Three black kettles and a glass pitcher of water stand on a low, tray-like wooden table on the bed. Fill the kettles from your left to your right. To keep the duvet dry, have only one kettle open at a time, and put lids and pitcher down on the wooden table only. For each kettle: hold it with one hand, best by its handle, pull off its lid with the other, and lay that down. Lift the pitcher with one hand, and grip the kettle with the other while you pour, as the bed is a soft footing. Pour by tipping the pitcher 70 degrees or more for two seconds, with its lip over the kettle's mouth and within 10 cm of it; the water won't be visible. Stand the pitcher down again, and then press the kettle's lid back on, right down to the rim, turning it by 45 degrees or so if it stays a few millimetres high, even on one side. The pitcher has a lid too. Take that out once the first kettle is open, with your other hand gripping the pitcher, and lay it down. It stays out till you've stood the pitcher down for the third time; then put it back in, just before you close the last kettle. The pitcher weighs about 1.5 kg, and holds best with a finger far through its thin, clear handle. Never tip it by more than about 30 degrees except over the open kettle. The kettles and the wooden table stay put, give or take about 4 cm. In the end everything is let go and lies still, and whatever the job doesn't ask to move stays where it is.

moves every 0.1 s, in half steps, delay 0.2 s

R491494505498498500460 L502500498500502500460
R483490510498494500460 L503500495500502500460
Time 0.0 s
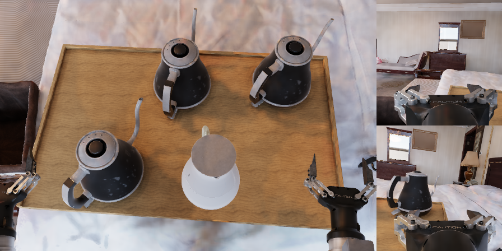C564 R578679319515513598599491486101e560669155 L394675319485502599599492515101e421658156

R461472522498486502460 L505502491498504500463e444462488
R446466530494482503472e548506528 L508502487496508501482e425448484
R459468524498488500483e540504523 L513504490496508503493
R457466522498486498492 L511502488498506502500
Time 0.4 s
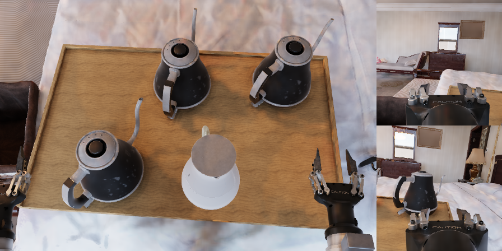C564 R572677322508518598600493493052e563670157 L395675317488503599599492512058e416654155

R447470526492482501500 L512502484496508501500e448452491
R438454533494480501500 L511504480496510501500e436440489
R461466522498488500500 L511504488496508503500
R458468520498488500500 L512506486496508501500
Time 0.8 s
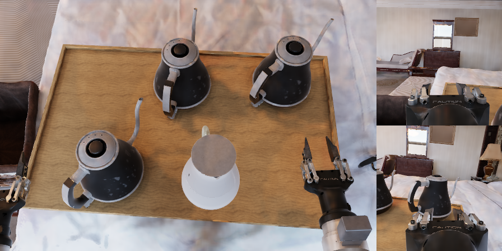C564 R562672327497523597600493504044e570672164 L397675315493505600600493507056e408647152

R444470522494482501500 L513504480496510501500
R433454527496478501500 L513502476494512503500e468448488
R460468520498488500500 L508500485496508503500e467458496
R458470516498488500500e547496548 L512502484496510503500
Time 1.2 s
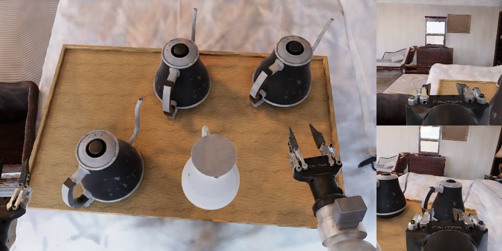C564 R552667331486527595599494516044e576674173 L399677311500508600600494501056e402639151

R442472516492484501500e559494562 L513502478496512503500
R432462520494480497500 L514504472494512503500
R456468514498486498500 L508502483496508501500
R455472508496486501500e583460557 L510500484498508500500
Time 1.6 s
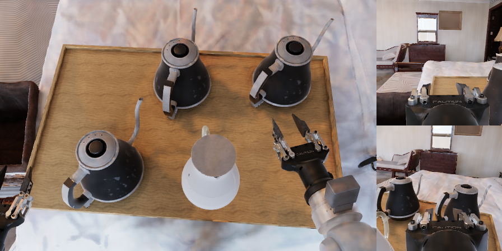C564 R542662334477531592597496525044e586673184 L402677307507511599600495493056e398632149

R440476506494484499500e620430576 L513500480496512503500
R432472507493480493500 L513506474494514503500
R454480504497486494500 L506502483496508503500
R458478502497488496500 L506504483496508503500
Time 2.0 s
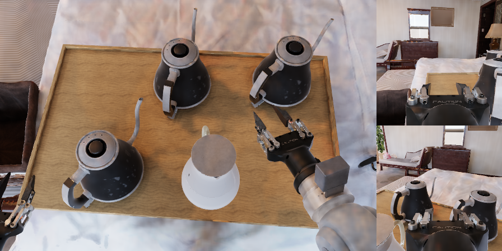C564 R530658335467536587593499536044e600666198 L405677303515513598599496485056e397626148

R439484496494486499500e555442573 L513504478496512503500
R429478496493482495500e555432591 L515504476494512503500
R455482498497488494500 L508504485496508503500
R457484496499488496500 L510502484496508503500
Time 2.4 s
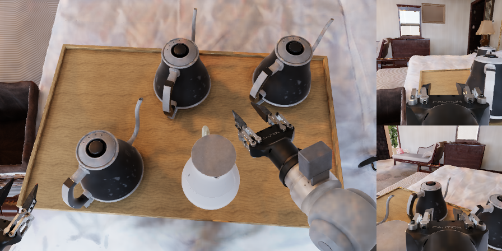C564 R521656334460539583590500543044e609658209 L407678299521516597598496480056e396621147

R440492486494486497500e519462562 L513502480496512503500
R429490484494484497500e519450578 L515504478496514503500
R459486494499490496500 L508502487496508503500
R456492490497490496500 L508504487496508503500
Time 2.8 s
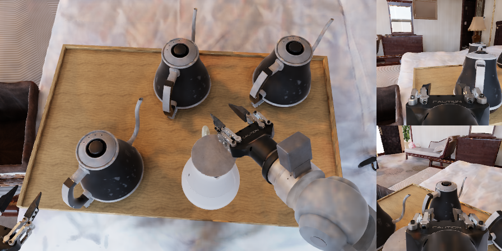C564 R510654332453544577585500552044e613651222 L409679296527519594596497473056e394616147

R441498480495488497500e498474559 L516504484496512503500
R426494478495486497500 L517504479494512503500
R454494486498490498500 L508502487496508503500
R451494485498490498500e492480546 L512502488496508503500
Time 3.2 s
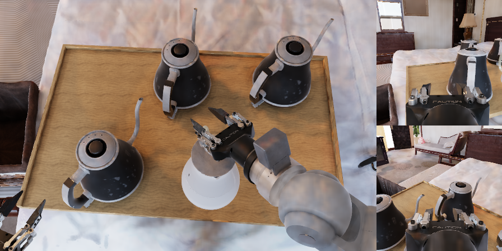C564 R499654329449548572581500558044e614646233 L412680292534522592594498466056e393613148

R443504480495490497500e488476556 L518504485496512503500
R428500476497486496500 L522506483494514503500
R453498484500490498500 L511504490496508503500
R455502482498492498500e486476544 L511504492496508503500
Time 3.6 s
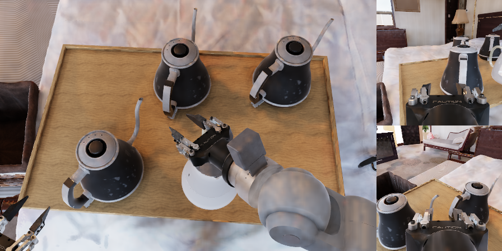C564 R487654324444551565576500565044e611642244 L416680289541526588591498458056e391609148

R444508477495490497500e480472557 L519506489496512503500
R430504473497486494500 L522506487497514505500
R456500486497492496500 L513504492498508502500
R453502482498492498500e478476545 L511502494498506502500
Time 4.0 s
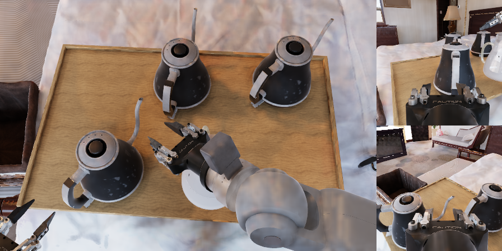C564 R476655320441554560571500570044e607639254 L419682287546529584588499452056e389607150

R445508479497490496500e473468554 L515504494496508503500
R436508475497486496500 L517504494496510503500
R455502484500492498500 L512502496498506500500
R464504487499494496500e479466539 L508502497498504500500
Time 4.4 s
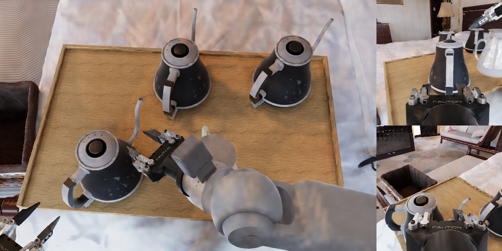C564 R467656316438556555567501574044e601636262 L421682286549530581586499448056e387606150

R466506487497494496500e483452541 L508504497498504502500
R471502492500494498500 L510502497
R477502493500496498500 L508500499498504500500
R479502493500496498500e489460526 L504502499
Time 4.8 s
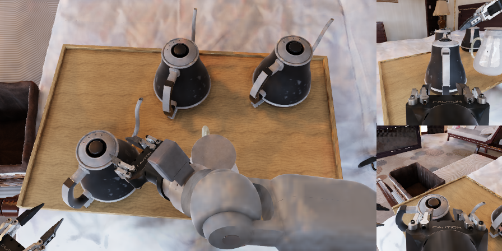C564 R460657312437557552564501577044e597631270 L422683285552532580584499446056e386605151

R483502494e494446527 L504502499
R494500501
R492500499500498498500 L502500498500502500500
R488500498e494456517 L502500500
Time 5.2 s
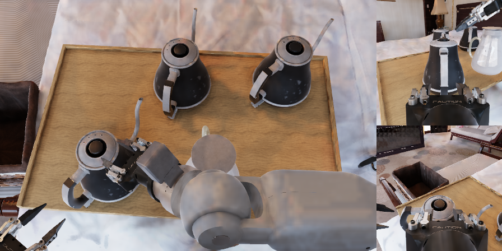C564 R456658311436558550562500579044e594624275 L423683285553532578583499444056e385605152

R486500498500498500500e493444521 L504500499500502502500
R490500499502496498500
R496502501
Re499486504
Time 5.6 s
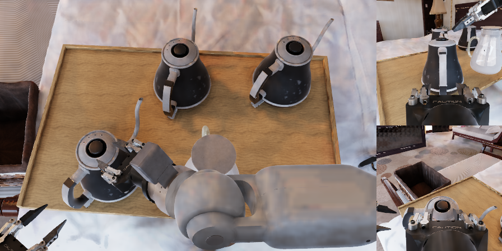C564 R453658310435559549560501580044e593618277 L424683285554533578582499443056e385605152

Re499488504
hold
hold
hold
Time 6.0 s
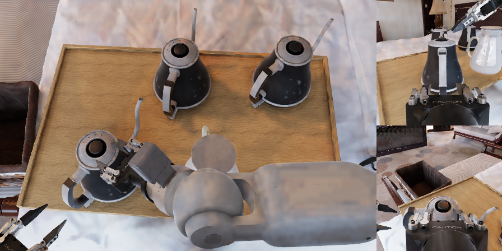C564 R453658310435559548560500580044e593616278 L424683285554533578583499444056e385605152

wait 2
R495504505 L505506507498502500500
R489510508 L508510515
R484518512 L518512528
R480522515e480480517 L522514529
R482520515e480472519 L524512529
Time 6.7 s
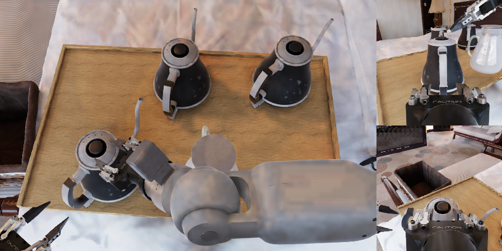C564 R452660312435559549560500580044e591616279 L425685288554534577582499443056e383607154

R491510511 L514506516
R491508507 L512504512
R489508508 L512506512
R489508508e487488510 L512506514
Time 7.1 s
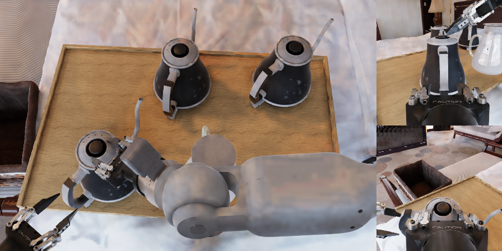C564 R449663314435559548560500580044e588613282 L428686292554534577582499443056e380612157

R491510505e489486510 L512506512
R495506505 L507504507
R495504505 L507504507
R493504505 L507506509
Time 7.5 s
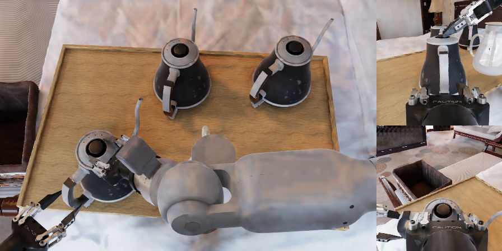C564 R447664315435559548560501580044e586612283 L430687294554533577582499443056e378614159

R491508505 L510506511
R494506503 L505504507
R500506500 L502502502
R502506498
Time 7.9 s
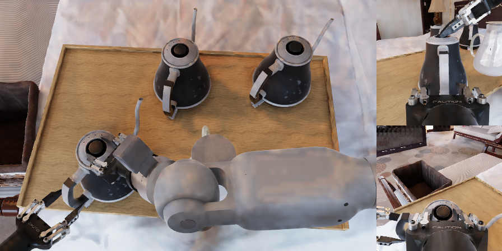C564 R446664316435558549560500580044e585612284 L432688296554533577582499443056e377616161

R502506498
R502506498
R502506498
R502506498
R502506498
R502504498
R502504498
R502504498
R502504498
R500504498
R500504498500500500460 L500500500500502500460
R502504500500500500460 L500500500500502500460
R502504498498500500467 L500500502500502500460
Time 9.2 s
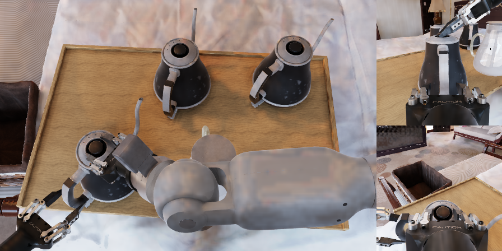C564 R446664317435558549560500580034e585612284 L432688296554533577582499443047e377616161

R502504498500500498472 L500498502502500500473
R502504498500500498472 L500498502502500500483
R502504498500500498472 L500498500500500500483
R502504498 L500500500500500500483
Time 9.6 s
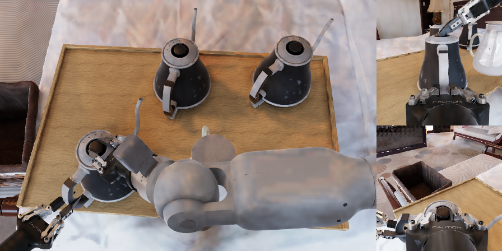C564 R445664316435558549560500580029e585612284 L432689296555533577582499442018e377617161

R502504498
R502504498
R502496498
R502486498
R504466499
R504446501
R526442515505496503490 L496500503
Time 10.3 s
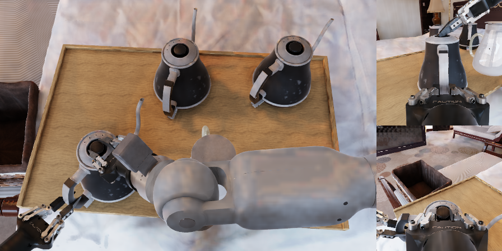C564 R447664316436560548561501580029e586611283 L432688296555533576581499442018e377617161

R548442526507494505490 L492504503
R549454532507498505490e556456464 L490508501
R556462543508500503490e553456460 L488510500
R561478534504496501490 L492504499
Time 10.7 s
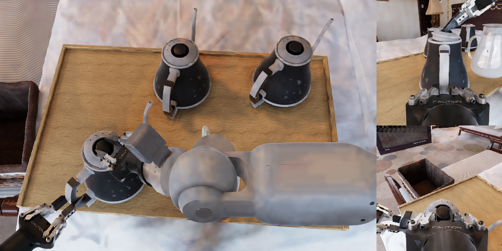C564 R454658317434560545558502582029e594606278 L433688296556532577581499441019e377617161

R574478538504496501490 L496502501
R551480529
R551482531504500501490
R554482529504494501490e538470456
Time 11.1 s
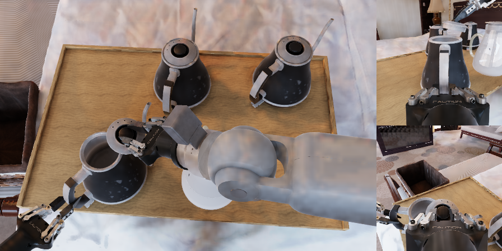C564 R466656322432560543555502584029e605601269 L432688296555533577582499442019e377617161

R573484542506496501490e543468448
R549482534506498501490
R549484532504498501490
R557484530504494501490
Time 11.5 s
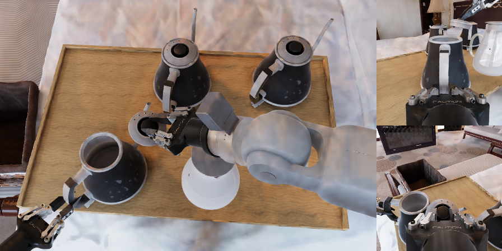C564 R476656326430559540551502586029e612598261 L432688296555533577582499442019e377617161

R575486544504496499490
R549486534
R549488532506498501490
R554492529506492501490
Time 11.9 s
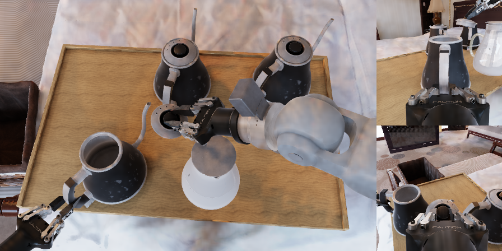C564 R487656331429560537548502588029e616597254 L432688296555533577582499442019e377617161

R575494542504494501490
R549488534
R549494532504496501490
R554498529504490501490
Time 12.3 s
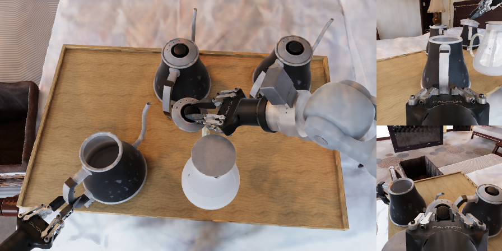C564 R498657335427559534544502590029e619596249 L432688296555533577582499442019e377617161

R575504542504494499490
R549496532506496499490
R546502528506494499490
R552510525504490501490
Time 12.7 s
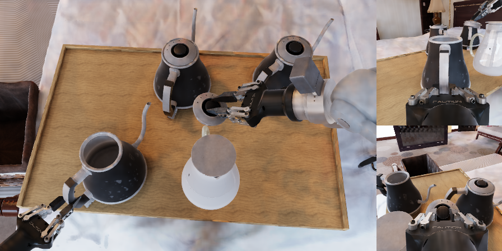C564 R509660339425559530538502592029e620597247 L432688296555533577582499442019e377617161

R567522533504492499490
R546514524502494500490
R541518519502494500490
R544528514504490499490
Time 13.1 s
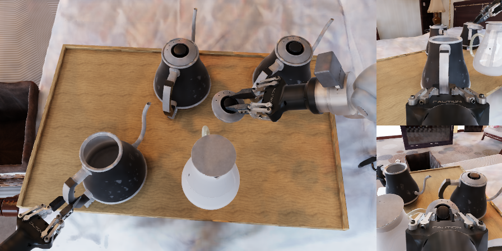C564 R519664342423559525532502595029e620598247 L432688296555533577582499442019e377617161

R559542516504490497490e497528508
R538526515504492499490e497524506
R532524514502494502490
R537534507504490499490
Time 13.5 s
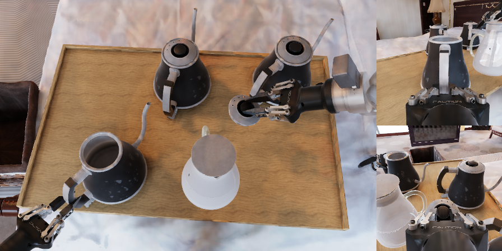C564 R529672343422559520526502597029e620601248 L432688296555533577582499442019e377617161

R551548507504490499490
R533532506
R533532506502496498490
R536538501504492499490
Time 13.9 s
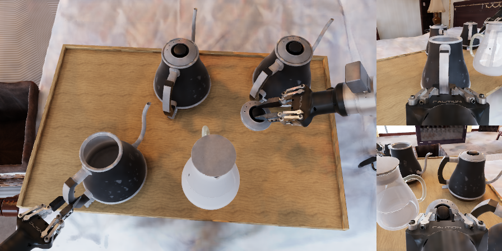C564 R536680343420558516521502598029e619605250 L432688296555533577582499442019e377617161

R549552501502492500490
R533536502
R529532504502496498490e495526505
R531534502504494499490
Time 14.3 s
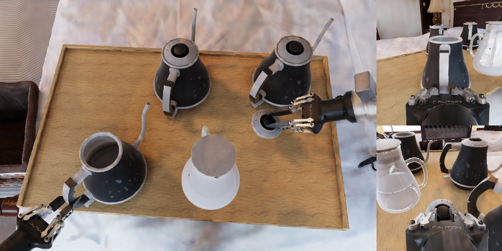C564 R543688342420558512516502599029e618608251 L432688296555533577582499442019e377617161

R533538504504496499490
R523526503
R511520505502496500490
R505520505
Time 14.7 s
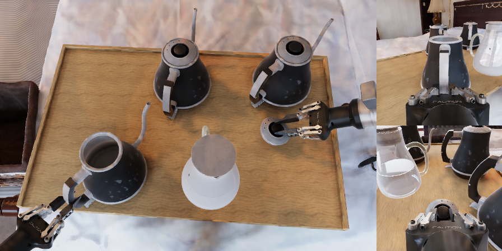C564 R550696341420559510514501599029e616613253 L432688296555533577582499442019e377617161

R501520508
R499512506
R499510504
R499502506
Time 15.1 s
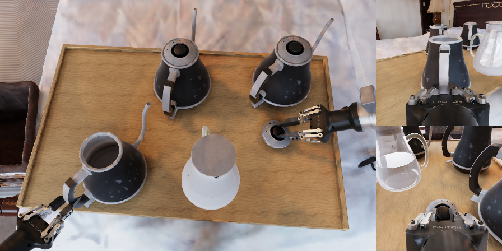C564 R551701341420559509513502599029e615615254 L432688296555533577582499442019e377617161

R499508506
R499512504
R501516504
R503516504
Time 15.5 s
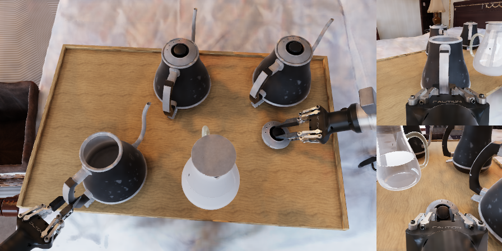C564 R550702341419558509512501599029e615616255 L432688296555533577582499442019e377617161

R505512503
R506510503
R506510503
R506508503
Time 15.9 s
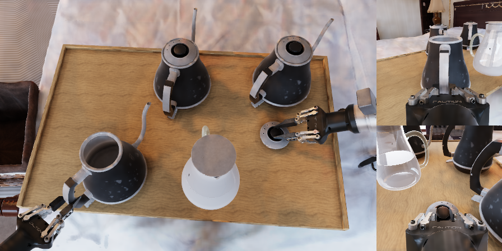C564 R550702342419558509512501599029e614616256 L432688296555533577582499442019e377617161

R508508503
R508508503
R508508503
R508508501
R508508503
R508508503
R508508501
R508508503
R508508503
R508508501502500498516 L500500500500500500537
R508508501502500498516 L500500500500500500537
R508506503502500498514 L500500498500500500532
R505502503502500498505 L499498496500500500514
R504498501 L492494487
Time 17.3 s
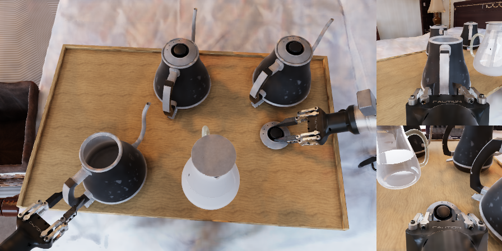C564 R550703342419558509512501599043e614617255 L432688296555533577582499442051e377616161

R506496499 L487490478
R510490499 L477484465
R510482501 L472480457
R510474501 L478468461496508503500
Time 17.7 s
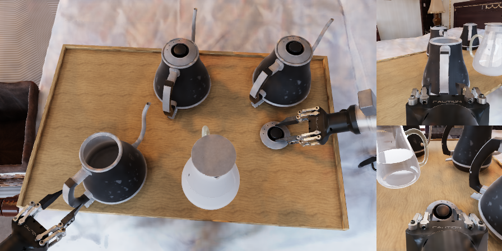C564 R552703341419558510512501599044e615616255 L429686292555533577582499442054e379612158

R508468503 L489456465496516503500
R509466505 L505442477497526506500
R509466505 L516438484495532509500
R495464505503498504500 L529436492495536509500
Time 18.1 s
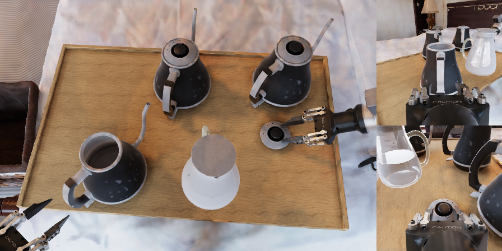C564 R555700340420559509512502599044e616615254 L427677286562535570575499434054e380603156

R482464504503496508500 L534440495495538509500e472506528
R470468502506494511500 L542444500495538511500e463524537
R466470501506492511500 L546444510499536510500
R459474498504490512500 L557452514499536510500
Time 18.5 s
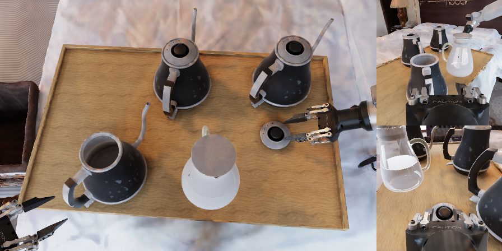C564 R554696340418557508511502599044e616614253 L432667284574541553559499419054e375600162

R452470501504490516500 L559460516497536510500
R466478503503494510500 L542476510499524506500
R470482500503494510500 L542484514499520506500
R462476499504492512500 L553486521497524506500
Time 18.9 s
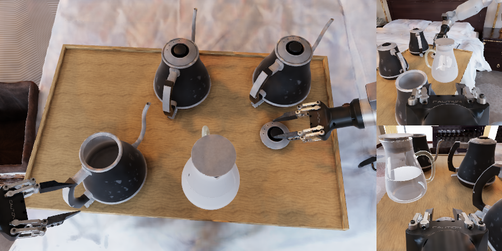C564 R546692339413549504506502600044e614616255 L444657288582547532536502407054e363603178

R462478499502492512500 L555482521499524506500
R464478501502494512500 L552492523499520506500
R466478501504494512500 L558496528499522508500
R462478499504492512500 L567496531499524508500
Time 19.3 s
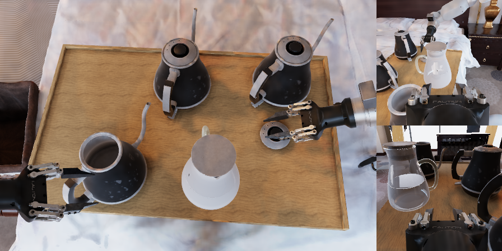C564 R540689338410543501502502600044e613618257 L454655292584551519522501402054e355604197

R460478500502492512500 L565498533501522506500
R460478500502492512500 L565502533499520506500
R462478499504494512500 L563504534499520508500
R476484503503496508500 L539500521501512504500
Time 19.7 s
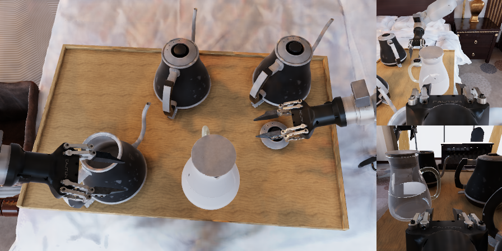C564 R533687337407536496497503600044e610620260 L467655298583556506506501400054e351604221

R478484501503496508500e490498514 L538500523499512504500
R472482502503494510500e486500516 L551500529499518506500
R468484500503492508500 L567498533499524508500
R478486503503496506500 L537500521499512506500
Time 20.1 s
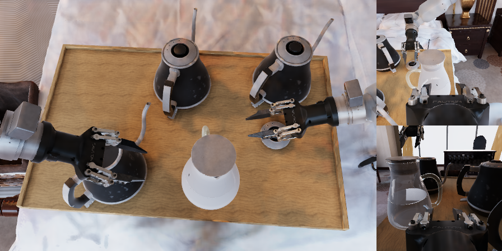C564 R528685337405531493494502600044e609621262 L477655303581559496495501400054e354603241

R480486503503498506500 L537496521501514504500
R480484501503496508500 L544494524501518506500
R478484501503496508500 L550492525501520506500e547472590
R482486502503498506500 L531494520501514504500e535474560
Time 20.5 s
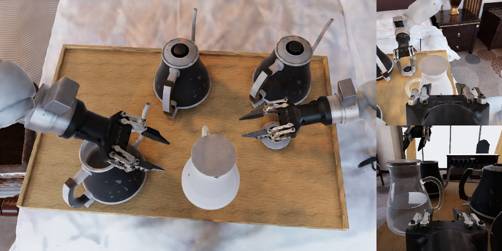C564 R524684336404527491491502600044e607622263 L487654308577562486482501402054e360600259

R486488504503498504500 L522496515499512504500
R486486504 L520496511499510504500
R486486502503498504500 L520496511501510504500
R490486503 L516496510500508502500
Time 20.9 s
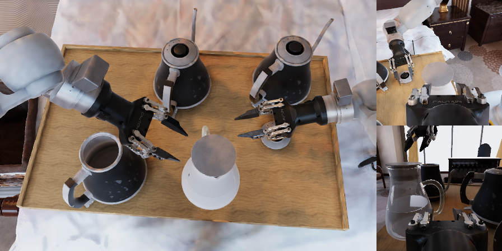C564 R522683336404525490490502599044e606623264 L493652311574564479473500404054e367597271

R488488502503498504500 L515496508500506502500
R488488502 L511498507500506502500
R490490501503498504500 L511496505500506502500
R492488503 L511496507500506502500
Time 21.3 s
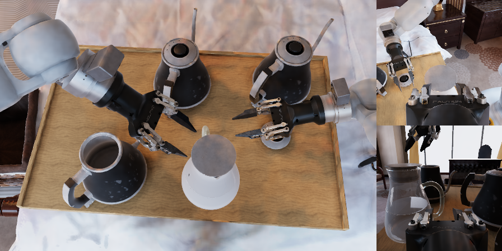C564 R521683336404524489490502599044e605623265 L496652313572565476468500405054e371595276

R492490503 L511496505500506502500
R493488505 L505498503
R495488505
R494488503
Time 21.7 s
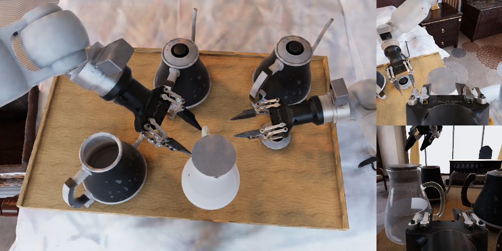C564 R520683336403524489489502599044e605624265 L498651314570566474465500406054e373594279

R495488505
R495490505
R496492503
R498494502
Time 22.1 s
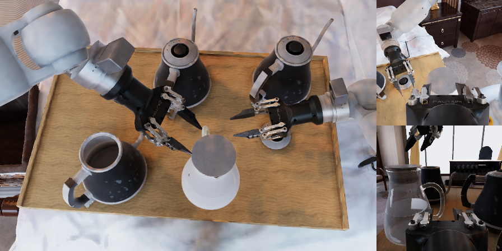C564 R520682336403523489489502599044e605624265 L498651314570566474465500406054e374594279

R500496502
hold
hold
hold
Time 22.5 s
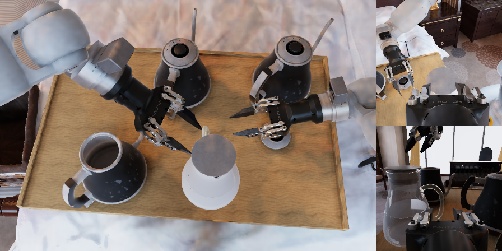C564 R519681336403523489489501599044e605624265 L498651314570566474465500406054e374594279

R492502497500498502491 L502502500500500500540
R481504497500498502491 L502502500500500500540
R456510492498500500493 L510510497500500500537
R440514488 L517516494500500500518
R429516480 L528528486498500500508
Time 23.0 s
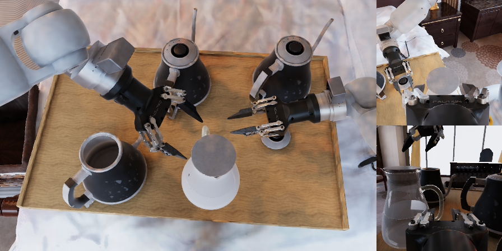C564 R516682337403523490490500599035e604624266 L498651314571566474465500406093e374595280

R429516484 L534536483
R453514484 L524528485
R462514487 L518522487
R464514491 L517518492
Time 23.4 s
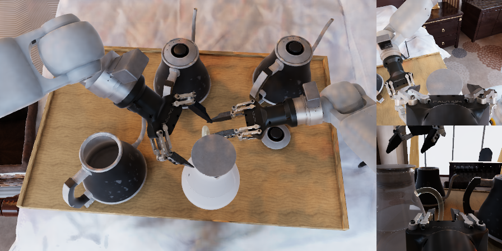C564 R504684334403522489489501599035e602625267 L504656312570566473465500406100e376596282

R460512487 L517520490
R472510490 L511514492
R479510491e494514499 L511514492
R481510493e496514499 L511514492
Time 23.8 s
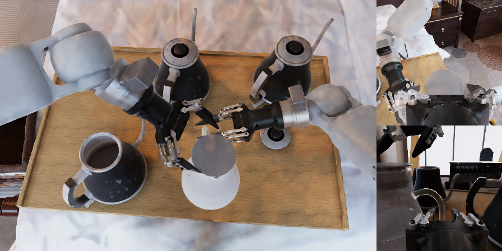C564 R498685334403522489489501599035e601626268 L507659311571566474465500406100e378597284

R479506493 L509514493
R481506495 L507512495
R481506495 L507510495
R483506494 L509510495
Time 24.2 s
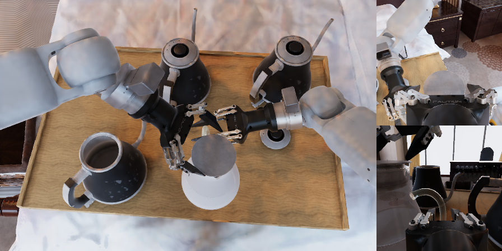C564 R495686333403523489489501599035e600627269 L508661310571566474465500406100e379598285

R483508492 L507512495
R489506493 L505508495
R495506493 L501506496
R499506494 L500504498
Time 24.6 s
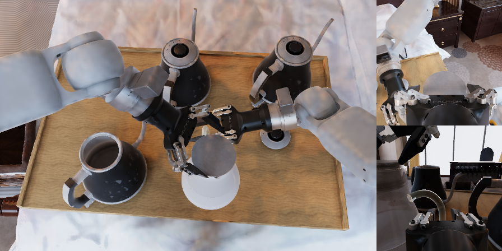C564 R492686333403522489489501599035e599628269 L510662310571566473465500406100e380598286

R499506496 L500502498
R499506496
R499506496
R499504496
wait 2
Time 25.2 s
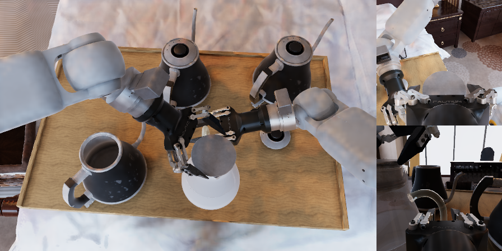C564 R492687333403522489489501599035e599628269 L510662309570566473465499406100e380598286

hold
hold
R500500500500500500465 L500502500500500500470
R500500500500500500465 L500500500500500500470
R500500500500500500476 L500500500500500500477
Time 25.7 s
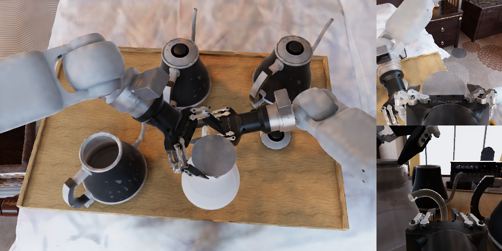C564 R492687332403522489489501599024e599628269 L510663309570566473465499406094e380598286

R500500500500500500488 L500500500500500500481
R500500500500500500488 L500500500500500500481
R500500500500500500488 L500500500500500500481
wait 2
L500490500
L500482500
L500460500
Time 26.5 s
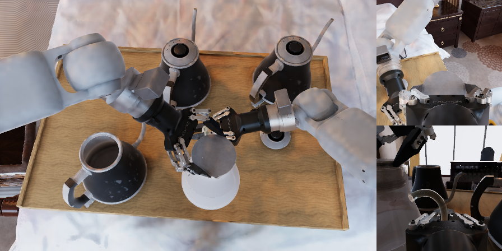C564 R492687332403522489489501599013e599628269 L510663309570566473466499406090e380598286

L500444500
L490440514
L477444525502498500490
L462462544502494500490
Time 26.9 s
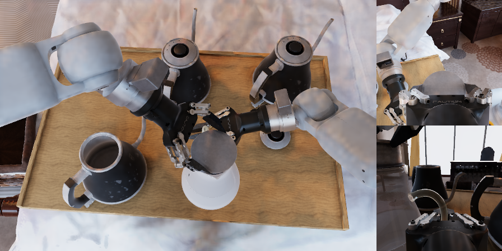C564 R492687332403522489489501599013e599628269 L509654309570566472465498406090e379595285

L453474551502494498490
L447486554502494498490e483486480
L445490556502494500490e486486484
L445494556500494500490
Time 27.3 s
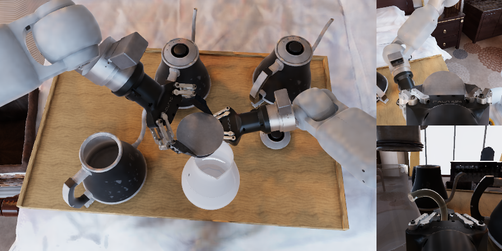C564 R492687332403522489489501599013e599628269 L500649318571566475468500405090e376593282

L445494556500494500490
L463496539
L463498539500494500490
L456500545500494500490
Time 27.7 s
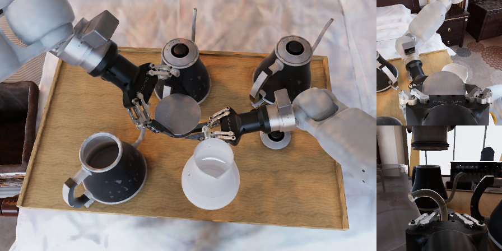C564 R492687332403523489489501599013e599628269 L490648327572566478471499404090e374592279

L443502556502492500490
L463502537
L463506535500496500490
L455508543500496500490
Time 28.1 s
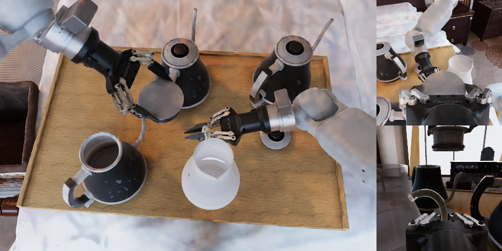C564 R492687332403523489489501599013e599628269 L483649334572566481474500403090e373592279

L445510556500492500490
L463506537500494498490e502488500
L465512535500494500490e504488501
L456518545500494502490
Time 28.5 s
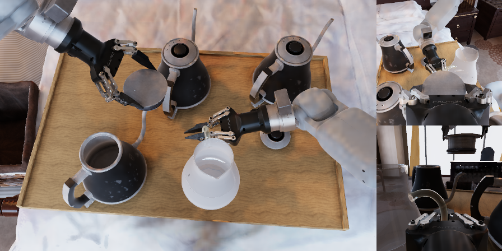C564 R492687332403523489489501599013e599628269 L473651343573566483478499403090e373593279

L449522554500492500490
L465516537500494500490
L470526530500494500490
L466536535500494500490
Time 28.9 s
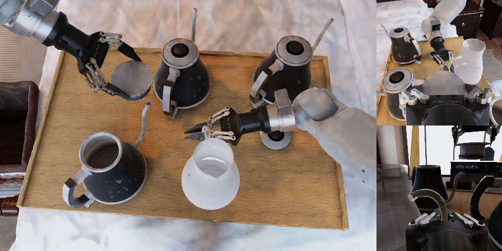C564 R492687332403523489489501599013e599628269 L465655351573566486482499402090e374593280

L457548542500492500490e510504511
L472530528500494500490e507496507
L482540519500494500490
L490554517502494500490
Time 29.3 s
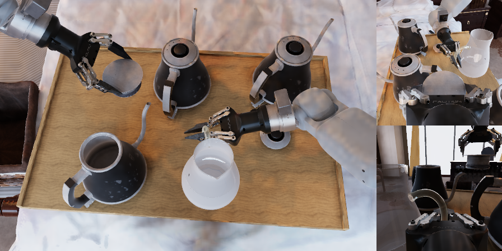C564 R492687332403522489489501599013e599628269 L459662357574567489486499401090e375595281

L486574514498492500490
L491546507
L498546502500496500490
L504556501502496498490
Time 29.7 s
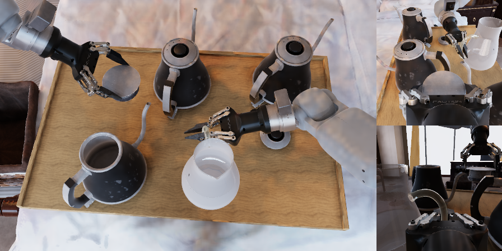C564 R492687332403522489489501599013e599628269 L456673359574566492490499400090e375598282

L505576493500496500490
L503550495e505508505
L503546495500498500490
L502550500
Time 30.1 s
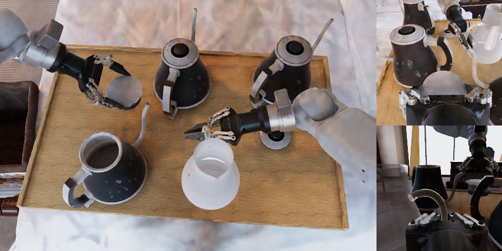C564 R492687332403522489489501599013e599628269 L457685359574567495493499400090e376601283

L499556496498498498490
L500542500
L498530502
L500526502
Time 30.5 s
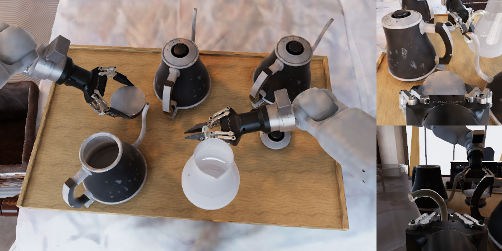C564 R492687332403522489489501599013e599628269 L457694359575566495494499400090e377604284

L500524502
L500520502
L501514504e509494507
L501508504e507490507
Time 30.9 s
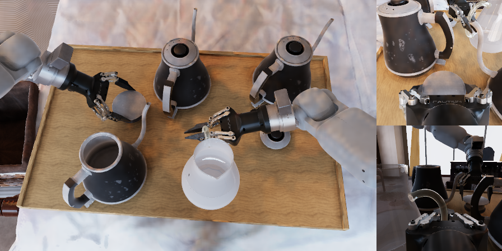C564 R492687332403522489489501599013e599628269 L457699359575566495494499400090e379606285

L498508502
L501510504
L500514502
L502508502
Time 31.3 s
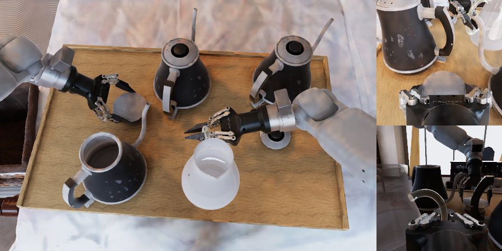C564 R492687332403522489489501599013e599628269 L457702359575566496495499400090e380606286

hold
hold
hold
hold
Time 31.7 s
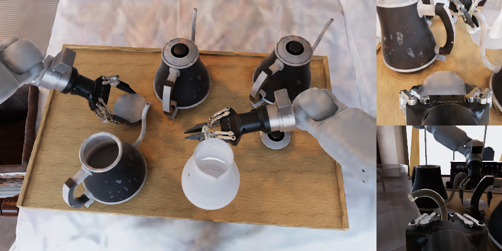C564 R492687332403523489489501599013e599628269 L457703359575566495495499400090e380606286

L500500502500500500514
L500500500500500500512
L498498500500500500510
L498496500
L492486499
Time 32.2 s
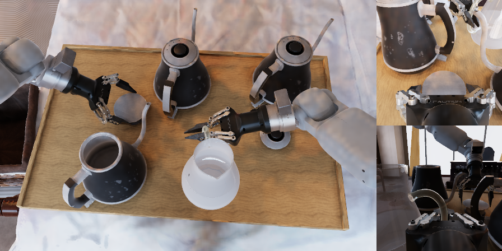C564 R492687332403522489489501599013e599628269 L457703359575566496495499400100e380606286

L488476500
L478456501e486470488
L472444502e484466484
L456438486502502502500
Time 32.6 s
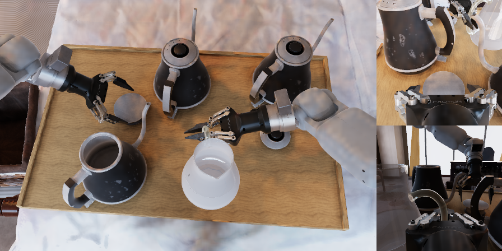C564 R492687332403522489489501599013e599628269 L455698359575566495495499400100e378604284

L445440465502506500500
L443452451500510500500
L449464451500512500500
L455470450500512500500
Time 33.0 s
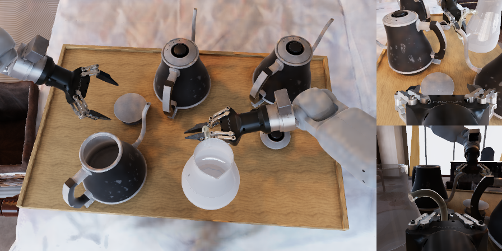C564 R492687332403522489489501599013e599628269 L445687354575566493491500400100e372599278

L454476448502510500500
L456478446502512500500
L456480442500512500500
L459480441502512500500
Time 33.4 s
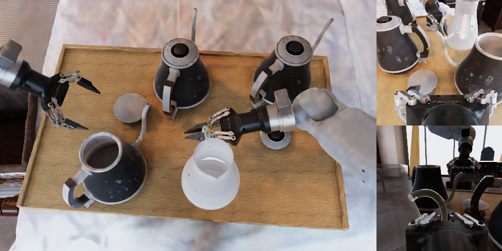C564 R492687332403522489489501599013e599628269 L435683343574566487483501402100e366597270

L461484439502514500500
L463486436502514500500e480486460
L467488436500516500500e483486464
L470490429500518500500
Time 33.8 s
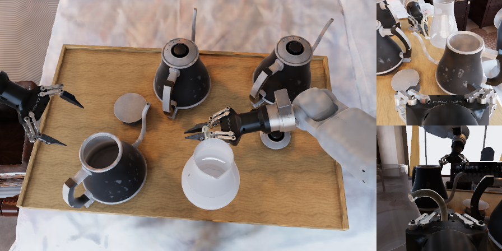C564 R492687332403523489489501599013e599628269 L427680332572567482473502404100e361596261

L474492431500518500500
L482494428500518498500
L488498429498520498500
L493500434498520498500e496484484
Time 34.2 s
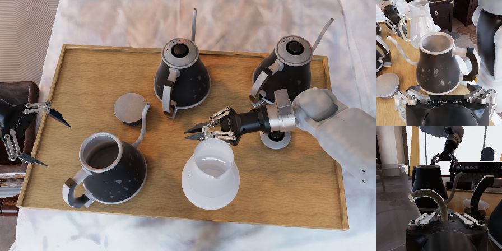C564 R492687332403523489489501599013e599628269 L422678319570567474463502407100e358595255

L496498454500514498500
L499498462498512500500
L501498465498512500500
L502500467498512500500
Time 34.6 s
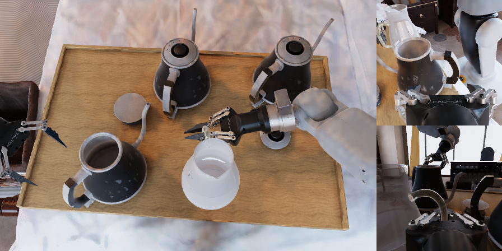C564 R492687332403523489489501599013e599628269 L421678308567566465452502412100e357593251

L502500473498508500500
L501500478498506500500
L501500482498506500500e505484505
L500500488e505484507
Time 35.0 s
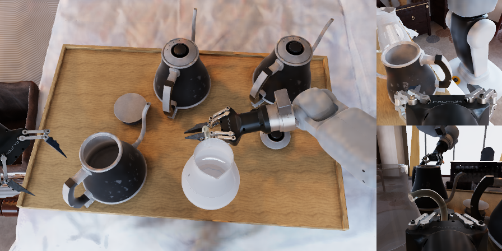C564 R492687332403523489489501599013e599628269 L421679303564565460447501415100e358589252

L503498490498504500500
L502498488498506500500
L502498484500506500500
L500500488
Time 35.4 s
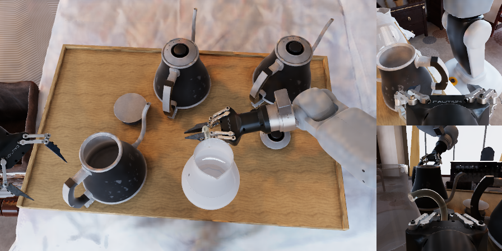C564 R492687332403523489489501599013e599628269 L422679300563565457444499417100e358587252

L501500494e503494504
Le505492507
hold
hold
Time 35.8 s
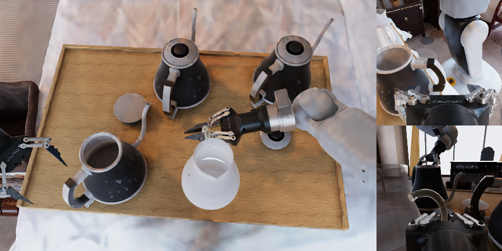C564 R492687332403523489489501599013e599628269 L422679299562565456443500418100e358587252

hold
R500496500 L502500500500502500460
R500490498498500500490 L502500498500502500460
R499474496494500499490 L511508494498508500464
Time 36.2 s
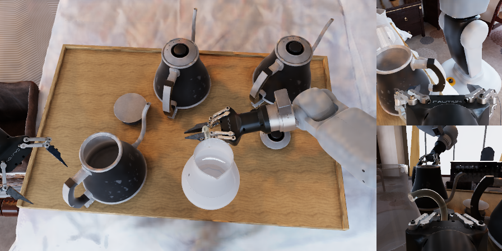C564 R492687332403523489489501599013e599627269 L422679299562565456443500418092e359586253

R499458494490498499490 L521516489498514500482e519482538
R497444496490498501490 L528526482500512500493
R494436503492500503486 L527530478
R495436507495502505484 L525528474
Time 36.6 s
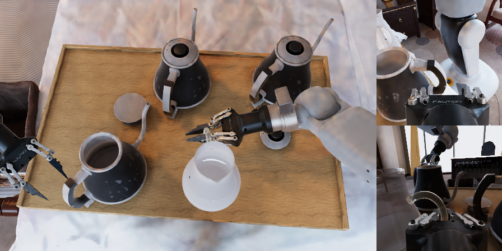C564 R493685330404525486488510599016e601625268 L426681297559565453437500422056e361584257

R493450507499500506483 L514516484
R493452507499500506482 L510514486
R493450507497500505482 L511516488
R493444507497500506482 L512516486
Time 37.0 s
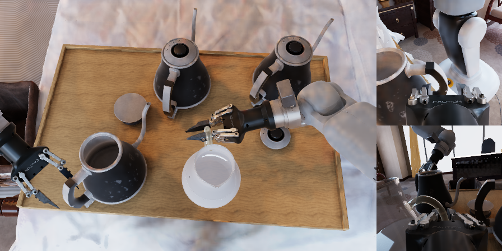C564 R493681329404525485489514598019e602623268 L429685294559565452437500422056e361585258

R493448507 L511512488
R493456507501500506490 L505508491
R493458507 L505508491
R491456507501502506490 L507512491
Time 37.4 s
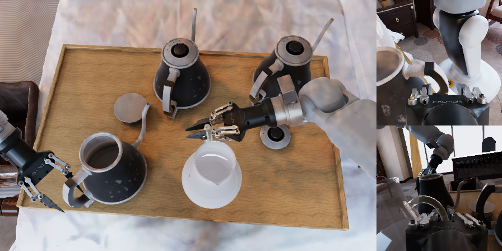C564 R493677329404525485489516598019e603621268 L431687292559565452437500422056e361585258

R491456509499502506490 L509512489
R493458509 L505510491
R493462509 L501506496
R493466509
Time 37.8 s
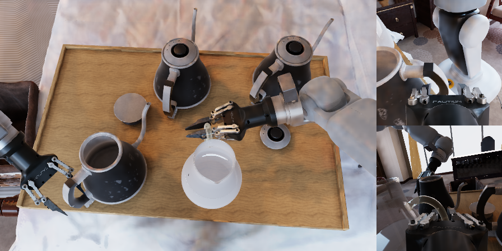C564 R493676329404525485489518598019e604621267 L433689291559565452437500422056e361585258

R493466509503500506490
R493466509503500506490
R493474507
R496488501
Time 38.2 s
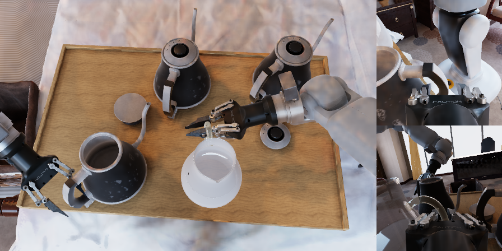C564 R493673330404523485489517598019e604620268 L433689291559565452437500422056e361586259

R498496498
R498496500
hold
hold
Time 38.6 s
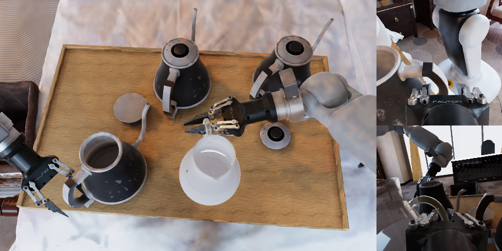C564 R492672330404523485489517598019e604620268 L432690291559565452437500422056e361585259

R500490502 L500500500500502500460
R500484500 L500500500500502500460
R489468508 L500498500500500500460
R480456513 L500498500500500500473
R465444525502502502490 L502498500500500500480
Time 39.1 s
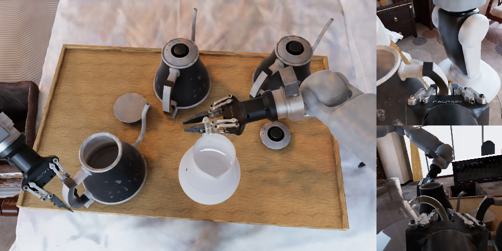C564 R492669330404523485489517598019e603618268 L432690291559565451437499423021e361585259

R457442528504502501490 L502498500500500500480
R465456525 L502498500500500500480
R469456526504500499490
R469452537504502499490
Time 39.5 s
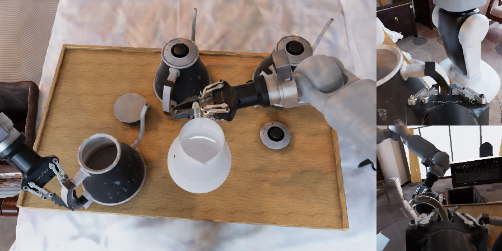C564 R485659335403522486490515598019e601615271 L432690291559565451437499423021e361585259

R470448543504504501490e478496519
R472446544504504501490e476496519
R474450546506504499490
R476456544506504499490
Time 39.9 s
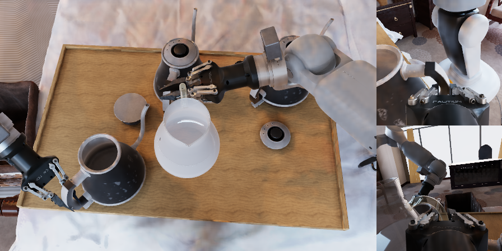C564 R479649341403522488491514599019e597613275 L432690291558565451437499423021e361586259

R470452549506504501490 Le495510497
R467454551504504499490 Le495510497
R466458547504504499490
R458462544504504501490
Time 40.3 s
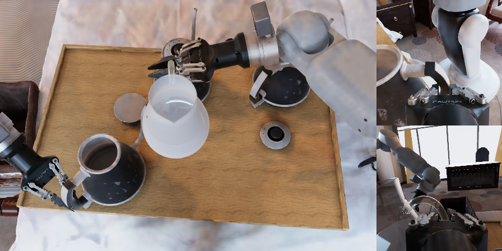C564 R473641350403523490493511599019e591611280 L432690291559565451437499423021e361586259

R448470546504506501490
R447476542504504499490
R442480534504504501490e451510525
R438486535504504501490e449516523
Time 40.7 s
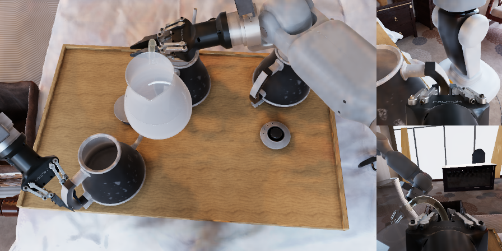C564 R463635357403523492494508599019e582609285 L432690291559565451437499423021e361586258

R440496531504504501490
R437504523
R435504523504504499490
R440504520504504499490
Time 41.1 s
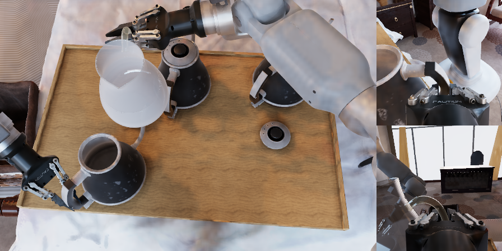C564 R451633362403523495496506600019e572610290 L433690291559565451437499423021e361586258

R441506514504504501490
R442508516506504501490
R457508508512504500490
R473502498518502500490
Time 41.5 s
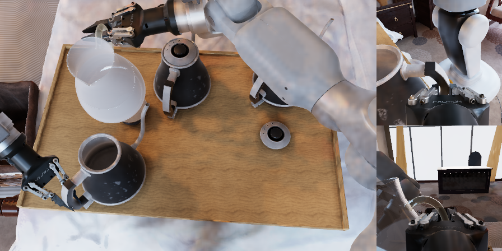C564 R438634364403523497498503600019e565611292 L432690291559565451437499423021e361586258

R495506491526500500490
R502510488532500500490e529514490
R505516491535502501490e531518490
R501514494537502503490
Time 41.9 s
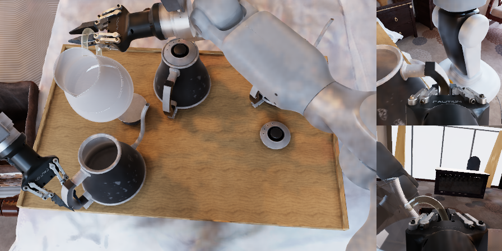C564 R435635363403523501498486599019e565612292 L432690291559565451437499423021e361586258

R501512496539502503490
R501514496538500501490
R503506495536500501490
R501496494539502503490
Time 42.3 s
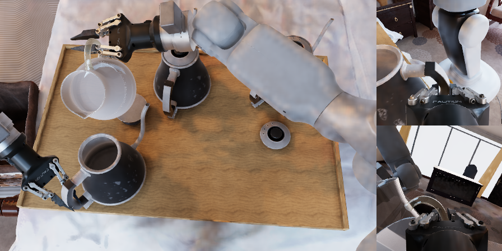C564 R435638361402521507498460592019e570613290 L432690291559565451437499423021e361586258

R503486490539502503490e527508488
R502480486539500503490e525506488
R500476488539500505490
R499478490541500506490
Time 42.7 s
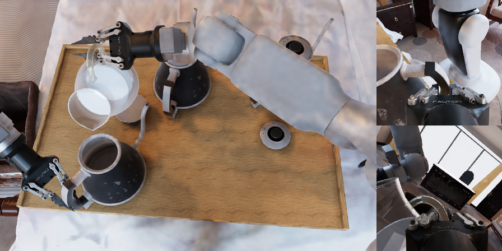C564 R435638359403519512497438579019e574614289 L432690291559565451437499423021e361586258

R501488490541500504490
R501488490539500503483
R502480486539500505484
R501470482539500505486e519514489
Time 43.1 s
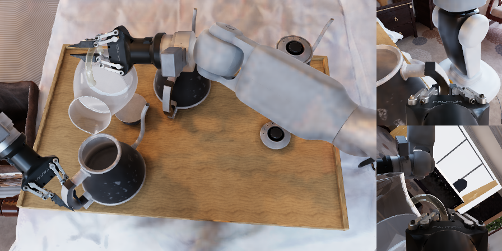C564 R435636357402515516498421561016e577614287 L432690291559565451437499423021e361586258

R501456476539500505487e522512487
R501448476537500507487
R500454482523500507490
R500462486519502505490
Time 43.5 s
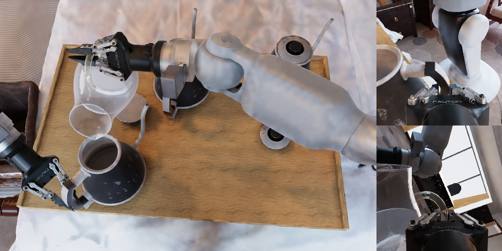C564 R435631352402510518497407535013e581615285 L432690291559565451437499423021e361586258

R502462488523502505490
R502458488521500505490
R501464492517500506490
R501466494515500506490
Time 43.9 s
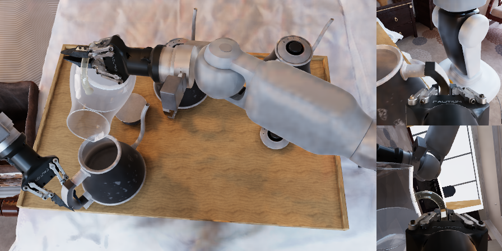C564 R435627348402507519498403525012e584615284 L432690291559565451437499423021e361586258

R503468495513502506490
R503468494515502504490
R501466494515500504490
R501468496513500504490
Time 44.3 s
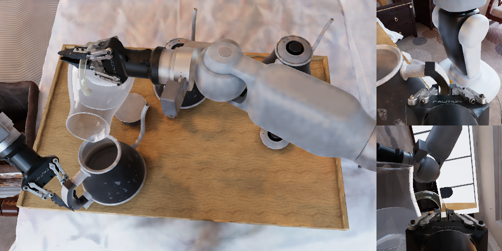C564 R435625346402506520498402518012e585614283 L432690291559565451437499423021e361586258

R502468498511500507490
R502474502509502505490
R501476504507502505490
R501480504505500505490
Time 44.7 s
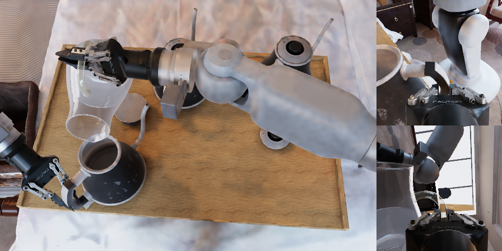C564 R435623345402505520498401514012e586613283 L432690291559565451437499423021e361586258

R501480504505500505490
R501480506505502505490
R501480506505502505490
R500486502
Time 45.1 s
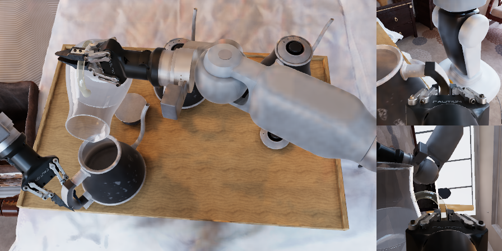C564 R435622345402504520499401513012e586613283 L432690291559565451437499423021e361586258

R500494500
hold
hold
hold
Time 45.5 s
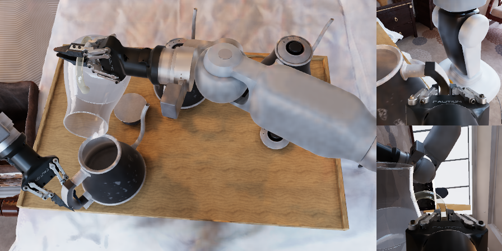C564 R435621345402502520500401512012e586613283 L432690291559565451437499423021e361586258

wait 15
R500502502
R500502502498500500490
R501508506492500499490
R499512510488500500490
R500524518484500498490
R501532524475500497490
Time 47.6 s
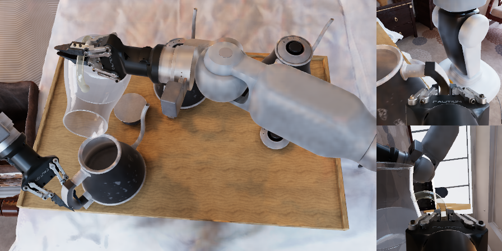C564 R435621346402502520501401515012e586614283 L432690291559565451437499423021e361586258

R500542530469500498490
R499548535465500499490
R500550532461498497490
R502546528461498497490
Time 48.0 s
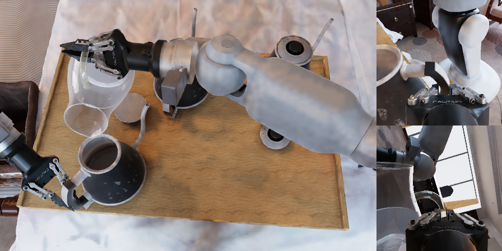C564 R435627353402506520501407536012e582615285 L432690291559565451437499423021e361586258

R501530520461500497490e481518507
R500520514461500497490e482516504
R497506510460498502490
R498502512462498501490
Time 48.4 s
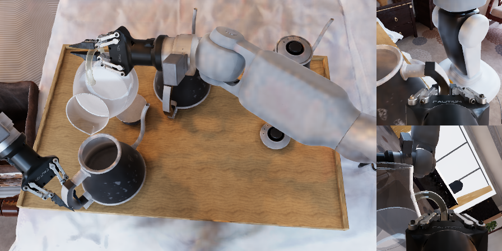C564 R436635357402514517499420560012e578617286 L432690291559565451437499423021e361586258

R500508514462498499490
R500512514462498499490
R500504514462500499490
R499498510462500499490
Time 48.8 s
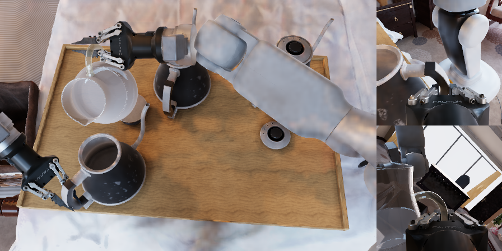C564 R436637361402518512499440580012e574618288 L432690291559565451437499423021e361586258

R498490502462498499490
R498478500462496501490
R498472498462496501490
R500472500462498501486
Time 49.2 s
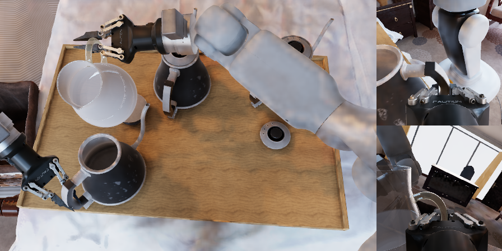C564 R436636362403522508500465594015e570618290 L432690291559565451437499423021e361586258

R500480500464498501485
R498488502466496501484
R501500504470496500484
R503504506472496502490
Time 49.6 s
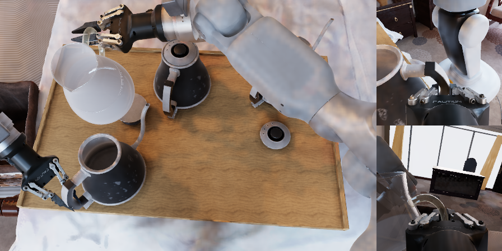C564 R436634364403523503500490599016e566616291 L432690291559565451437499423021e361586258

R528498498482500502490
R552494493488502502490
R572492484492502503490
R576492479494504503482
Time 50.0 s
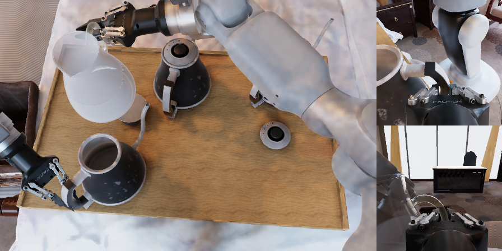C564 R439635366403524502502502600018e565616291 L432690291559565451437499423021e361586258

R559492476494502503482
R559494472494500503482e555518472
R563494471494502503490e558522468
R569496472
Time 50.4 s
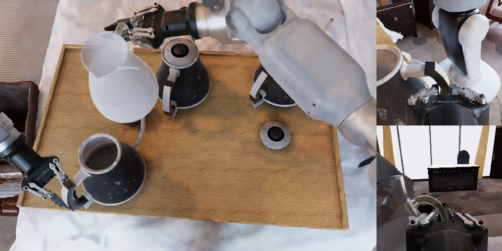C564 R454634365403524507508505600019e579618286 L432690291559565451437499423021e361586258

R569502472496502503490
R568506466496504503490
R564508465494504503490
R559514461495502505490
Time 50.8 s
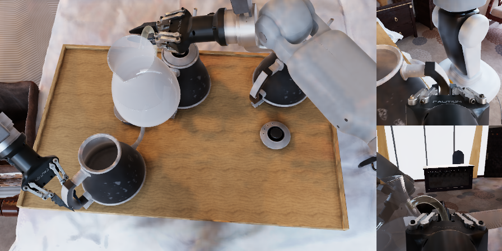C564 R467635363404524511513506599019e589620280 L432690291559565451437499423021e361586258

R557520458495502505490
R554526456495502505490
R546534455495504505490e543530448
R538542454495504505490e537536446
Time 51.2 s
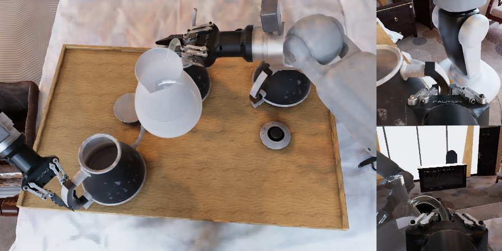C564 R481640359405524517520508598019e601623269 L432690291559565451437499423021e361586258

R532548453494502503490
R528556456494502503490
R528554458495502505490
R524558456495502505490
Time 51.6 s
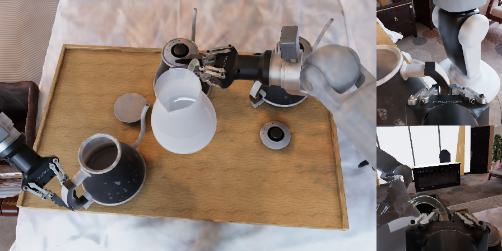C564 R489649354406524524526510596019e608628260 L432690291559565451437499423021e361586258

R527560460494502503490
R529562460494502503490
R527560462494502503490
R530560466495502505490e513524460
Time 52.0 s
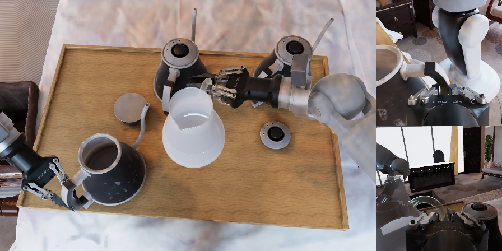C564 R496660350407523529532512594019e612632252 L432690291559565451437499423021e361586258

R532558465495502505490e511526460
R530550470495502505490
R527546476
R519540479499500504490
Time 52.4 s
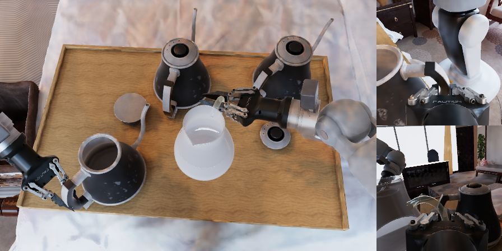C564 R504672347409524533537514592019e614635245 L432690291559565451437499423021e361586258

R513538480
R501536478
R493530479496494503490
R487524480496494503490
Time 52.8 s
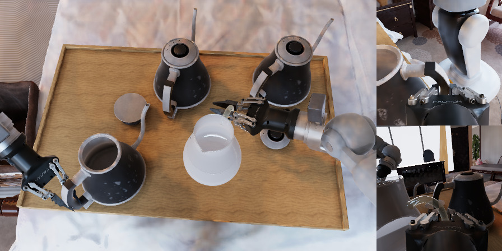C564 R508678347409523536539514591019e615637242 L432690291559565451437499423021e361586258

R487512478499494504490
R487510480499494504490
R487514480499494504490
R487516480498494502490
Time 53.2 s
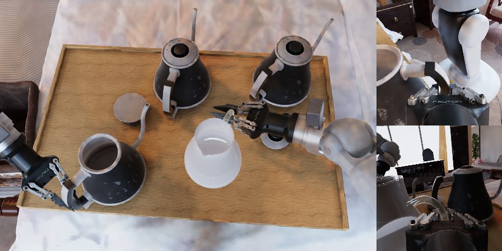C564 R509682347410523536540515591019e614638242 L432690291559565451437499423021e361586258

R487512478498492502490
R489518477496492503490
R489524477496494503490
R489522477496494501490
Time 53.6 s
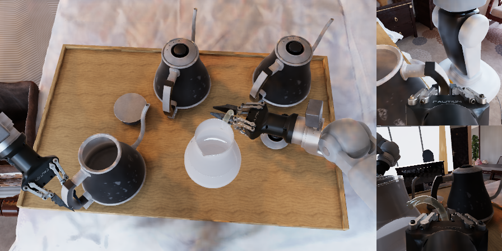C564 R508683348409522536539514591019e614639242 L432690291559565451437499423021e361586258

R488520473496494501490
R488518473496492501490
R488518471496492501490
R488516471496492501490
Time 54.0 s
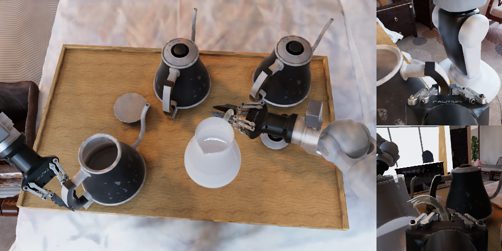C564 R508684348409522537540514591018e613640243 L432690291559565451437499423021e361586258

R488516471496492501490
R491514477496494501490
R494508487
R497506490
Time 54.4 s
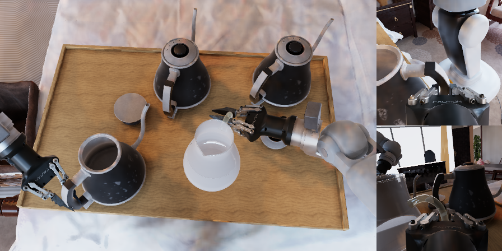C564 R508685346409522534538515591018e613640243 L432690291559565451437499423021e361586258

R497506492
R497506494
R497506494
R497504496
R499504496
R499504496
R499504496
R500504498
R500504498
R500504498
R500504498
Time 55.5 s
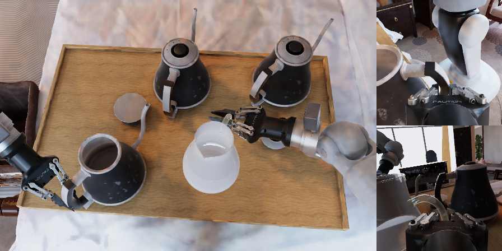C564 R507685345408521533537515592017e613640243 L432690291559565451437499423021e361586258

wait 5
R500504498500500500518
R500504498500500500518
R502502498500500498516
R509496509502502498505
R521492507
R531490502
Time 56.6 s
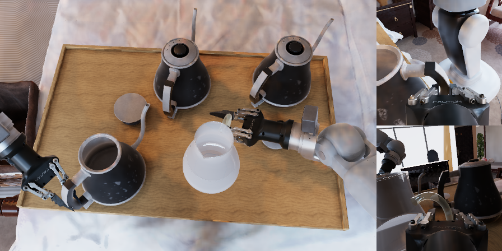C564 R506686343408522532536517592034e613640242 L432690291559565451437499423021e361586258

R550486495
R562482493
R575484490
R579486489502504498500
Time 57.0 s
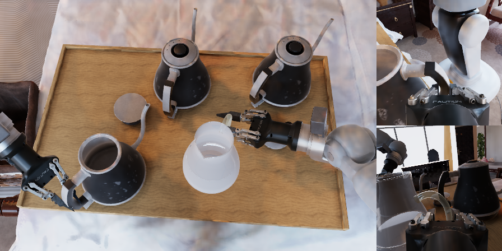C564 R512685341408522531535517592035e615638240 L432690291559565451437499423021e361586258

R560490496501506496500
R559500502503508490500
R567510501502508484500
R567512503502510484500
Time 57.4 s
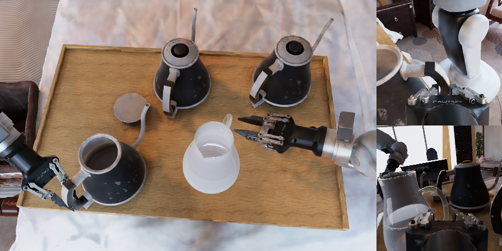C564 R524684338409525533537516592035e620633233 L432690291559565451437499423021e361586258

R565512505501510482500e514484468
R569520503499510480500e513484466
R574518506499512480500
R571522504499512478500
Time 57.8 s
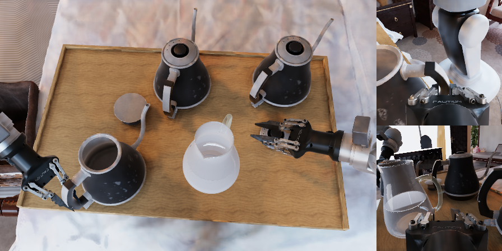C564 R535688336414535536542512590035e623629228 L432690291559565451437499423021e361586258

R563518505499512478500
R555514506500510482500
R539506507502508488500
R534506509503508490500
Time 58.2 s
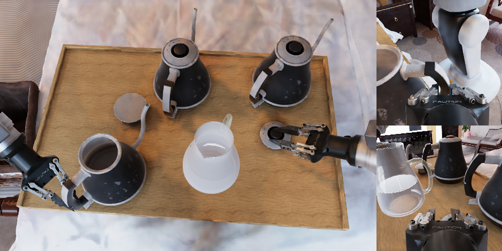C564 R548694336423549541550507586035e625625223 L432690291559565451437499423021e361586258

R531506508501506490500
R529506506501506490500
R525502509501506492500
R523500507501504492500
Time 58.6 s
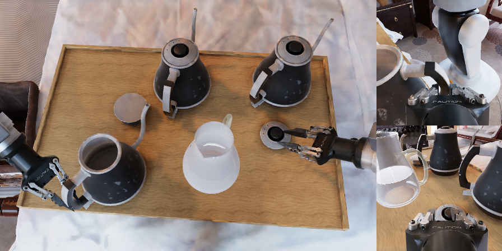C564 R553697336428554543554504584035e626623221 L432690291559565451437499423021e361586258

R521498509501504494500
R520498511501504494500
R521500509501504494500
R519498509503504495500
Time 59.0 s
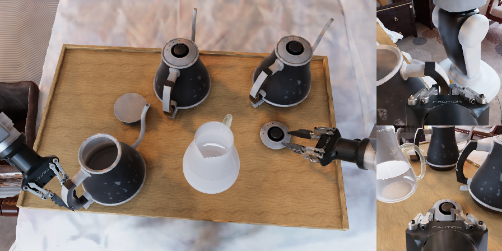C564 R556698335431558544555503584035e626622220 L432690291559565451437499423021e361586258

R516496510
R511494509
R509494507
R509494507
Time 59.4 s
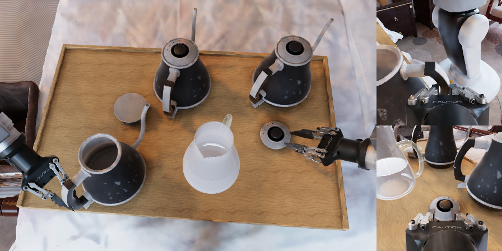C564 R557698336432559544556501583035e626622220 L432690291559565451437499423021e361586258

R509494507
R509496509
R507496507
R505496505
R503496504
R503498504
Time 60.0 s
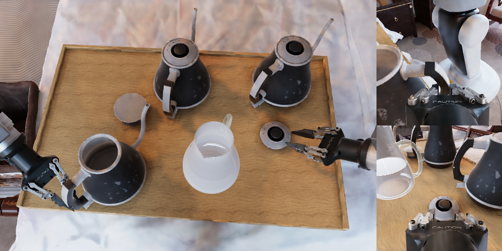C564 R558698336433559545556501583035e627622220 L432690291559565451437499423021e361586258

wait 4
R495502505500500500509
R489504510500500500509
R480512513500500500507
R478516515
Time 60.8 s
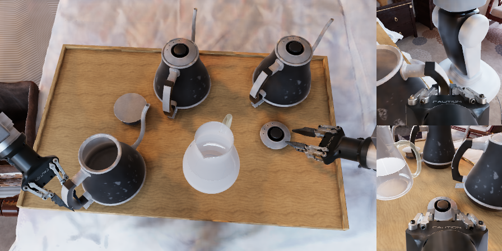C564 R557698337433558546556500583042e626622221 L432690291559565451437499423021e361586258

R479518511
R483518506
R486516504
R488514504
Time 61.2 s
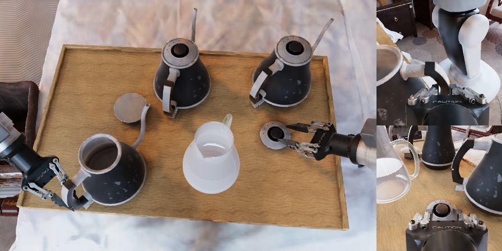C564 R554700341433558546557499582044e625625223 L432690291559565451437499423021e361586258

R490514501
R490514501
R490514501
R492514501
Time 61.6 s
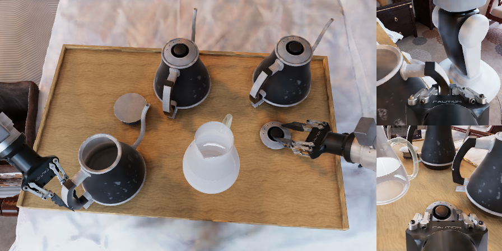C564 R552702342433558546556499583044e624626225 L432690291559565451437499423021e361586258

R496512499
R497508496
R499508496
R499508494
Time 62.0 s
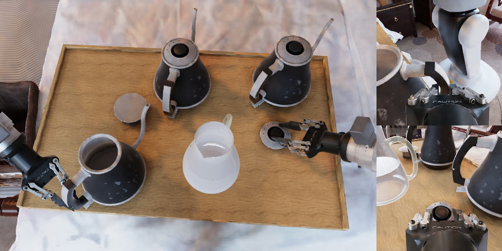C564 R551703343433558546556499583044e624627226 L432690291559565451437499423021e361586258

R497506494
R497506494
R497504496
hold
hold
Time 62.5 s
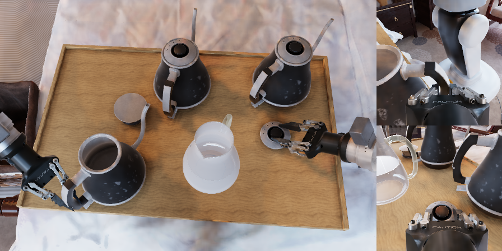C564 R551703342433558546557500582044e624627226 L432690291559565451437499423021e361586258

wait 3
R500502500498500500460
R500502500498500500460
R500502500500500498467
R502502500500500498472
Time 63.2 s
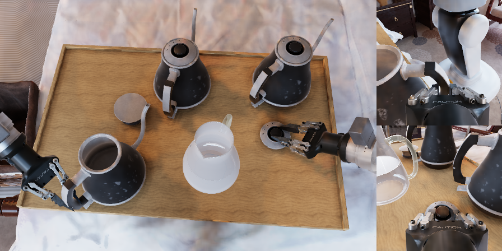C564 R550703342433558546556500583029e624627226 L432690291559565451437499423021e361586258

R502502500500500500472
R502502500500500500472
R502496500
R502490500
R502472500
R498456502
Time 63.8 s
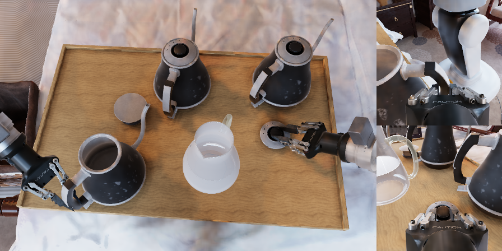C564 R550703342433559546557500583029e624627226 L432690291559565451437499423021e361586258

R485428508
R476408513504498501490
R460390516504494501490
R450382517504494501490
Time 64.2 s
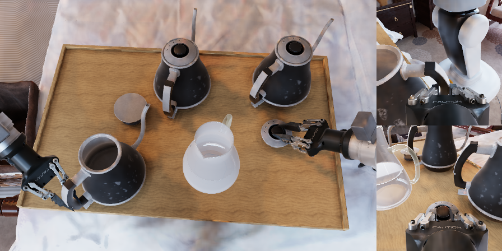C564 R549694342434560544556501583029e625624226 L432690291559565451437499423021e361586258

R437380515505494503490
R431382510505492503490e495500523
R424388505506492501490e492502527
R419392501506492503490
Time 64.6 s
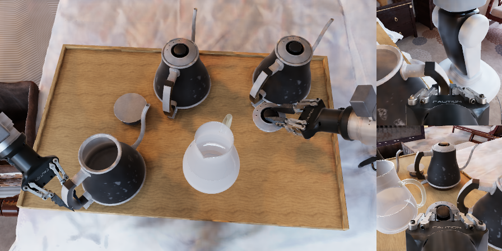C564 R540677343432560542554502584029e625621228 L432690291559565451437499423021e361586258

R410402490505490503490
R408408489504490501490
R411428482504490501490
R421444481505490503490
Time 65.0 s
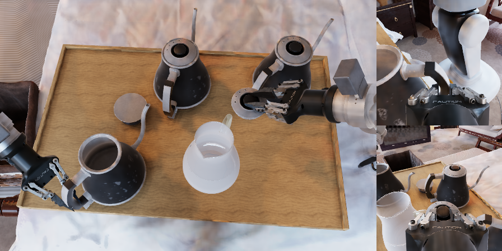C564 R525660342430560539550502586029e623621234 L432690291559565451437499423021e361586258

R428456478504492501490e494478529
R454466486504496501490e500468518
R453476480504494499490
R442482478502494502490
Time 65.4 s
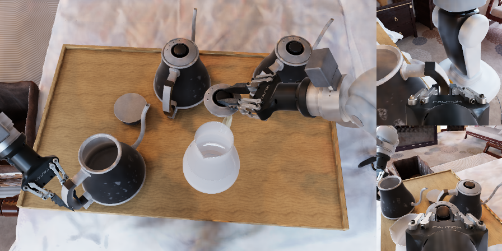C564 R510651338428559536545501589029e621620242 L432690291559565451437499423021e361586258

R425478466502492502490
R450482477502494502490e497474519
R452488474502494502490e498468516
R448494473504496499490
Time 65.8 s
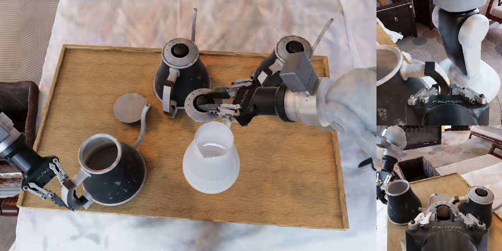C564 R499649333426559533542502591029e619619246 L432690291559565451437499423021e361586258

R430494459502492502490
R451494470500492502490
R454500472e493476521
R445504469502496502490e489472526
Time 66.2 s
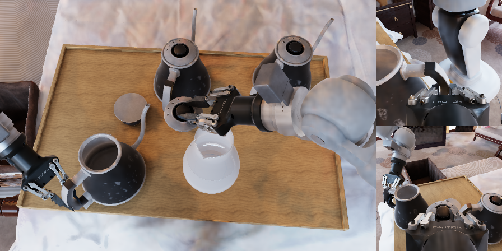C564 R490650328426559531539501592029e617616250 L432690291559565451437499423021e361586258

R431504455502492500490
R454498472502494502490
R453500470502494502490
R447506467500494502490e484478529
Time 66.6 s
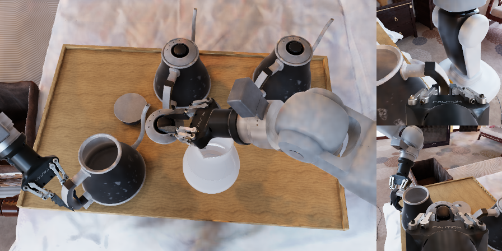C564 R480652322425559530537501593029e615613255 L432690291559565451437499423021e361586258

R435508454500492502490e479470537
R458502474
R464498477502496502490
R467498480e487474522
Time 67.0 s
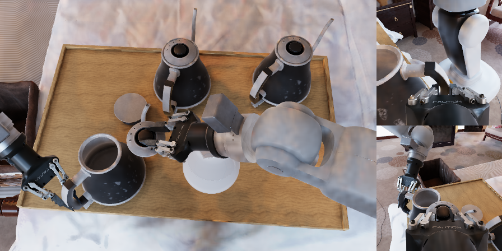C564 R471655316425559528535500594029e612611260 L432690291559565451437499423021e361586258

R467498478500496502490e485464522
R475496483
R478494489
R480494487500496502490e490470514
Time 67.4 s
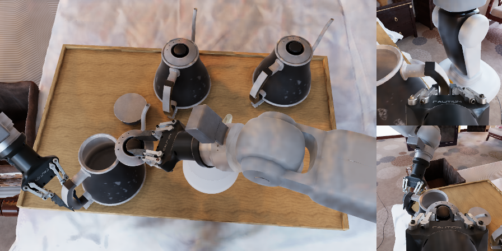C564 R466656313424560527534500594029e609607264 L432690291559565451437499423021e361586258

R484494490e493460511
R489492495
R488492498
R483494492
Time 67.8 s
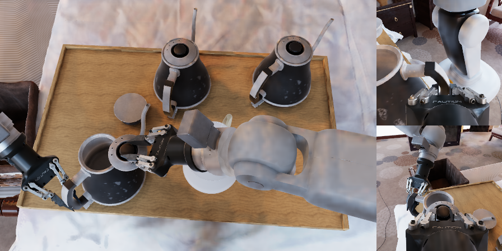C564 R464657311424560526532501595029e607603266 L432690291559565451437499423021e361586258

R484494490e489470510
R489494493e493470507
R496490501
R496488501
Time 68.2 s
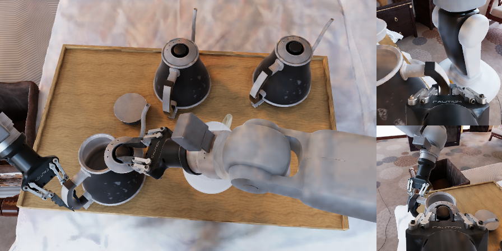C564 R462658310424560525532501595029e606601268 L432690291559565451437499423021e361586258

R496490501
R496492501
R498494500
R498494498
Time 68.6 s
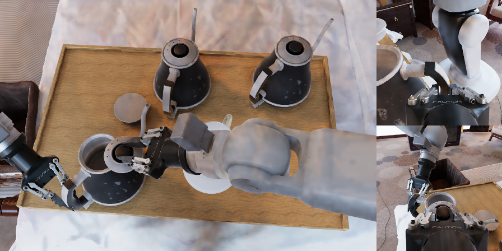C564 R462657310424559526532501595029e606599268 L432690291559565451437499423021e361586258

R498496500
hold
hold
hold
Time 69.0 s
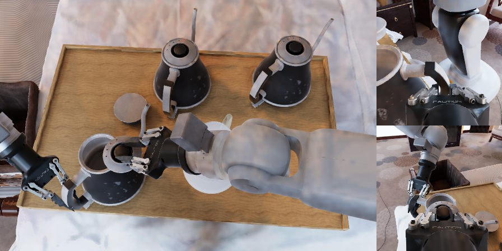C564 R461656310423559526532500595029e606599268 L432690291559565451437499423021e361586258

R490500503
R480500505
R457500510
R443504514e450486545
R457504508e459480536
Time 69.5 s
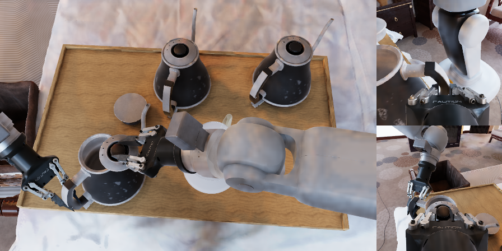C564 R457656312423559526532500595029e603598271 L432690291559565451437499423021e361586258

R471514508
R475520510
R475524506
R486526504
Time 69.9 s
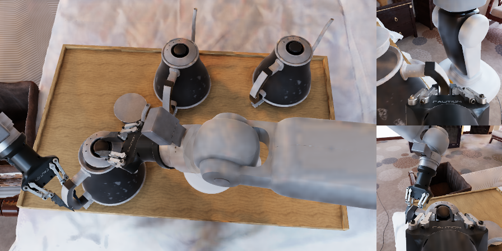C564 R449657313423558526532500595029e596597277 L432690291559565451437499423021e361586258

R496526503e491496507
R502524500e494492503
R502520500
R502516502
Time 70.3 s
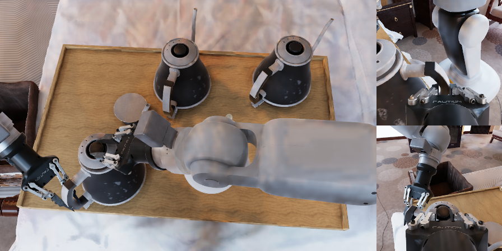C564 R447661313423559525532501595029e593598279 L432690291559565451437499423021e361586258

R502518502
R502520500
R500516500
R500510500
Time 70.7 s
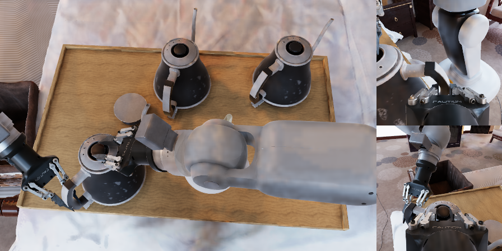C564 R447664314423558526532500595029e593598279 L432690291559565451437499423021e361586258

R502506502
R502506500
R502506500
R502504500
R502504500
R502504500
R502504500
R502504500
R502504500
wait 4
R502502500500500500516 L500500500500500500535
R502502500500500500516 L500500500500500500535
R502500500500500500514 L498500500500500500530
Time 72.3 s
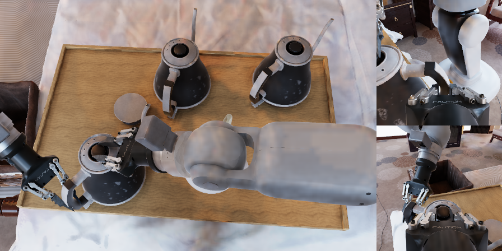C564 R447665314423558526532500595030e592599280 L433689291559565451437499423024e361587258

R504498499 L494500499500500500512
R508490499 L487492506
R512482496 L482484513
R515466494 L473472522
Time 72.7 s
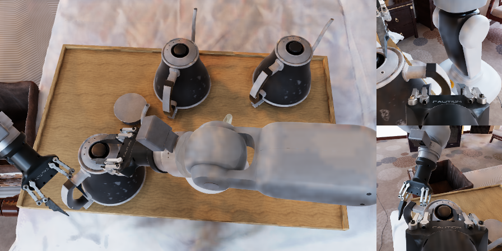C564 R448665314423559526532500595044e593598279 L432688291559564452437500423054e361586258

R517450492 L465462527
R521448509503504504500 L464464547505492503500
R528456524502510502500 L466470559509484505500
R517470520502508502500 L477482540505488503500
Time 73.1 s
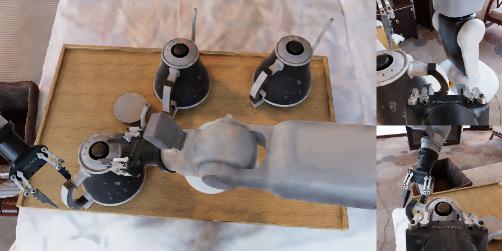C564 R453660313424560526533501594044e597596276 L427682297560565453438500422054e360585257

R514474526505510503500 L490490544505486503500
R522480539503516504500e511484488 L496492559507482505500
R529478546503518504500e512484488 L496490573509480507500
R531480552504518501500 L508492572505482505500e521476531
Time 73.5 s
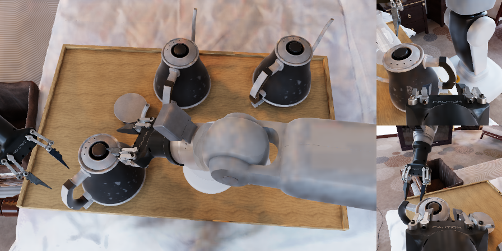C564 R458658319427560533542502591044e600594273 L424678307563568463447503415054e361584256

R534482556502520502500 L518494570502486502500
R532484558502522502500 L520500568503488504500
R519484538503514504500 L510504543501492504500
R517482536503512504500 L520502540498494500500
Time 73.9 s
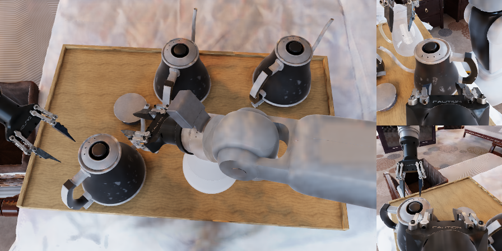C564 R466658329433561543555501584044e602593272 L427676322566570473457505410054e364581262

R525484547503518504500 L531506548498494498500
R530484558504522501500 L539506559500496498500
R515486536502514502500 L523504537
R513484537503512504500 L527506535498500498500
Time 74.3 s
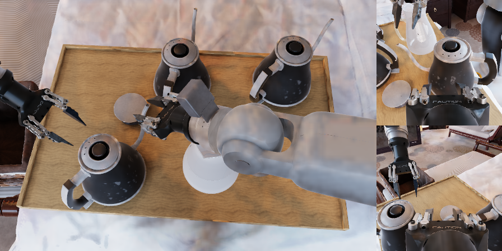C564 R471658336438560550563500578044e602594271 L433676330567569475460505408054e369580269

R520484546503516504500 L542508543495500497500
R528486557503522504500 L551510549495500497500
R515484536503514504500 L528508530
R513486535503512504500 L530510526496502499500
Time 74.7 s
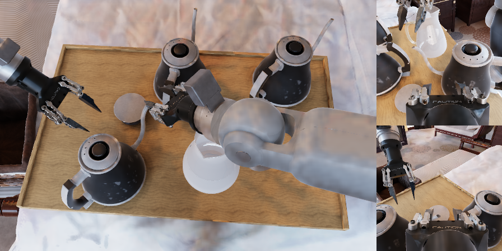C564 R477658345444560557572500570044e602595271 L441677338570567474461505408054e376581278

R521486548502518502500 L547508534493504495500e539534545
R526486557502522502500 L562510540493506493500e550544554
R511484535505512503500 L536508527
R511486535505512503500e497516505 L536512523496502499500
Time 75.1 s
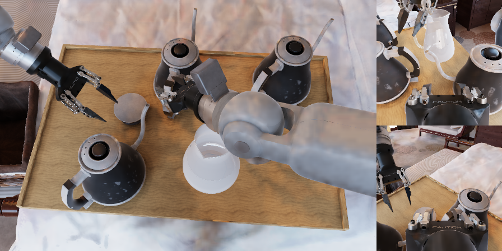C564 R483659354453561564581500559044e601596272 L452677346572563470459503409054e385586288

R520488546503516504500 L548510528493502495500
R521488550501518504500 L562512526493504495500
R513486537502512502500 L537512519
R506484527502510502500 L530508514498502498500
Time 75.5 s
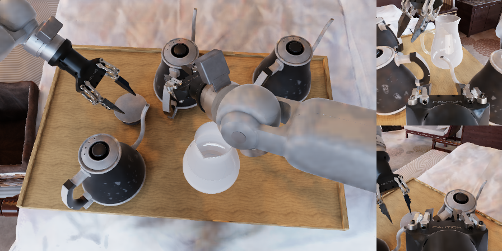C564 R488660362460560569587500550044e600598274 L462679351574559467458502409054e392592295

R506484525503510504500 L530508512495502497500e522530515
R504484526505508503500 L530510510e522530515
R503486522503506504500 L523508509
R500486516 L517504506498500498500
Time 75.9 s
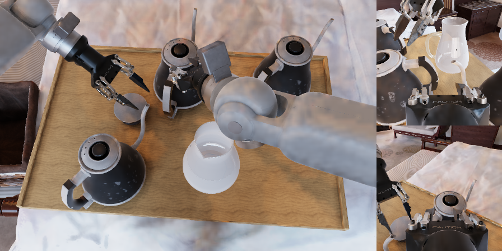C564 R491660366465560572590500544044e598598275 L468680353574557465457501410054e398596299

R500484514502504502500e498510502 L515504504
R497482510e498510502 L506506501
R495484509503502504500 L508504501
R497484510 L512504502496500501500
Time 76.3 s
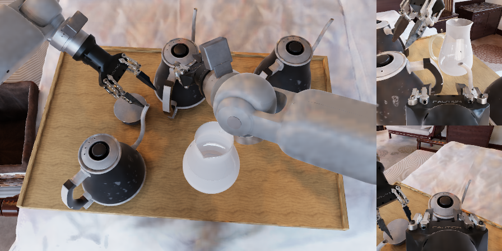C564 R492660369467560573591499541044e598599275 L471680355575556464457501410054e401598300

R500484514503504504500 L514506502
R498482514505504503500 L508508501
R493484509 L502508500
R492484503 L498506498
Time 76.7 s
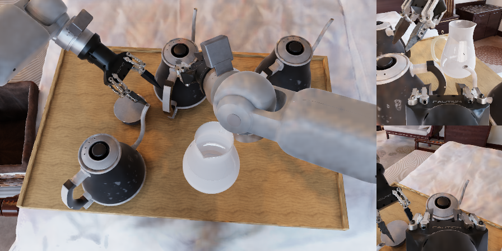C564 R493660370469560574592500539044e598600275 L474680355576555464457500410054e402599301

R494484503 L495504497
R494484503 L495504497
R492484503 L498502498
R494486503 L499504496
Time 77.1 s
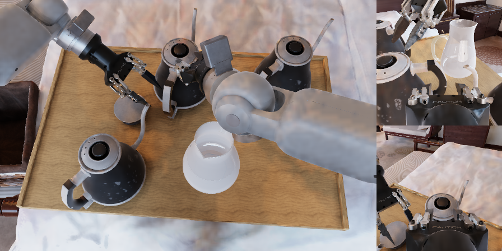C564 R493660371469559574592500539044e598601276 L474681356576555464457500410054e403599301

R496490501
R496494501
R498496500
hold
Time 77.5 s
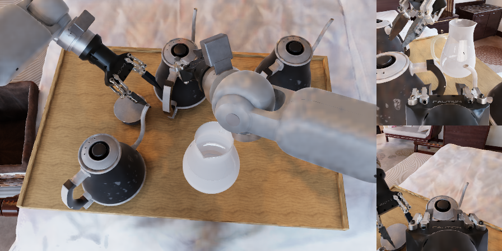C564 R493659371468559574592500539044e597601276 L474681355575555464457499410054e404599302

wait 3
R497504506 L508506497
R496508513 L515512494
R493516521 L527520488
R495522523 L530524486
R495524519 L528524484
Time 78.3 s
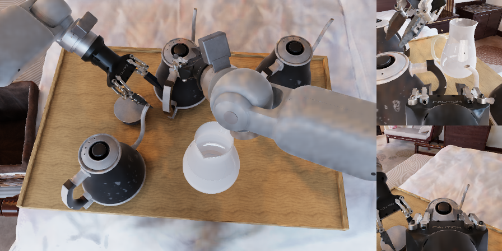C564 R491658373468558575592500540044e596601277 L476683354575555464457500410054e404599302

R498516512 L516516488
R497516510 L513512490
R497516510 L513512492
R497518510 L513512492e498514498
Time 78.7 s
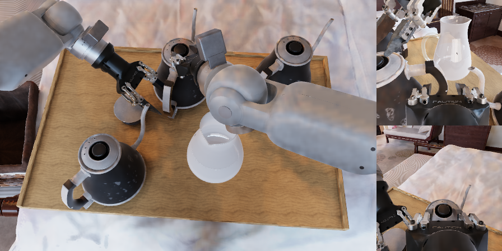C564 R490661376468558575592500540044e594602278 L480686352575555463457499410054e405599302

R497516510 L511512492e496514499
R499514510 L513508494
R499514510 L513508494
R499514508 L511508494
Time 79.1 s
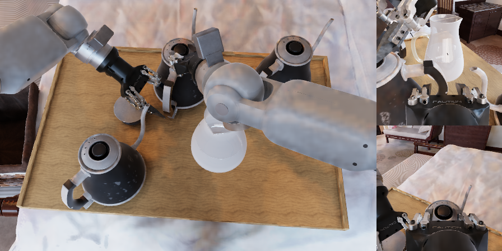C564 R489662378468558575592500540044e592603280 L483688351575555463456499410054e405600302

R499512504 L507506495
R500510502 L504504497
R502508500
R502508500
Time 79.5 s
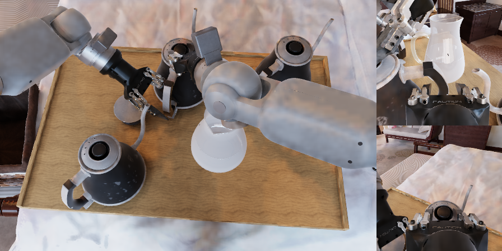C564 R489663379468558575592500539044e592603280 L484689350575555463456499410054e405600302

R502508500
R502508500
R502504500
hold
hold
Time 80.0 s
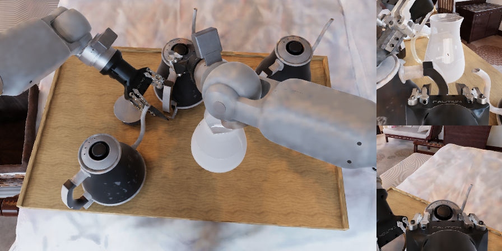C564 R489664379468558575592500539044e592603280 L484689350575555463457499410054e405600302

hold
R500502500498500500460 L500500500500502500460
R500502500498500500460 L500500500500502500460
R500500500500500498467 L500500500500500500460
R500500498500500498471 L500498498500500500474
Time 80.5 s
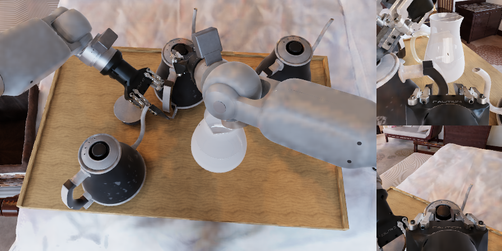C564 R489664379468559574592501539029e591603280 L484689350575555463456499410026e405601302

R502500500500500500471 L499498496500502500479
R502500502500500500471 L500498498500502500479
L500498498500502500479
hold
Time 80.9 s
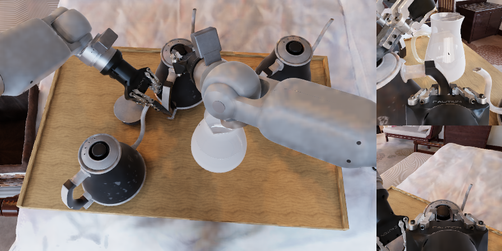C564 R489664379468559574592500540029e591603280 L484689350575555463457499410022e405601302

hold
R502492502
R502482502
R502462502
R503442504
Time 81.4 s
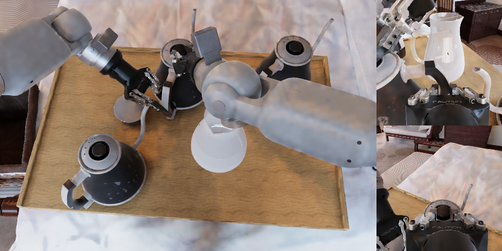C564 R489664379468560574592500540029e592602280 L484689350574555463456499410022e405601302

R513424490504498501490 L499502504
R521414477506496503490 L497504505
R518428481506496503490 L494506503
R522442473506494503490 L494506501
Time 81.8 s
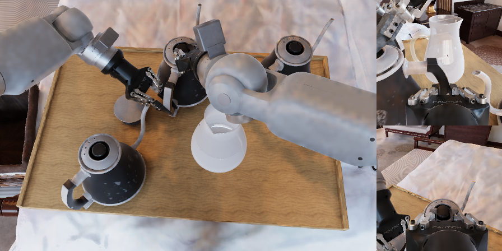C564 R493657375468562572591500540030e595599277 L485688350575555463455500411021e405601302

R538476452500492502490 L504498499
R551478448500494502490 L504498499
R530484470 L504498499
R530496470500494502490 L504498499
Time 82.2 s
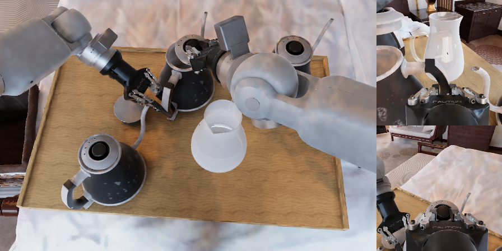C564 R500650369465559572590500544029e604596269 L484689350574556463456499410020e405601302

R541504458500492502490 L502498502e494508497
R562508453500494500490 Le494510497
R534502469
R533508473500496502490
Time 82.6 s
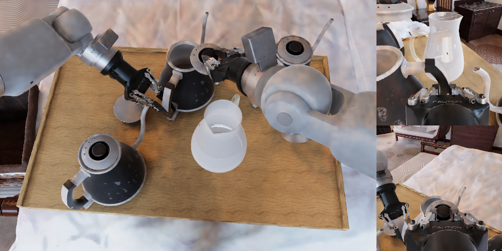C564 R509651362462559571588500548029e612596260 L484689350574555463456499410020e405601302

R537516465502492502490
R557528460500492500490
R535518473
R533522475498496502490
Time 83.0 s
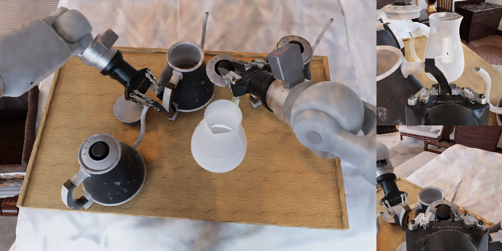C564 R517654356458559569586500552029e619597249 L484689350574555463456499410020e405602302

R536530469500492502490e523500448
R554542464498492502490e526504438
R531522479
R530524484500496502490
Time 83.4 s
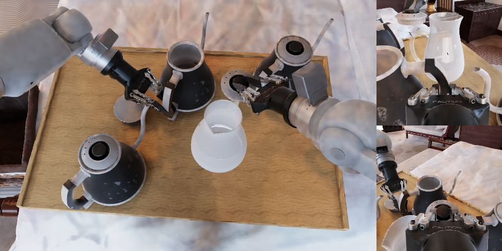C564 R525660350455560566583501556029e623598240 L484689350574555463456499410020e404602302

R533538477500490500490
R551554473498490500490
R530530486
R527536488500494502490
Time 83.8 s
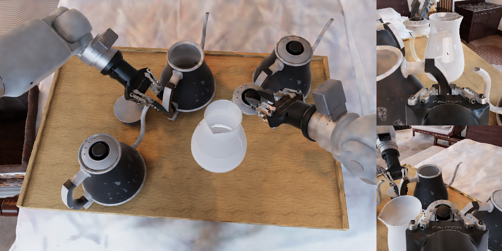C564 R532667346451560563579501561029e626600232 L484689350574555463456499410020e404602302

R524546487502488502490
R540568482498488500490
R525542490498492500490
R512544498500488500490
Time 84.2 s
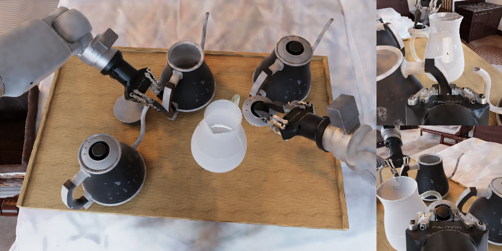C564 R538677343446559560575501567029e627601229 L484689350574555463456499410020e404602302

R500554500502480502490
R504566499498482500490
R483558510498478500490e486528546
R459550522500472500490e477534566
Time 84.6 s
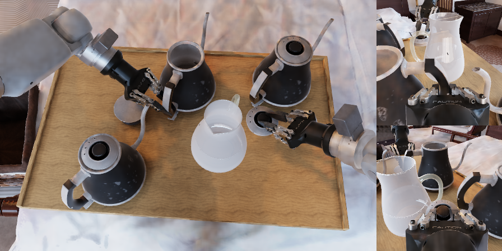C564 R540687342440560553567501574029e626604232 L484689350574555463456499410020e404602302

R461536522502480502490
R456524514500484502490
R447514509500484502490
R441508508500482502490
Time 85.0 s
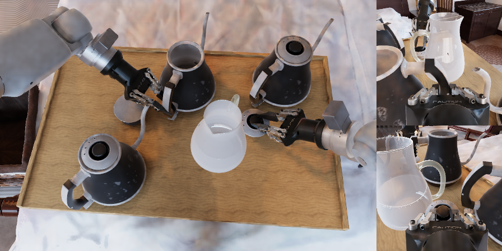C564 R535695347434560546557500582029e622608242 L484689350574555463456499410020e404602302

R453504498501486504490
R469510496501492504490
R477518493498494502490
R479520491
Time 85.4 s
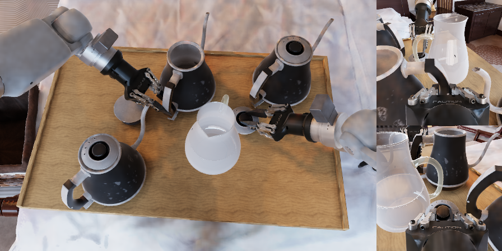C564 R530697350431559542552499586029e620610248 L484689350574555463456499410020e404602302

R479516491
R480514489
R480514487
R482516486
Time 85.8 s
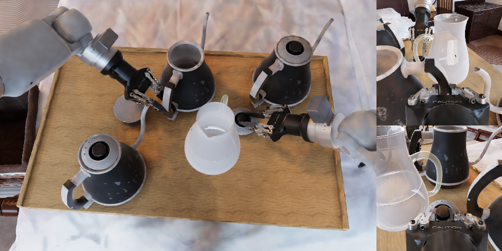C564 R529700351431559542551499586029e619611249 L484689350574555463456499410020e404602302

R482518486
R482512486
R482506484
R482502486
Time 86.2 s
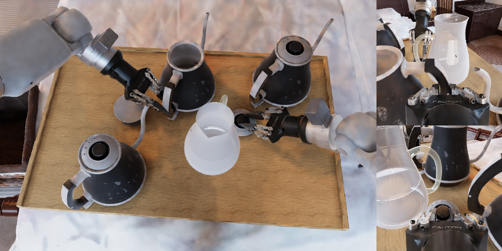C564 R529702350431559542551499586029e618612250 L484689350574555463456499410020e404602302

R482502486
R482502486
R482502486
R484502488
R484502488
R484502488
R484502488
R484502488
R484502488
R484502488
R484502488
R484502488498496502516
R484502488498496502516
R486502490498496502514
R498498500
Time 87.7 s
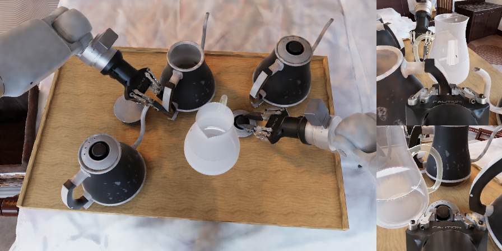C564 R527703349430559540550500587040e618612250 L484689350574555463456499410020e404602302

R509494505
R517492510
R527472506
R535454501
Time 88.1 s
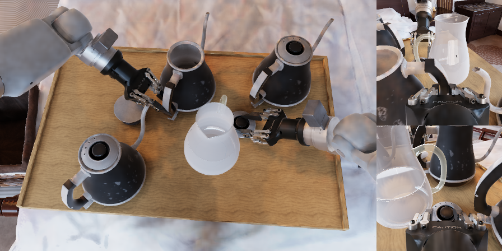C564 R527703348429559538548501588045e618612250 L484689350574555463456499410020e404602302

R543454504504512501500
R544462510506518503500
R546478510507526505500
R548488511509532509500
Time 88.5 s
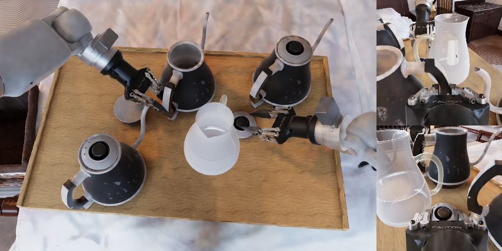C564 R533697347430558543553501585045e621610244 L484689350574555463456499410020e404602302

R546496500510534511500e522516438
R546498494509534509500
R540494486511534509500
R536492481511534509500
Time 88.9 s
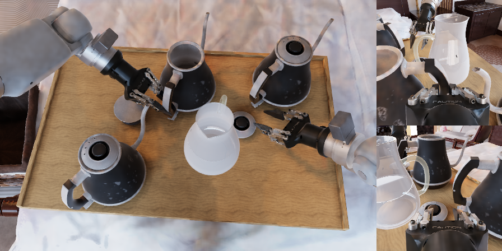C564 R540695349437551559568500573045e625611235 L484689350574555463456499410020e404602302

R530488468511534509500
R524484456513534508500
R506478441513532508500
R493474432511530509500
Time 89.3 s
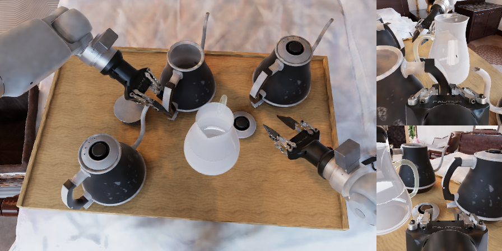C564 R546693345451541577584498554045e627612225 L484689350574555463456499410020e404602302

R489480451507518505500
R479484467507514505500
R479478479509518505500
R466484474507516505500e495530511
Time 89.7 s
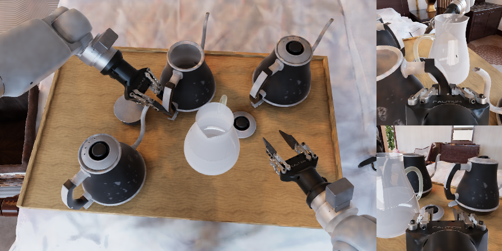C564 R545688334466532588593498537045e628613219 L484689350574555463456499410020e404602302

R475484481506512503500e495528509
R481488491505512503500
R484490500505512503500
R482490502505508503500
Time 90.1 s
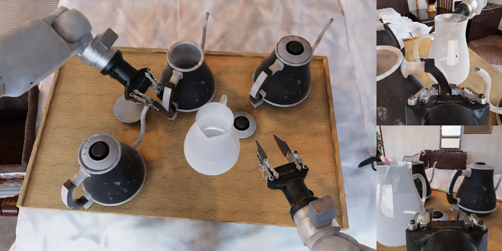C564 R539685330474528592596500527045e627618222 L484689350574555463456499410020e404602302

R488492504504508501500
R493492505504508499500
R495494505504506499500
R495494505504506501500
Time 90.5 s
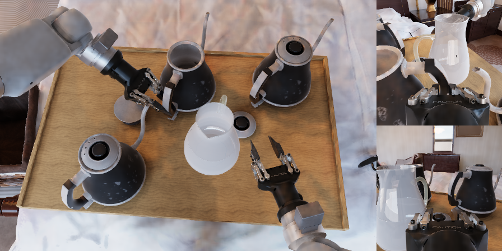C564 R536684329478525594597501522045e625622226 L484689350574555463456499410020e404602302

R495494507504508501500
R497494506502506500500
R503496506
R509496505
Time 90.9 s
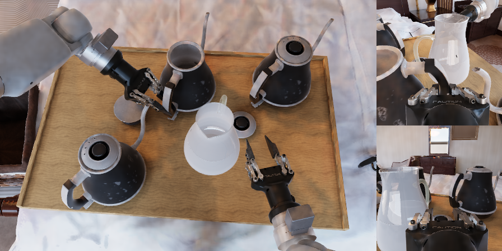C564 R534683329481523595598501519045e624625229 L484689350574555463456499410020e404602302

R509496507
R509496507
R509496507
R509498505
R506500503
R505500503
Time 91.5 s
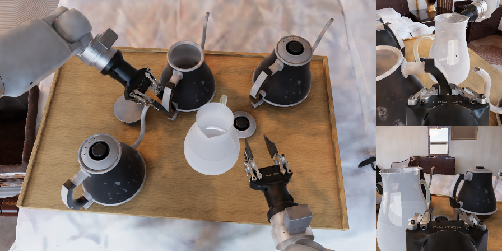C564 R533683330481523595598501519045e624625229 L484689350574555463456499410020e404602302

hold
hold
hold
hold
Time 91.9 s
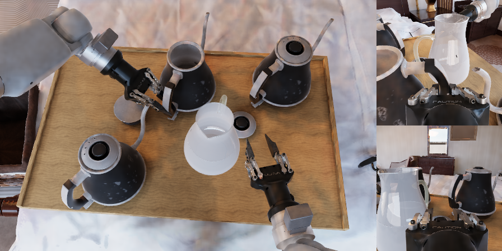C564 R534683330482523596598501518045e624625229 L484689350574555463456499410020e404602302

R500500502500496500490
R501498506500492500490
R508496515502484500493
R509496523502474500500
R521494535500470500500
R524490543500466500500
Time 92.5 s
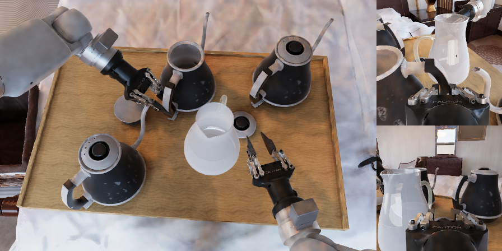C564 R533683332470523593595501531035e625621226 L484689350574555463456499410020e404602302

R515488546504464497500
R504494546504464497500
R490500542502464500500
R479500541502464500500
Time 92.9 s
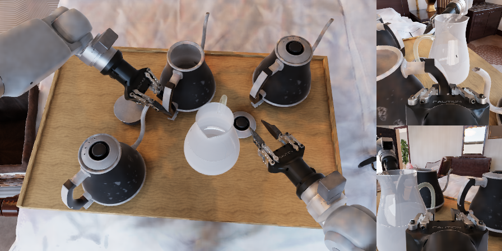C564 R534682340446523581584502555035e627616225 L484689350574555463456499410020e404602302

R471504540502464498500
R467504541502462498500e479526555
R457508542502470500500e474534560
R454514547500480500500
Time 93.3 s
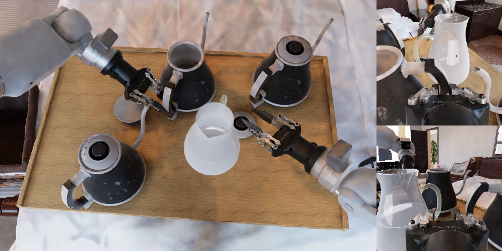C564 R528683346428523566568501573035e625617232 L484689350574555463456499410020e404602302

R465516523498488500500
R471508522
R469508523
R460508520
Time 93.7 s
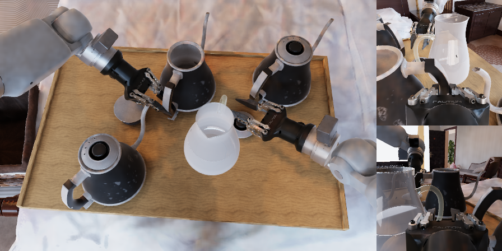C564 R521684353421523557559501581035e620622242 L484689350574555463456499410020e404602302

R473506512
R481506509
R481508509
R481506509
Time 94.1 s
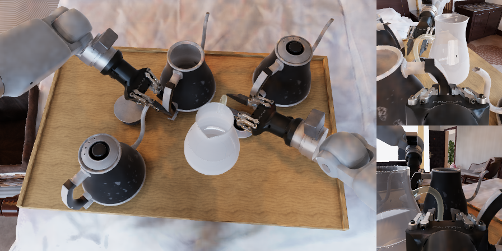C564 R515686357421523557559501581035e617624248 L484689350574555463456499410020e404602302

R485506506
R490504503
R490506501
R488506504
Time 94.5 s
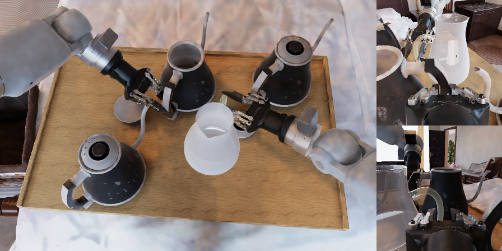C564 R512686359421522557559501581035e615625250 L484689350574555463456499410020e404602302

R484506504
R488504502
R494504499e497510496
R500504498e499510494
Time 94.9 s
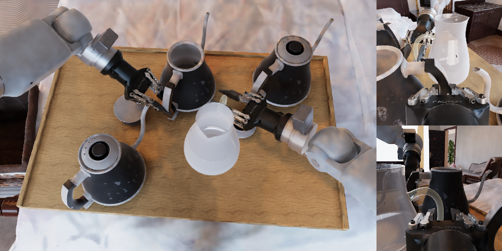C564 R510687360421522557559501581035e614626251 L484689350574555463456499410020e404602302

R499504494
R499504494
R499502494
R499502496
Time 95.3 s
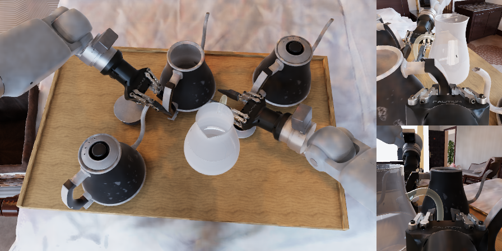C564 R510687361421522557559501581035e614627251 L484689350574555463456499410020e404602302

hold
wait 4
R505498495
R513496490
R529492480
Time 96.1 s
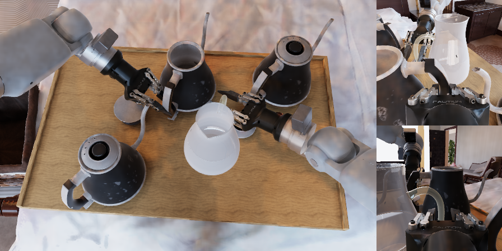C564 R510687360421523557558501581035e615627250 L484689350574555463456499410020e404602302

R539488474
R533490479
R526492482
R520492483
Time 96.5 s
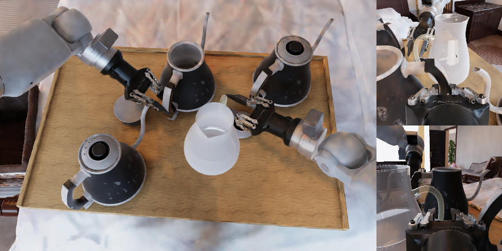C564 R517686356421523557559501581035e618625246 L484689350574555463456499410020e404602302

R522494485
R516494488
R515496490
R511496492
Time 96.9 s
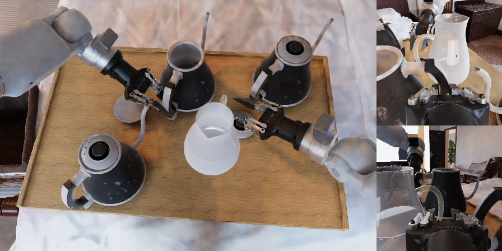C564 R521685353421523557558501581035e620623242 L484689350574555463456499410020e404602302

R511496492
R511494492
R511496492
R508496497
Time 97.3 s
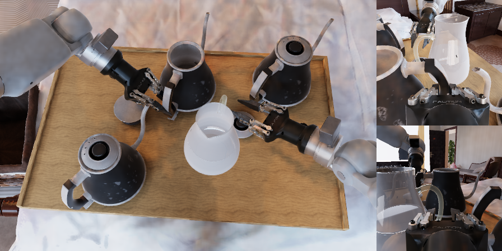C564 R523684351421523557558501581035e621622240 L484689350574555463456499410020e404602302

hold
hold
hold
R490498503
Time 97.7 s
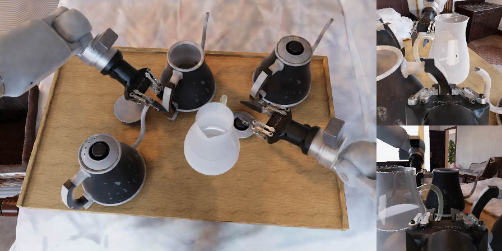C564 R524684351421523557558501581035e621622239 L484689350574555463456499410020e404602302

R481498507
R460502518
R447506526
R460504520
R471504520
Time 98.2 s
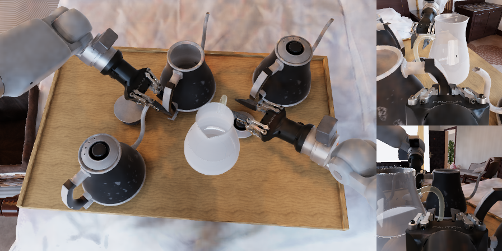C564 R517684353421523557558501581035e620623242 L484689350574555463456499410020e404602302

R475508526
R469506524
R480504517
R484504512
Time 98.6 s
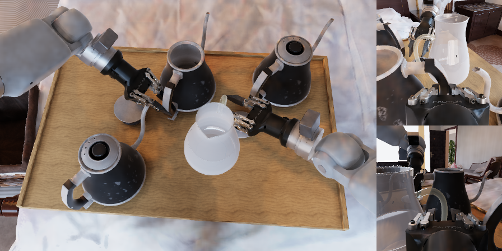C564 R512686357421523557558501581035e616626248 L484689350574555463456499410020e404602302

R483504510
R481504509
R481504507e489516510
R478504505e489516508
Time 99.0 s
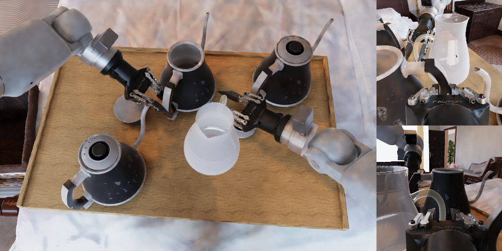C564 R510686360421522557559501581034e615627250 L484689350574555463456499410020e404602302

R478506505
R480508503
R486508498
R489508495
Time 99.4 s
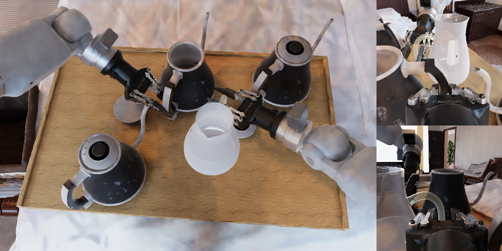C564 R508686362421522558559501581034e613629251 L484689350574555463456499410020e404602302

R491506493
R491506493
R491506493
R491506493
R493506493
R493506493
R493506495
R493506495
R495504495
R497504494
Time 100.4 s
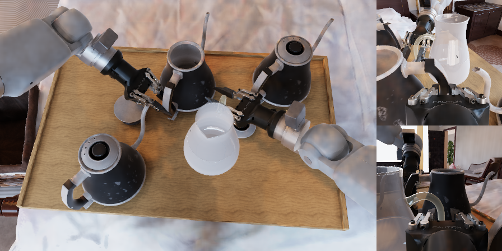C564 R507686362421522557559501581034e613629252 L484689350574555463456499410020e404602302

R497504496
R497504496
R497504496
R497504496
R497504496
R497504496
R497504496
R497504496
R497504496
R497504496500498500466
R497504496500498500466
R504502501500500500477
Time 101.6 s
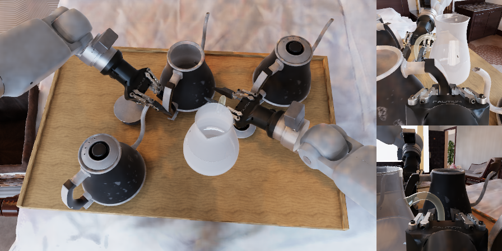C564 R506687361420522556558501581023e613629252 L484689350574555463456499410020e404602302

R506498503500500500488
R506498503500500500488
R507498505500502500488
R507498505
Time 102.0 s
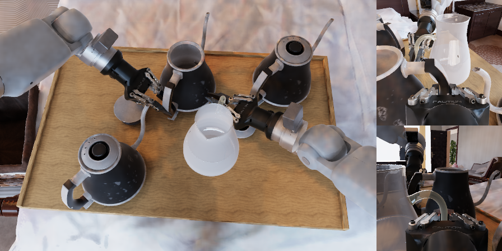C564 R505687361420522556557501582013e612629252 L484689350574555463456499410020e404602302

R507498505
R505492503
R504486501498500500490
R502472500495500505490
R498456500493500507490
R492440501495500509490
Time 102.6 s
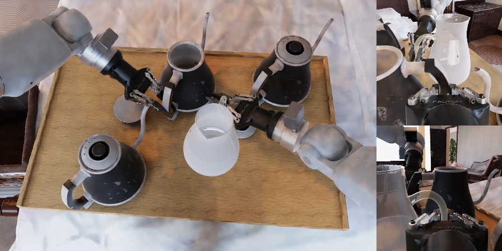C564 R507687360420524555558504581013e613628252 L484689350574555463456499410020e404602302

R488426504497500510490
R487422506499500510490
R489434512505500509485
R490438514505500509483
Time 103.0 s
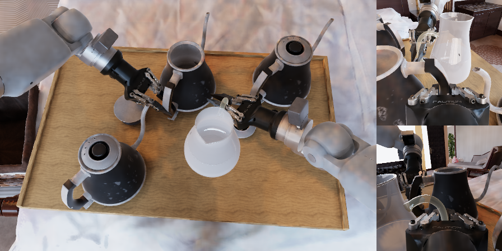C564 R507684358420527554558512580018e615626250 L484689350574555463456499410020e404602302

R489438512503500510483
R489436512503500508482
R488432512505498507490
R488436512505498509490e502500498
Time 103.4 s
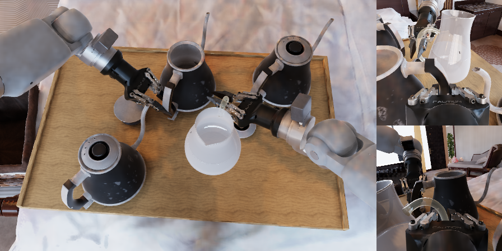C564 R507681358420527553558515580019e615625250 L484689350574555463456499410020e404602302

R488438512505500509490e501502496
R489442510503500510490
R489452508503500508490
R489454510507500505490
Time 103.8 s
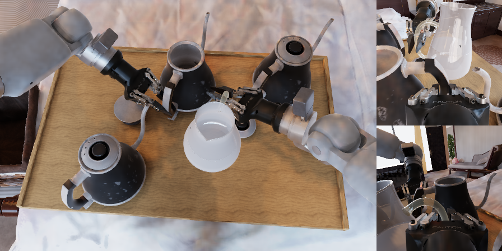C564 R506677358419526553558517580019e616625249 L484689350574555463456499410020e404602302

R491454511507500505490
R491454509507500507490
R489454512507500507490
R489454512507500507490
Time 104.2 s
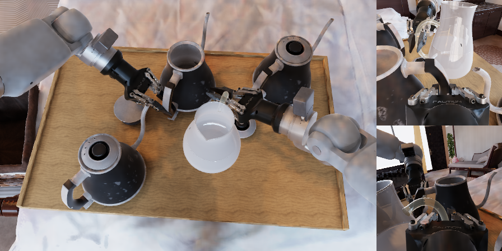C564 R506677358419527552558517580019e616625249 L484689350574555463456499410020e404602302

R491466509507500505490
R495480505
R496492501
R498494500
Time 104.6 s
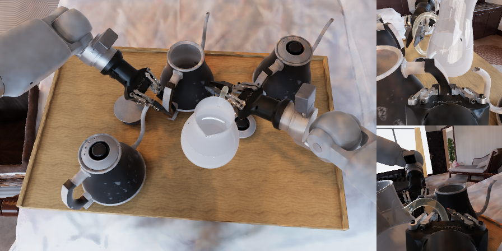C564 R505672359419523553557517580019e616625249 L484689350574555463456499410020e404602302

R500496502
hold
hold
hold
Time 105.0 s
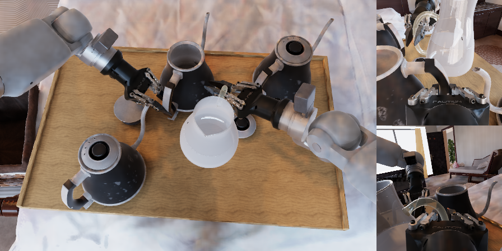C564 R505671359418522553557516580019e616624249 L484689350574555463456499410020e404602302

hold
R500492502
R500484502
R509468507500502498490
R518456514
R530444526502506498490
R537440533504508497490
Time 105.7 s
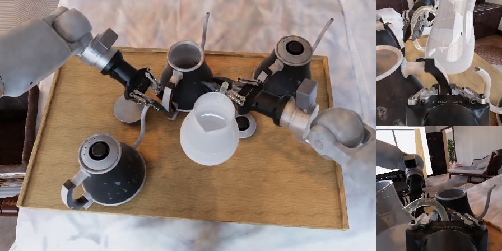C564 R506666360419523554558517580019e617623249 L484689350574555463456499410020e404602302

R532454528504506497490
R532456528502504498490
R535456534502504498490
R540452541504506497490e502496498
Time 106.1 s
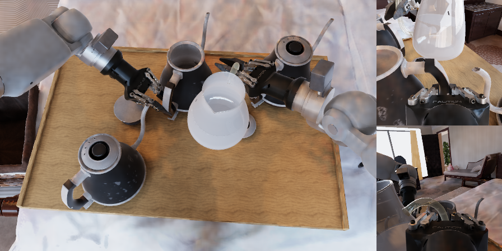C564 R512657366421523557561515578019e618619248 L484689350574555463456499410020e404602302

R541450545504508497490e500498502
R539454545502508498490
R534462542501506496490
R531454550504508497490
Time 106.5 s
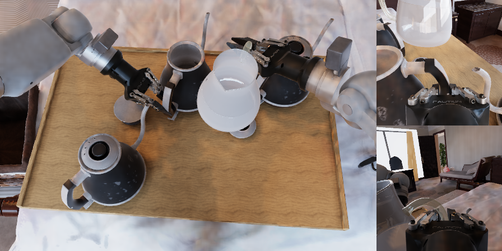C564 R519648374424523561564512576019e618618249 L484689350574555463456499410020e404602302

R530452556504510497490
R528458555502510498490
R524462559502512498490
R523468567504516497490
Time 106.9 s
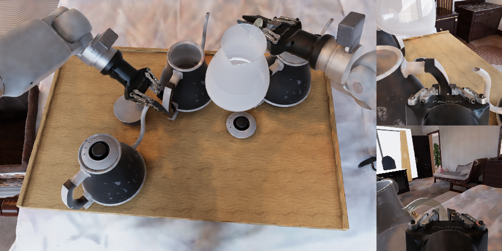C564 R523640382427523565568510573019e616616252 L484689350574555463456499410020e404602302

R521470564504516497490e480508527
R515478567502520498490e476514530
R514484573502524498490
R507496566501522496490
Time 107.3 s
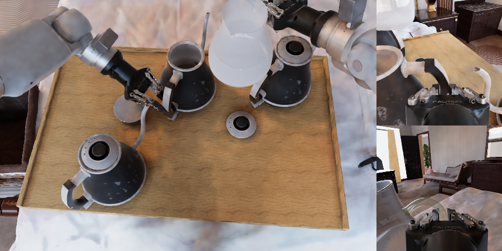C564 R527633396436522574577507564019e612616258 L484689350574555463456499410020e404602302

R505500566501522496490
R504496574503526495490
R503494552504520497490
R497494539503514495490
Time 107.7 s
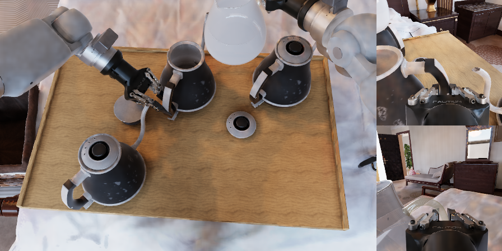C564 R529634410451523584587505550019e607617265 L484689350574555463456499410020e404602302

R502498542503518494490
R498494533506514487490e475512522
R488490512510506483490e486506512
R488486500511502478490
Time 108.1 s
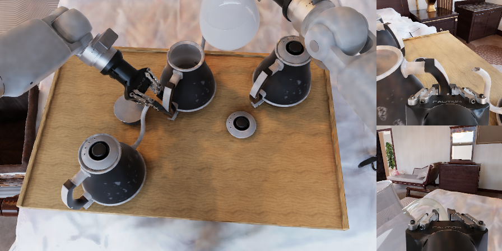C564 R528634417461524589591500541019e602618270 L484689350574555463456499410020e404602302

R489488495512500472490
R491486495516500468490
R496484499517502465490
R498492500517502463490
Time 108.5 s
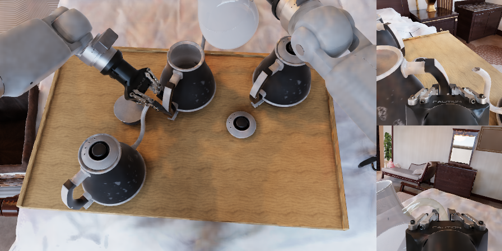C564 R525633417465523591590481539019e600617272 L484689350574555463456499410020e404602302

R498496500517500461490
R498498498519500461490
R500498498519502463490e496496503
R496498499519502463490e495500505
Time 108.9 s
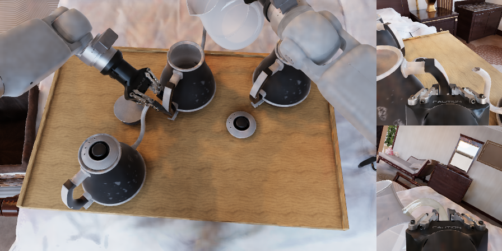C564 R524633416470521593582456537019e600614273 L484689350574555463456499410020e404602302

R494500497517502463490
R493506495517502463490
R495500495519502461490
R499494496521502461490
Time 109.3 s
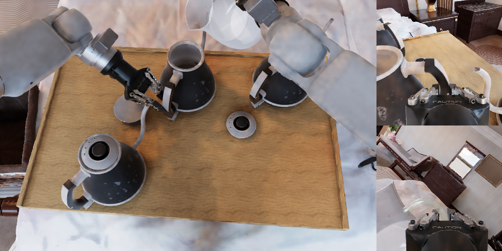C564 R522635415474518595568434531018e599613274 L484689350574555463456499410020e404602302

R501492496521502463484
R501482496521502463485
R497472494521502461486
R489452493523502460490
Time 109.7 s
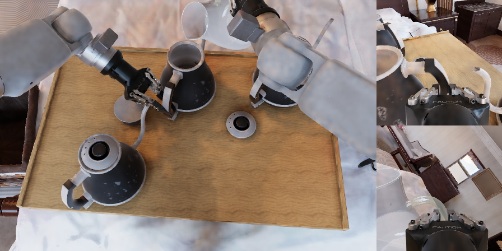C564 R520637413477514596550417524014e598610275 L484689350574555463456499410020e404602302

R485442494523502462490
R490450497519502475490
R492454497516502482490
R500458500515504480490
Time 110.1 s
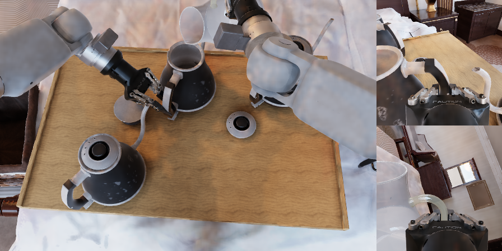C564 R515631411478510597531406516013e596605277 L484689350574555463456499410020e404602302

R500456500515502480490
R498460500514502484490
R502466502514504486490
R504468501514504486490
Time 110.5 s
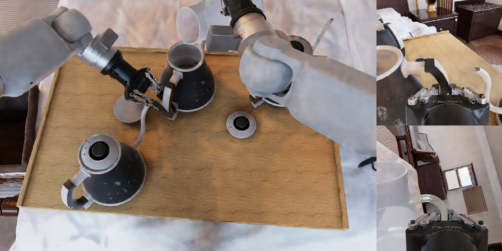C564 R513628410479508597522403513013e595602278 L484689350574555463456499410020e404602302

R504464501514502486490
R504462501512502486490e494468503
R506464503512504488490e492468503
R506464503512504488490
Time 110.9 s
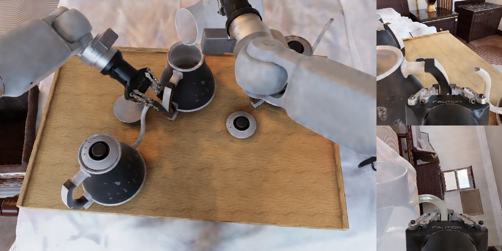C564 R511626409479507598515402510013e594599278 L484689350574555463456499410020e404602302

R509468505513502492490
R513472506511502494490
R517476506509504495490
R519478507509506495490
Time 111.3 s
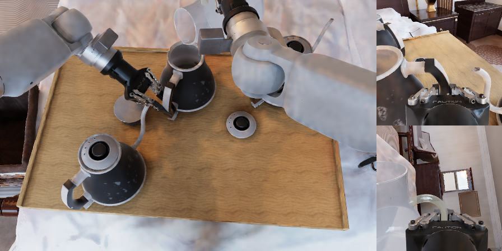C564 R509624409479506598513401508013e593596279 L484689350574555463456499410020e404602302

R517476508509504495490
R515476508509504495490
R513482506508502497490
R511488505
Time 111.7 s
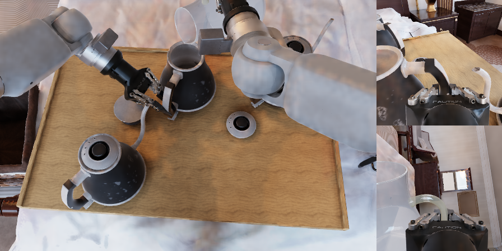C564 R510623409480504598511401506013e593596279 L484689350574555463456499410020e404602302

R506494501
R504498501
hold
hold
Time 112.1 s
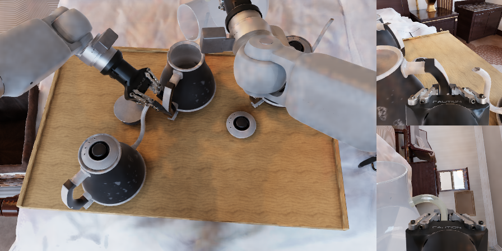C564 R512622409480502598511401504013e593595279 L484689350574555463456499410020e404602302

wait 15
R500502500498502500490
R502502500498502502490
R506508501495502507490
R506512503493500511490
R517524504488502514490e505498495
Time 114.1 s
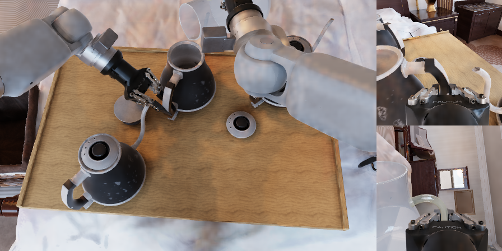C564 R513622410481502598512401505013e593596279 L484689350574555463456499410020e404602302

R525536507482504517490e507498495
R525532507484504516490
R525526509486502516490
R523530507485502520490
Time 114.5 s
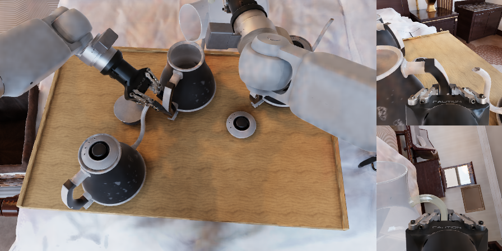C564 R516627411482509598522403513013e595596278 L484689350574555463456499410020e404602302

R525538505483504523490
R523536505480504527490
R521534505478504531490e509510493
R517520506478506533490e507506493
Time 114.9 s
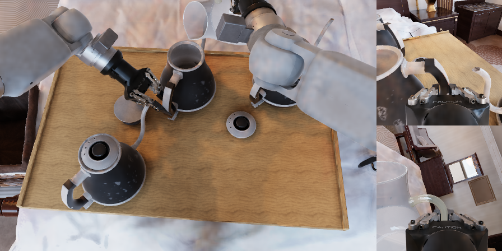C564 R521632412482517597537410523013e597599276 L484689350574555463456499410020e404602302

R513508504478506533490
R508500503481504535490
R510504501481504537490
R512514498479504537490
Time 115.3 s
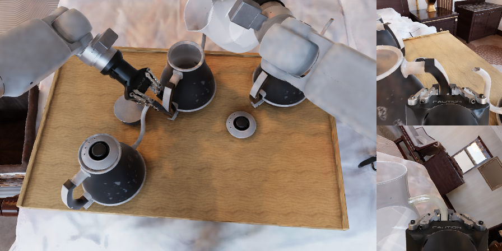C564 R525634413482527595557425532013e599601275 L484689350574555463456499410020e404602302

R510516499479502537490
R504510499481502537490
R502506498481502537490
R497500494481502539490
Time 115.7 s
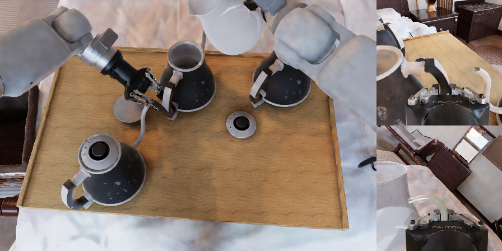C564 R529637414479534591575445538013e601603273 L484689350574555463456499410020e404602302

R495494493481502539490
R493490491481502539490
R489488491481502539486
R489494493483500539486e505502495
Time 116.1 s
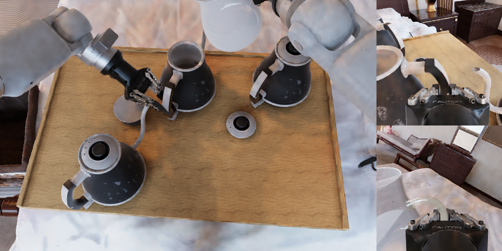C564 R531636413474540588587470540015e602606272 L484689350574555463456499410020e404602302

R493502495485500538486e507504493
R503506492488500532490
R506506487490500528490
R511504466493496521490
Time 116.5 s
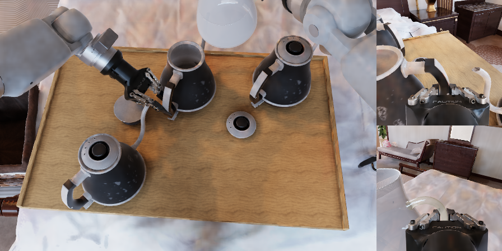C564 R533636413468542585592493538015e604607270 L484689350574555463456499410020e404602302

R517500445496492515490
R521496432498490512490
R519492431498490512490
R510490438497490510490
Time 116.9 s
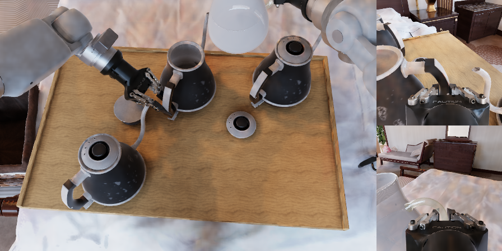C564 R541638405465543583592501538018e610608263 L484689350574555463456499410020e404602302

R511492436499490510490
R513496432499490510490
R515498433499490510490
R517500435499490508490
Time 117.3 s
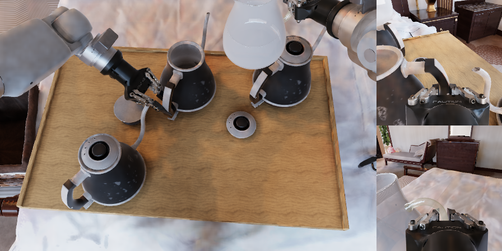C564 R549637394462543582591503541018e618608251 L484689350574555463456499410020e404602302

R517500433499490510490
R517504435497492510490
R517510437497492508490
R517516437499490508490
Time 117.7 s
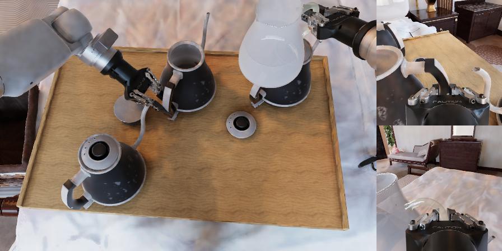C564 R557638383459543581590504543018e624607239 L484689350574555463456499410020e404602302

R516520439497490510490
R518534443495490511490
R517540447497490510490
R515544449497492510490
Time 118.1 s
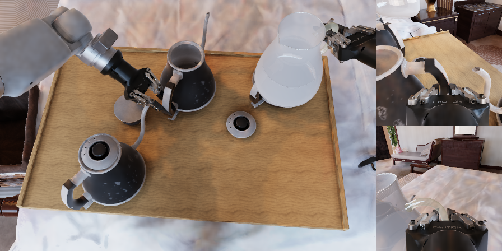C564 R564641374457543579589506545018e627607229 L484689350574555463456499410020e404602302

R512556456495492511490
R507560463495492511490
R506562469495494511490
R510564470495494511490
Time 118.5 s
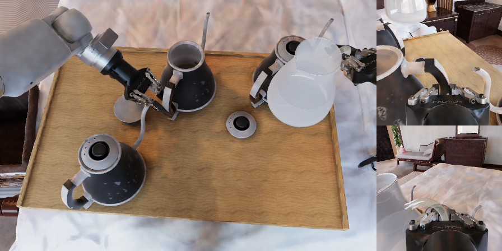C564 R571652366453542578587508548018e628607221 L484689350574555463456499410020e404602302

R508566471495494511490
R504564473495496511490
R502560471497496510490
R498550472497494510490
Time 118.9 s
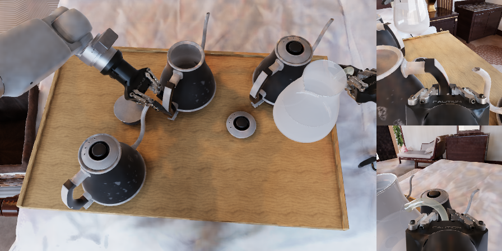C564 R577665363452543577587510548018e629609219 L484689350574555463456499410020e404602302

R496544474495494509490
R493534479497496508490
R487524482499496510490
R483522482497494510490
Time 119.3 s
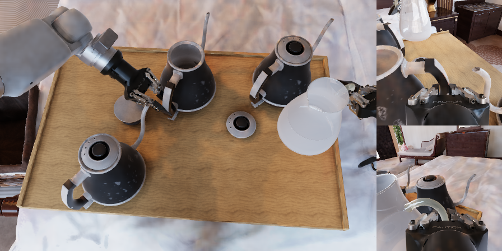C564 R581673360452543576587511549018e629610218 L484689350574555463456499410020e404602302

R484516484497496508490
R480510489499496508490e500514498
R476510489499496508490e498516500
R474512489499496510490
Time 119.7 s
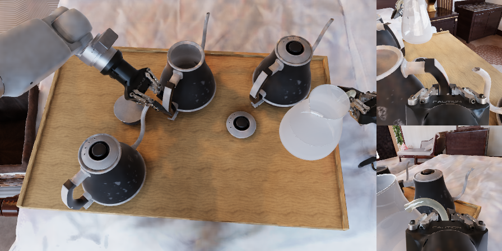C564 R582677359452543576587512549018e629611218 L484689350574555463456499410020e404602302

R475508491499494508490
R477504493499494508490
R477506491499496508490
R475504491499496508490
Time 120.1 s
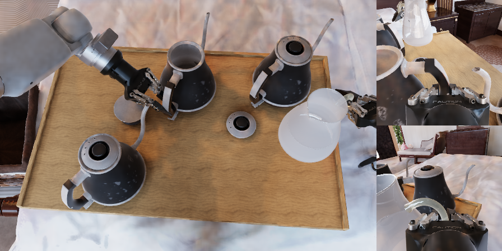C564 R582680358451543576586512549018e628612218 L484689350574555463456499410020e404602302

R474502489499496510490
R472500490499494510490
R474498489499494508490
R475498491499496508490
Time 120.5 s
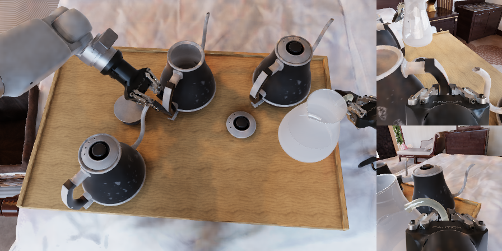C564 R582681359451543576587512549018e628613218 L484689350574555463456499410020e404602302

R475496491499496508490
R479498493499496506490
R487500496
R495500497
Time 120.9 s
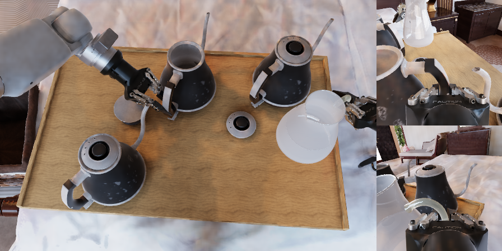C564 R580680358449542575585514550019e628613219 L484689350574555463456499410020e404602302

hold
hold
hold
hold
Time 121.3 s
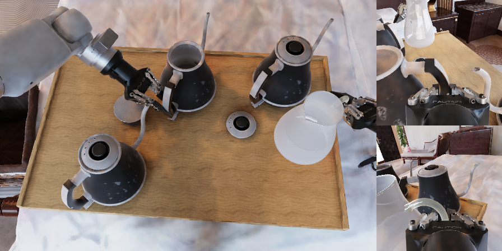C564 R579681357448542575585515550019e628613219 L484689350574555463456499410020e404602302

hold
R502504498
R505510493498500498490
R507520491
R507526493
R505526495498500498490
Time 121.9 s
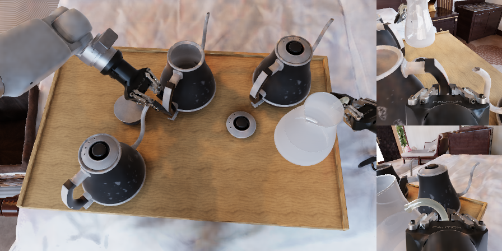C564 R580682357448542575585515550019e628613218 L484689350574555463456499410020e404602302

R504522497
R502516500
R502516500
R502518500
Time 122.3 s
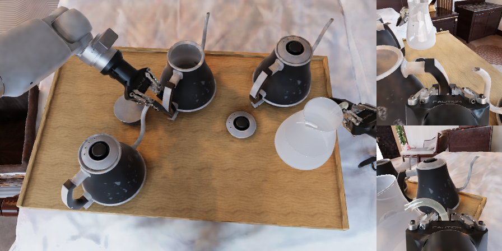C564 R580686356449543574585516550019e628614219 L484689350574555463456499410020e404602302

R500518500
R500516500
R502516498
R504516497
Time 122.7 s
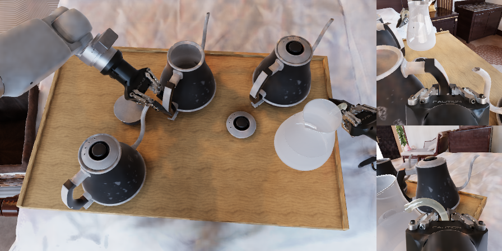C564 R580686356448542575585515550019e628614219 L484689350574555463456499410020e404602302

R503516495
R503514495
R501514496
R501512496
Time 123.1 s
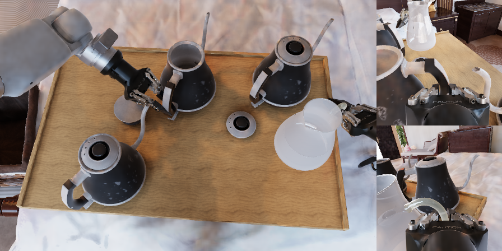C564 R580687356448542575585515550018e628614220 L484689350574555463456499410020e404602302

R499510496
R497506496
R495506497
R496504499
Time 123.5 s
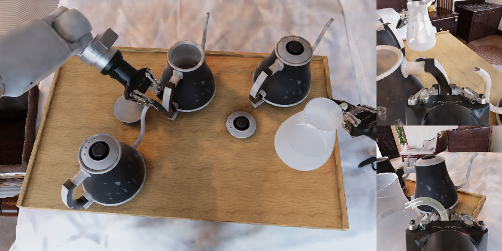C564 R581688356449543575585515550018e628614220 L484689350574555463456499410020e404602302

R496502499
R496502499
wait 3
R498500498498498500518
R498500498498498500519
R502500498500500500516
R514500500500504498505
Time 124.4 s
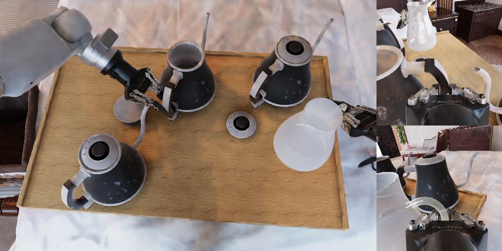C564 R579688355447543573584516552030e628614220 L484689350574555463456499410020e404602302

R523494489
R528490480
R541480462
R550472451
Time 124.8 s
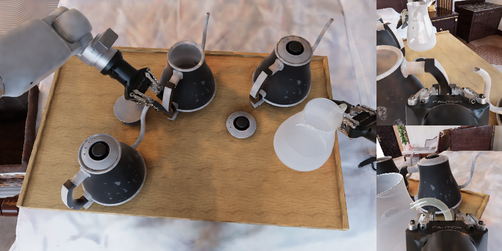C564 R580687354448543573585516551034e628613217 L484689350574555463456499410020e404602302

R542480468
R533480463
R527476448
R538476438500506498500
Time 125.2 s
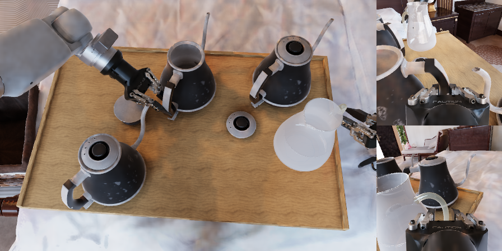C564 R585683346447543573584516551035e629608209 L484689350574555463456499410020e404602302

R517484435499508496500
R498492430499508496500
R487496423497508496500
R497500448497506496500
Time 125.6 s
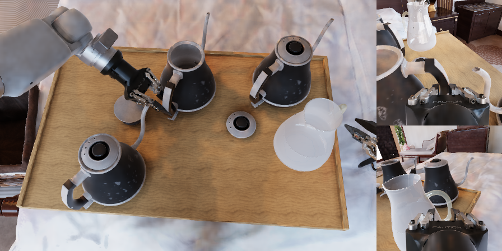C564 R587678334451543576586514548035e629603198 L484689350574555463456499410020e404602302

R485504454497506496500
R473506449497510496500
R459508435497510496500
R474506457498506498500
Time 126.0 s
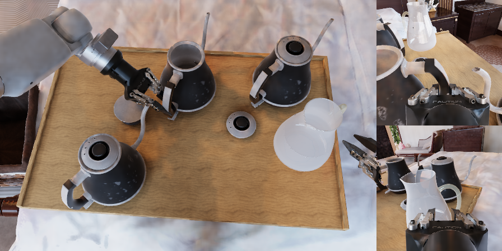C564 R583678323456545578589513543035e627597189 L484689350574555463456499410020e404602302

R469512466498506498500
R459516469497510494500
R440520458495510495500e498480498
R460512471498506498500e498484502
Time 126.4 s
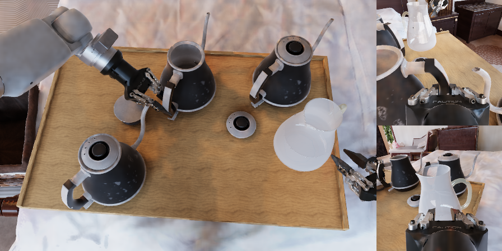C564 R575680316461546580592511538035e626594185 L484689350574555463456499410020e404602302

R457518480498506498500
R452522490497512494500
R425524486495510497500
R450518489
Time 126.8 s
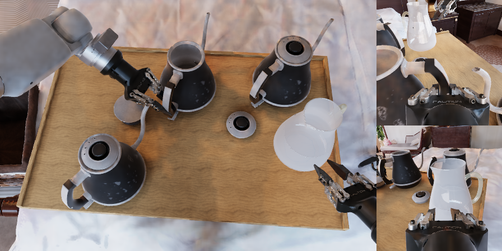C564 R567682313467548581594509533035e626593186 L484689350574555463456499410020e404602302

R454520500496504499500
R454526515497510494500
R428526518497510496500
R451518509496506499500
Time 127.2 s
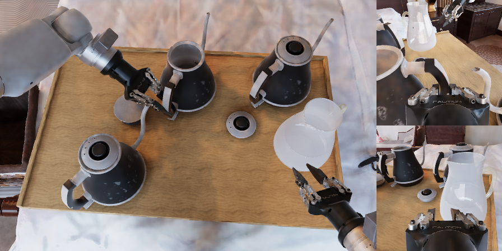C564 R555686313474550583596508526035e628601195 L484689350574555463456499410020e404602302

R454518518496506499500
R463522535497512494500
R442522546497510494500
R464514533497506496500
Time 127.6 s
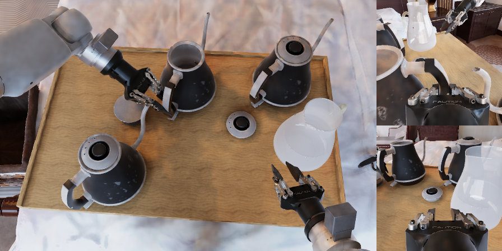C564 R544690317481553583598506519035e628613209 L484689350574555463456499410020e404602302

R472510542499506496500e479562553
R480516557497514494500e469574565
R468520559495514497500
R476514544497508496500
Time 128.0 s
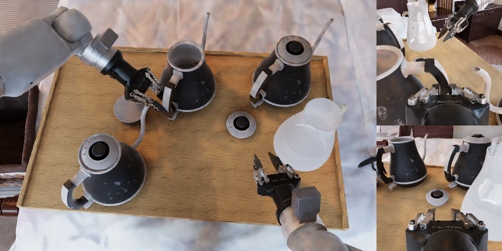C564 R536693325488555583599504512035e625626223 L484689350574555463456499410020e404602302

R487508540499506496500
R497508539497508496500
R497506539497508496500
R499504535499506496500
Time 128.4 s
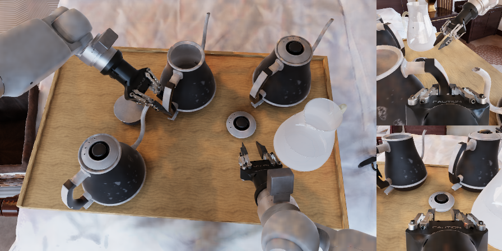C564 R531695332492557582600503507035e619635234 L484689350574555463456499410020e404602302

R502504528499506496500
R505506522499506496500
R506502515
R506504515
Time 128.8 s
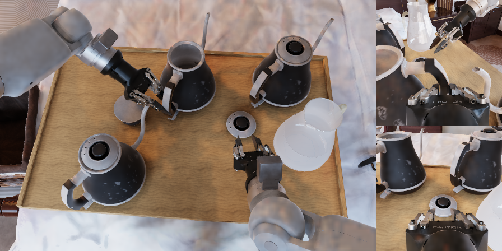C564 R529696336495558581600502504035e615639239 L484689350574555463456499410020e404602302

R509504519499504496500
R507504521499506496500
R507502519e489514508
R508502513e494510501
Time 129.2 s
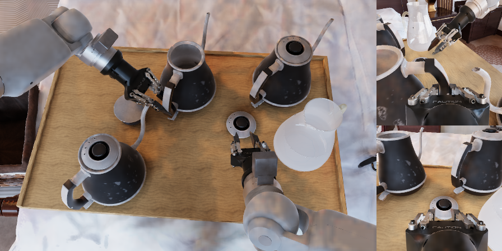C564 R529696339497558581600501502035e613640242 L484689350574555463456499410020e404602302

R511504507
R510504503
R510504503
R511504505
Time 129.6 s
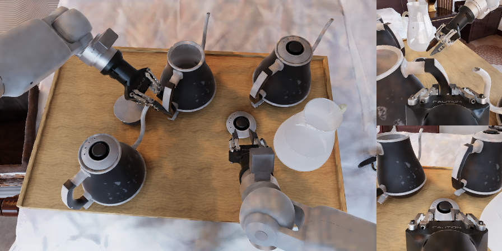C564 R528696340498558581600501502035e612642242 L484689350574555463456499410020e404602302

R508502503
R506502501
R504500501
hold
hold
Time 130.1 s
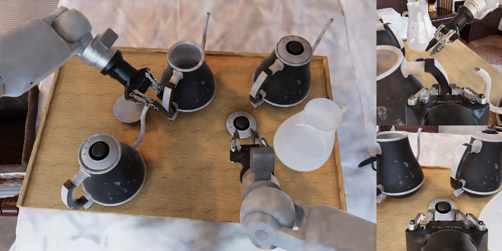C564 R529697341499558581600500501035e612642242 L484689350574555463456499410020e404602302

hold
R501506506498500500509
R501512510498500500509
R499516520500500500507
R495516525
R495514523
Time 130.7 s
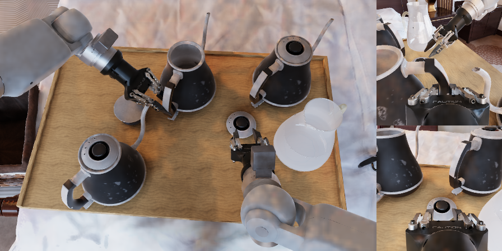C564 R530699342499559581600500501043e612642243 L484689350574555463456499410020e404602302

R497510519
R496510517
R496508515
R495506511
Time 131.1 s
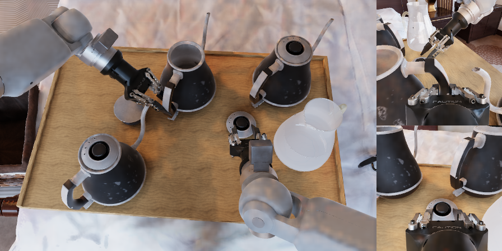C564 R530701346499559581600500501044e610643244 L484689350574555463456499410020e404602302

R495506511
R496508513
R497506510
R497502505
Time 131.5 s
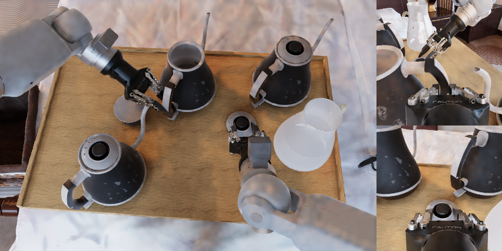C564 R530703349499559581600500501044e609644245 L484689350574555463456499410020e404602302

hold
hold
hold
hold
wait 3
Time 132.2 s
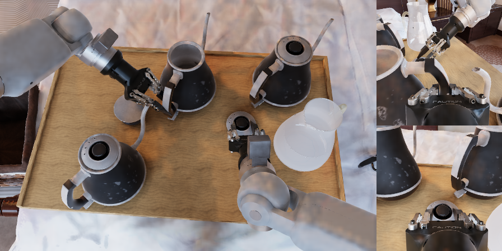C564 R529703349499559581600500501044e609644246 L484689350574555463456499410020e404602302

hold
R500500500500500500460
R500500500500500500460
R500500500500500500467
R500500500500500500471
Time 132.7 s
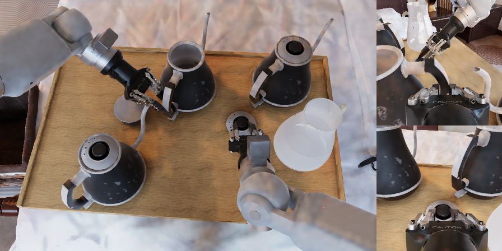C564 R529703349499559581600500501029e609644246 L484689350574555463456499410020e404602302

R500500500500500500471
R500500500500500500471
R500496500
R500490500
R498472500
R498456500
R486434498
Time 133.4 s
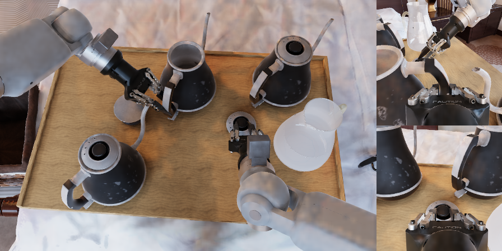C564 R529702349499560580600500501029e609643247 L484689350574555463456499410020e404602302

R475424491502498500490
R452406490502494502490
R443394494504492501490e482502527
R436388503506490503490e473506538
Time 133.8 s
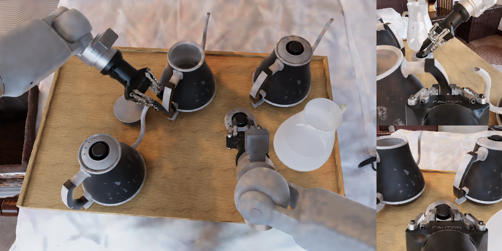C564 R525690347499560580600499502029e608642250 L484689350574555463456499410020e404602302

R436392507505492503490
R438394521504492501490
R436392531504492501490
R438404547504492501490
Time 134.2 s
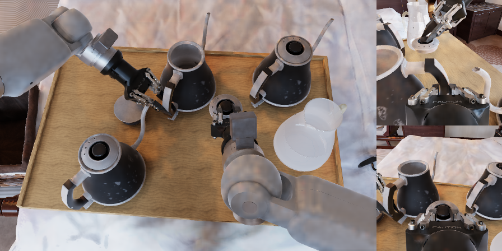C564 R513671347494560580600500508029e602640258 L484689350574555463456499410020e404602302

R436412559504492501490
R451446553502494502490e470442559
R467472539e485442540
R486488528502498498490
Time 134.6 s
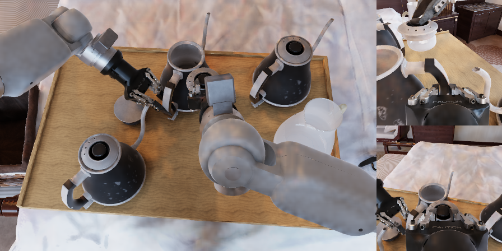C564 R500656356488559580599502514029e594635270 L484689350574555463456499410020e404602302

R485492520
R488494516
R488496512e496464517
R493494509e504456514
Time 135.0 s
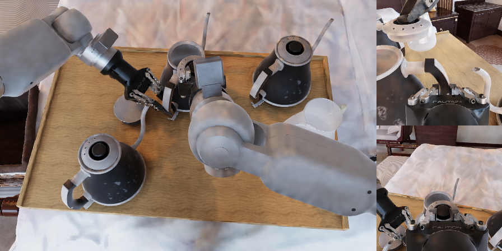C564 R498655360488559580599501515029e592628275 L484689350574555463456499410020e404602302

R495490511
R496496513502498500490
R489500512
R495498511e497478508
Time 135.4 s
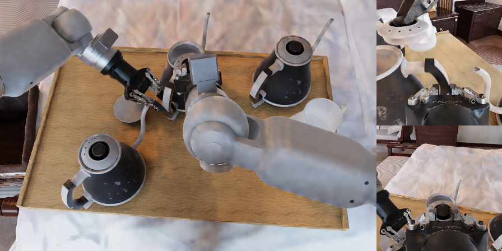C564 R495655362487559580599501516029e592623277 L484689350574555463456499410020e404602302

R497496505e499478508
R501492504
R500494502
R502496502
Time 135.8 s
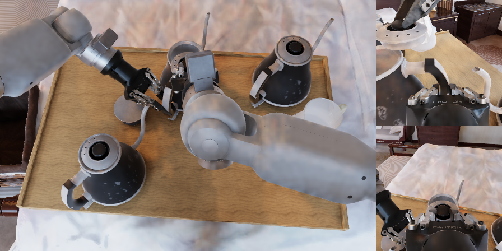C564 R495656363487559580599500516029e591622278 L484689350574555463456499410020e404602302

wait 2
R500498512
R497498521
R494500545
R490502560
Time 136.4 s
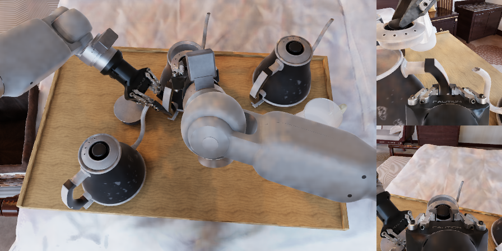C564 R495655365487559580599501516029e590621278 L484689350574555463456499410020e404602302

R496502547
R498514533
R495524525e491494507
R497528523e491494507
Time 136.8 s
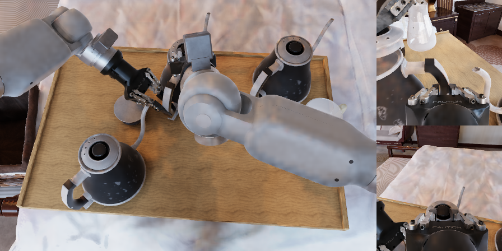C564 R493656374486558580599501516029e588620280 L484689350574555463456499410020e404602302

R500522512
R501518506
R498520500
R500522498
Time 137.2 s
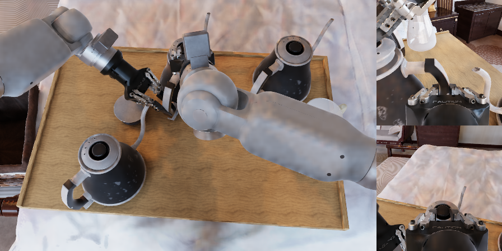C564 R493660377487558580599501516029e587620281 L484689350574555463456499410020e404602302

R498518498
R498518498
R500518500
R498514498
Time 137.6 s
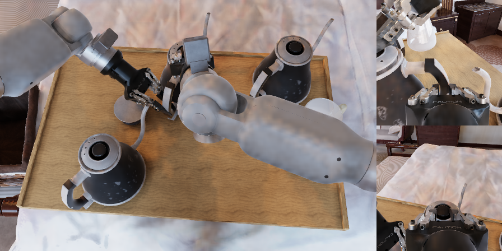C564 R493663377487558580599500516029e587622281 L484689350574555463456499410020e404602302

R500508498
R500506498
R500506498
R500506498
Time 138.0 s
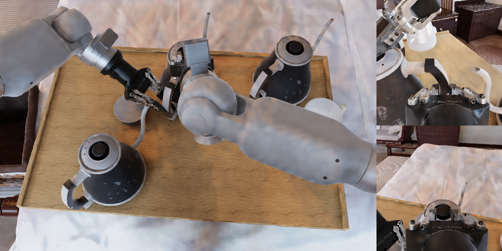C564 R493664377487558580599501516029e586622281 L484689350574555463456499410020e404602302

R500506498
R500506498
R500506498
R500506498
R500506498
R500504498
R500504498
R500504498
R500504498
R500504498
R500504498
R500504498
R500504498
R500504498
R500504498498500498515 L500500500500500500536
R500504498498500498515 L500500500500500500536
R500502498498500500514 L498500500500500500532
R506500499500500500505 L494504499500500500513
R508494497 L484494504
R507488493 L477486507
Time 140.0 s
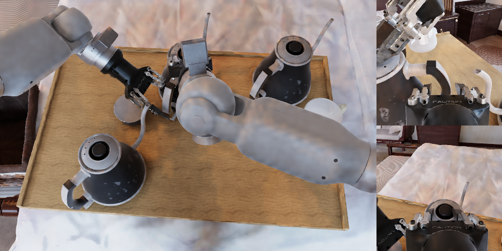C564 R492664376486558580599501517043e586622281 L484688351575555463456500410054e404602302

R506474487 L462472517
R505460481 L453464525
R514452486 L456452534500488502500
R523450489 L467444537503478504500
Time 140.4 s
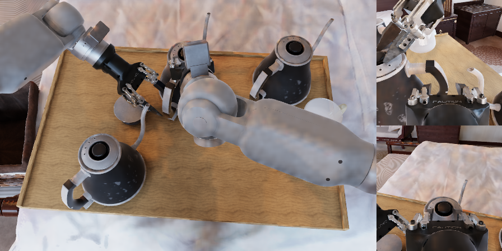C564 R494663373487560579599500516043e588621280 L478683353575555462455499411054e402600301

R522462495 L479458523502484502500
R538468499504496499500 L490456516500480502500
R561474500502492500500 L499448518501468504500
R555474506 L495458511502478502500
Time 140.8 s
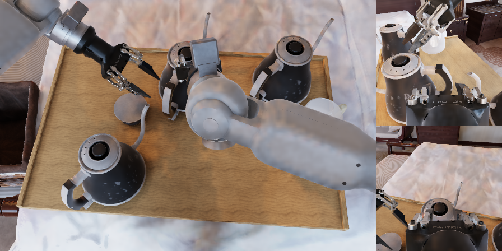C564 R497659370485560579598500519043e593619277 L474674359579556474469500405054e395593297

R553476507504498501500 L510468497500482500500
R557478502504494501500 L520472499498474502500
R565480505 L516468500500478502500
R561480506504496499500 L531474490500478502500
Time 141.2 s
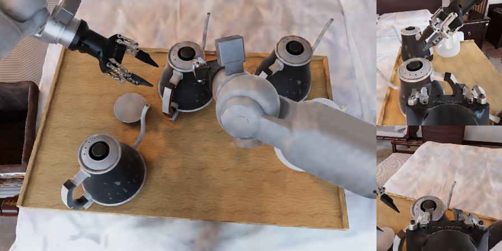C564 R507658370482560578598501522043e601617271 L475666362581557489486501401054e388587291

R563480503504492499500e549468449 L545480488500472502500
R566480507e542466456 L540482482500480500500
R559480506504498499500 L549494477498482498500
R555482504504494501500 L560502480498476500500
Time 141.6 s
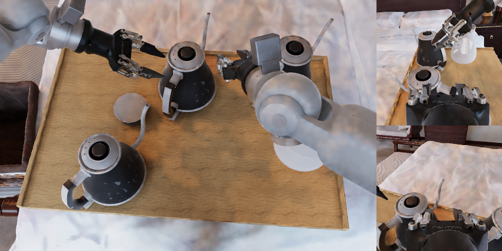C564 R521658371480560577597501525043e611614261 L482659362582557506506503400054e382580284

R568484507504496499500 L569502470498478500500
R563486505504496499500 L570506468498482498500
R561484506e526472458 L569516470498482498500
R566486507504498497500e525470460 L572524468498482500500
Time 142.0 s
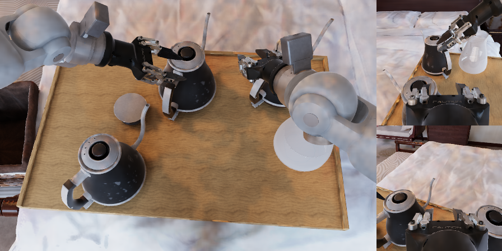C564 R530657370475560576595501530043e617610252 L494659360580557521524502403054e381578283

R546482510 L551520473498490500500
R546484508504498499500 L549526475498490498500
R547486506502494500500 L553534489500482498500
R568486509 L569540474498484500500
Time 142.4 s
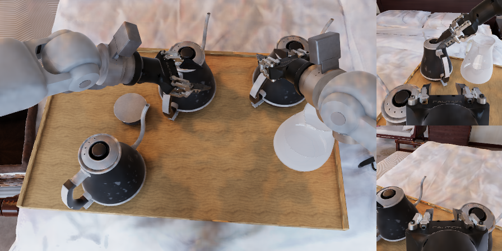C564 R539657370473559576594501533043e621607246 L504662358577556531536502407054e384579286

R548484510504500499500 L548528479498490500500
R542488508504498499500e509478479 L545530488498488498500e528524528
R544492508504496499500e509478479 L546540500498480498500
R554488513 L557546488498484500500
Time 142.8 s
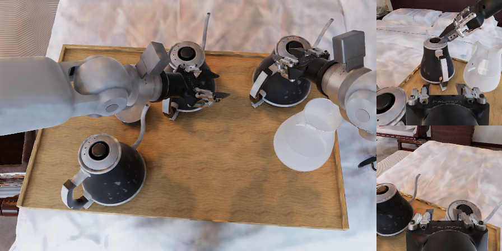C564 R547658370470560574593502536043e623606241 L515668356573555540547501412054e390582291

R540488511504498499500 L543536490500488500500
R530488510 L532530498498488500500
R528488510 L525528503498488500500
R523486509 L523524503500490500500
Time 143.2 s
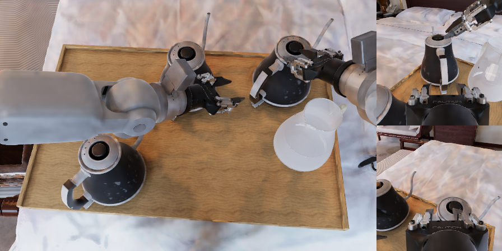C564 R555659371469560574593501538043e624604238 L523675355568555547557500418054e398587297

R519486507504498499500 L516522502500492500500
R517486508e501480496 L512518502498494500500
R517486508e502478498 L510514503498494500500
R509482507 L506508503
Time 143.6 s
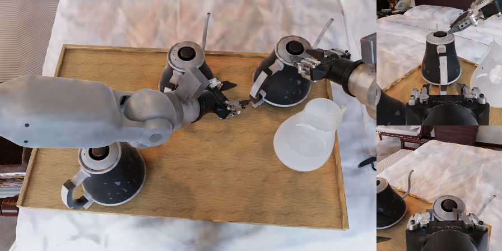C564 R559660371468560574592502539043e625603236 L527679356566555551562500421054e402589300

R509482509 L508510499500498500500
R509486507 L506512503500496500500
R513486508504498499500 L508516503500494500500
R509486507 L506510501
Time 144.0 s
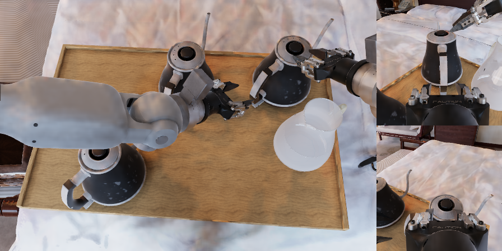C564 R560660372468560574592501539043e625601236 L528680357564555553564500423054e404591301

R509484507 L504506497
R503484506
R503484506
R503484506
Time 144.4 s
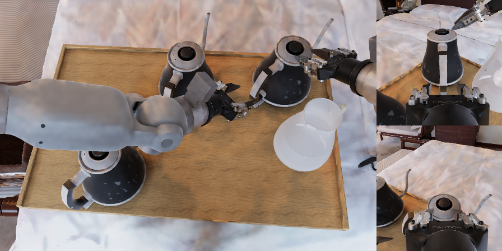C564 R561660372468560573592501539043e625601236 L529681357563555555565500424054e406592302

R503484506
R501488504
R500492502
R500494502
R498496502
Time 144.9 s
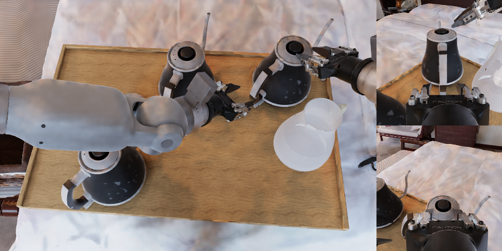C564 R562659372468559574592501539043e625601236 L529681357563555554565500424054e406592302

hold
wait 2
R497504506 L507506505
R495508511 L514510512
R492516517 L523518519
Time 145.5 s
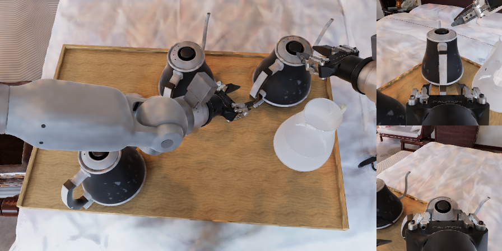C564 R561658373468558574592501539043e625601236 L529681357563555555565500424054e407592302

R493522519 L525520523
R492524517 L523520519
R497518510 L514510512
R499516508 L514508510
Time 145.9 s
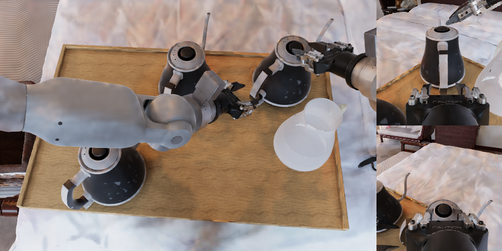C564 R559660377467558575592500540043e624601240 L534685361563555555566500424054e412595304

R499516510e494490515 L514508510
R497518508e492490517 L513510508
R497512508 L511508509
R499506506 L507504505
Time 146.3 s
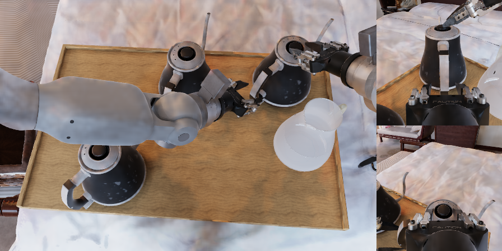C564 R559663378468558575592500540043e623601242 L536687363563555555566500425054e415596305

R499508506 L507504505
R499512506 L509506505
R497514506 L511508505
R498514502 L508504503
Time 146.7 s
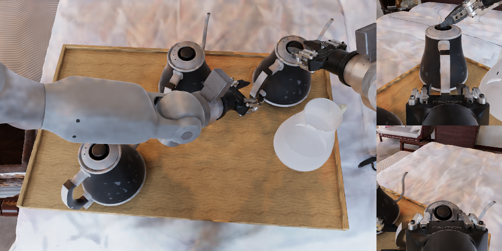C564 R558662380468558575592500539043e622601244 L537689364563555555566500425054e416598306

R500510500 L504500501
R500508498
R500508498
R500506498
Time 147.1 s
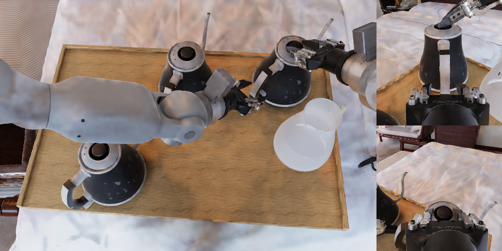C564 R558663381468558575592500539043e621601245 L538689365563555555566500425054e417598306

hold
hold
hold
R502500500500500500460 L500500500500500500460
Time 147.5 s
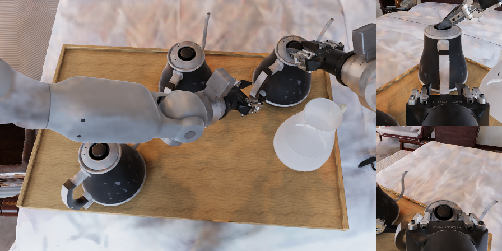C564 R558664381468558575592500539043e621601245 L538689365563555555565500424054e417598306

R500500500500500500460 L500500500500500500460
R500500500500500500468 L500500500500500500460
R498500498500500500472 L500500500500500500474
R500500498500500500472 L498500500500500500483
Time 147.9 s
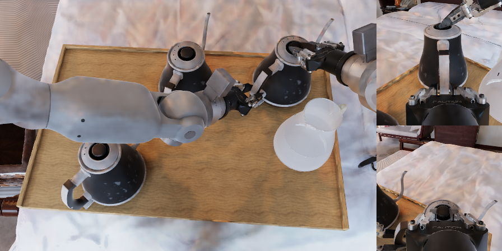C564 R558664381468558575592500539029e621601245 L539689365563555554565500424022e417598306

R500500498500500500472 L500500500500500500483
L500500500500500500483
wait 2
R498490500
R498482500
R498462498
R498442500
R490428483502498502490 L497500506
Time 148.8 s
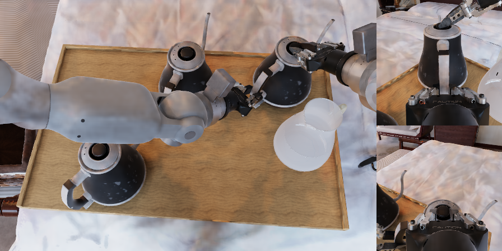C564 R559664380469560574592500539029e622600244 L539689364564555554565499424018e417598306

R481422464504496501490 L493502507
R483436468506496501490 L493502507
R486460458 L495500507
R486474443500498500490
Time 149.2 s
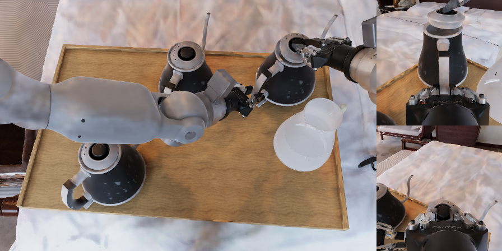C564 R556653374467559573591501541029e624598239 L539689365563555554565499424018e417598306

R481468434502494500490
R489474463
R489484461e506486471
R482488446500498498490e509488462
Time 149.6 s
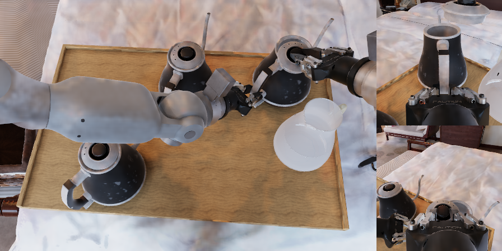C564 R553649363465559572590501543029e626597231 L539689365563555554565499424018e417598306

R476488431500496498490
R486488460
R484496460502496502490
R479502448
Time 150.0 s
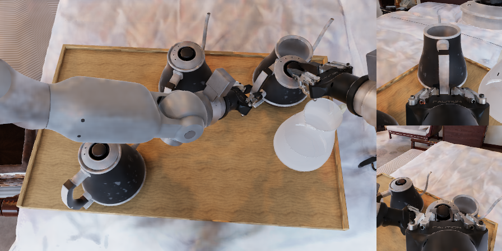C564 R549649352464560571590500545029e628596223 L539689365563555554565499424018e417598306

R473508435502496500490
R482506458
R483512462500496500490
R477520453
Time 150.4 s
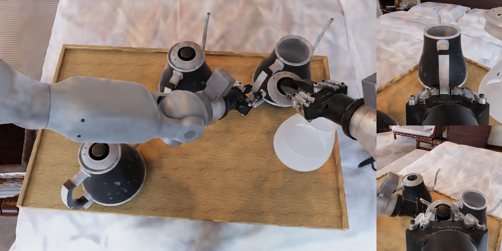C564 R545650342462560571588500547029e629598217 L539689365563555554565499424018e417598306

R469528438500496500490
R481516462
R481522466500496500490
R475532463
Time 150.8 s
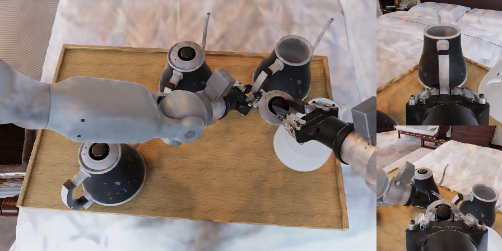C564 R540654332460560569587501549029e629599212 L539689365563555554565499424018e417598306

R467544448498494500490
R477526467
R479530477500496500490
R470542476502496500490
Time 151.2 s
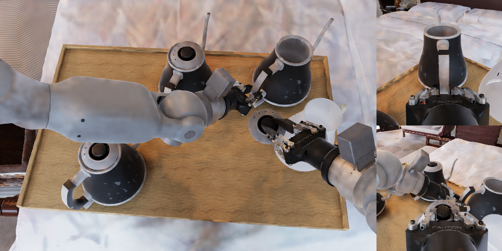C564 R535660325458560568585501552029e629600210 L539689365563555554565499424018e417598306

R461560463498492500490
R475538477
R476540489500496500490
R467548496502494500490
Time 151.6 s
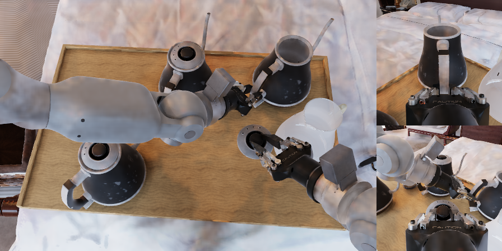C564 R530668320455560566583501555029e629601213 L539689365563555554565499424018e417598306

R458568490498490500490
R463566507498490500490
R465566521500490500490
R466562529500490500490
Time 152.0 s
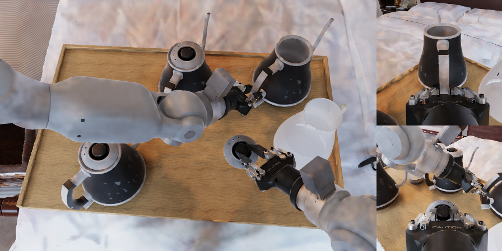C564 R522678319451559564580501560029e628603221 L539689365563555554565499424018e417598306

R469558539500490498490
R471550552500490498490e477530570
R472546560502490500490e475534564
R480536561502490500490
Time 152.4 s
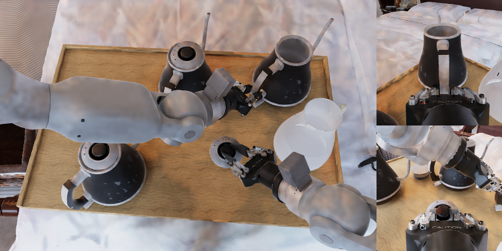C564 R515689326447559560575501566029e625607235 L539689365563555554565499424018e417598306

R486528557500492500490
R491516554502496500490
R493512539502496500490
R497516525
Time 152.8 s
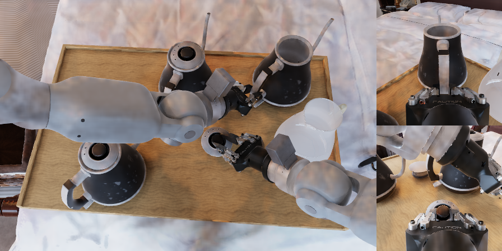C564 R511696336443559557571501570029e621611245 L539689365563555554565499424018e417598306

R500518518
R500518512
R499516508
R501512508
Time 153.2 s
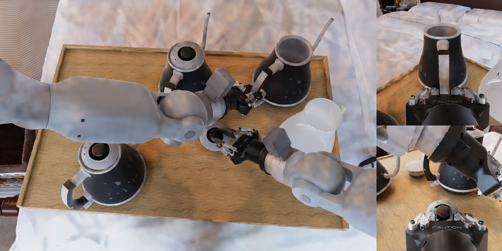C564 R511698339442559556570501571029e619612248 L539689365563555554565499424018e417598306

R501514506
R501514504
R501516504e498516498
R503510506e500514498
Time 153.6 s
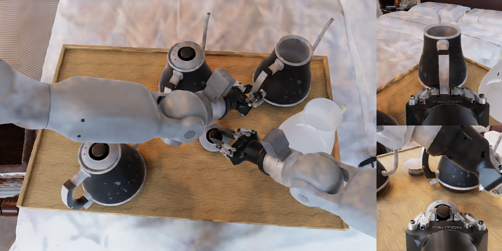C564 R511701339442559556570501571029e619613249 L539689365563555554565499424018e417598306

R503504506
R505502503
R505502503
R505502503
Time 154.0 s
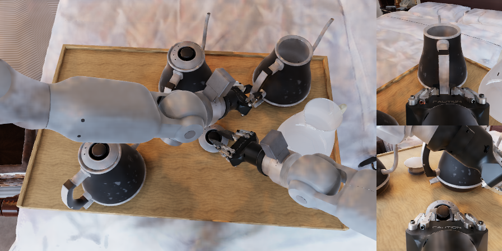C564 R510702339442559556570501571029e618615249 L539689365563555554565500424018e417598306

R505502503
R505502503
R502502502
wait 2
R502502502500500500540
R502502502500500500540
R500498498500500500540
R495494497500498500540
R501482492500498500535
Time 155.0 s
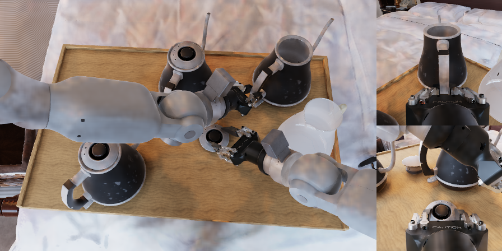C564 R511703340443559557570500571066e619615248 L539689365563555554565500424018e417598306

R507472491500500502524
R516460482502500502510
R521452475
R526460456502500502500
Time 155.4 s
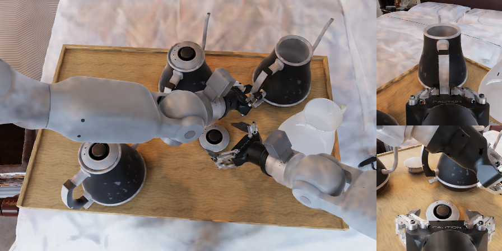C564 R513699337442559556570501571100e621613245 L539689365563555554565500424018e417598306

R526472442505498503500
R524486440503498506500
R529490444503498506500e522498424
R536490440503498506500
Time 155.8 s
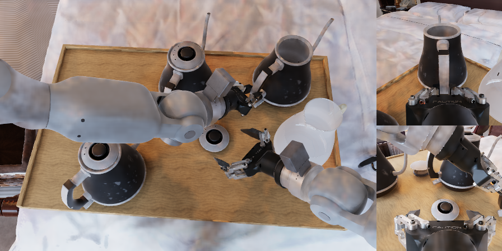C564 R518693328441556557569500572100e625610233 L539689365563555554565500424018e417598306

R542488438503500506500
R547484443505498505500
R549484445505496507500
R554484452505498505500
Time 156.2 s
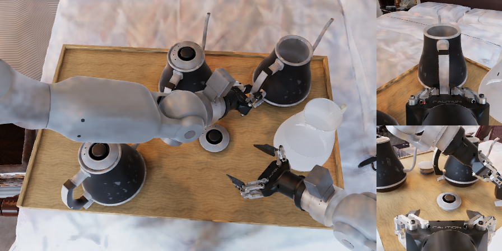C564 R526691316437552558568500574100e629607217 L539689365563555554565500424018e417598306

R559482458503498506500
R562478465505496507500
R569478472505496505500
R572476484505496505500
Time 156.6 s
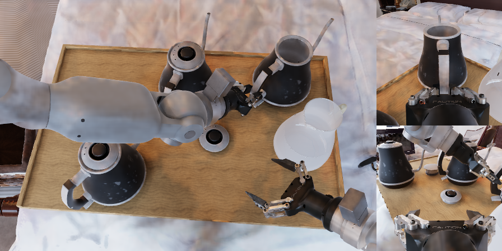C564 R536687307432547557565501576100e629603202 L539689365563555554565500424018e417598306

R574468494507494507500
R575468502507494505500
R574468512507494505500
R571464520507494507500
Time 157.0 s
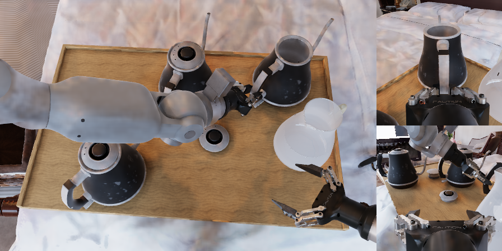C564 R549682304427542554560502580100e628601192 L539689365563555554565500424018e417598306

R572466524507494505500
R567466533507492505500
R562464542507490507500
R561466546507490507500
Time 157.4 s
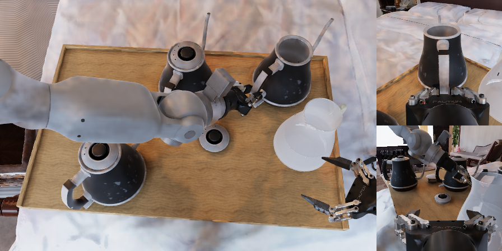C564 R562676307422536551555503583100e628601193 L539689365563555554565500424018e417598306

R554470553507488505500
R547472560507488505500
R537474560507488505500
R528482541505494503500
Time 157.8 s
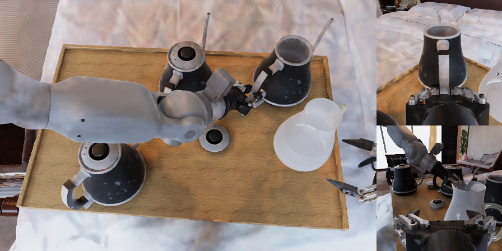C564 R570671314416531545548502587100e629603201 L539689365563555554565500424018e417598306

R517488536505494503500e499524538
R513488533505492503500e497526539
R509496533503494506500
R508498525501496504500
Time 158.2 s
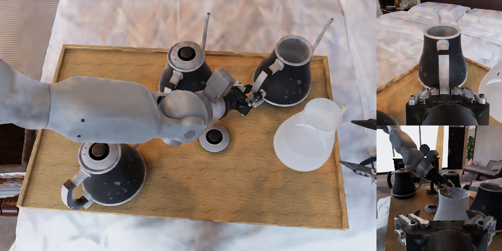C564 R575666323412526540542500591100e629606212 L539689365563555554565500424018e417598306

R507496521
R504494518502496502500
R504494512
R502494514
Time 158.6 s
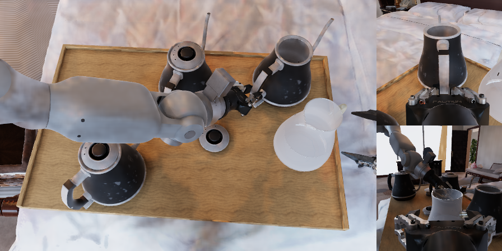C564 R577667327411524538540501592100e629609218 L539689365563555554565500424018e417598306

R502494514500498502500
R500492516501496504500
R502494514
R501496508
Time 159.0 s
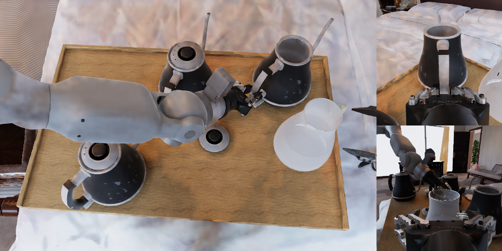C564 R577666329410523536538502593100e628610221 L539689365563555554565500424018e417598306

R501496504
R498496502
R498496502
R498496502
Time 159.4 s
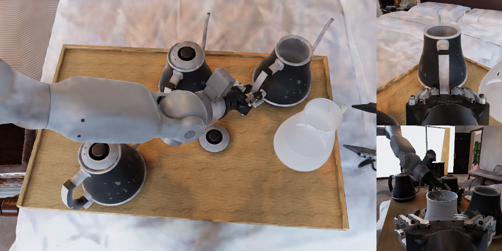C564 R577666330410523536537501593100e628610223 L539689365563555554565500424018e417598306

R498496502
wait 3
R492502501
R484502504
R463508509
R449512513
R458510506
R466510505
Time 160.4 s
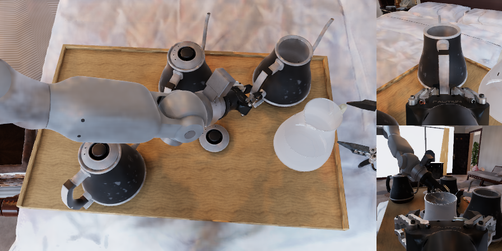C564 R573666332410522537538501592100e628611224 L539689365563555554565500424018e417598306

R469512506
R465510507
R476508501
R482508502
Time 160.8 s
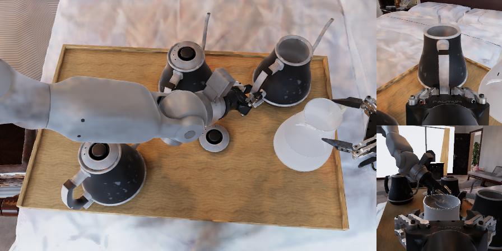C564 R567667334410522537538501592100e627611226 L539689365563555554565500424018e417598306

R482508502
R480508503
R484508500
R484508500
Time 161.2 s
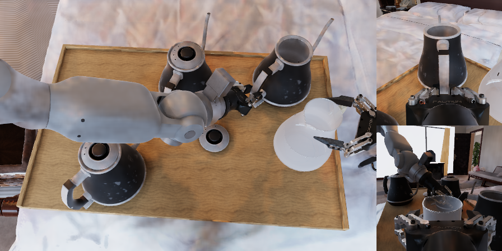C564 R563668336410522537538501593100e627612227 L539689365563555554565500424018e417598306

R484508502
R486508500
R492506499
R495506497
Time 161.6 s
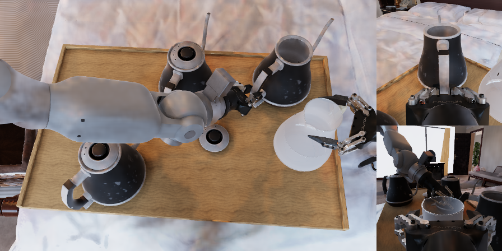C564 R560668337410522537538501593100e627612228 L539689365563555554565500424018e417598306

R497504496
R497504496
R498506498
R498506498
R500504498
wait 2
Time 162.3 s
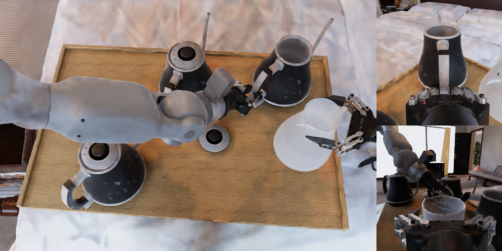C564 R560669336410522536538501593100e627612228 L539689365563555554565500424018e417598306

hold
R500500500502498500460
R500500500502498500460
R500500502500500500460
R500500500500500500460
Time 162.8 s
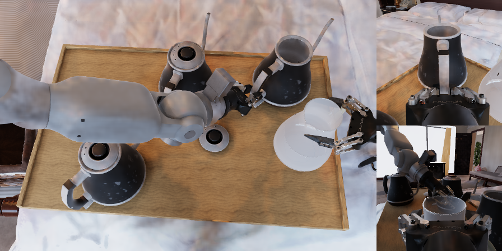C564 R560669336409522536537501593085e627612228 L539689365563555554565500424018e417598306

R500500500500500500460
R500500500500500500460
hold
hold
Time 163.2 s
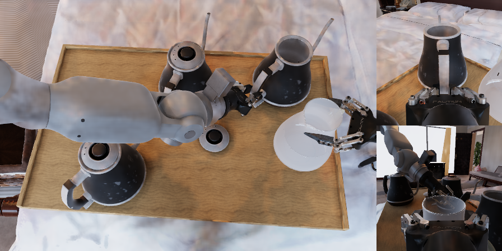C564 R560669336409522536537501593085e627612228 L539689365563555554565500424018e417598306

R500492500
R500484500
R500474500
R498462500500502502490
R496456501502514502490
R492450503506524503490
R490448499508530503490
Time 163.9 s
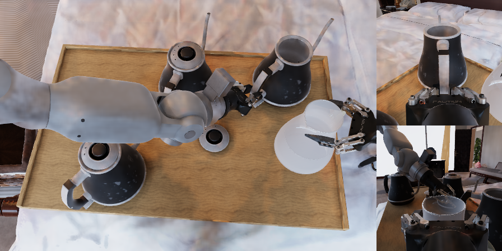C564 R560669335411525537539503592085e627611225 L539689365563555554565500424018e417598306

R484454498506532503490
R481460495507534505490
R479466493507534505490
R479474491506532503490
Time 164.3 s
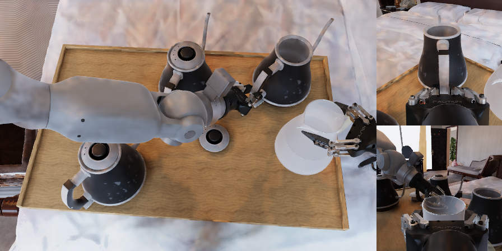C564 R560666335424526560562502578085e629606211 L539689365563555554565500424018e417598306

R477476493506532503490
R479482495506530503490
R477486495506526503490
R482486499507516505490
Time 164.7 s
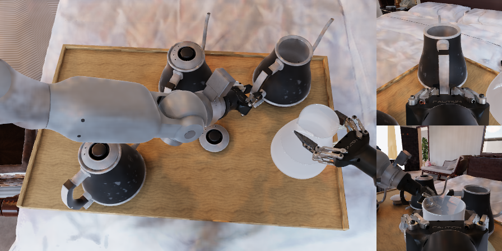C564 R558668333441526577580501561085e629604202 L539689365563555554565500424018e417598306

R484484502507504505490
R490488503506500503490
R493492505506500501490
R495496505
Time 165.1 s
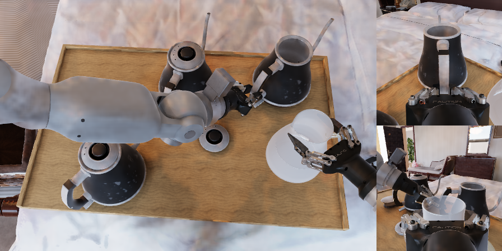C564 R556669332447525581584501554085e629604201 L539689365563555554565500424018e417598306

R495502505
R497506505
R498506502
R500506500
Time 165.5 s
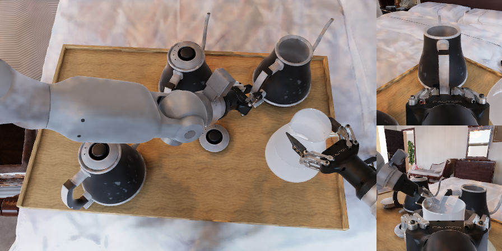C564 R555669333447522582584500555085e629604202 L539689365563555554565500424018e417598306

R500506500
R500506500
R500506500
R500506500
R500506500
R500506500
R500506500
R500506500
R500506500
R500506500
R500506500
R500506500498502500517
R500506500498502500517
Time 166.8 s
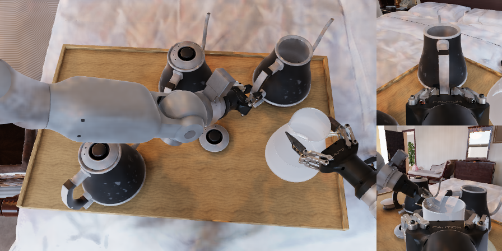C564 R555669333447522582584500555085e629604203 L539689365563555554565500424018e417598306

R500506500498500500515
R500498500500498500505
hold
R502498502
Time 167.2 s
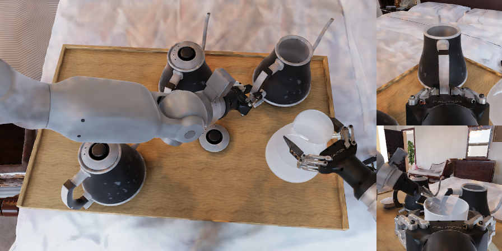C564 R555670333447523581584501555100e629604203 L539689365563555554565500424018e417598306

R502498502
R507496493
R514494482
R525488464
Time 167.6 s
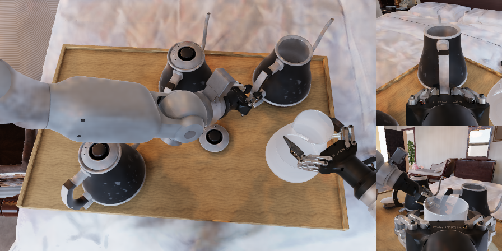C564 R556670333447523581584500555100e629604201 L539689365563555554565500424018e417598306

R531486449
R542490442
R546492441
R541496450
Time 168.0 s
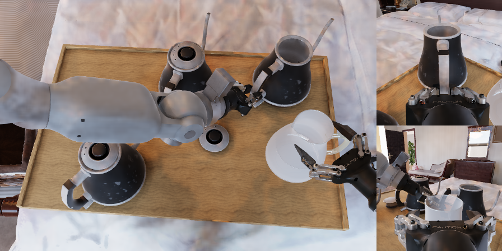C564 R562667324446522581584500555100e628600193 L539689365563555554565500424018e417598306

R549510475
R560524494
R563528501500500500500
R553534517500496500500
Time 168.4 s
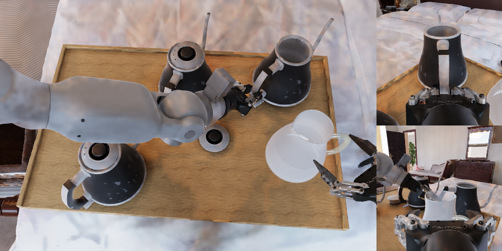C564 R572667318446522581584500555100e627597187 L539689365563555554565500424018e417598306

R547542532
R548542540498496498500
R532532526
R522526529
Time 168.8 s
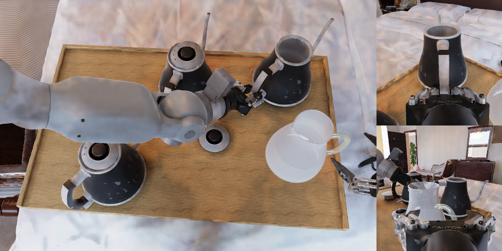C564 R581674323444522580582501557100e628600193 L539689365563555554565500424018e417598306

R510522529500496500500
R506524527
R507520523
R504518518
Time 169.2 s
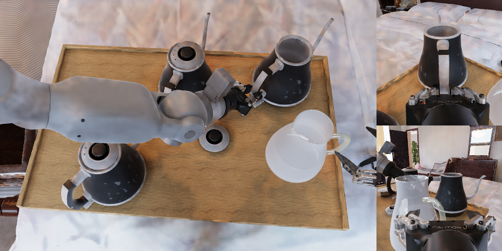C564 R585678329443522579581501558100e629603200 L539689365563555554565500424018e417598306

R504514514
R501510506
R499508506500498500500
R499510508
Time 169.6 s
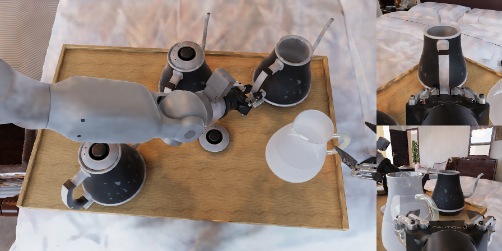C564 R585680332443523579581501558100e629605204 L539689365563555554565500424018e417598306

R499512510
R499512510500498500500
R499508504
R500506500
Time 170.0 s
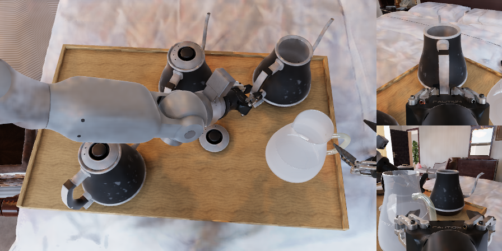C564 R586681335442522578581500559100e629606206 L539689365563555554565500424018e417598306

R500504498
R500504498
R498504498
R498504498
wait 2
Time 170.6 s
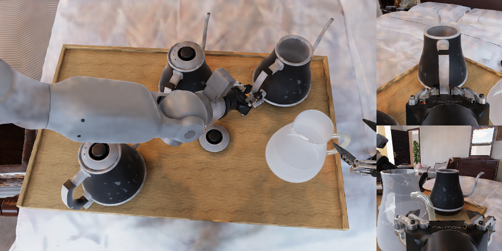C564 R586682335442522578580500560100e629607207 L539689365563555554565500424018e417598306

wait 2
R500500500500498500460
R500500500500498500460
R502498500500500500460
R500498500500500500464
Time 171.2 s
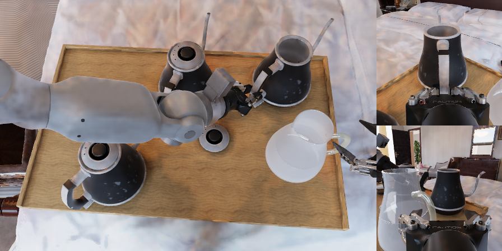C564 R585682335441523578580501560071e629607207 L539689365563555554565500424018e417598306

R500498500500500500475
R504498501500502500486
R505498503
R504498501
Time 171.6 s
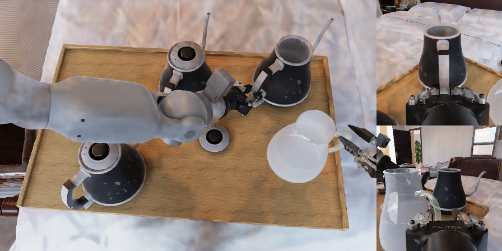C564 R585683334441523577580501561037e629607207 L539689365563555554565500424018e417598306

R504498501
R504498501
R506498503
R511496505500506500500
R528490510500516500500
R538486513502522500500
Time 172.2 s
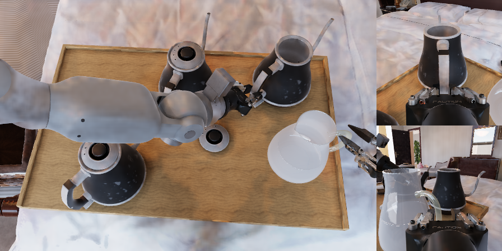C564 R586683335442523578581501559036e629606206 L539689365563555554565500424018e417598306

R547478491502528500500
R554472470502532500500
R536478442500532500500
R512486430500530502500
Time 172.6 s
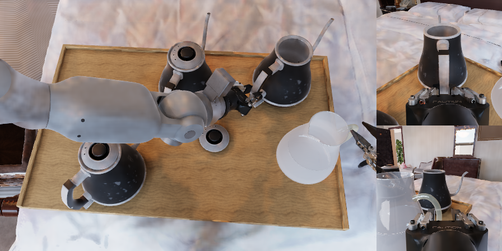C564 R596679334459523588591500542036e629603199 L539689365563555554565500424018e417598306

R485496435498518502500
R460512445498522502500
R447516453500530502500
R420530465497530505500
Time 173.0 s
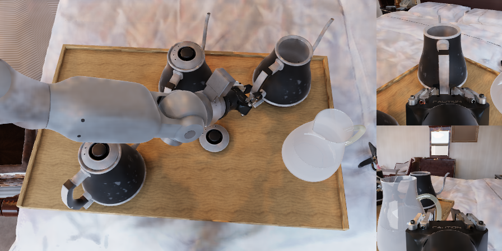C564 R601676324481521596598498520036e627598190 L539689365563555554565500424018e417598306

R417532485497530505500
R420532517499520506500
R433532538499512506500
R461524552
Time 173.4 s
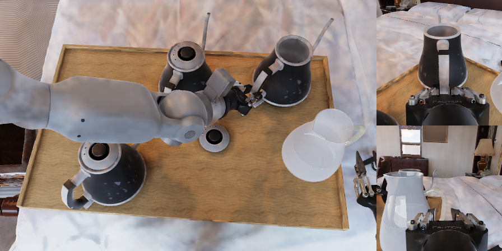C564 R590682321504522597600500496036e628601196 L539689365563555554565500424018e417598306

R471516551
R472510544500492500500
R474504530500492500500e498520514
R477504525500494500500e497520510
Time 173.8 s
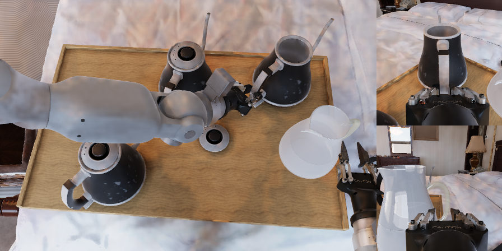C564 R589686328508523597600501491034e629608207 L539689365563555554565500424018e417598306

R477506521
R476508519500494502500
R474506518500494502500
R476506513500494502500
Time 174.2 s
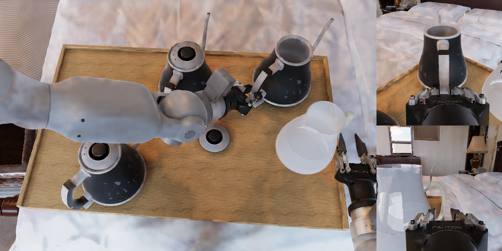C564 R589686334508522597600500492034e629611209 L539689365563555554565500424018e417598306

R476504513500494502500
R474504514500494502500
R474502516500494502500
R474502514500492502500
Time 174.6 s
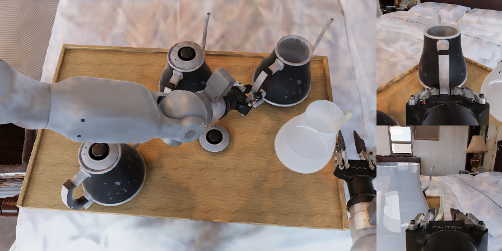C564 R589687336509522597600500491034e629612211 L539689365563555554565500424018e417598306

R473500508500492500500
R472500504500494500500
R474500502
R472500502500494502500
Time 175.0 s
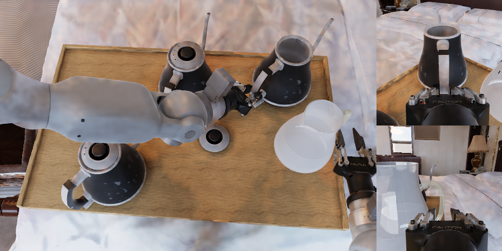C564 R589687338508523597600500492034e629612212 L539689365563555554565500424018e417598306

R472500502500494502500
R476500501500494502500
R478500501
R482500499
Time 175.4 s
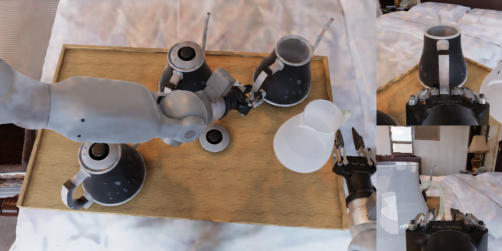C564 R589687338508522597600500492034e629613212 L539689365563555554565500424018e417598306

R484500498
R486500500
R486502500
R486502500
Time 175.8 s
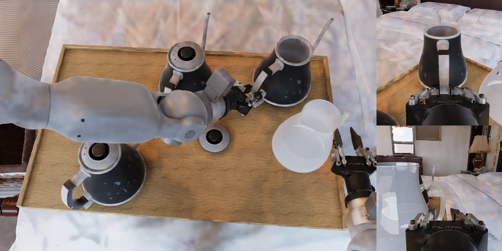C564 R588687338507522597600500493034e629613212 L539689365563555554565500424018e417598306

R488502500
R490502499
R492502499
R494502499
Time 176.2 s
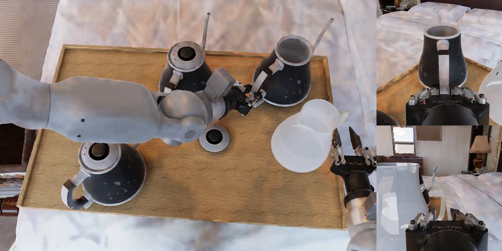C564 R587687338506522597600500494034e629613212 L539689365563555554565500424018e417598306

R494502499
R494502499
R494502499
R494502499
R494502499
R494502499
R494502499
R494502499
R493500491
R493498481
R494494460
R499494450
R504498457
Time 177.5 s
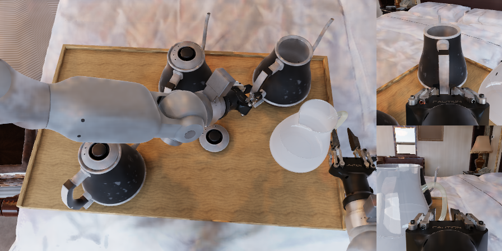C564 R585686336505522597600501495034e629612211 L539689365563555554565500424018e417598306

R515498466
R516496470
R516498471
R515500476
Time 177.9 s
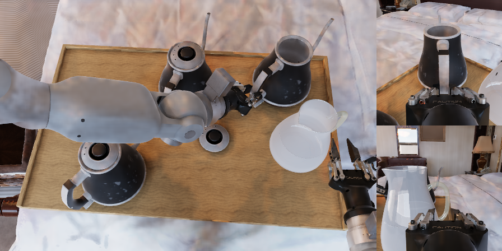C564 R583684328503522597600501496034e629609206 L539689365563555554565500424018e417598306

R517500479
R516500482
R516500484
R516500484
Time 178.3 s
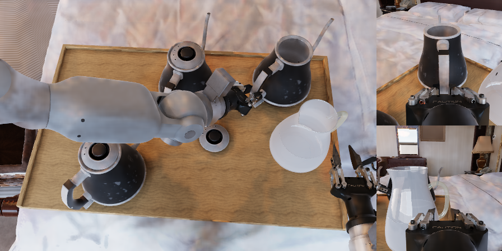C564 R583684324503522597600501496034e629607203 L539689365563555554565500424018e417598306

R516500484
R516500488
R515502494
R516502498
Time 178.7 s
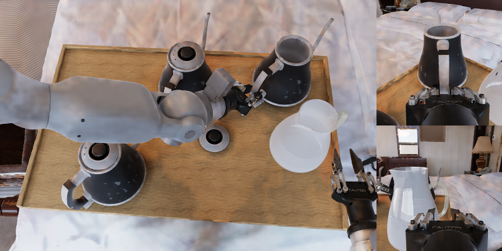C564 R583683322503522597600501496034e629606202 L539689365563555554565500424018e417598306

R516502498
R516502498
R516502498
R512502498
R510502499
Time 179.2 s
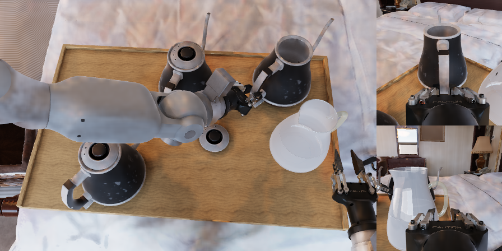C564 R584683322504522597600501496034e629606202 L539689365563555554565500424018e417598306

R506502499
R504502499
hold
hold
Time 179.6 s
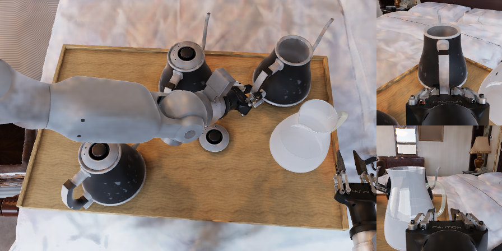C564 R585684321505522597600501495034e629606201 L539689365563555554565500424018e417598306

R502500502500496500500
R505500503500494500500
R516494510500486500500
R516490516502478500500
R530488530504472497500
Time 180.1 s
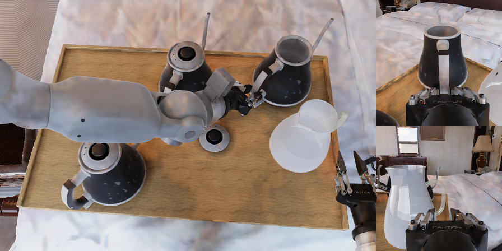C564 R585684321501523597600501499034e629605200 L539689365563555554565500424018e417598306

R526492541502468498500
R526492557502468498500
R515496567502468498500
R500500575502478498500
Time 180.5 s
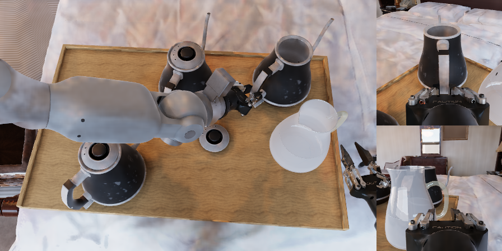C564 R588684328477523594597502523034e629603199 L539689365563555554565500424018e417598306

R490504574502488498500
R483502553502492500500
R484502543
R485504540
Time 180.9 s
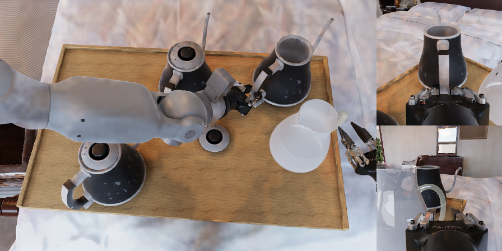C564 R587685341467523592594501534034e629608206 L539689365563555554565500424018e417598306

R481502539
R488500528
R489500524e497520510
R491500521e497520508
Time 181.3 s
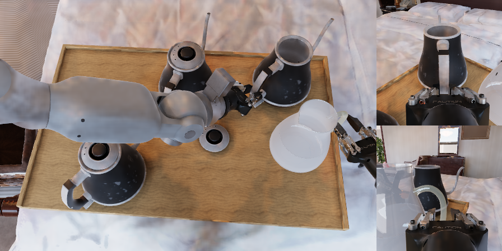C564 R585687347467523591594501534034e629611211 L539689365563555554565500424018e417598306

R490504516
R491506511
R493500509
R493500511
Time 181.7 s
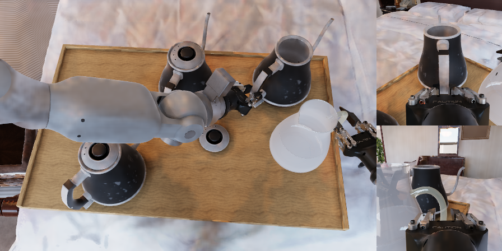C564 R584687351467523592594501534034e629614213 L539689365563555554565500424018e417598306

R492500513
R490498516
R493496511
R497494506
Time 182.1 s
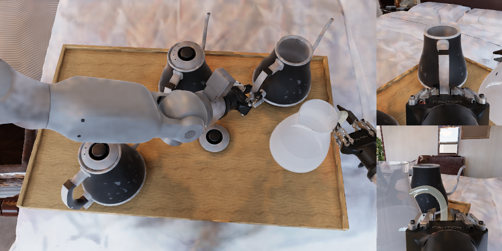C564 R583688353467523591594501534034e628615215 L539689365563555554565500424018e417598306

R499496504
R496494503
R496494503
R496496503
hold
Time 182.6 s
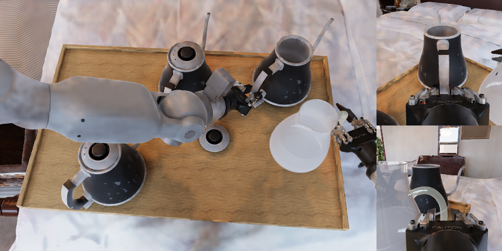C564 R583688353467523592594501534034e628615216 L539689365563555554565500424018e417598306

hold
hold
hold
R500500500500500500465
R500500500500500500465
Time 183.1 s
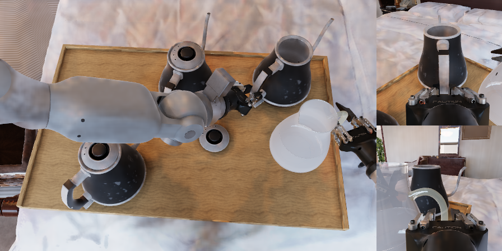C564 R582687353466523591594501534034e628615216 L539689365563555554565500424018e417598306

R500500500500500500476
R500500498500500500488
R500500500500500500488
R500500500500500500488
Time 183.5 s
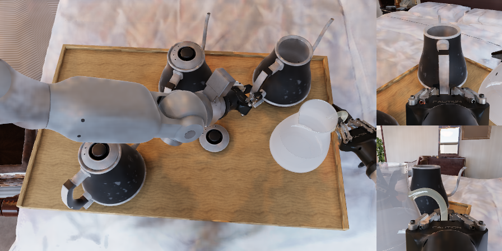C564 R582687353467523591594501534013e628615215 L539689365563555554565500424018e417598306

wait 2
R498494498
R498490498501500504490
R496472499499500508490
R494458499497500510490
R490442501499498510490
R491430507504498512490
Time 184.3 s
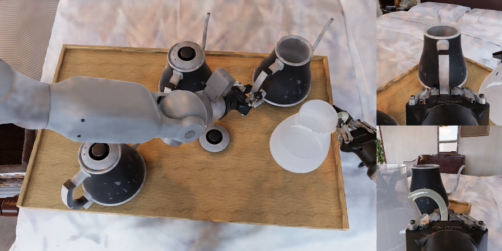C564 R583687352466526591594506533014e629614214 L539689365563555554565500424018e417598306

R494430513506500511486
R500444514507502507484
R498446512507502505483
R496446513507500505482
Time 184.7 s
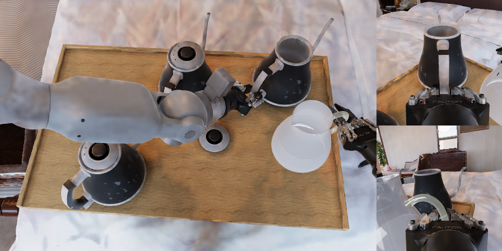C564 R581682351464526590593512534019e629611211 L539689365563555554565500424018e417598306

R496442515507500507482
R496444515507500507490
R496446513507500505490
R496446513507500505490
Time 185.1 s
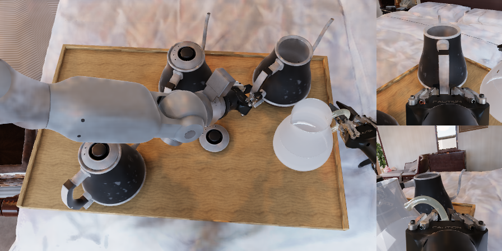C564 R581679351464527589593515533020e629610210 L539689365563555554565500424018e417598306

R496444513509500507490
R496450513509500505490
R496458513508500503490
R498460514508500503490
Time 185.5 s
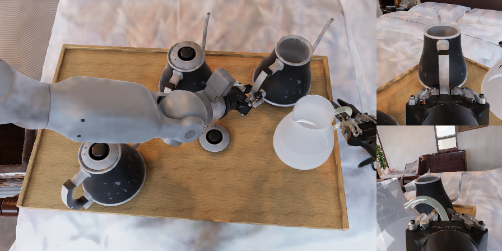C564 R581677351463527589593517533020e629609209 L539689365563555554565500424018e417598306

R498460514508500503490
R498460514508500503490
R500462514508500503490
R499470510508500501490
R499484504
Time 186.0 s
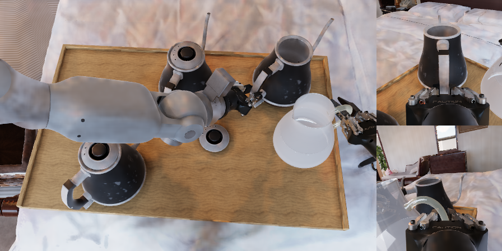C564 R580675351463525589593517534020e629609209 L539689365563555554565500424018e417598306

R498494502
R498494502
R500496502
hold
hold
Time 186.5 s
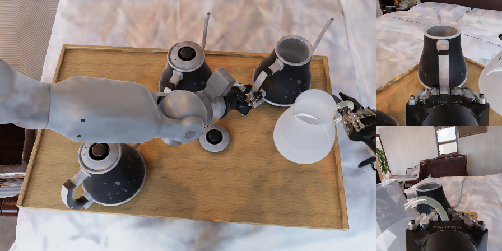C564 R580672352463523590593516534021e629609209 L539689365563555554565500424018e417598306

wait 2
R500492500
R500484500
R513468508500508500490
R525458517500514500490
R538450525500516498490
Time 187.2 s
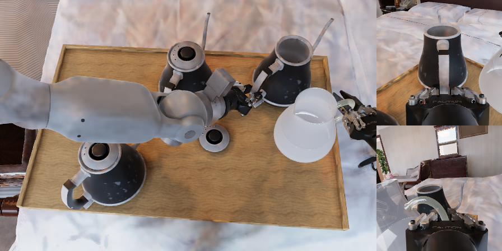C564 R581670353464523590593516533021e629609208 L539689365563555554565500424018e417598306

R545450530501518496490
R542458524502516498490
R545462522502514498490
R550464523499516496490
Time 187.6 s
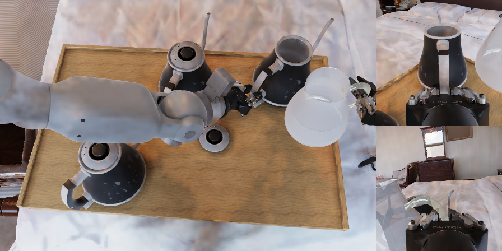C564 R590660358477522595597514520021e629607207 L539689365563555554565500424018e417598306

R558462526499518494490
R561460530501518494490
R563464532503520494490
R554472529501518494490
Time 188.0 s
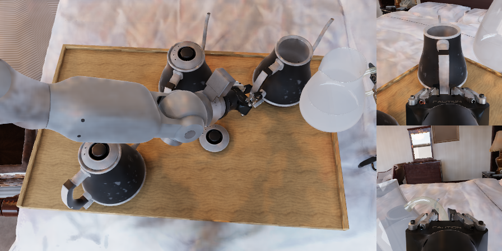C564 R599654363488524596599511509021e629607208 L539689365563555554565500424018e417598306

R542474539501522494490
R535472552501530492490
R520472556501530492490
R505472552501526494490e491534564
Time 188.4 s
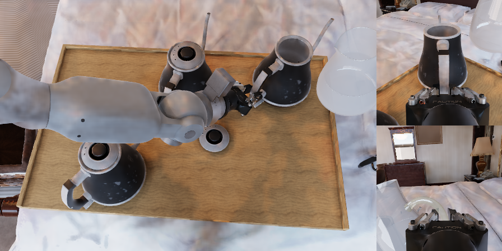C564 R610650370508524597599506491021e629609213 L539689365563555554565500424018e417598306

R495472539501518490490e489530554
R494476529498514486490
R490480516495506478490
R484468512496500472490
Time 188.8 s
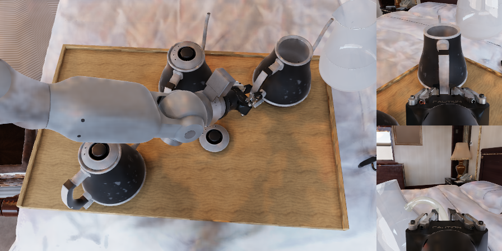C564 R610646378523524594597500476021e627613223 L539689365563555554565500424018e417598306

R485466508495500466490
R487476506493500463490
R488484504491500461490
R492484503492500459490
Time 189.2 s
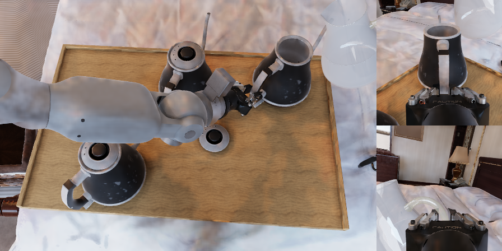C564 R607641380528523593595479477021e626613229 L539689365563555554565500424018e417598306

R494478503492502459490
R494476503492502459490
R491472505494500458490
R493470505494502456490
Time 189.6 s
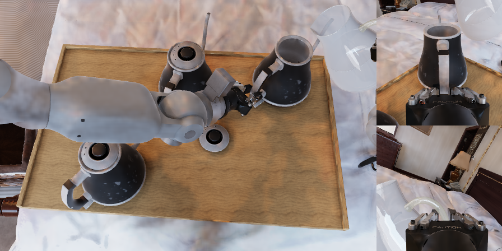C564 R605640380533522592587456479021e625612232 L539689365563555554565500424018e417598306

R497478505494502456490
R497480505494502456490
R499484504494502456490
R499484504494502456481
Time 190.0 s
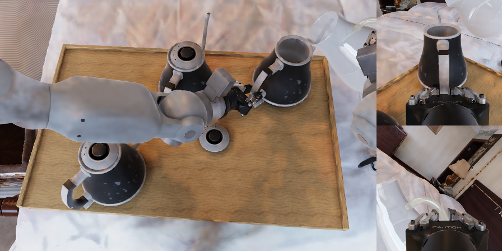C564 R603637381538518591570430484020e624611237 L539689365563555554565500424018e417598306

R497474505494502456483
R495466505494502456485
R487448508496502454487
R483430510498502454487e456346561
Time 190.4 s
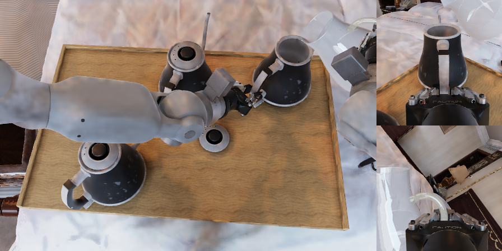C564 R599637381541515590550414491013e621603243 L539689365563555554565500424018e417598306

R489428512503502465488e463390541
R491430511506500471490
R495448507502502473490
R495460505498504474490e457426528
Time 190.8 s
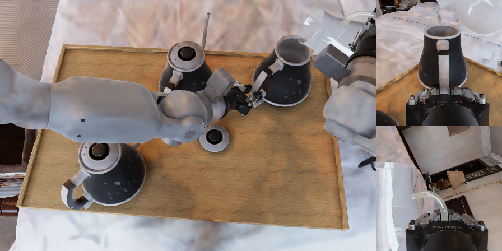C564 R595630383542510590534406494012e616584251 L539689365563555554565500424018e417598306

R495456505503502475490e463436523
R497450506505500477490
R503458506503502479490
R505468505501502482490e472460514
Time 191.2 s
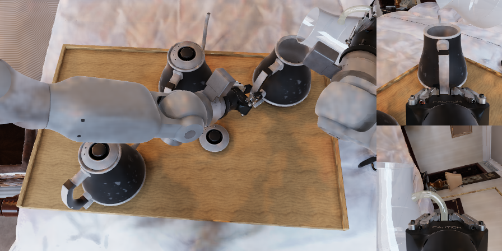C564 R592625383543507590523403497012e609573256 L539689365563555554565500424018e417598306

R503466506503502481490
R507462505506502483490
R509464505506502485490e469462510
R510470503504502483490e461454513
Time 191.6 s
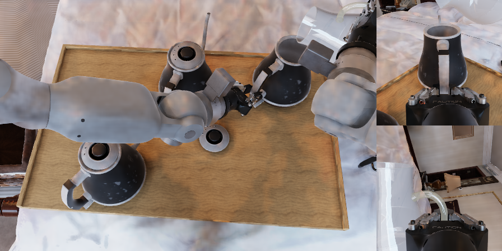C564 R590624384543507590518402499012e604567258 L539689365563555554565500424018e417598306

R509466505504502483490
R511464505507502489490
R514472502507502491490
R514476502507504491490
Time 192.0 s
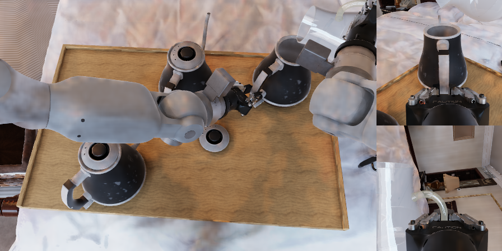C564 R590623384543506590515401500012e601562260 L539689365563555554565500424018e417598306

R516476502507504489490
R515478504505502489490
R511484505503502494490
R508490501
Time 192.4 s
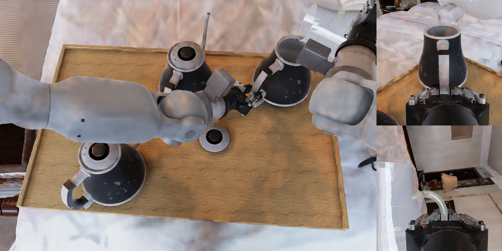C564 R590621384544504590513401498012e600562260 L539689365563555554565500424018e417598306

R504492501
R500494502
R500496500
hold
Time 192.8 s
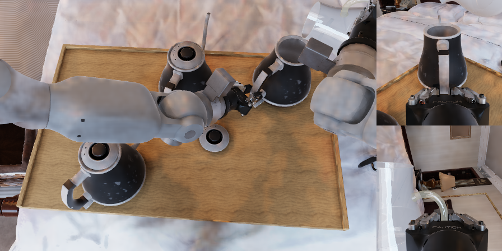C564 R591620384545503589511401497012e600562260 L539689365563555554565500424018e417598306

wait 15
R502502500
R504504499500500502490
R508508499503500508490e482480502
R512514498503500510490e477474505
R518522496502500514490
R527526494505500522490
R537542491506500529490e522514487
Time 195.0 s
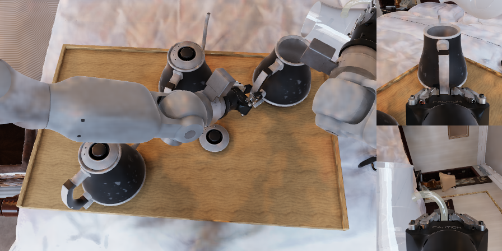C564 R593622384544503590518402494012e599560260 L539689365563555554565500424018e417598306

R537556489505500536490e528522486
R537554489505502538490
R537548489505502538490
R525534494507500539490
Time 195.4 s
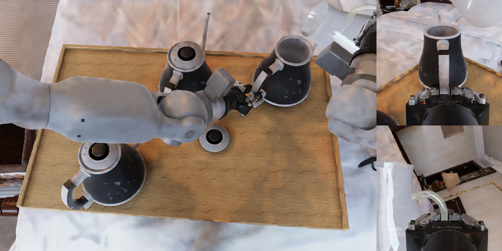C564 R599629382543508590540409489012e604563256 L539689365563555554565500424018e417598306

R522522495507500539490
R518514498510500541490
R516514496510500541490e539538462
R516516496508500541490e539542462
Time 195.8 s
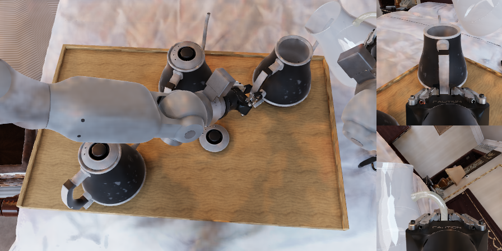C564 R603633381540513591562423484013e611569250 L539689365563555554565500424018e417598306

R518518496508500541490
R514514496510500541490
R510508499510500541490
R504498499510498541490
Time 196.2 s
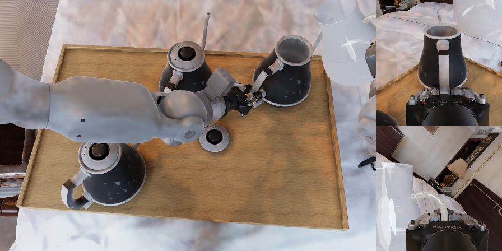C564 R607636380537518591580443479013e617575243 L539689365563555554565500424018e417598306

R500488502512498541490
R496478503512498543490
R492476503512498543490e521532463
R498482500512498541486e521536465
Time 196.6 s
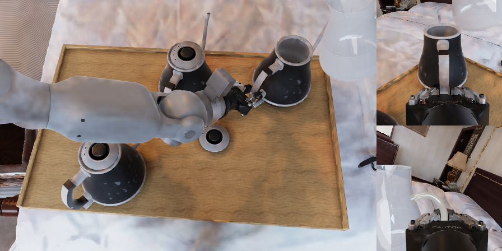C564 R608635379532522592592468476014e622580237 L539689365563555554565500424018e417598306

R498490500511496539485
R500502500511496535484
R504506501510498531484
R497504490507490523490
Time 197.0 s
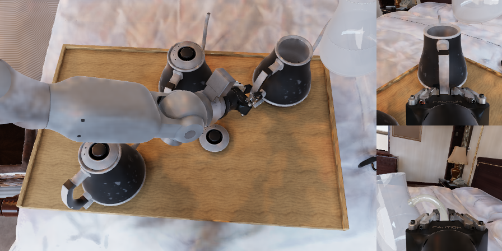C564 R610634379527524593596492475017e625585230 L539689365563555554565500424018e417598306

R487502478506482515490
R479502463506474511490
R469502454504468512490
R458508445504466512490
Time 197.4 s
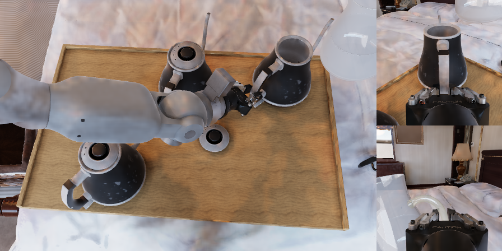C564 R610636376518524595598501481018e627589223 L539689365563555554565500424018e417598306

R454510444504464512490
R463506463503474510490
R460516471503480510490
R444524473503478510490
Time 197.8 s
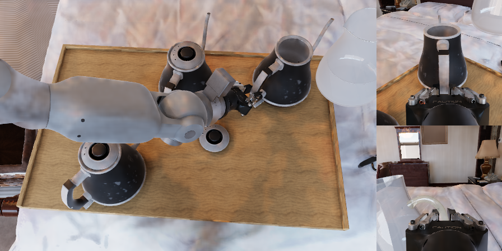C564 R604640366496525597600505503019e629595209 L539689365563555554565500424018e417598306

R442530474501478510490
R442540478501480508490
R439540484503482510490
R435546485501482510490
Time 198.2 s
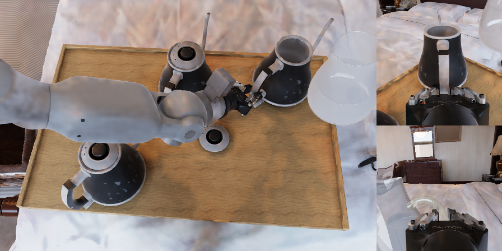C564 R597646361483524595598507516020e629597206 L539689365563555554565500424018e417598306

R433550483499482510490e501510520
R435548483501482510490e501512522
R437544483501482510490
R435546481499480508490
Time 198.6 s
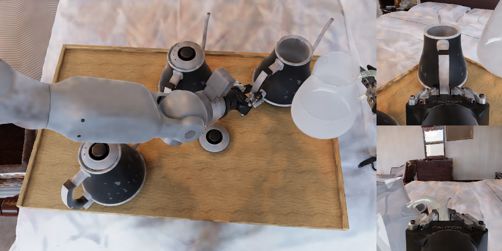C564 R588657358473524593596510525020e629597210 L539689365563555554565500424018e417598306

R434546477501478510490
R438546476501478510490
R442552474499478508490
R444552471499478508490
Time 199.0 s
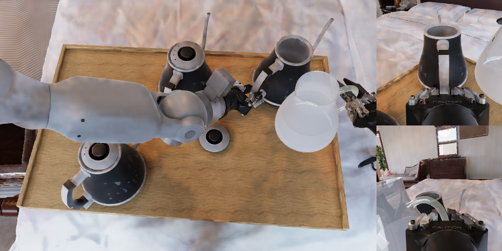C564 R578666355461524589592512537020e629598216 L539689365563555554565500424018e417598306

R452542474499480508490
R460540477499484508490
R471532484501488508490e498522516
R474524485499492506490e499520508
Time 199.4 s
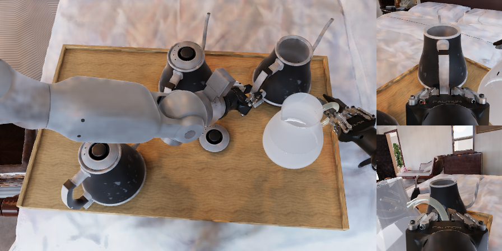C564 R571675352452524584588513547020e628599221 L539689365563555554565500424018e417598306

R480520489499496506490
R483516492501496508490
R483512494503496508490
R483516490501496506490
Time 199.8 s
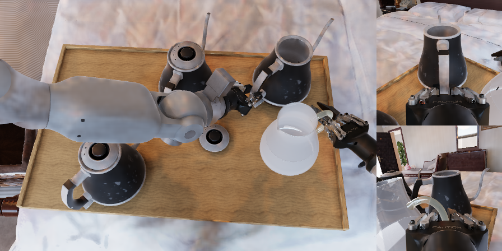C564 R570681351449524583586513549020e628602224 L539689365563555554565500424018e417598306

R482520488499496506490
R482524484497496506490e500518500
R479522483497496505490e501518496
R479526479497496505490
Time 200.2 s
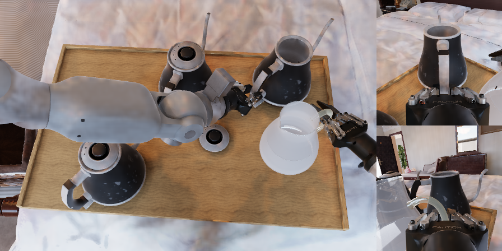C564 R571682353449522583586513549019e628603226 L539689365563555554565500424018e417598306

R479530479495496505490
R477526479495494505490
R475520479495494507490
R475518477495494507490
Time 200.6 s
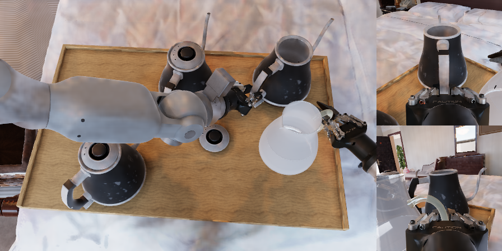C564 R571684353450522584587512548017e628605226 L539689365563555554565500424018e417598306

R475516477495494505490
R475516479497494505490
R475514479497494505490
R479512483497494505490
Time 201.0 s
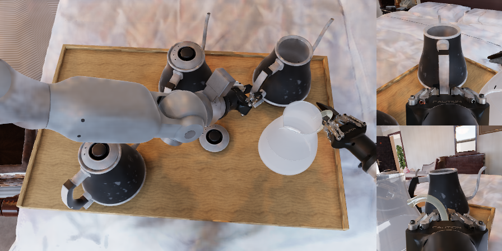C564 R571685352450522584586513549017e627605227 L539689365563555554565500424018e417598306

R486508488
R493506493
R497506494
R497506496
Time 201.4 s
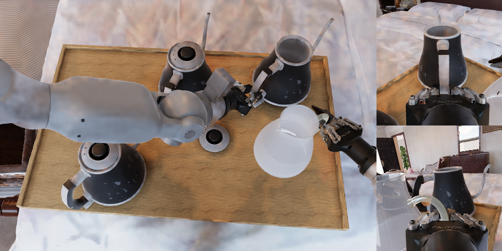C564 R568685351447522582585515550017e627606227 L539689365563555554565500424018e417598306

R497506496
R497506496
R497506496
R497504496
R497504496
R497506496
R497504496
R497504496
R497504496
R497504496498500500519 L500500500500500500538
R497504496498500500519 L500500500500500500538
R501504496498500500516 L498498498500500500533
R512502500 L498496498500500500515
R518496498 L491490491
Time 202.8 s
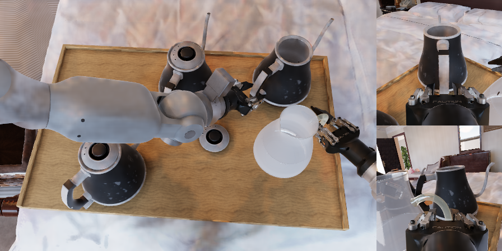C564 R566686349446522581584517551034e627606227 L538689365563555554565500424051e417598306

R521494491 L484484484
R528490480e506504459 L468470472
R533486473e509502448 L459460463
R528490482 L472472474
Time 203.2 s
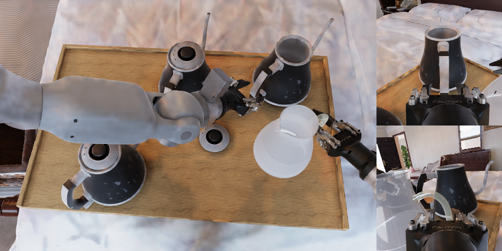C564 R568686347446523581584516552035e628606224 L535686362563555555566500424055e413596305

R526492480 L470472476498504500500
R527484476 L456464476498506502500
R538484468 L447452479500506500500
R528488482 L471470484
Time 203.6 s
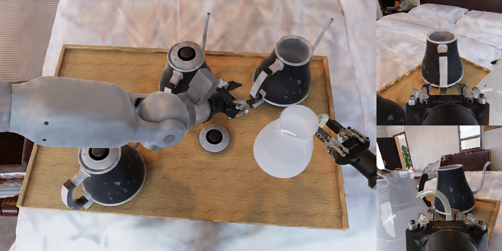C564 R572685341446523581584517551035e629605217 L527678358564556553564500423055e405591301

R524480487 L464476487498506502500
R522470485 L451468483496510503500
R529462480 L436456493498508502500
R523470491 L461472493
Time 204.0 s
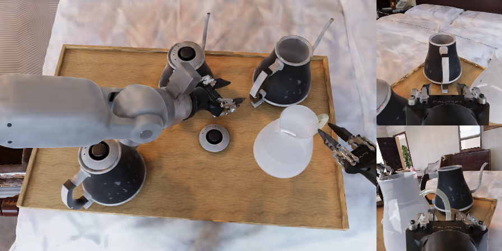C564 R575683336446523581584517551035e629604210 L519672355566556549560499420055e395586295

R518464500 L459478494500506500500
R512454502 L444478490498510502500
R515442504 L425472500498508502500
R511456507 L456478500498506500500
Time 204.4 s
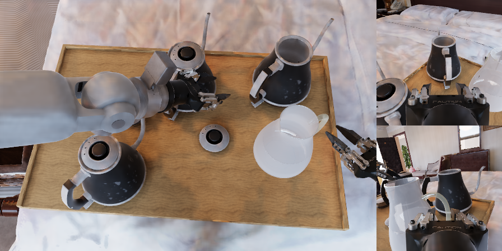C564 R577677333446524581584517551035e629603203 L509666354568558546556500417055e385582288

R508462511 L452488503498506502500
R504464514 L440490502498510502500
R506456515 L423486511498510502500
R508468513 L449492509
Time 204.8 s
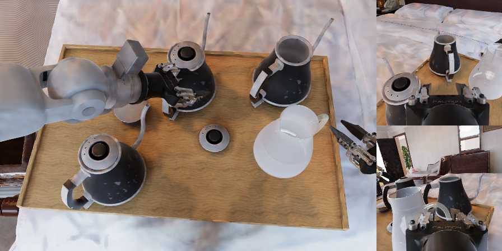C564 R577671333446523581584517551035e629602199 L498662354570559540550500413055e377581280

R510476511 L449500511500506502500
R507482509 L438508507498510502500
R508478511 L420508517496508503500
R509482509 L449504513
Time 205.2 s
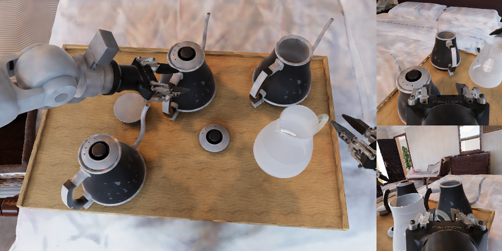C564 R576667334446523581584517551035e629602198 L486662355572560535544500410055e372581274

R511486509 L451512513500506500500
R511490507 L445522508498510502500
R511490507 L426532516498508502500
R511490507 L453520511498506502500
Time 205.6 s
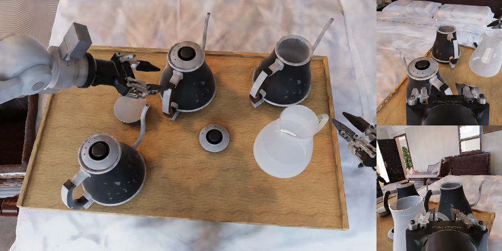C564 R576666335446523581584517551035e629602197 L475664357573562530538499408055e369582270

R511490507 L453530509498506502500
R509494505 L450536505498510502500
R506498503 L434550507497510505500
R504498501 L454532506498506502500
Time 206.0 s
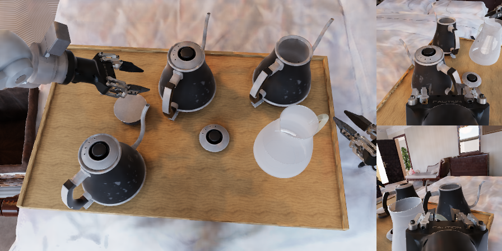C564 R577665335447523582585516551035e629602197 L467668358574562525533500406055e368584270

L460536504498506502500e498518502
L457546496498510502500
L449552499498508502500
L462536501
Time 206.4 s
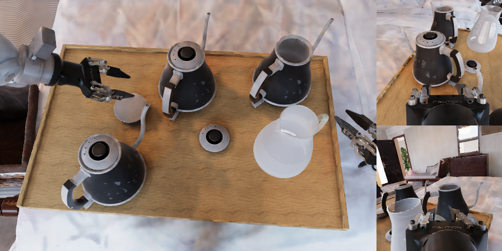C564 R577665336447522582585516550035e629602197 L458676359574564520526499404055e368586271

L471532496500506502500
L477530493500508502500
L477532493
L481524495498504502500
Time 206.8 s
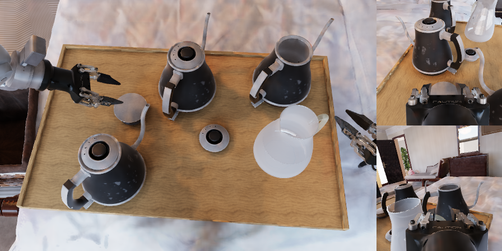C564 R577665336447522582585516550035e629602197 L450684359574565516521500402055e368589272

L485520494
L488516498500504500500
L493512495
L493512495
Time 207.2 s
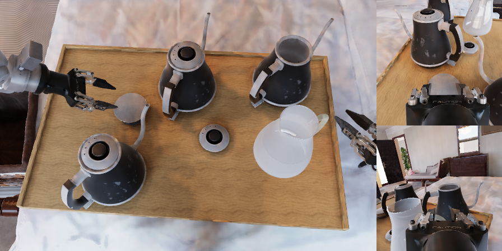C564 R577665336447522582585516550035e629602197 L447688358574565514519500402055e369590273

L493512495498502500500
L489514495
L491512495498502502500
L495508495
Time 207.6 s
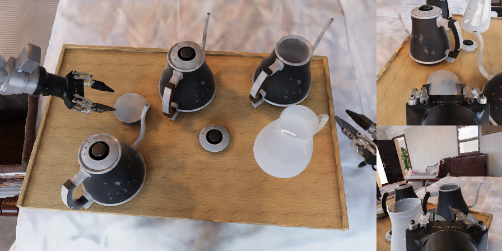C564 R577665336447522582585516550035e629602197 L445690358574566513518500402055e369591274

L499504496
hold
L502502498
L501502496
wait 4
L502502500500500500540
L502502502500500500540
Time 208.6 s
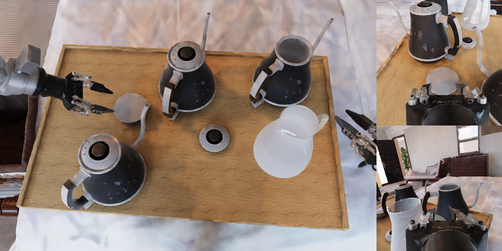C564 R577665336447522582585516550035e629602197 L444691357574566513517499402055e370591274

L515514504502500500536
L527524506502500500518
L537532505500502498507
L537530507
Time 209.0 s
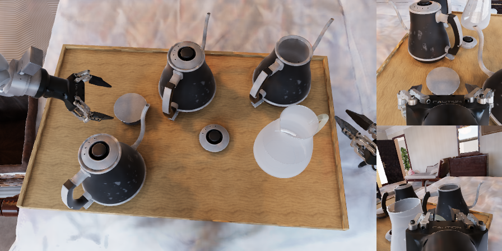C564 R577665336447522582585516550035e629602197 L446693358574566513517500402096e370592275

L530528510
L519516507
L517512506
L515510508
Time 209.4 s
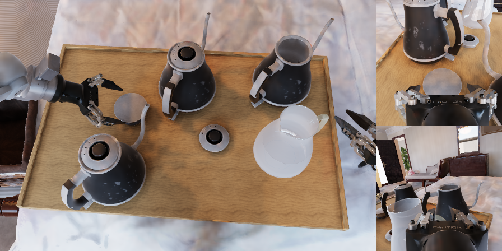C564 R577665336447522582585516550035e629602197 L453699358574566512516499401100e374594280

L517510506
L513508506
L509504505
L509504507
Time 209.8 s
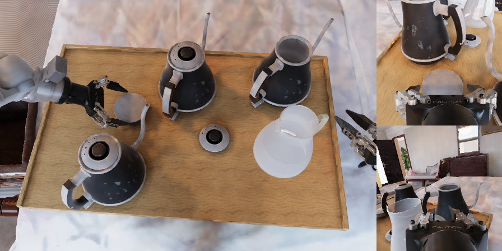C564 R577665336447522582585516550035e629602197 L455701358574566512516499401100e376595282

L511506509
L513508506
L509504505
L505498505
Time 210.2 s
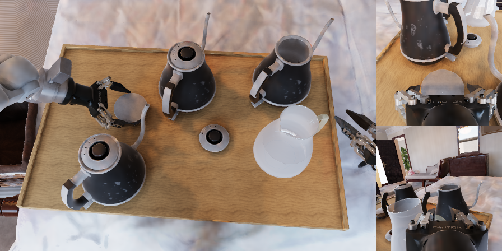C564 R577665336447522582585516550035e629602197 L457703359574566512516499401100e377596283

L503496506
L503496506
L503498506
L503498506
hold
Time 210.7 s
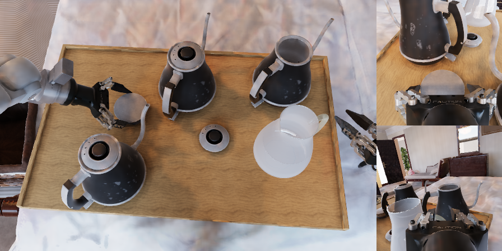C564 R577665336447522582585516550035e629602197 L457703359574566512516499401100e377596283

hold
hold
hold
R496494503500500498509 L500500500500500500470
R495490505500502498509 L500500500500500500470
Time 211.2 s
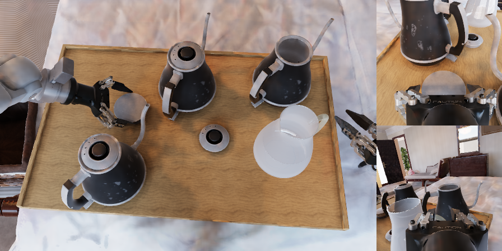C564 R577665336447522582585516550035e629602197 L457703359574566512516499401100e377596283

R483472508499504496507 L500494500500500500477
R473462510495506495500 L500488500500500500483
R450446515495510495500 L500470500500500500483
R436442517495512493500 L500456498500500500483
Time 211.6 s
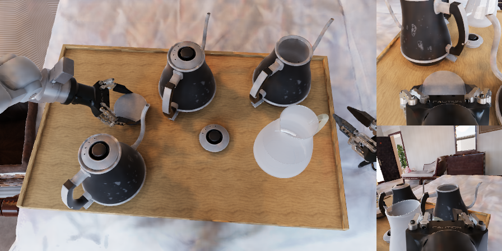C564 R576662337451526583587515547044e629602196 L458702360574566512517500401088e377595283

R421450511495508493500 L502440502
R419458509497508494500 L507432505
R430472504497504496500 L509442507
R431482499495504497500 L513438506
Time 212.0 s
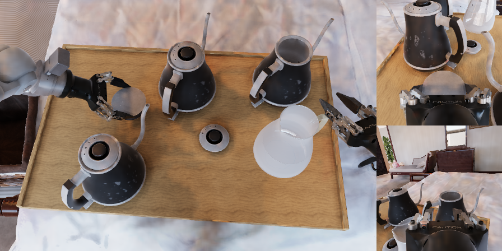C564 R565653341462532587592511536044e629602196 L458692360574566512517499401088e375592281

R440490502495508495500 L514434502
R425488500497504494500 L521422505
R447492499 L514448502
R449498497498502498500 L518452500
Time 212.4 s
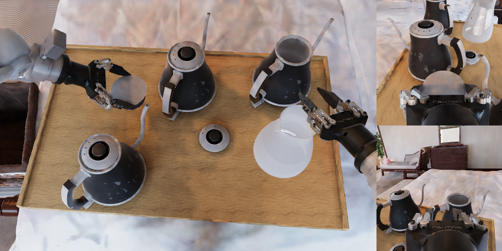C564 R554651341468536588595509531044e629601204 L460680361574566512517499401088e374587279

R447504499495508497500 L523444495
R425504496495504497500 L534426497
R445502496e497512549 L526450496
R449510495496502499500e495518551 L531458490
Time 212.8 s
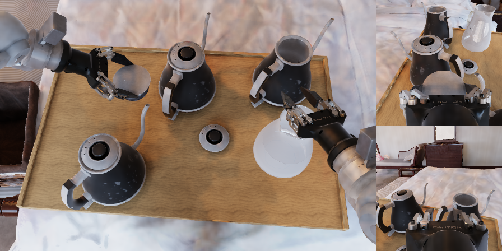C564 R545651342474539588596507526044e629601214 L465669361574566513517499402088e374583277

R451522495494508497500 L540456484
R428524490494504497500 L552440483
R449514493 L535460487
R452520490498502500500 L538470483
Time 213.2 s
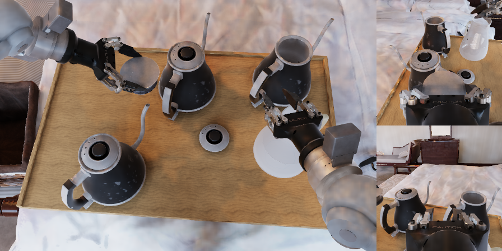C564 R538653341479542588598506521044e628603225 L471662360574566512517499402088e374580276

R456530492496508499500 L549474475
R436540487494504497500 L566464467
R454526490 L543476478
R462532487498502500500e476530548 L543486474
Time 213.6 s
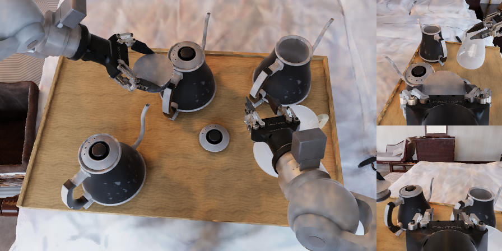C564 R528657340484544588599504516044e623606240 L481655355574566513518499402088e376577276

R468542488498508498500e469540555 L552490469
R451556485494506499500 L569486456
R464534491 L545490472
R472538490498502500500 L543496472
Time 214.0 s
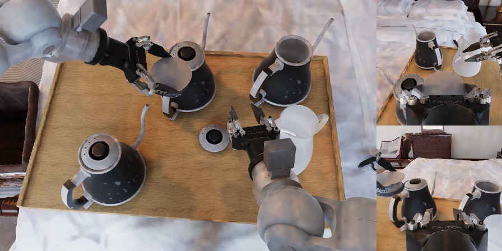C564 R521664338488545588599503511044e617611251 L491652350574566513518499402088e377575277

R478548489498504498500 L552498469
R469564480494504497500 L568498454
R480542487 L542500468
R482542486498502500500e480540513 L542502470
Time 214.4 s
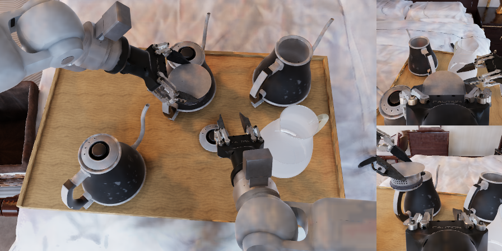C564 R518670337491546588600502509044e612616258 L499652346574566513518500402088e380574279

R486550488500504500500e477550511 L552504469
R481568480496506501500 L568504454
R486548486 L542504468
R488544486 L542502470
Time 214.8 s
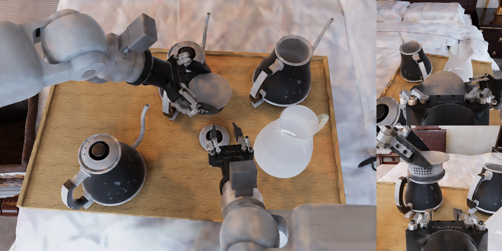C564 R515678335494546588600502506044e608624262 L509652340574566513518500402088e384573282

R492546487500502498500 L552500471
R492558483496504499500e481554495 L563498459
R490542487e486548490 L543500472
R494534489498502500500 L533500479
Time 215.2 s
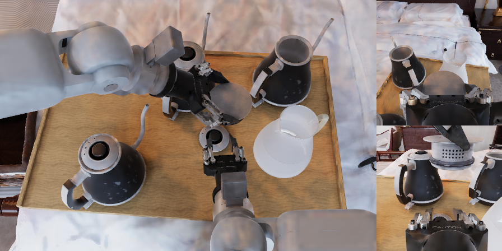C564 R512688332496547588600501504044e604630263 L521652333574566513517500402088e389571286

R497528492 L530498482
R495528491498502498500 L531496479e525482509
R497522492e492530489 L524498485e523482507
R493518493e496532484 L519498489
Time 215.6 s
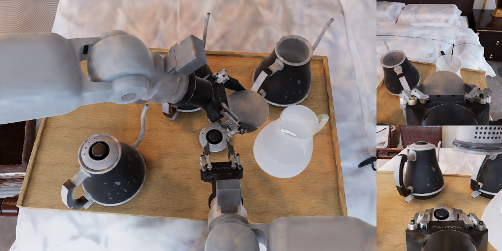C564 R512693331498548588600500502044e602637262 L527652329575566512517499401088e394570289

R499518494 L513500492
R499512496 L509498495
R500508498 L509496495
R498512498e498524484 L511496494
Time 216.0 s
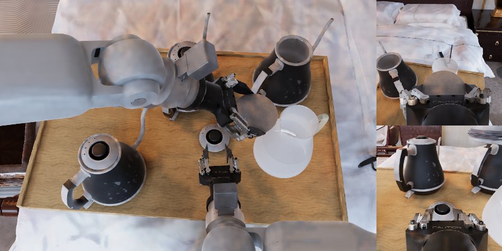C564 R512695330498548587600500502044e601641260 L530652328574566512517499401088e397568290

R497514496e498528482 L515498492
R501516494498502500500 L513498492
R499508496 L507498493e510488501
Le506490497
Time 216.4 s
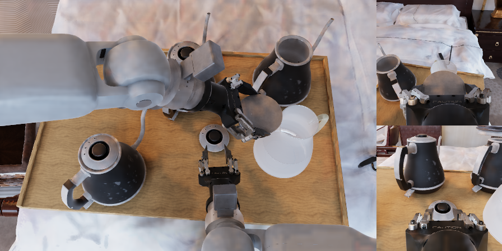C564 R511697329498548587600500502044e601643258 L533651327574566512517500401088e398568291

hold
hold
hold
hold
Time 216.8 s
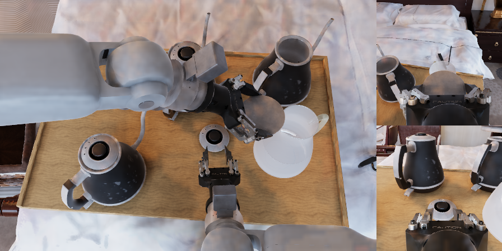C564 R511697329498549587600500502044e601643258 L533651327574566512517500401088e400567291

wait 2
R500502502 L510500503
R499504506 L521500503
R497506510 L547500508
R498510514e496518488 L566498511
R499512520e496522484 L576498512
R503516520 L575500514
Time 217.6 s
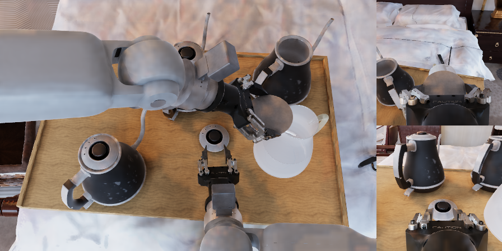C564 R511698331498548588600500502044e600644258 L539652327574566512517499401088e405566293

R502510516 L554500511
R500508514 L540510509
R498510516e495516493 L536518511
R500506512e496518488 L525516505
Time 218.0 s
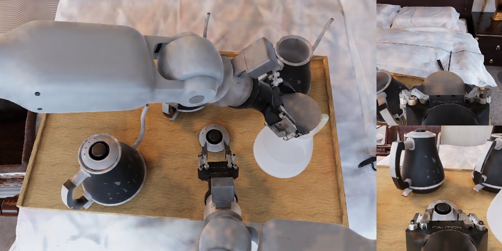C564 R511700334498549587600500502044e600647256 L552652329574566512517500401088e417567298

R501508508 L511516505
R499508510 L503522504
R499506510 L500522502
R499504508 L498520500
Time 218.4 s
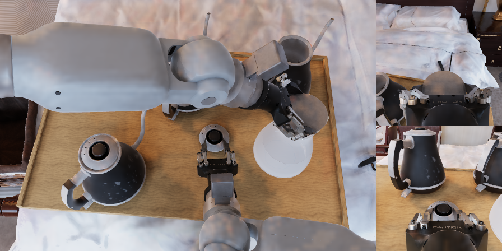C564 R511702337499548587600500502044e599649255 L556656330575565512517500401088e420569300

R499504508e497514490 L500518502
R499504508e496516488 L500522500
R501506504 L500518500
R501504504 L500516502
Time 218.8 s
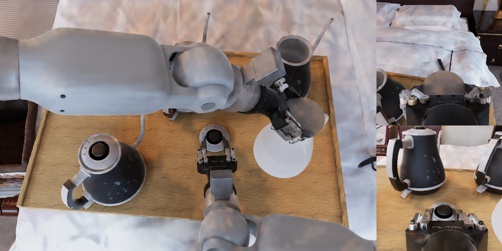C564 R511702339499548588600500502044e599650254 L555659330575566512516500401088e421571301

R499502504 L500516502
R499504504 L500516502e497522506
R499502504 L500510502e495520507
Re499512490
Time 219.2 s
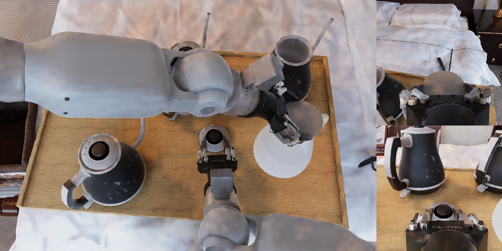C564 R511703339499549587600500501044e599651253 L555663330574566512516500401088e421573302

Re499512490
hold
hold
hold
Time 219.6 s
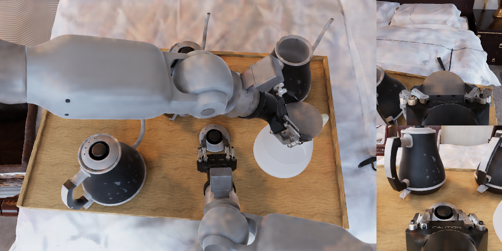C564 R511703340499549587600500501044e598652253 L556663330575565512516500401088e421575302

hold
R502500500500502500460 L498502500500500502514
R502500500500502500460 L498502500500500502514
R498494500500500502467 L498498500500500500511
R498490498500500502472 L500496500
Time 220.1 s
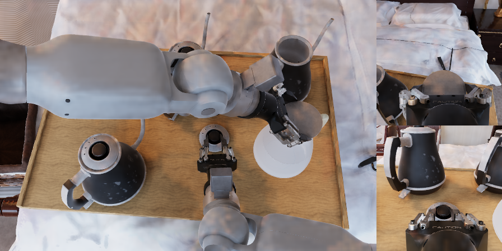C564 R511703340499549587600500501029e599652252 L555663330574566512517500401097e421575302

R500472500500500500472 L496486499
R500458502500500500472e503504490 L492478497
R504432512e509500491 L483460494
R508422513498500502490 L477448493
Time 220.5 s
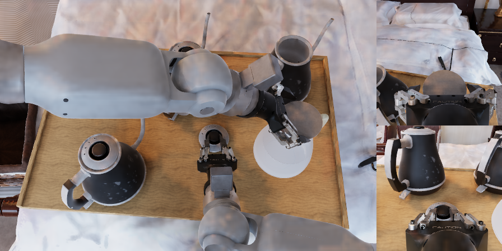C564 R511700340499549587600500501029e599651253 L555662330574566513517500401100e420574302

R517402522498496500490 L475434512
R525384533500494500490 L476428528
R537382537500492500490e537456493 L475422554
R543386536502492500490e540456482 L475422570500500498500
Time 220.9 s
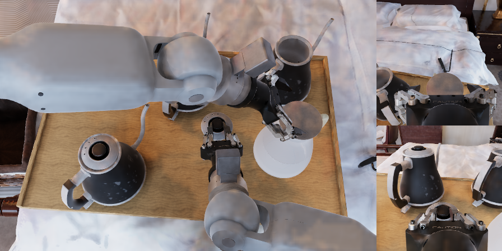C564 R514684343496552585600500504029e603646252 L549651332574566512516499401100e414569298

R562396536502492500490 L468420573
R567402535502488500490 L461418568500500500500e496456474
R588412538504486499490 L451422543e487448465
R598424537504486499490 L445428528
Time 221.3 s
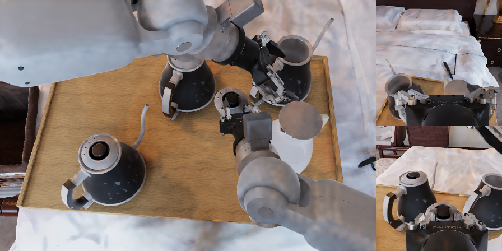C564 R523665349489554584599501513029e613635247 L543636344574566510515498401100e410563294

R602452534504490497490 L449450495
R590470534504490499490 L456466476
R581484529502490500490 L460478459e466466456
R559488520 L478486473e487464465
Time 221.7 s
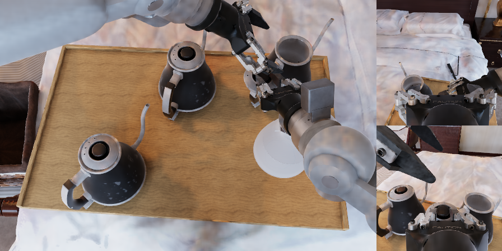C564 R538655355478552582597502525029e623623235 L533625345574566511516499401100e406556288

R555494521504496497490 L479494467
R554502525504488499490e512470470 L475502449
R575506532504492499490e512470470 L472500443500500500500
R558502524502496500490 L482500458e481478466
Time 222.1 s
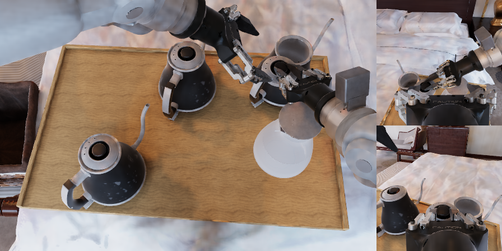C564 R548654360471550582595501532029e626619228 L527623338574566511516499401100e401552281

R543502518502496500490 L489504463e492474471
R533504518502494500490 L490506469502500500500
R537508517502496500490 L490508471
R529504516 L492506475
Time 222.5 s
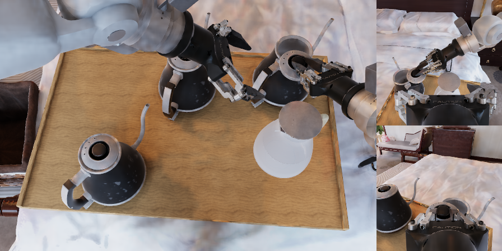C564 R557655363467549581593501537029e627615224 L524624331574566512517499401100e396549276

R524504513500498500490 L495504480e502484484
R517502510 L498502484e504480483
R513500506 L496502488
R509500507502498500490 L498502488
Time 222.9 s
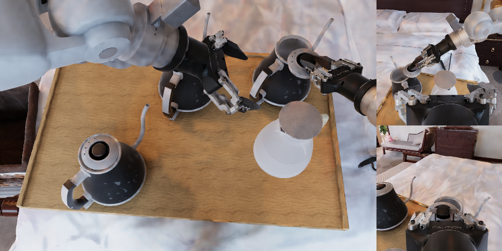C564 R562656366466549580592501539029e627615224 L523625328575566512517499401100e395548274

R511502509 L498502488
R517504510502498500490 L498502486
R511502507 L498502488e502488488
R507500505 L499500492e505488489
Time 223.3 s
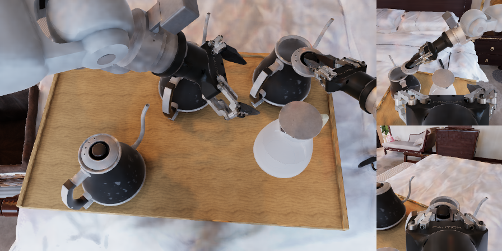C564 R563656367464549580591501540029e627615224 L523625326574566512517499401100e395547273

Re500490502 L499502496
Re500490502 L501500496
R502496502 L501500496
R502496502 L501500496
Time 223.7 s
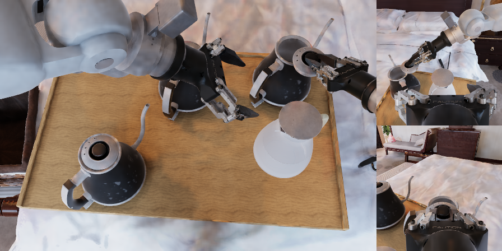C564 R564657367464549580591501541029e627614224 L522625325574566512517500401100e395546271

hold
hold
hold
hold
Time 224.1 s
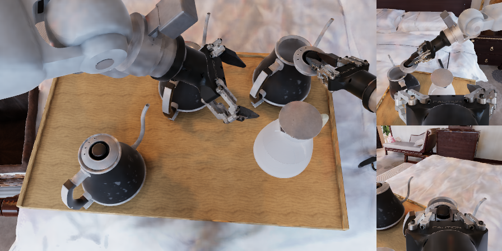C564 R564657367464548580591501541029e627614224 L523625325574566512517499401100e395546271

hold
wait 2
R495500509
R493500519
R481502541
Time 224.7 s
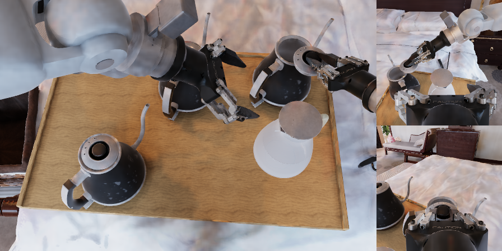C564 R564657368464548580591500541029e627614226 L523625325574566512516499401100e395546271

R477502554
R479502541
R486510532
R490518530
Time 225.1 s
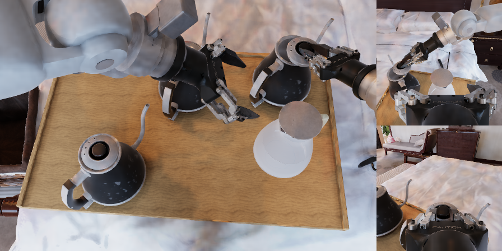C564 R560656376464548580591501541029e625617232 L523625325574566512516499401100e395546271

R488518528
R494518517
R499520506
R500522500
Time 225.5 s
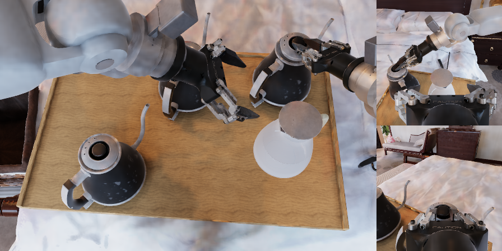C564 R558659380464548580591500541029e623618237 L523625325574566512516499401100e395546271

R500522500
R500520500
R500520500
R498522500e499496504
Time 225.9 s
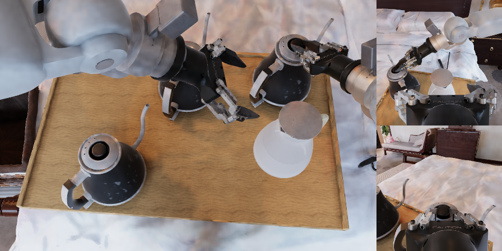C564 R559662381464548580591500541029e623619237 L523625325574566512516499401100e395546271

R498516500e501494504
R500506500
R500504500
R500504500
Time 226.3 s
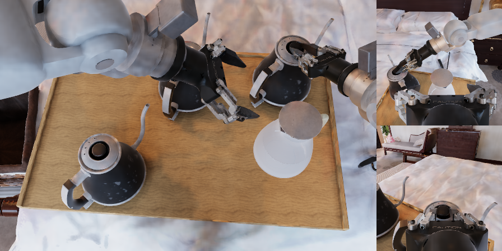C564 R558664381464548580591500541029e623619238 L523625325574566512516499401100e395546271

R500506500
R500506500
R500504500
R500504500
R502504498
R500504498
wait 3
R502502498500500500516
R502502498500500500516
R502500498500500500514
R502498498500500500505
R505488491
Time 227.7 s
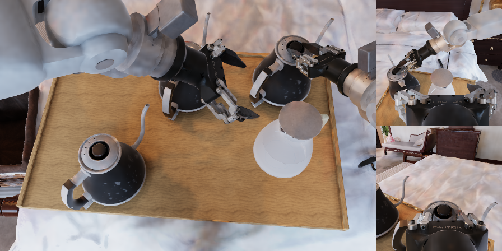C564 R558664381464548580591500541043e623618237 L523625325574566512516499401100e395546271

R506478487
R513456476
R516434470
R525416450
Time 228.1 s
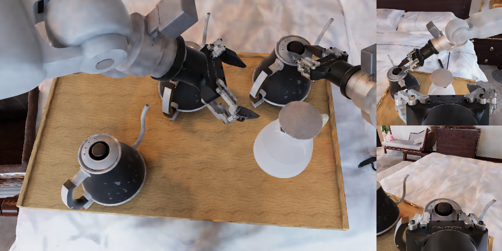C564 R560663377464550579591501541044e624616233 L523625325574566512516499401100e395546271

R531416433
R529434444
R519454465
R509468477
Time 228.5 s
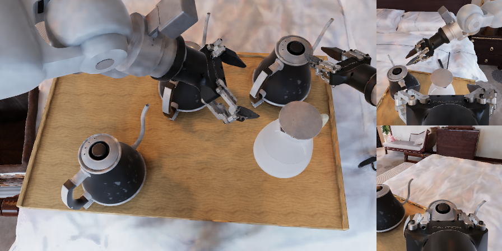C564 R566651366464549579591501540044e628612223 L523625325574566512516499401100e395546271

R507472481
R504474485
R503476490
R501478496
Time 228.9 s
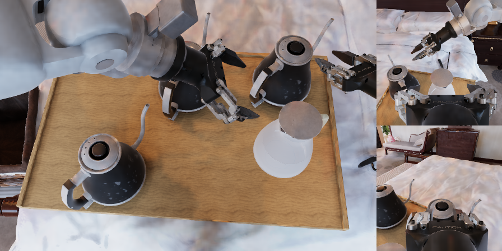C564 R568648361464549579591501540044e629609217 L523625325574566512516499401100e395546271

R503478495
R503478494
R503478492
R501480494
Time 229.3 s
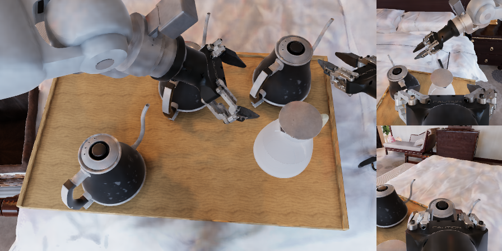C564 R569647359464549579591501541044e629608215 L523625325574566512516499401100e395546271

R500482498
R498484500
R498484502
R498484502
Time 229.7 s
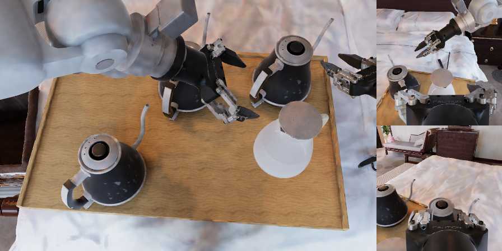C564 R569647358464549579591501541044e629608214 L523625325574566512516499401100e395546271

R499484504
R499484504
R498490502
R498494500
R498496500
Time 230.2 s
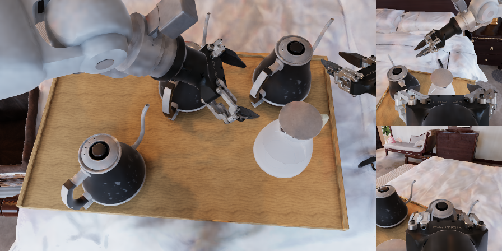C564 R569645358464548580591501541044e629608214 L523625325574566512516499401100e395546271

hold
hold
hold
hold
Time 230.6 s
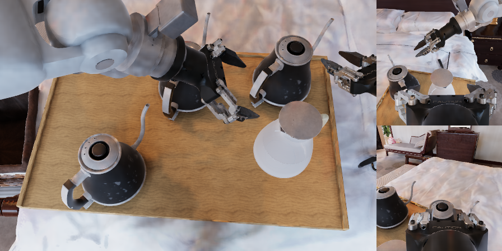C564 R569645358464548580591501541044e629608214 L523625325574566512516499401100e395546271

hold
hold
hold
hold
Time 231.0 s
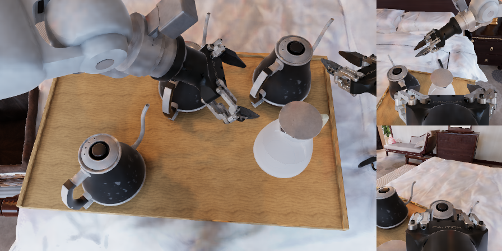C564 R569645358464548580591501541044e629608214 L523625325574566512516499401100e395546271

hold
hold
hold
hold
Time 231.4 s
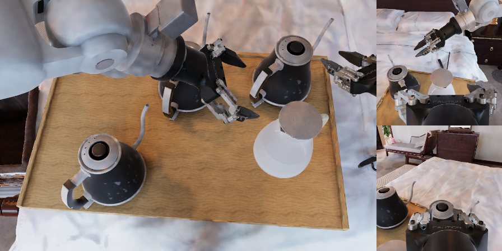C564 R569645358464548580591501541044e629608214 L523625325574566512516499401100e395546271

hold
hold
hold
hold
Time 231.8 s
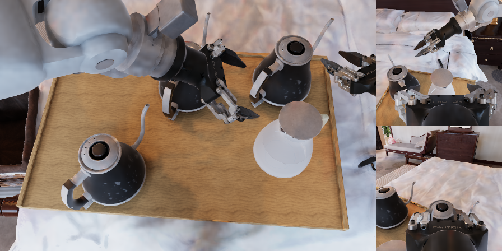C564 R569645358464548580591501541044e629608214 L523625325574566512516499401100e395546271

done
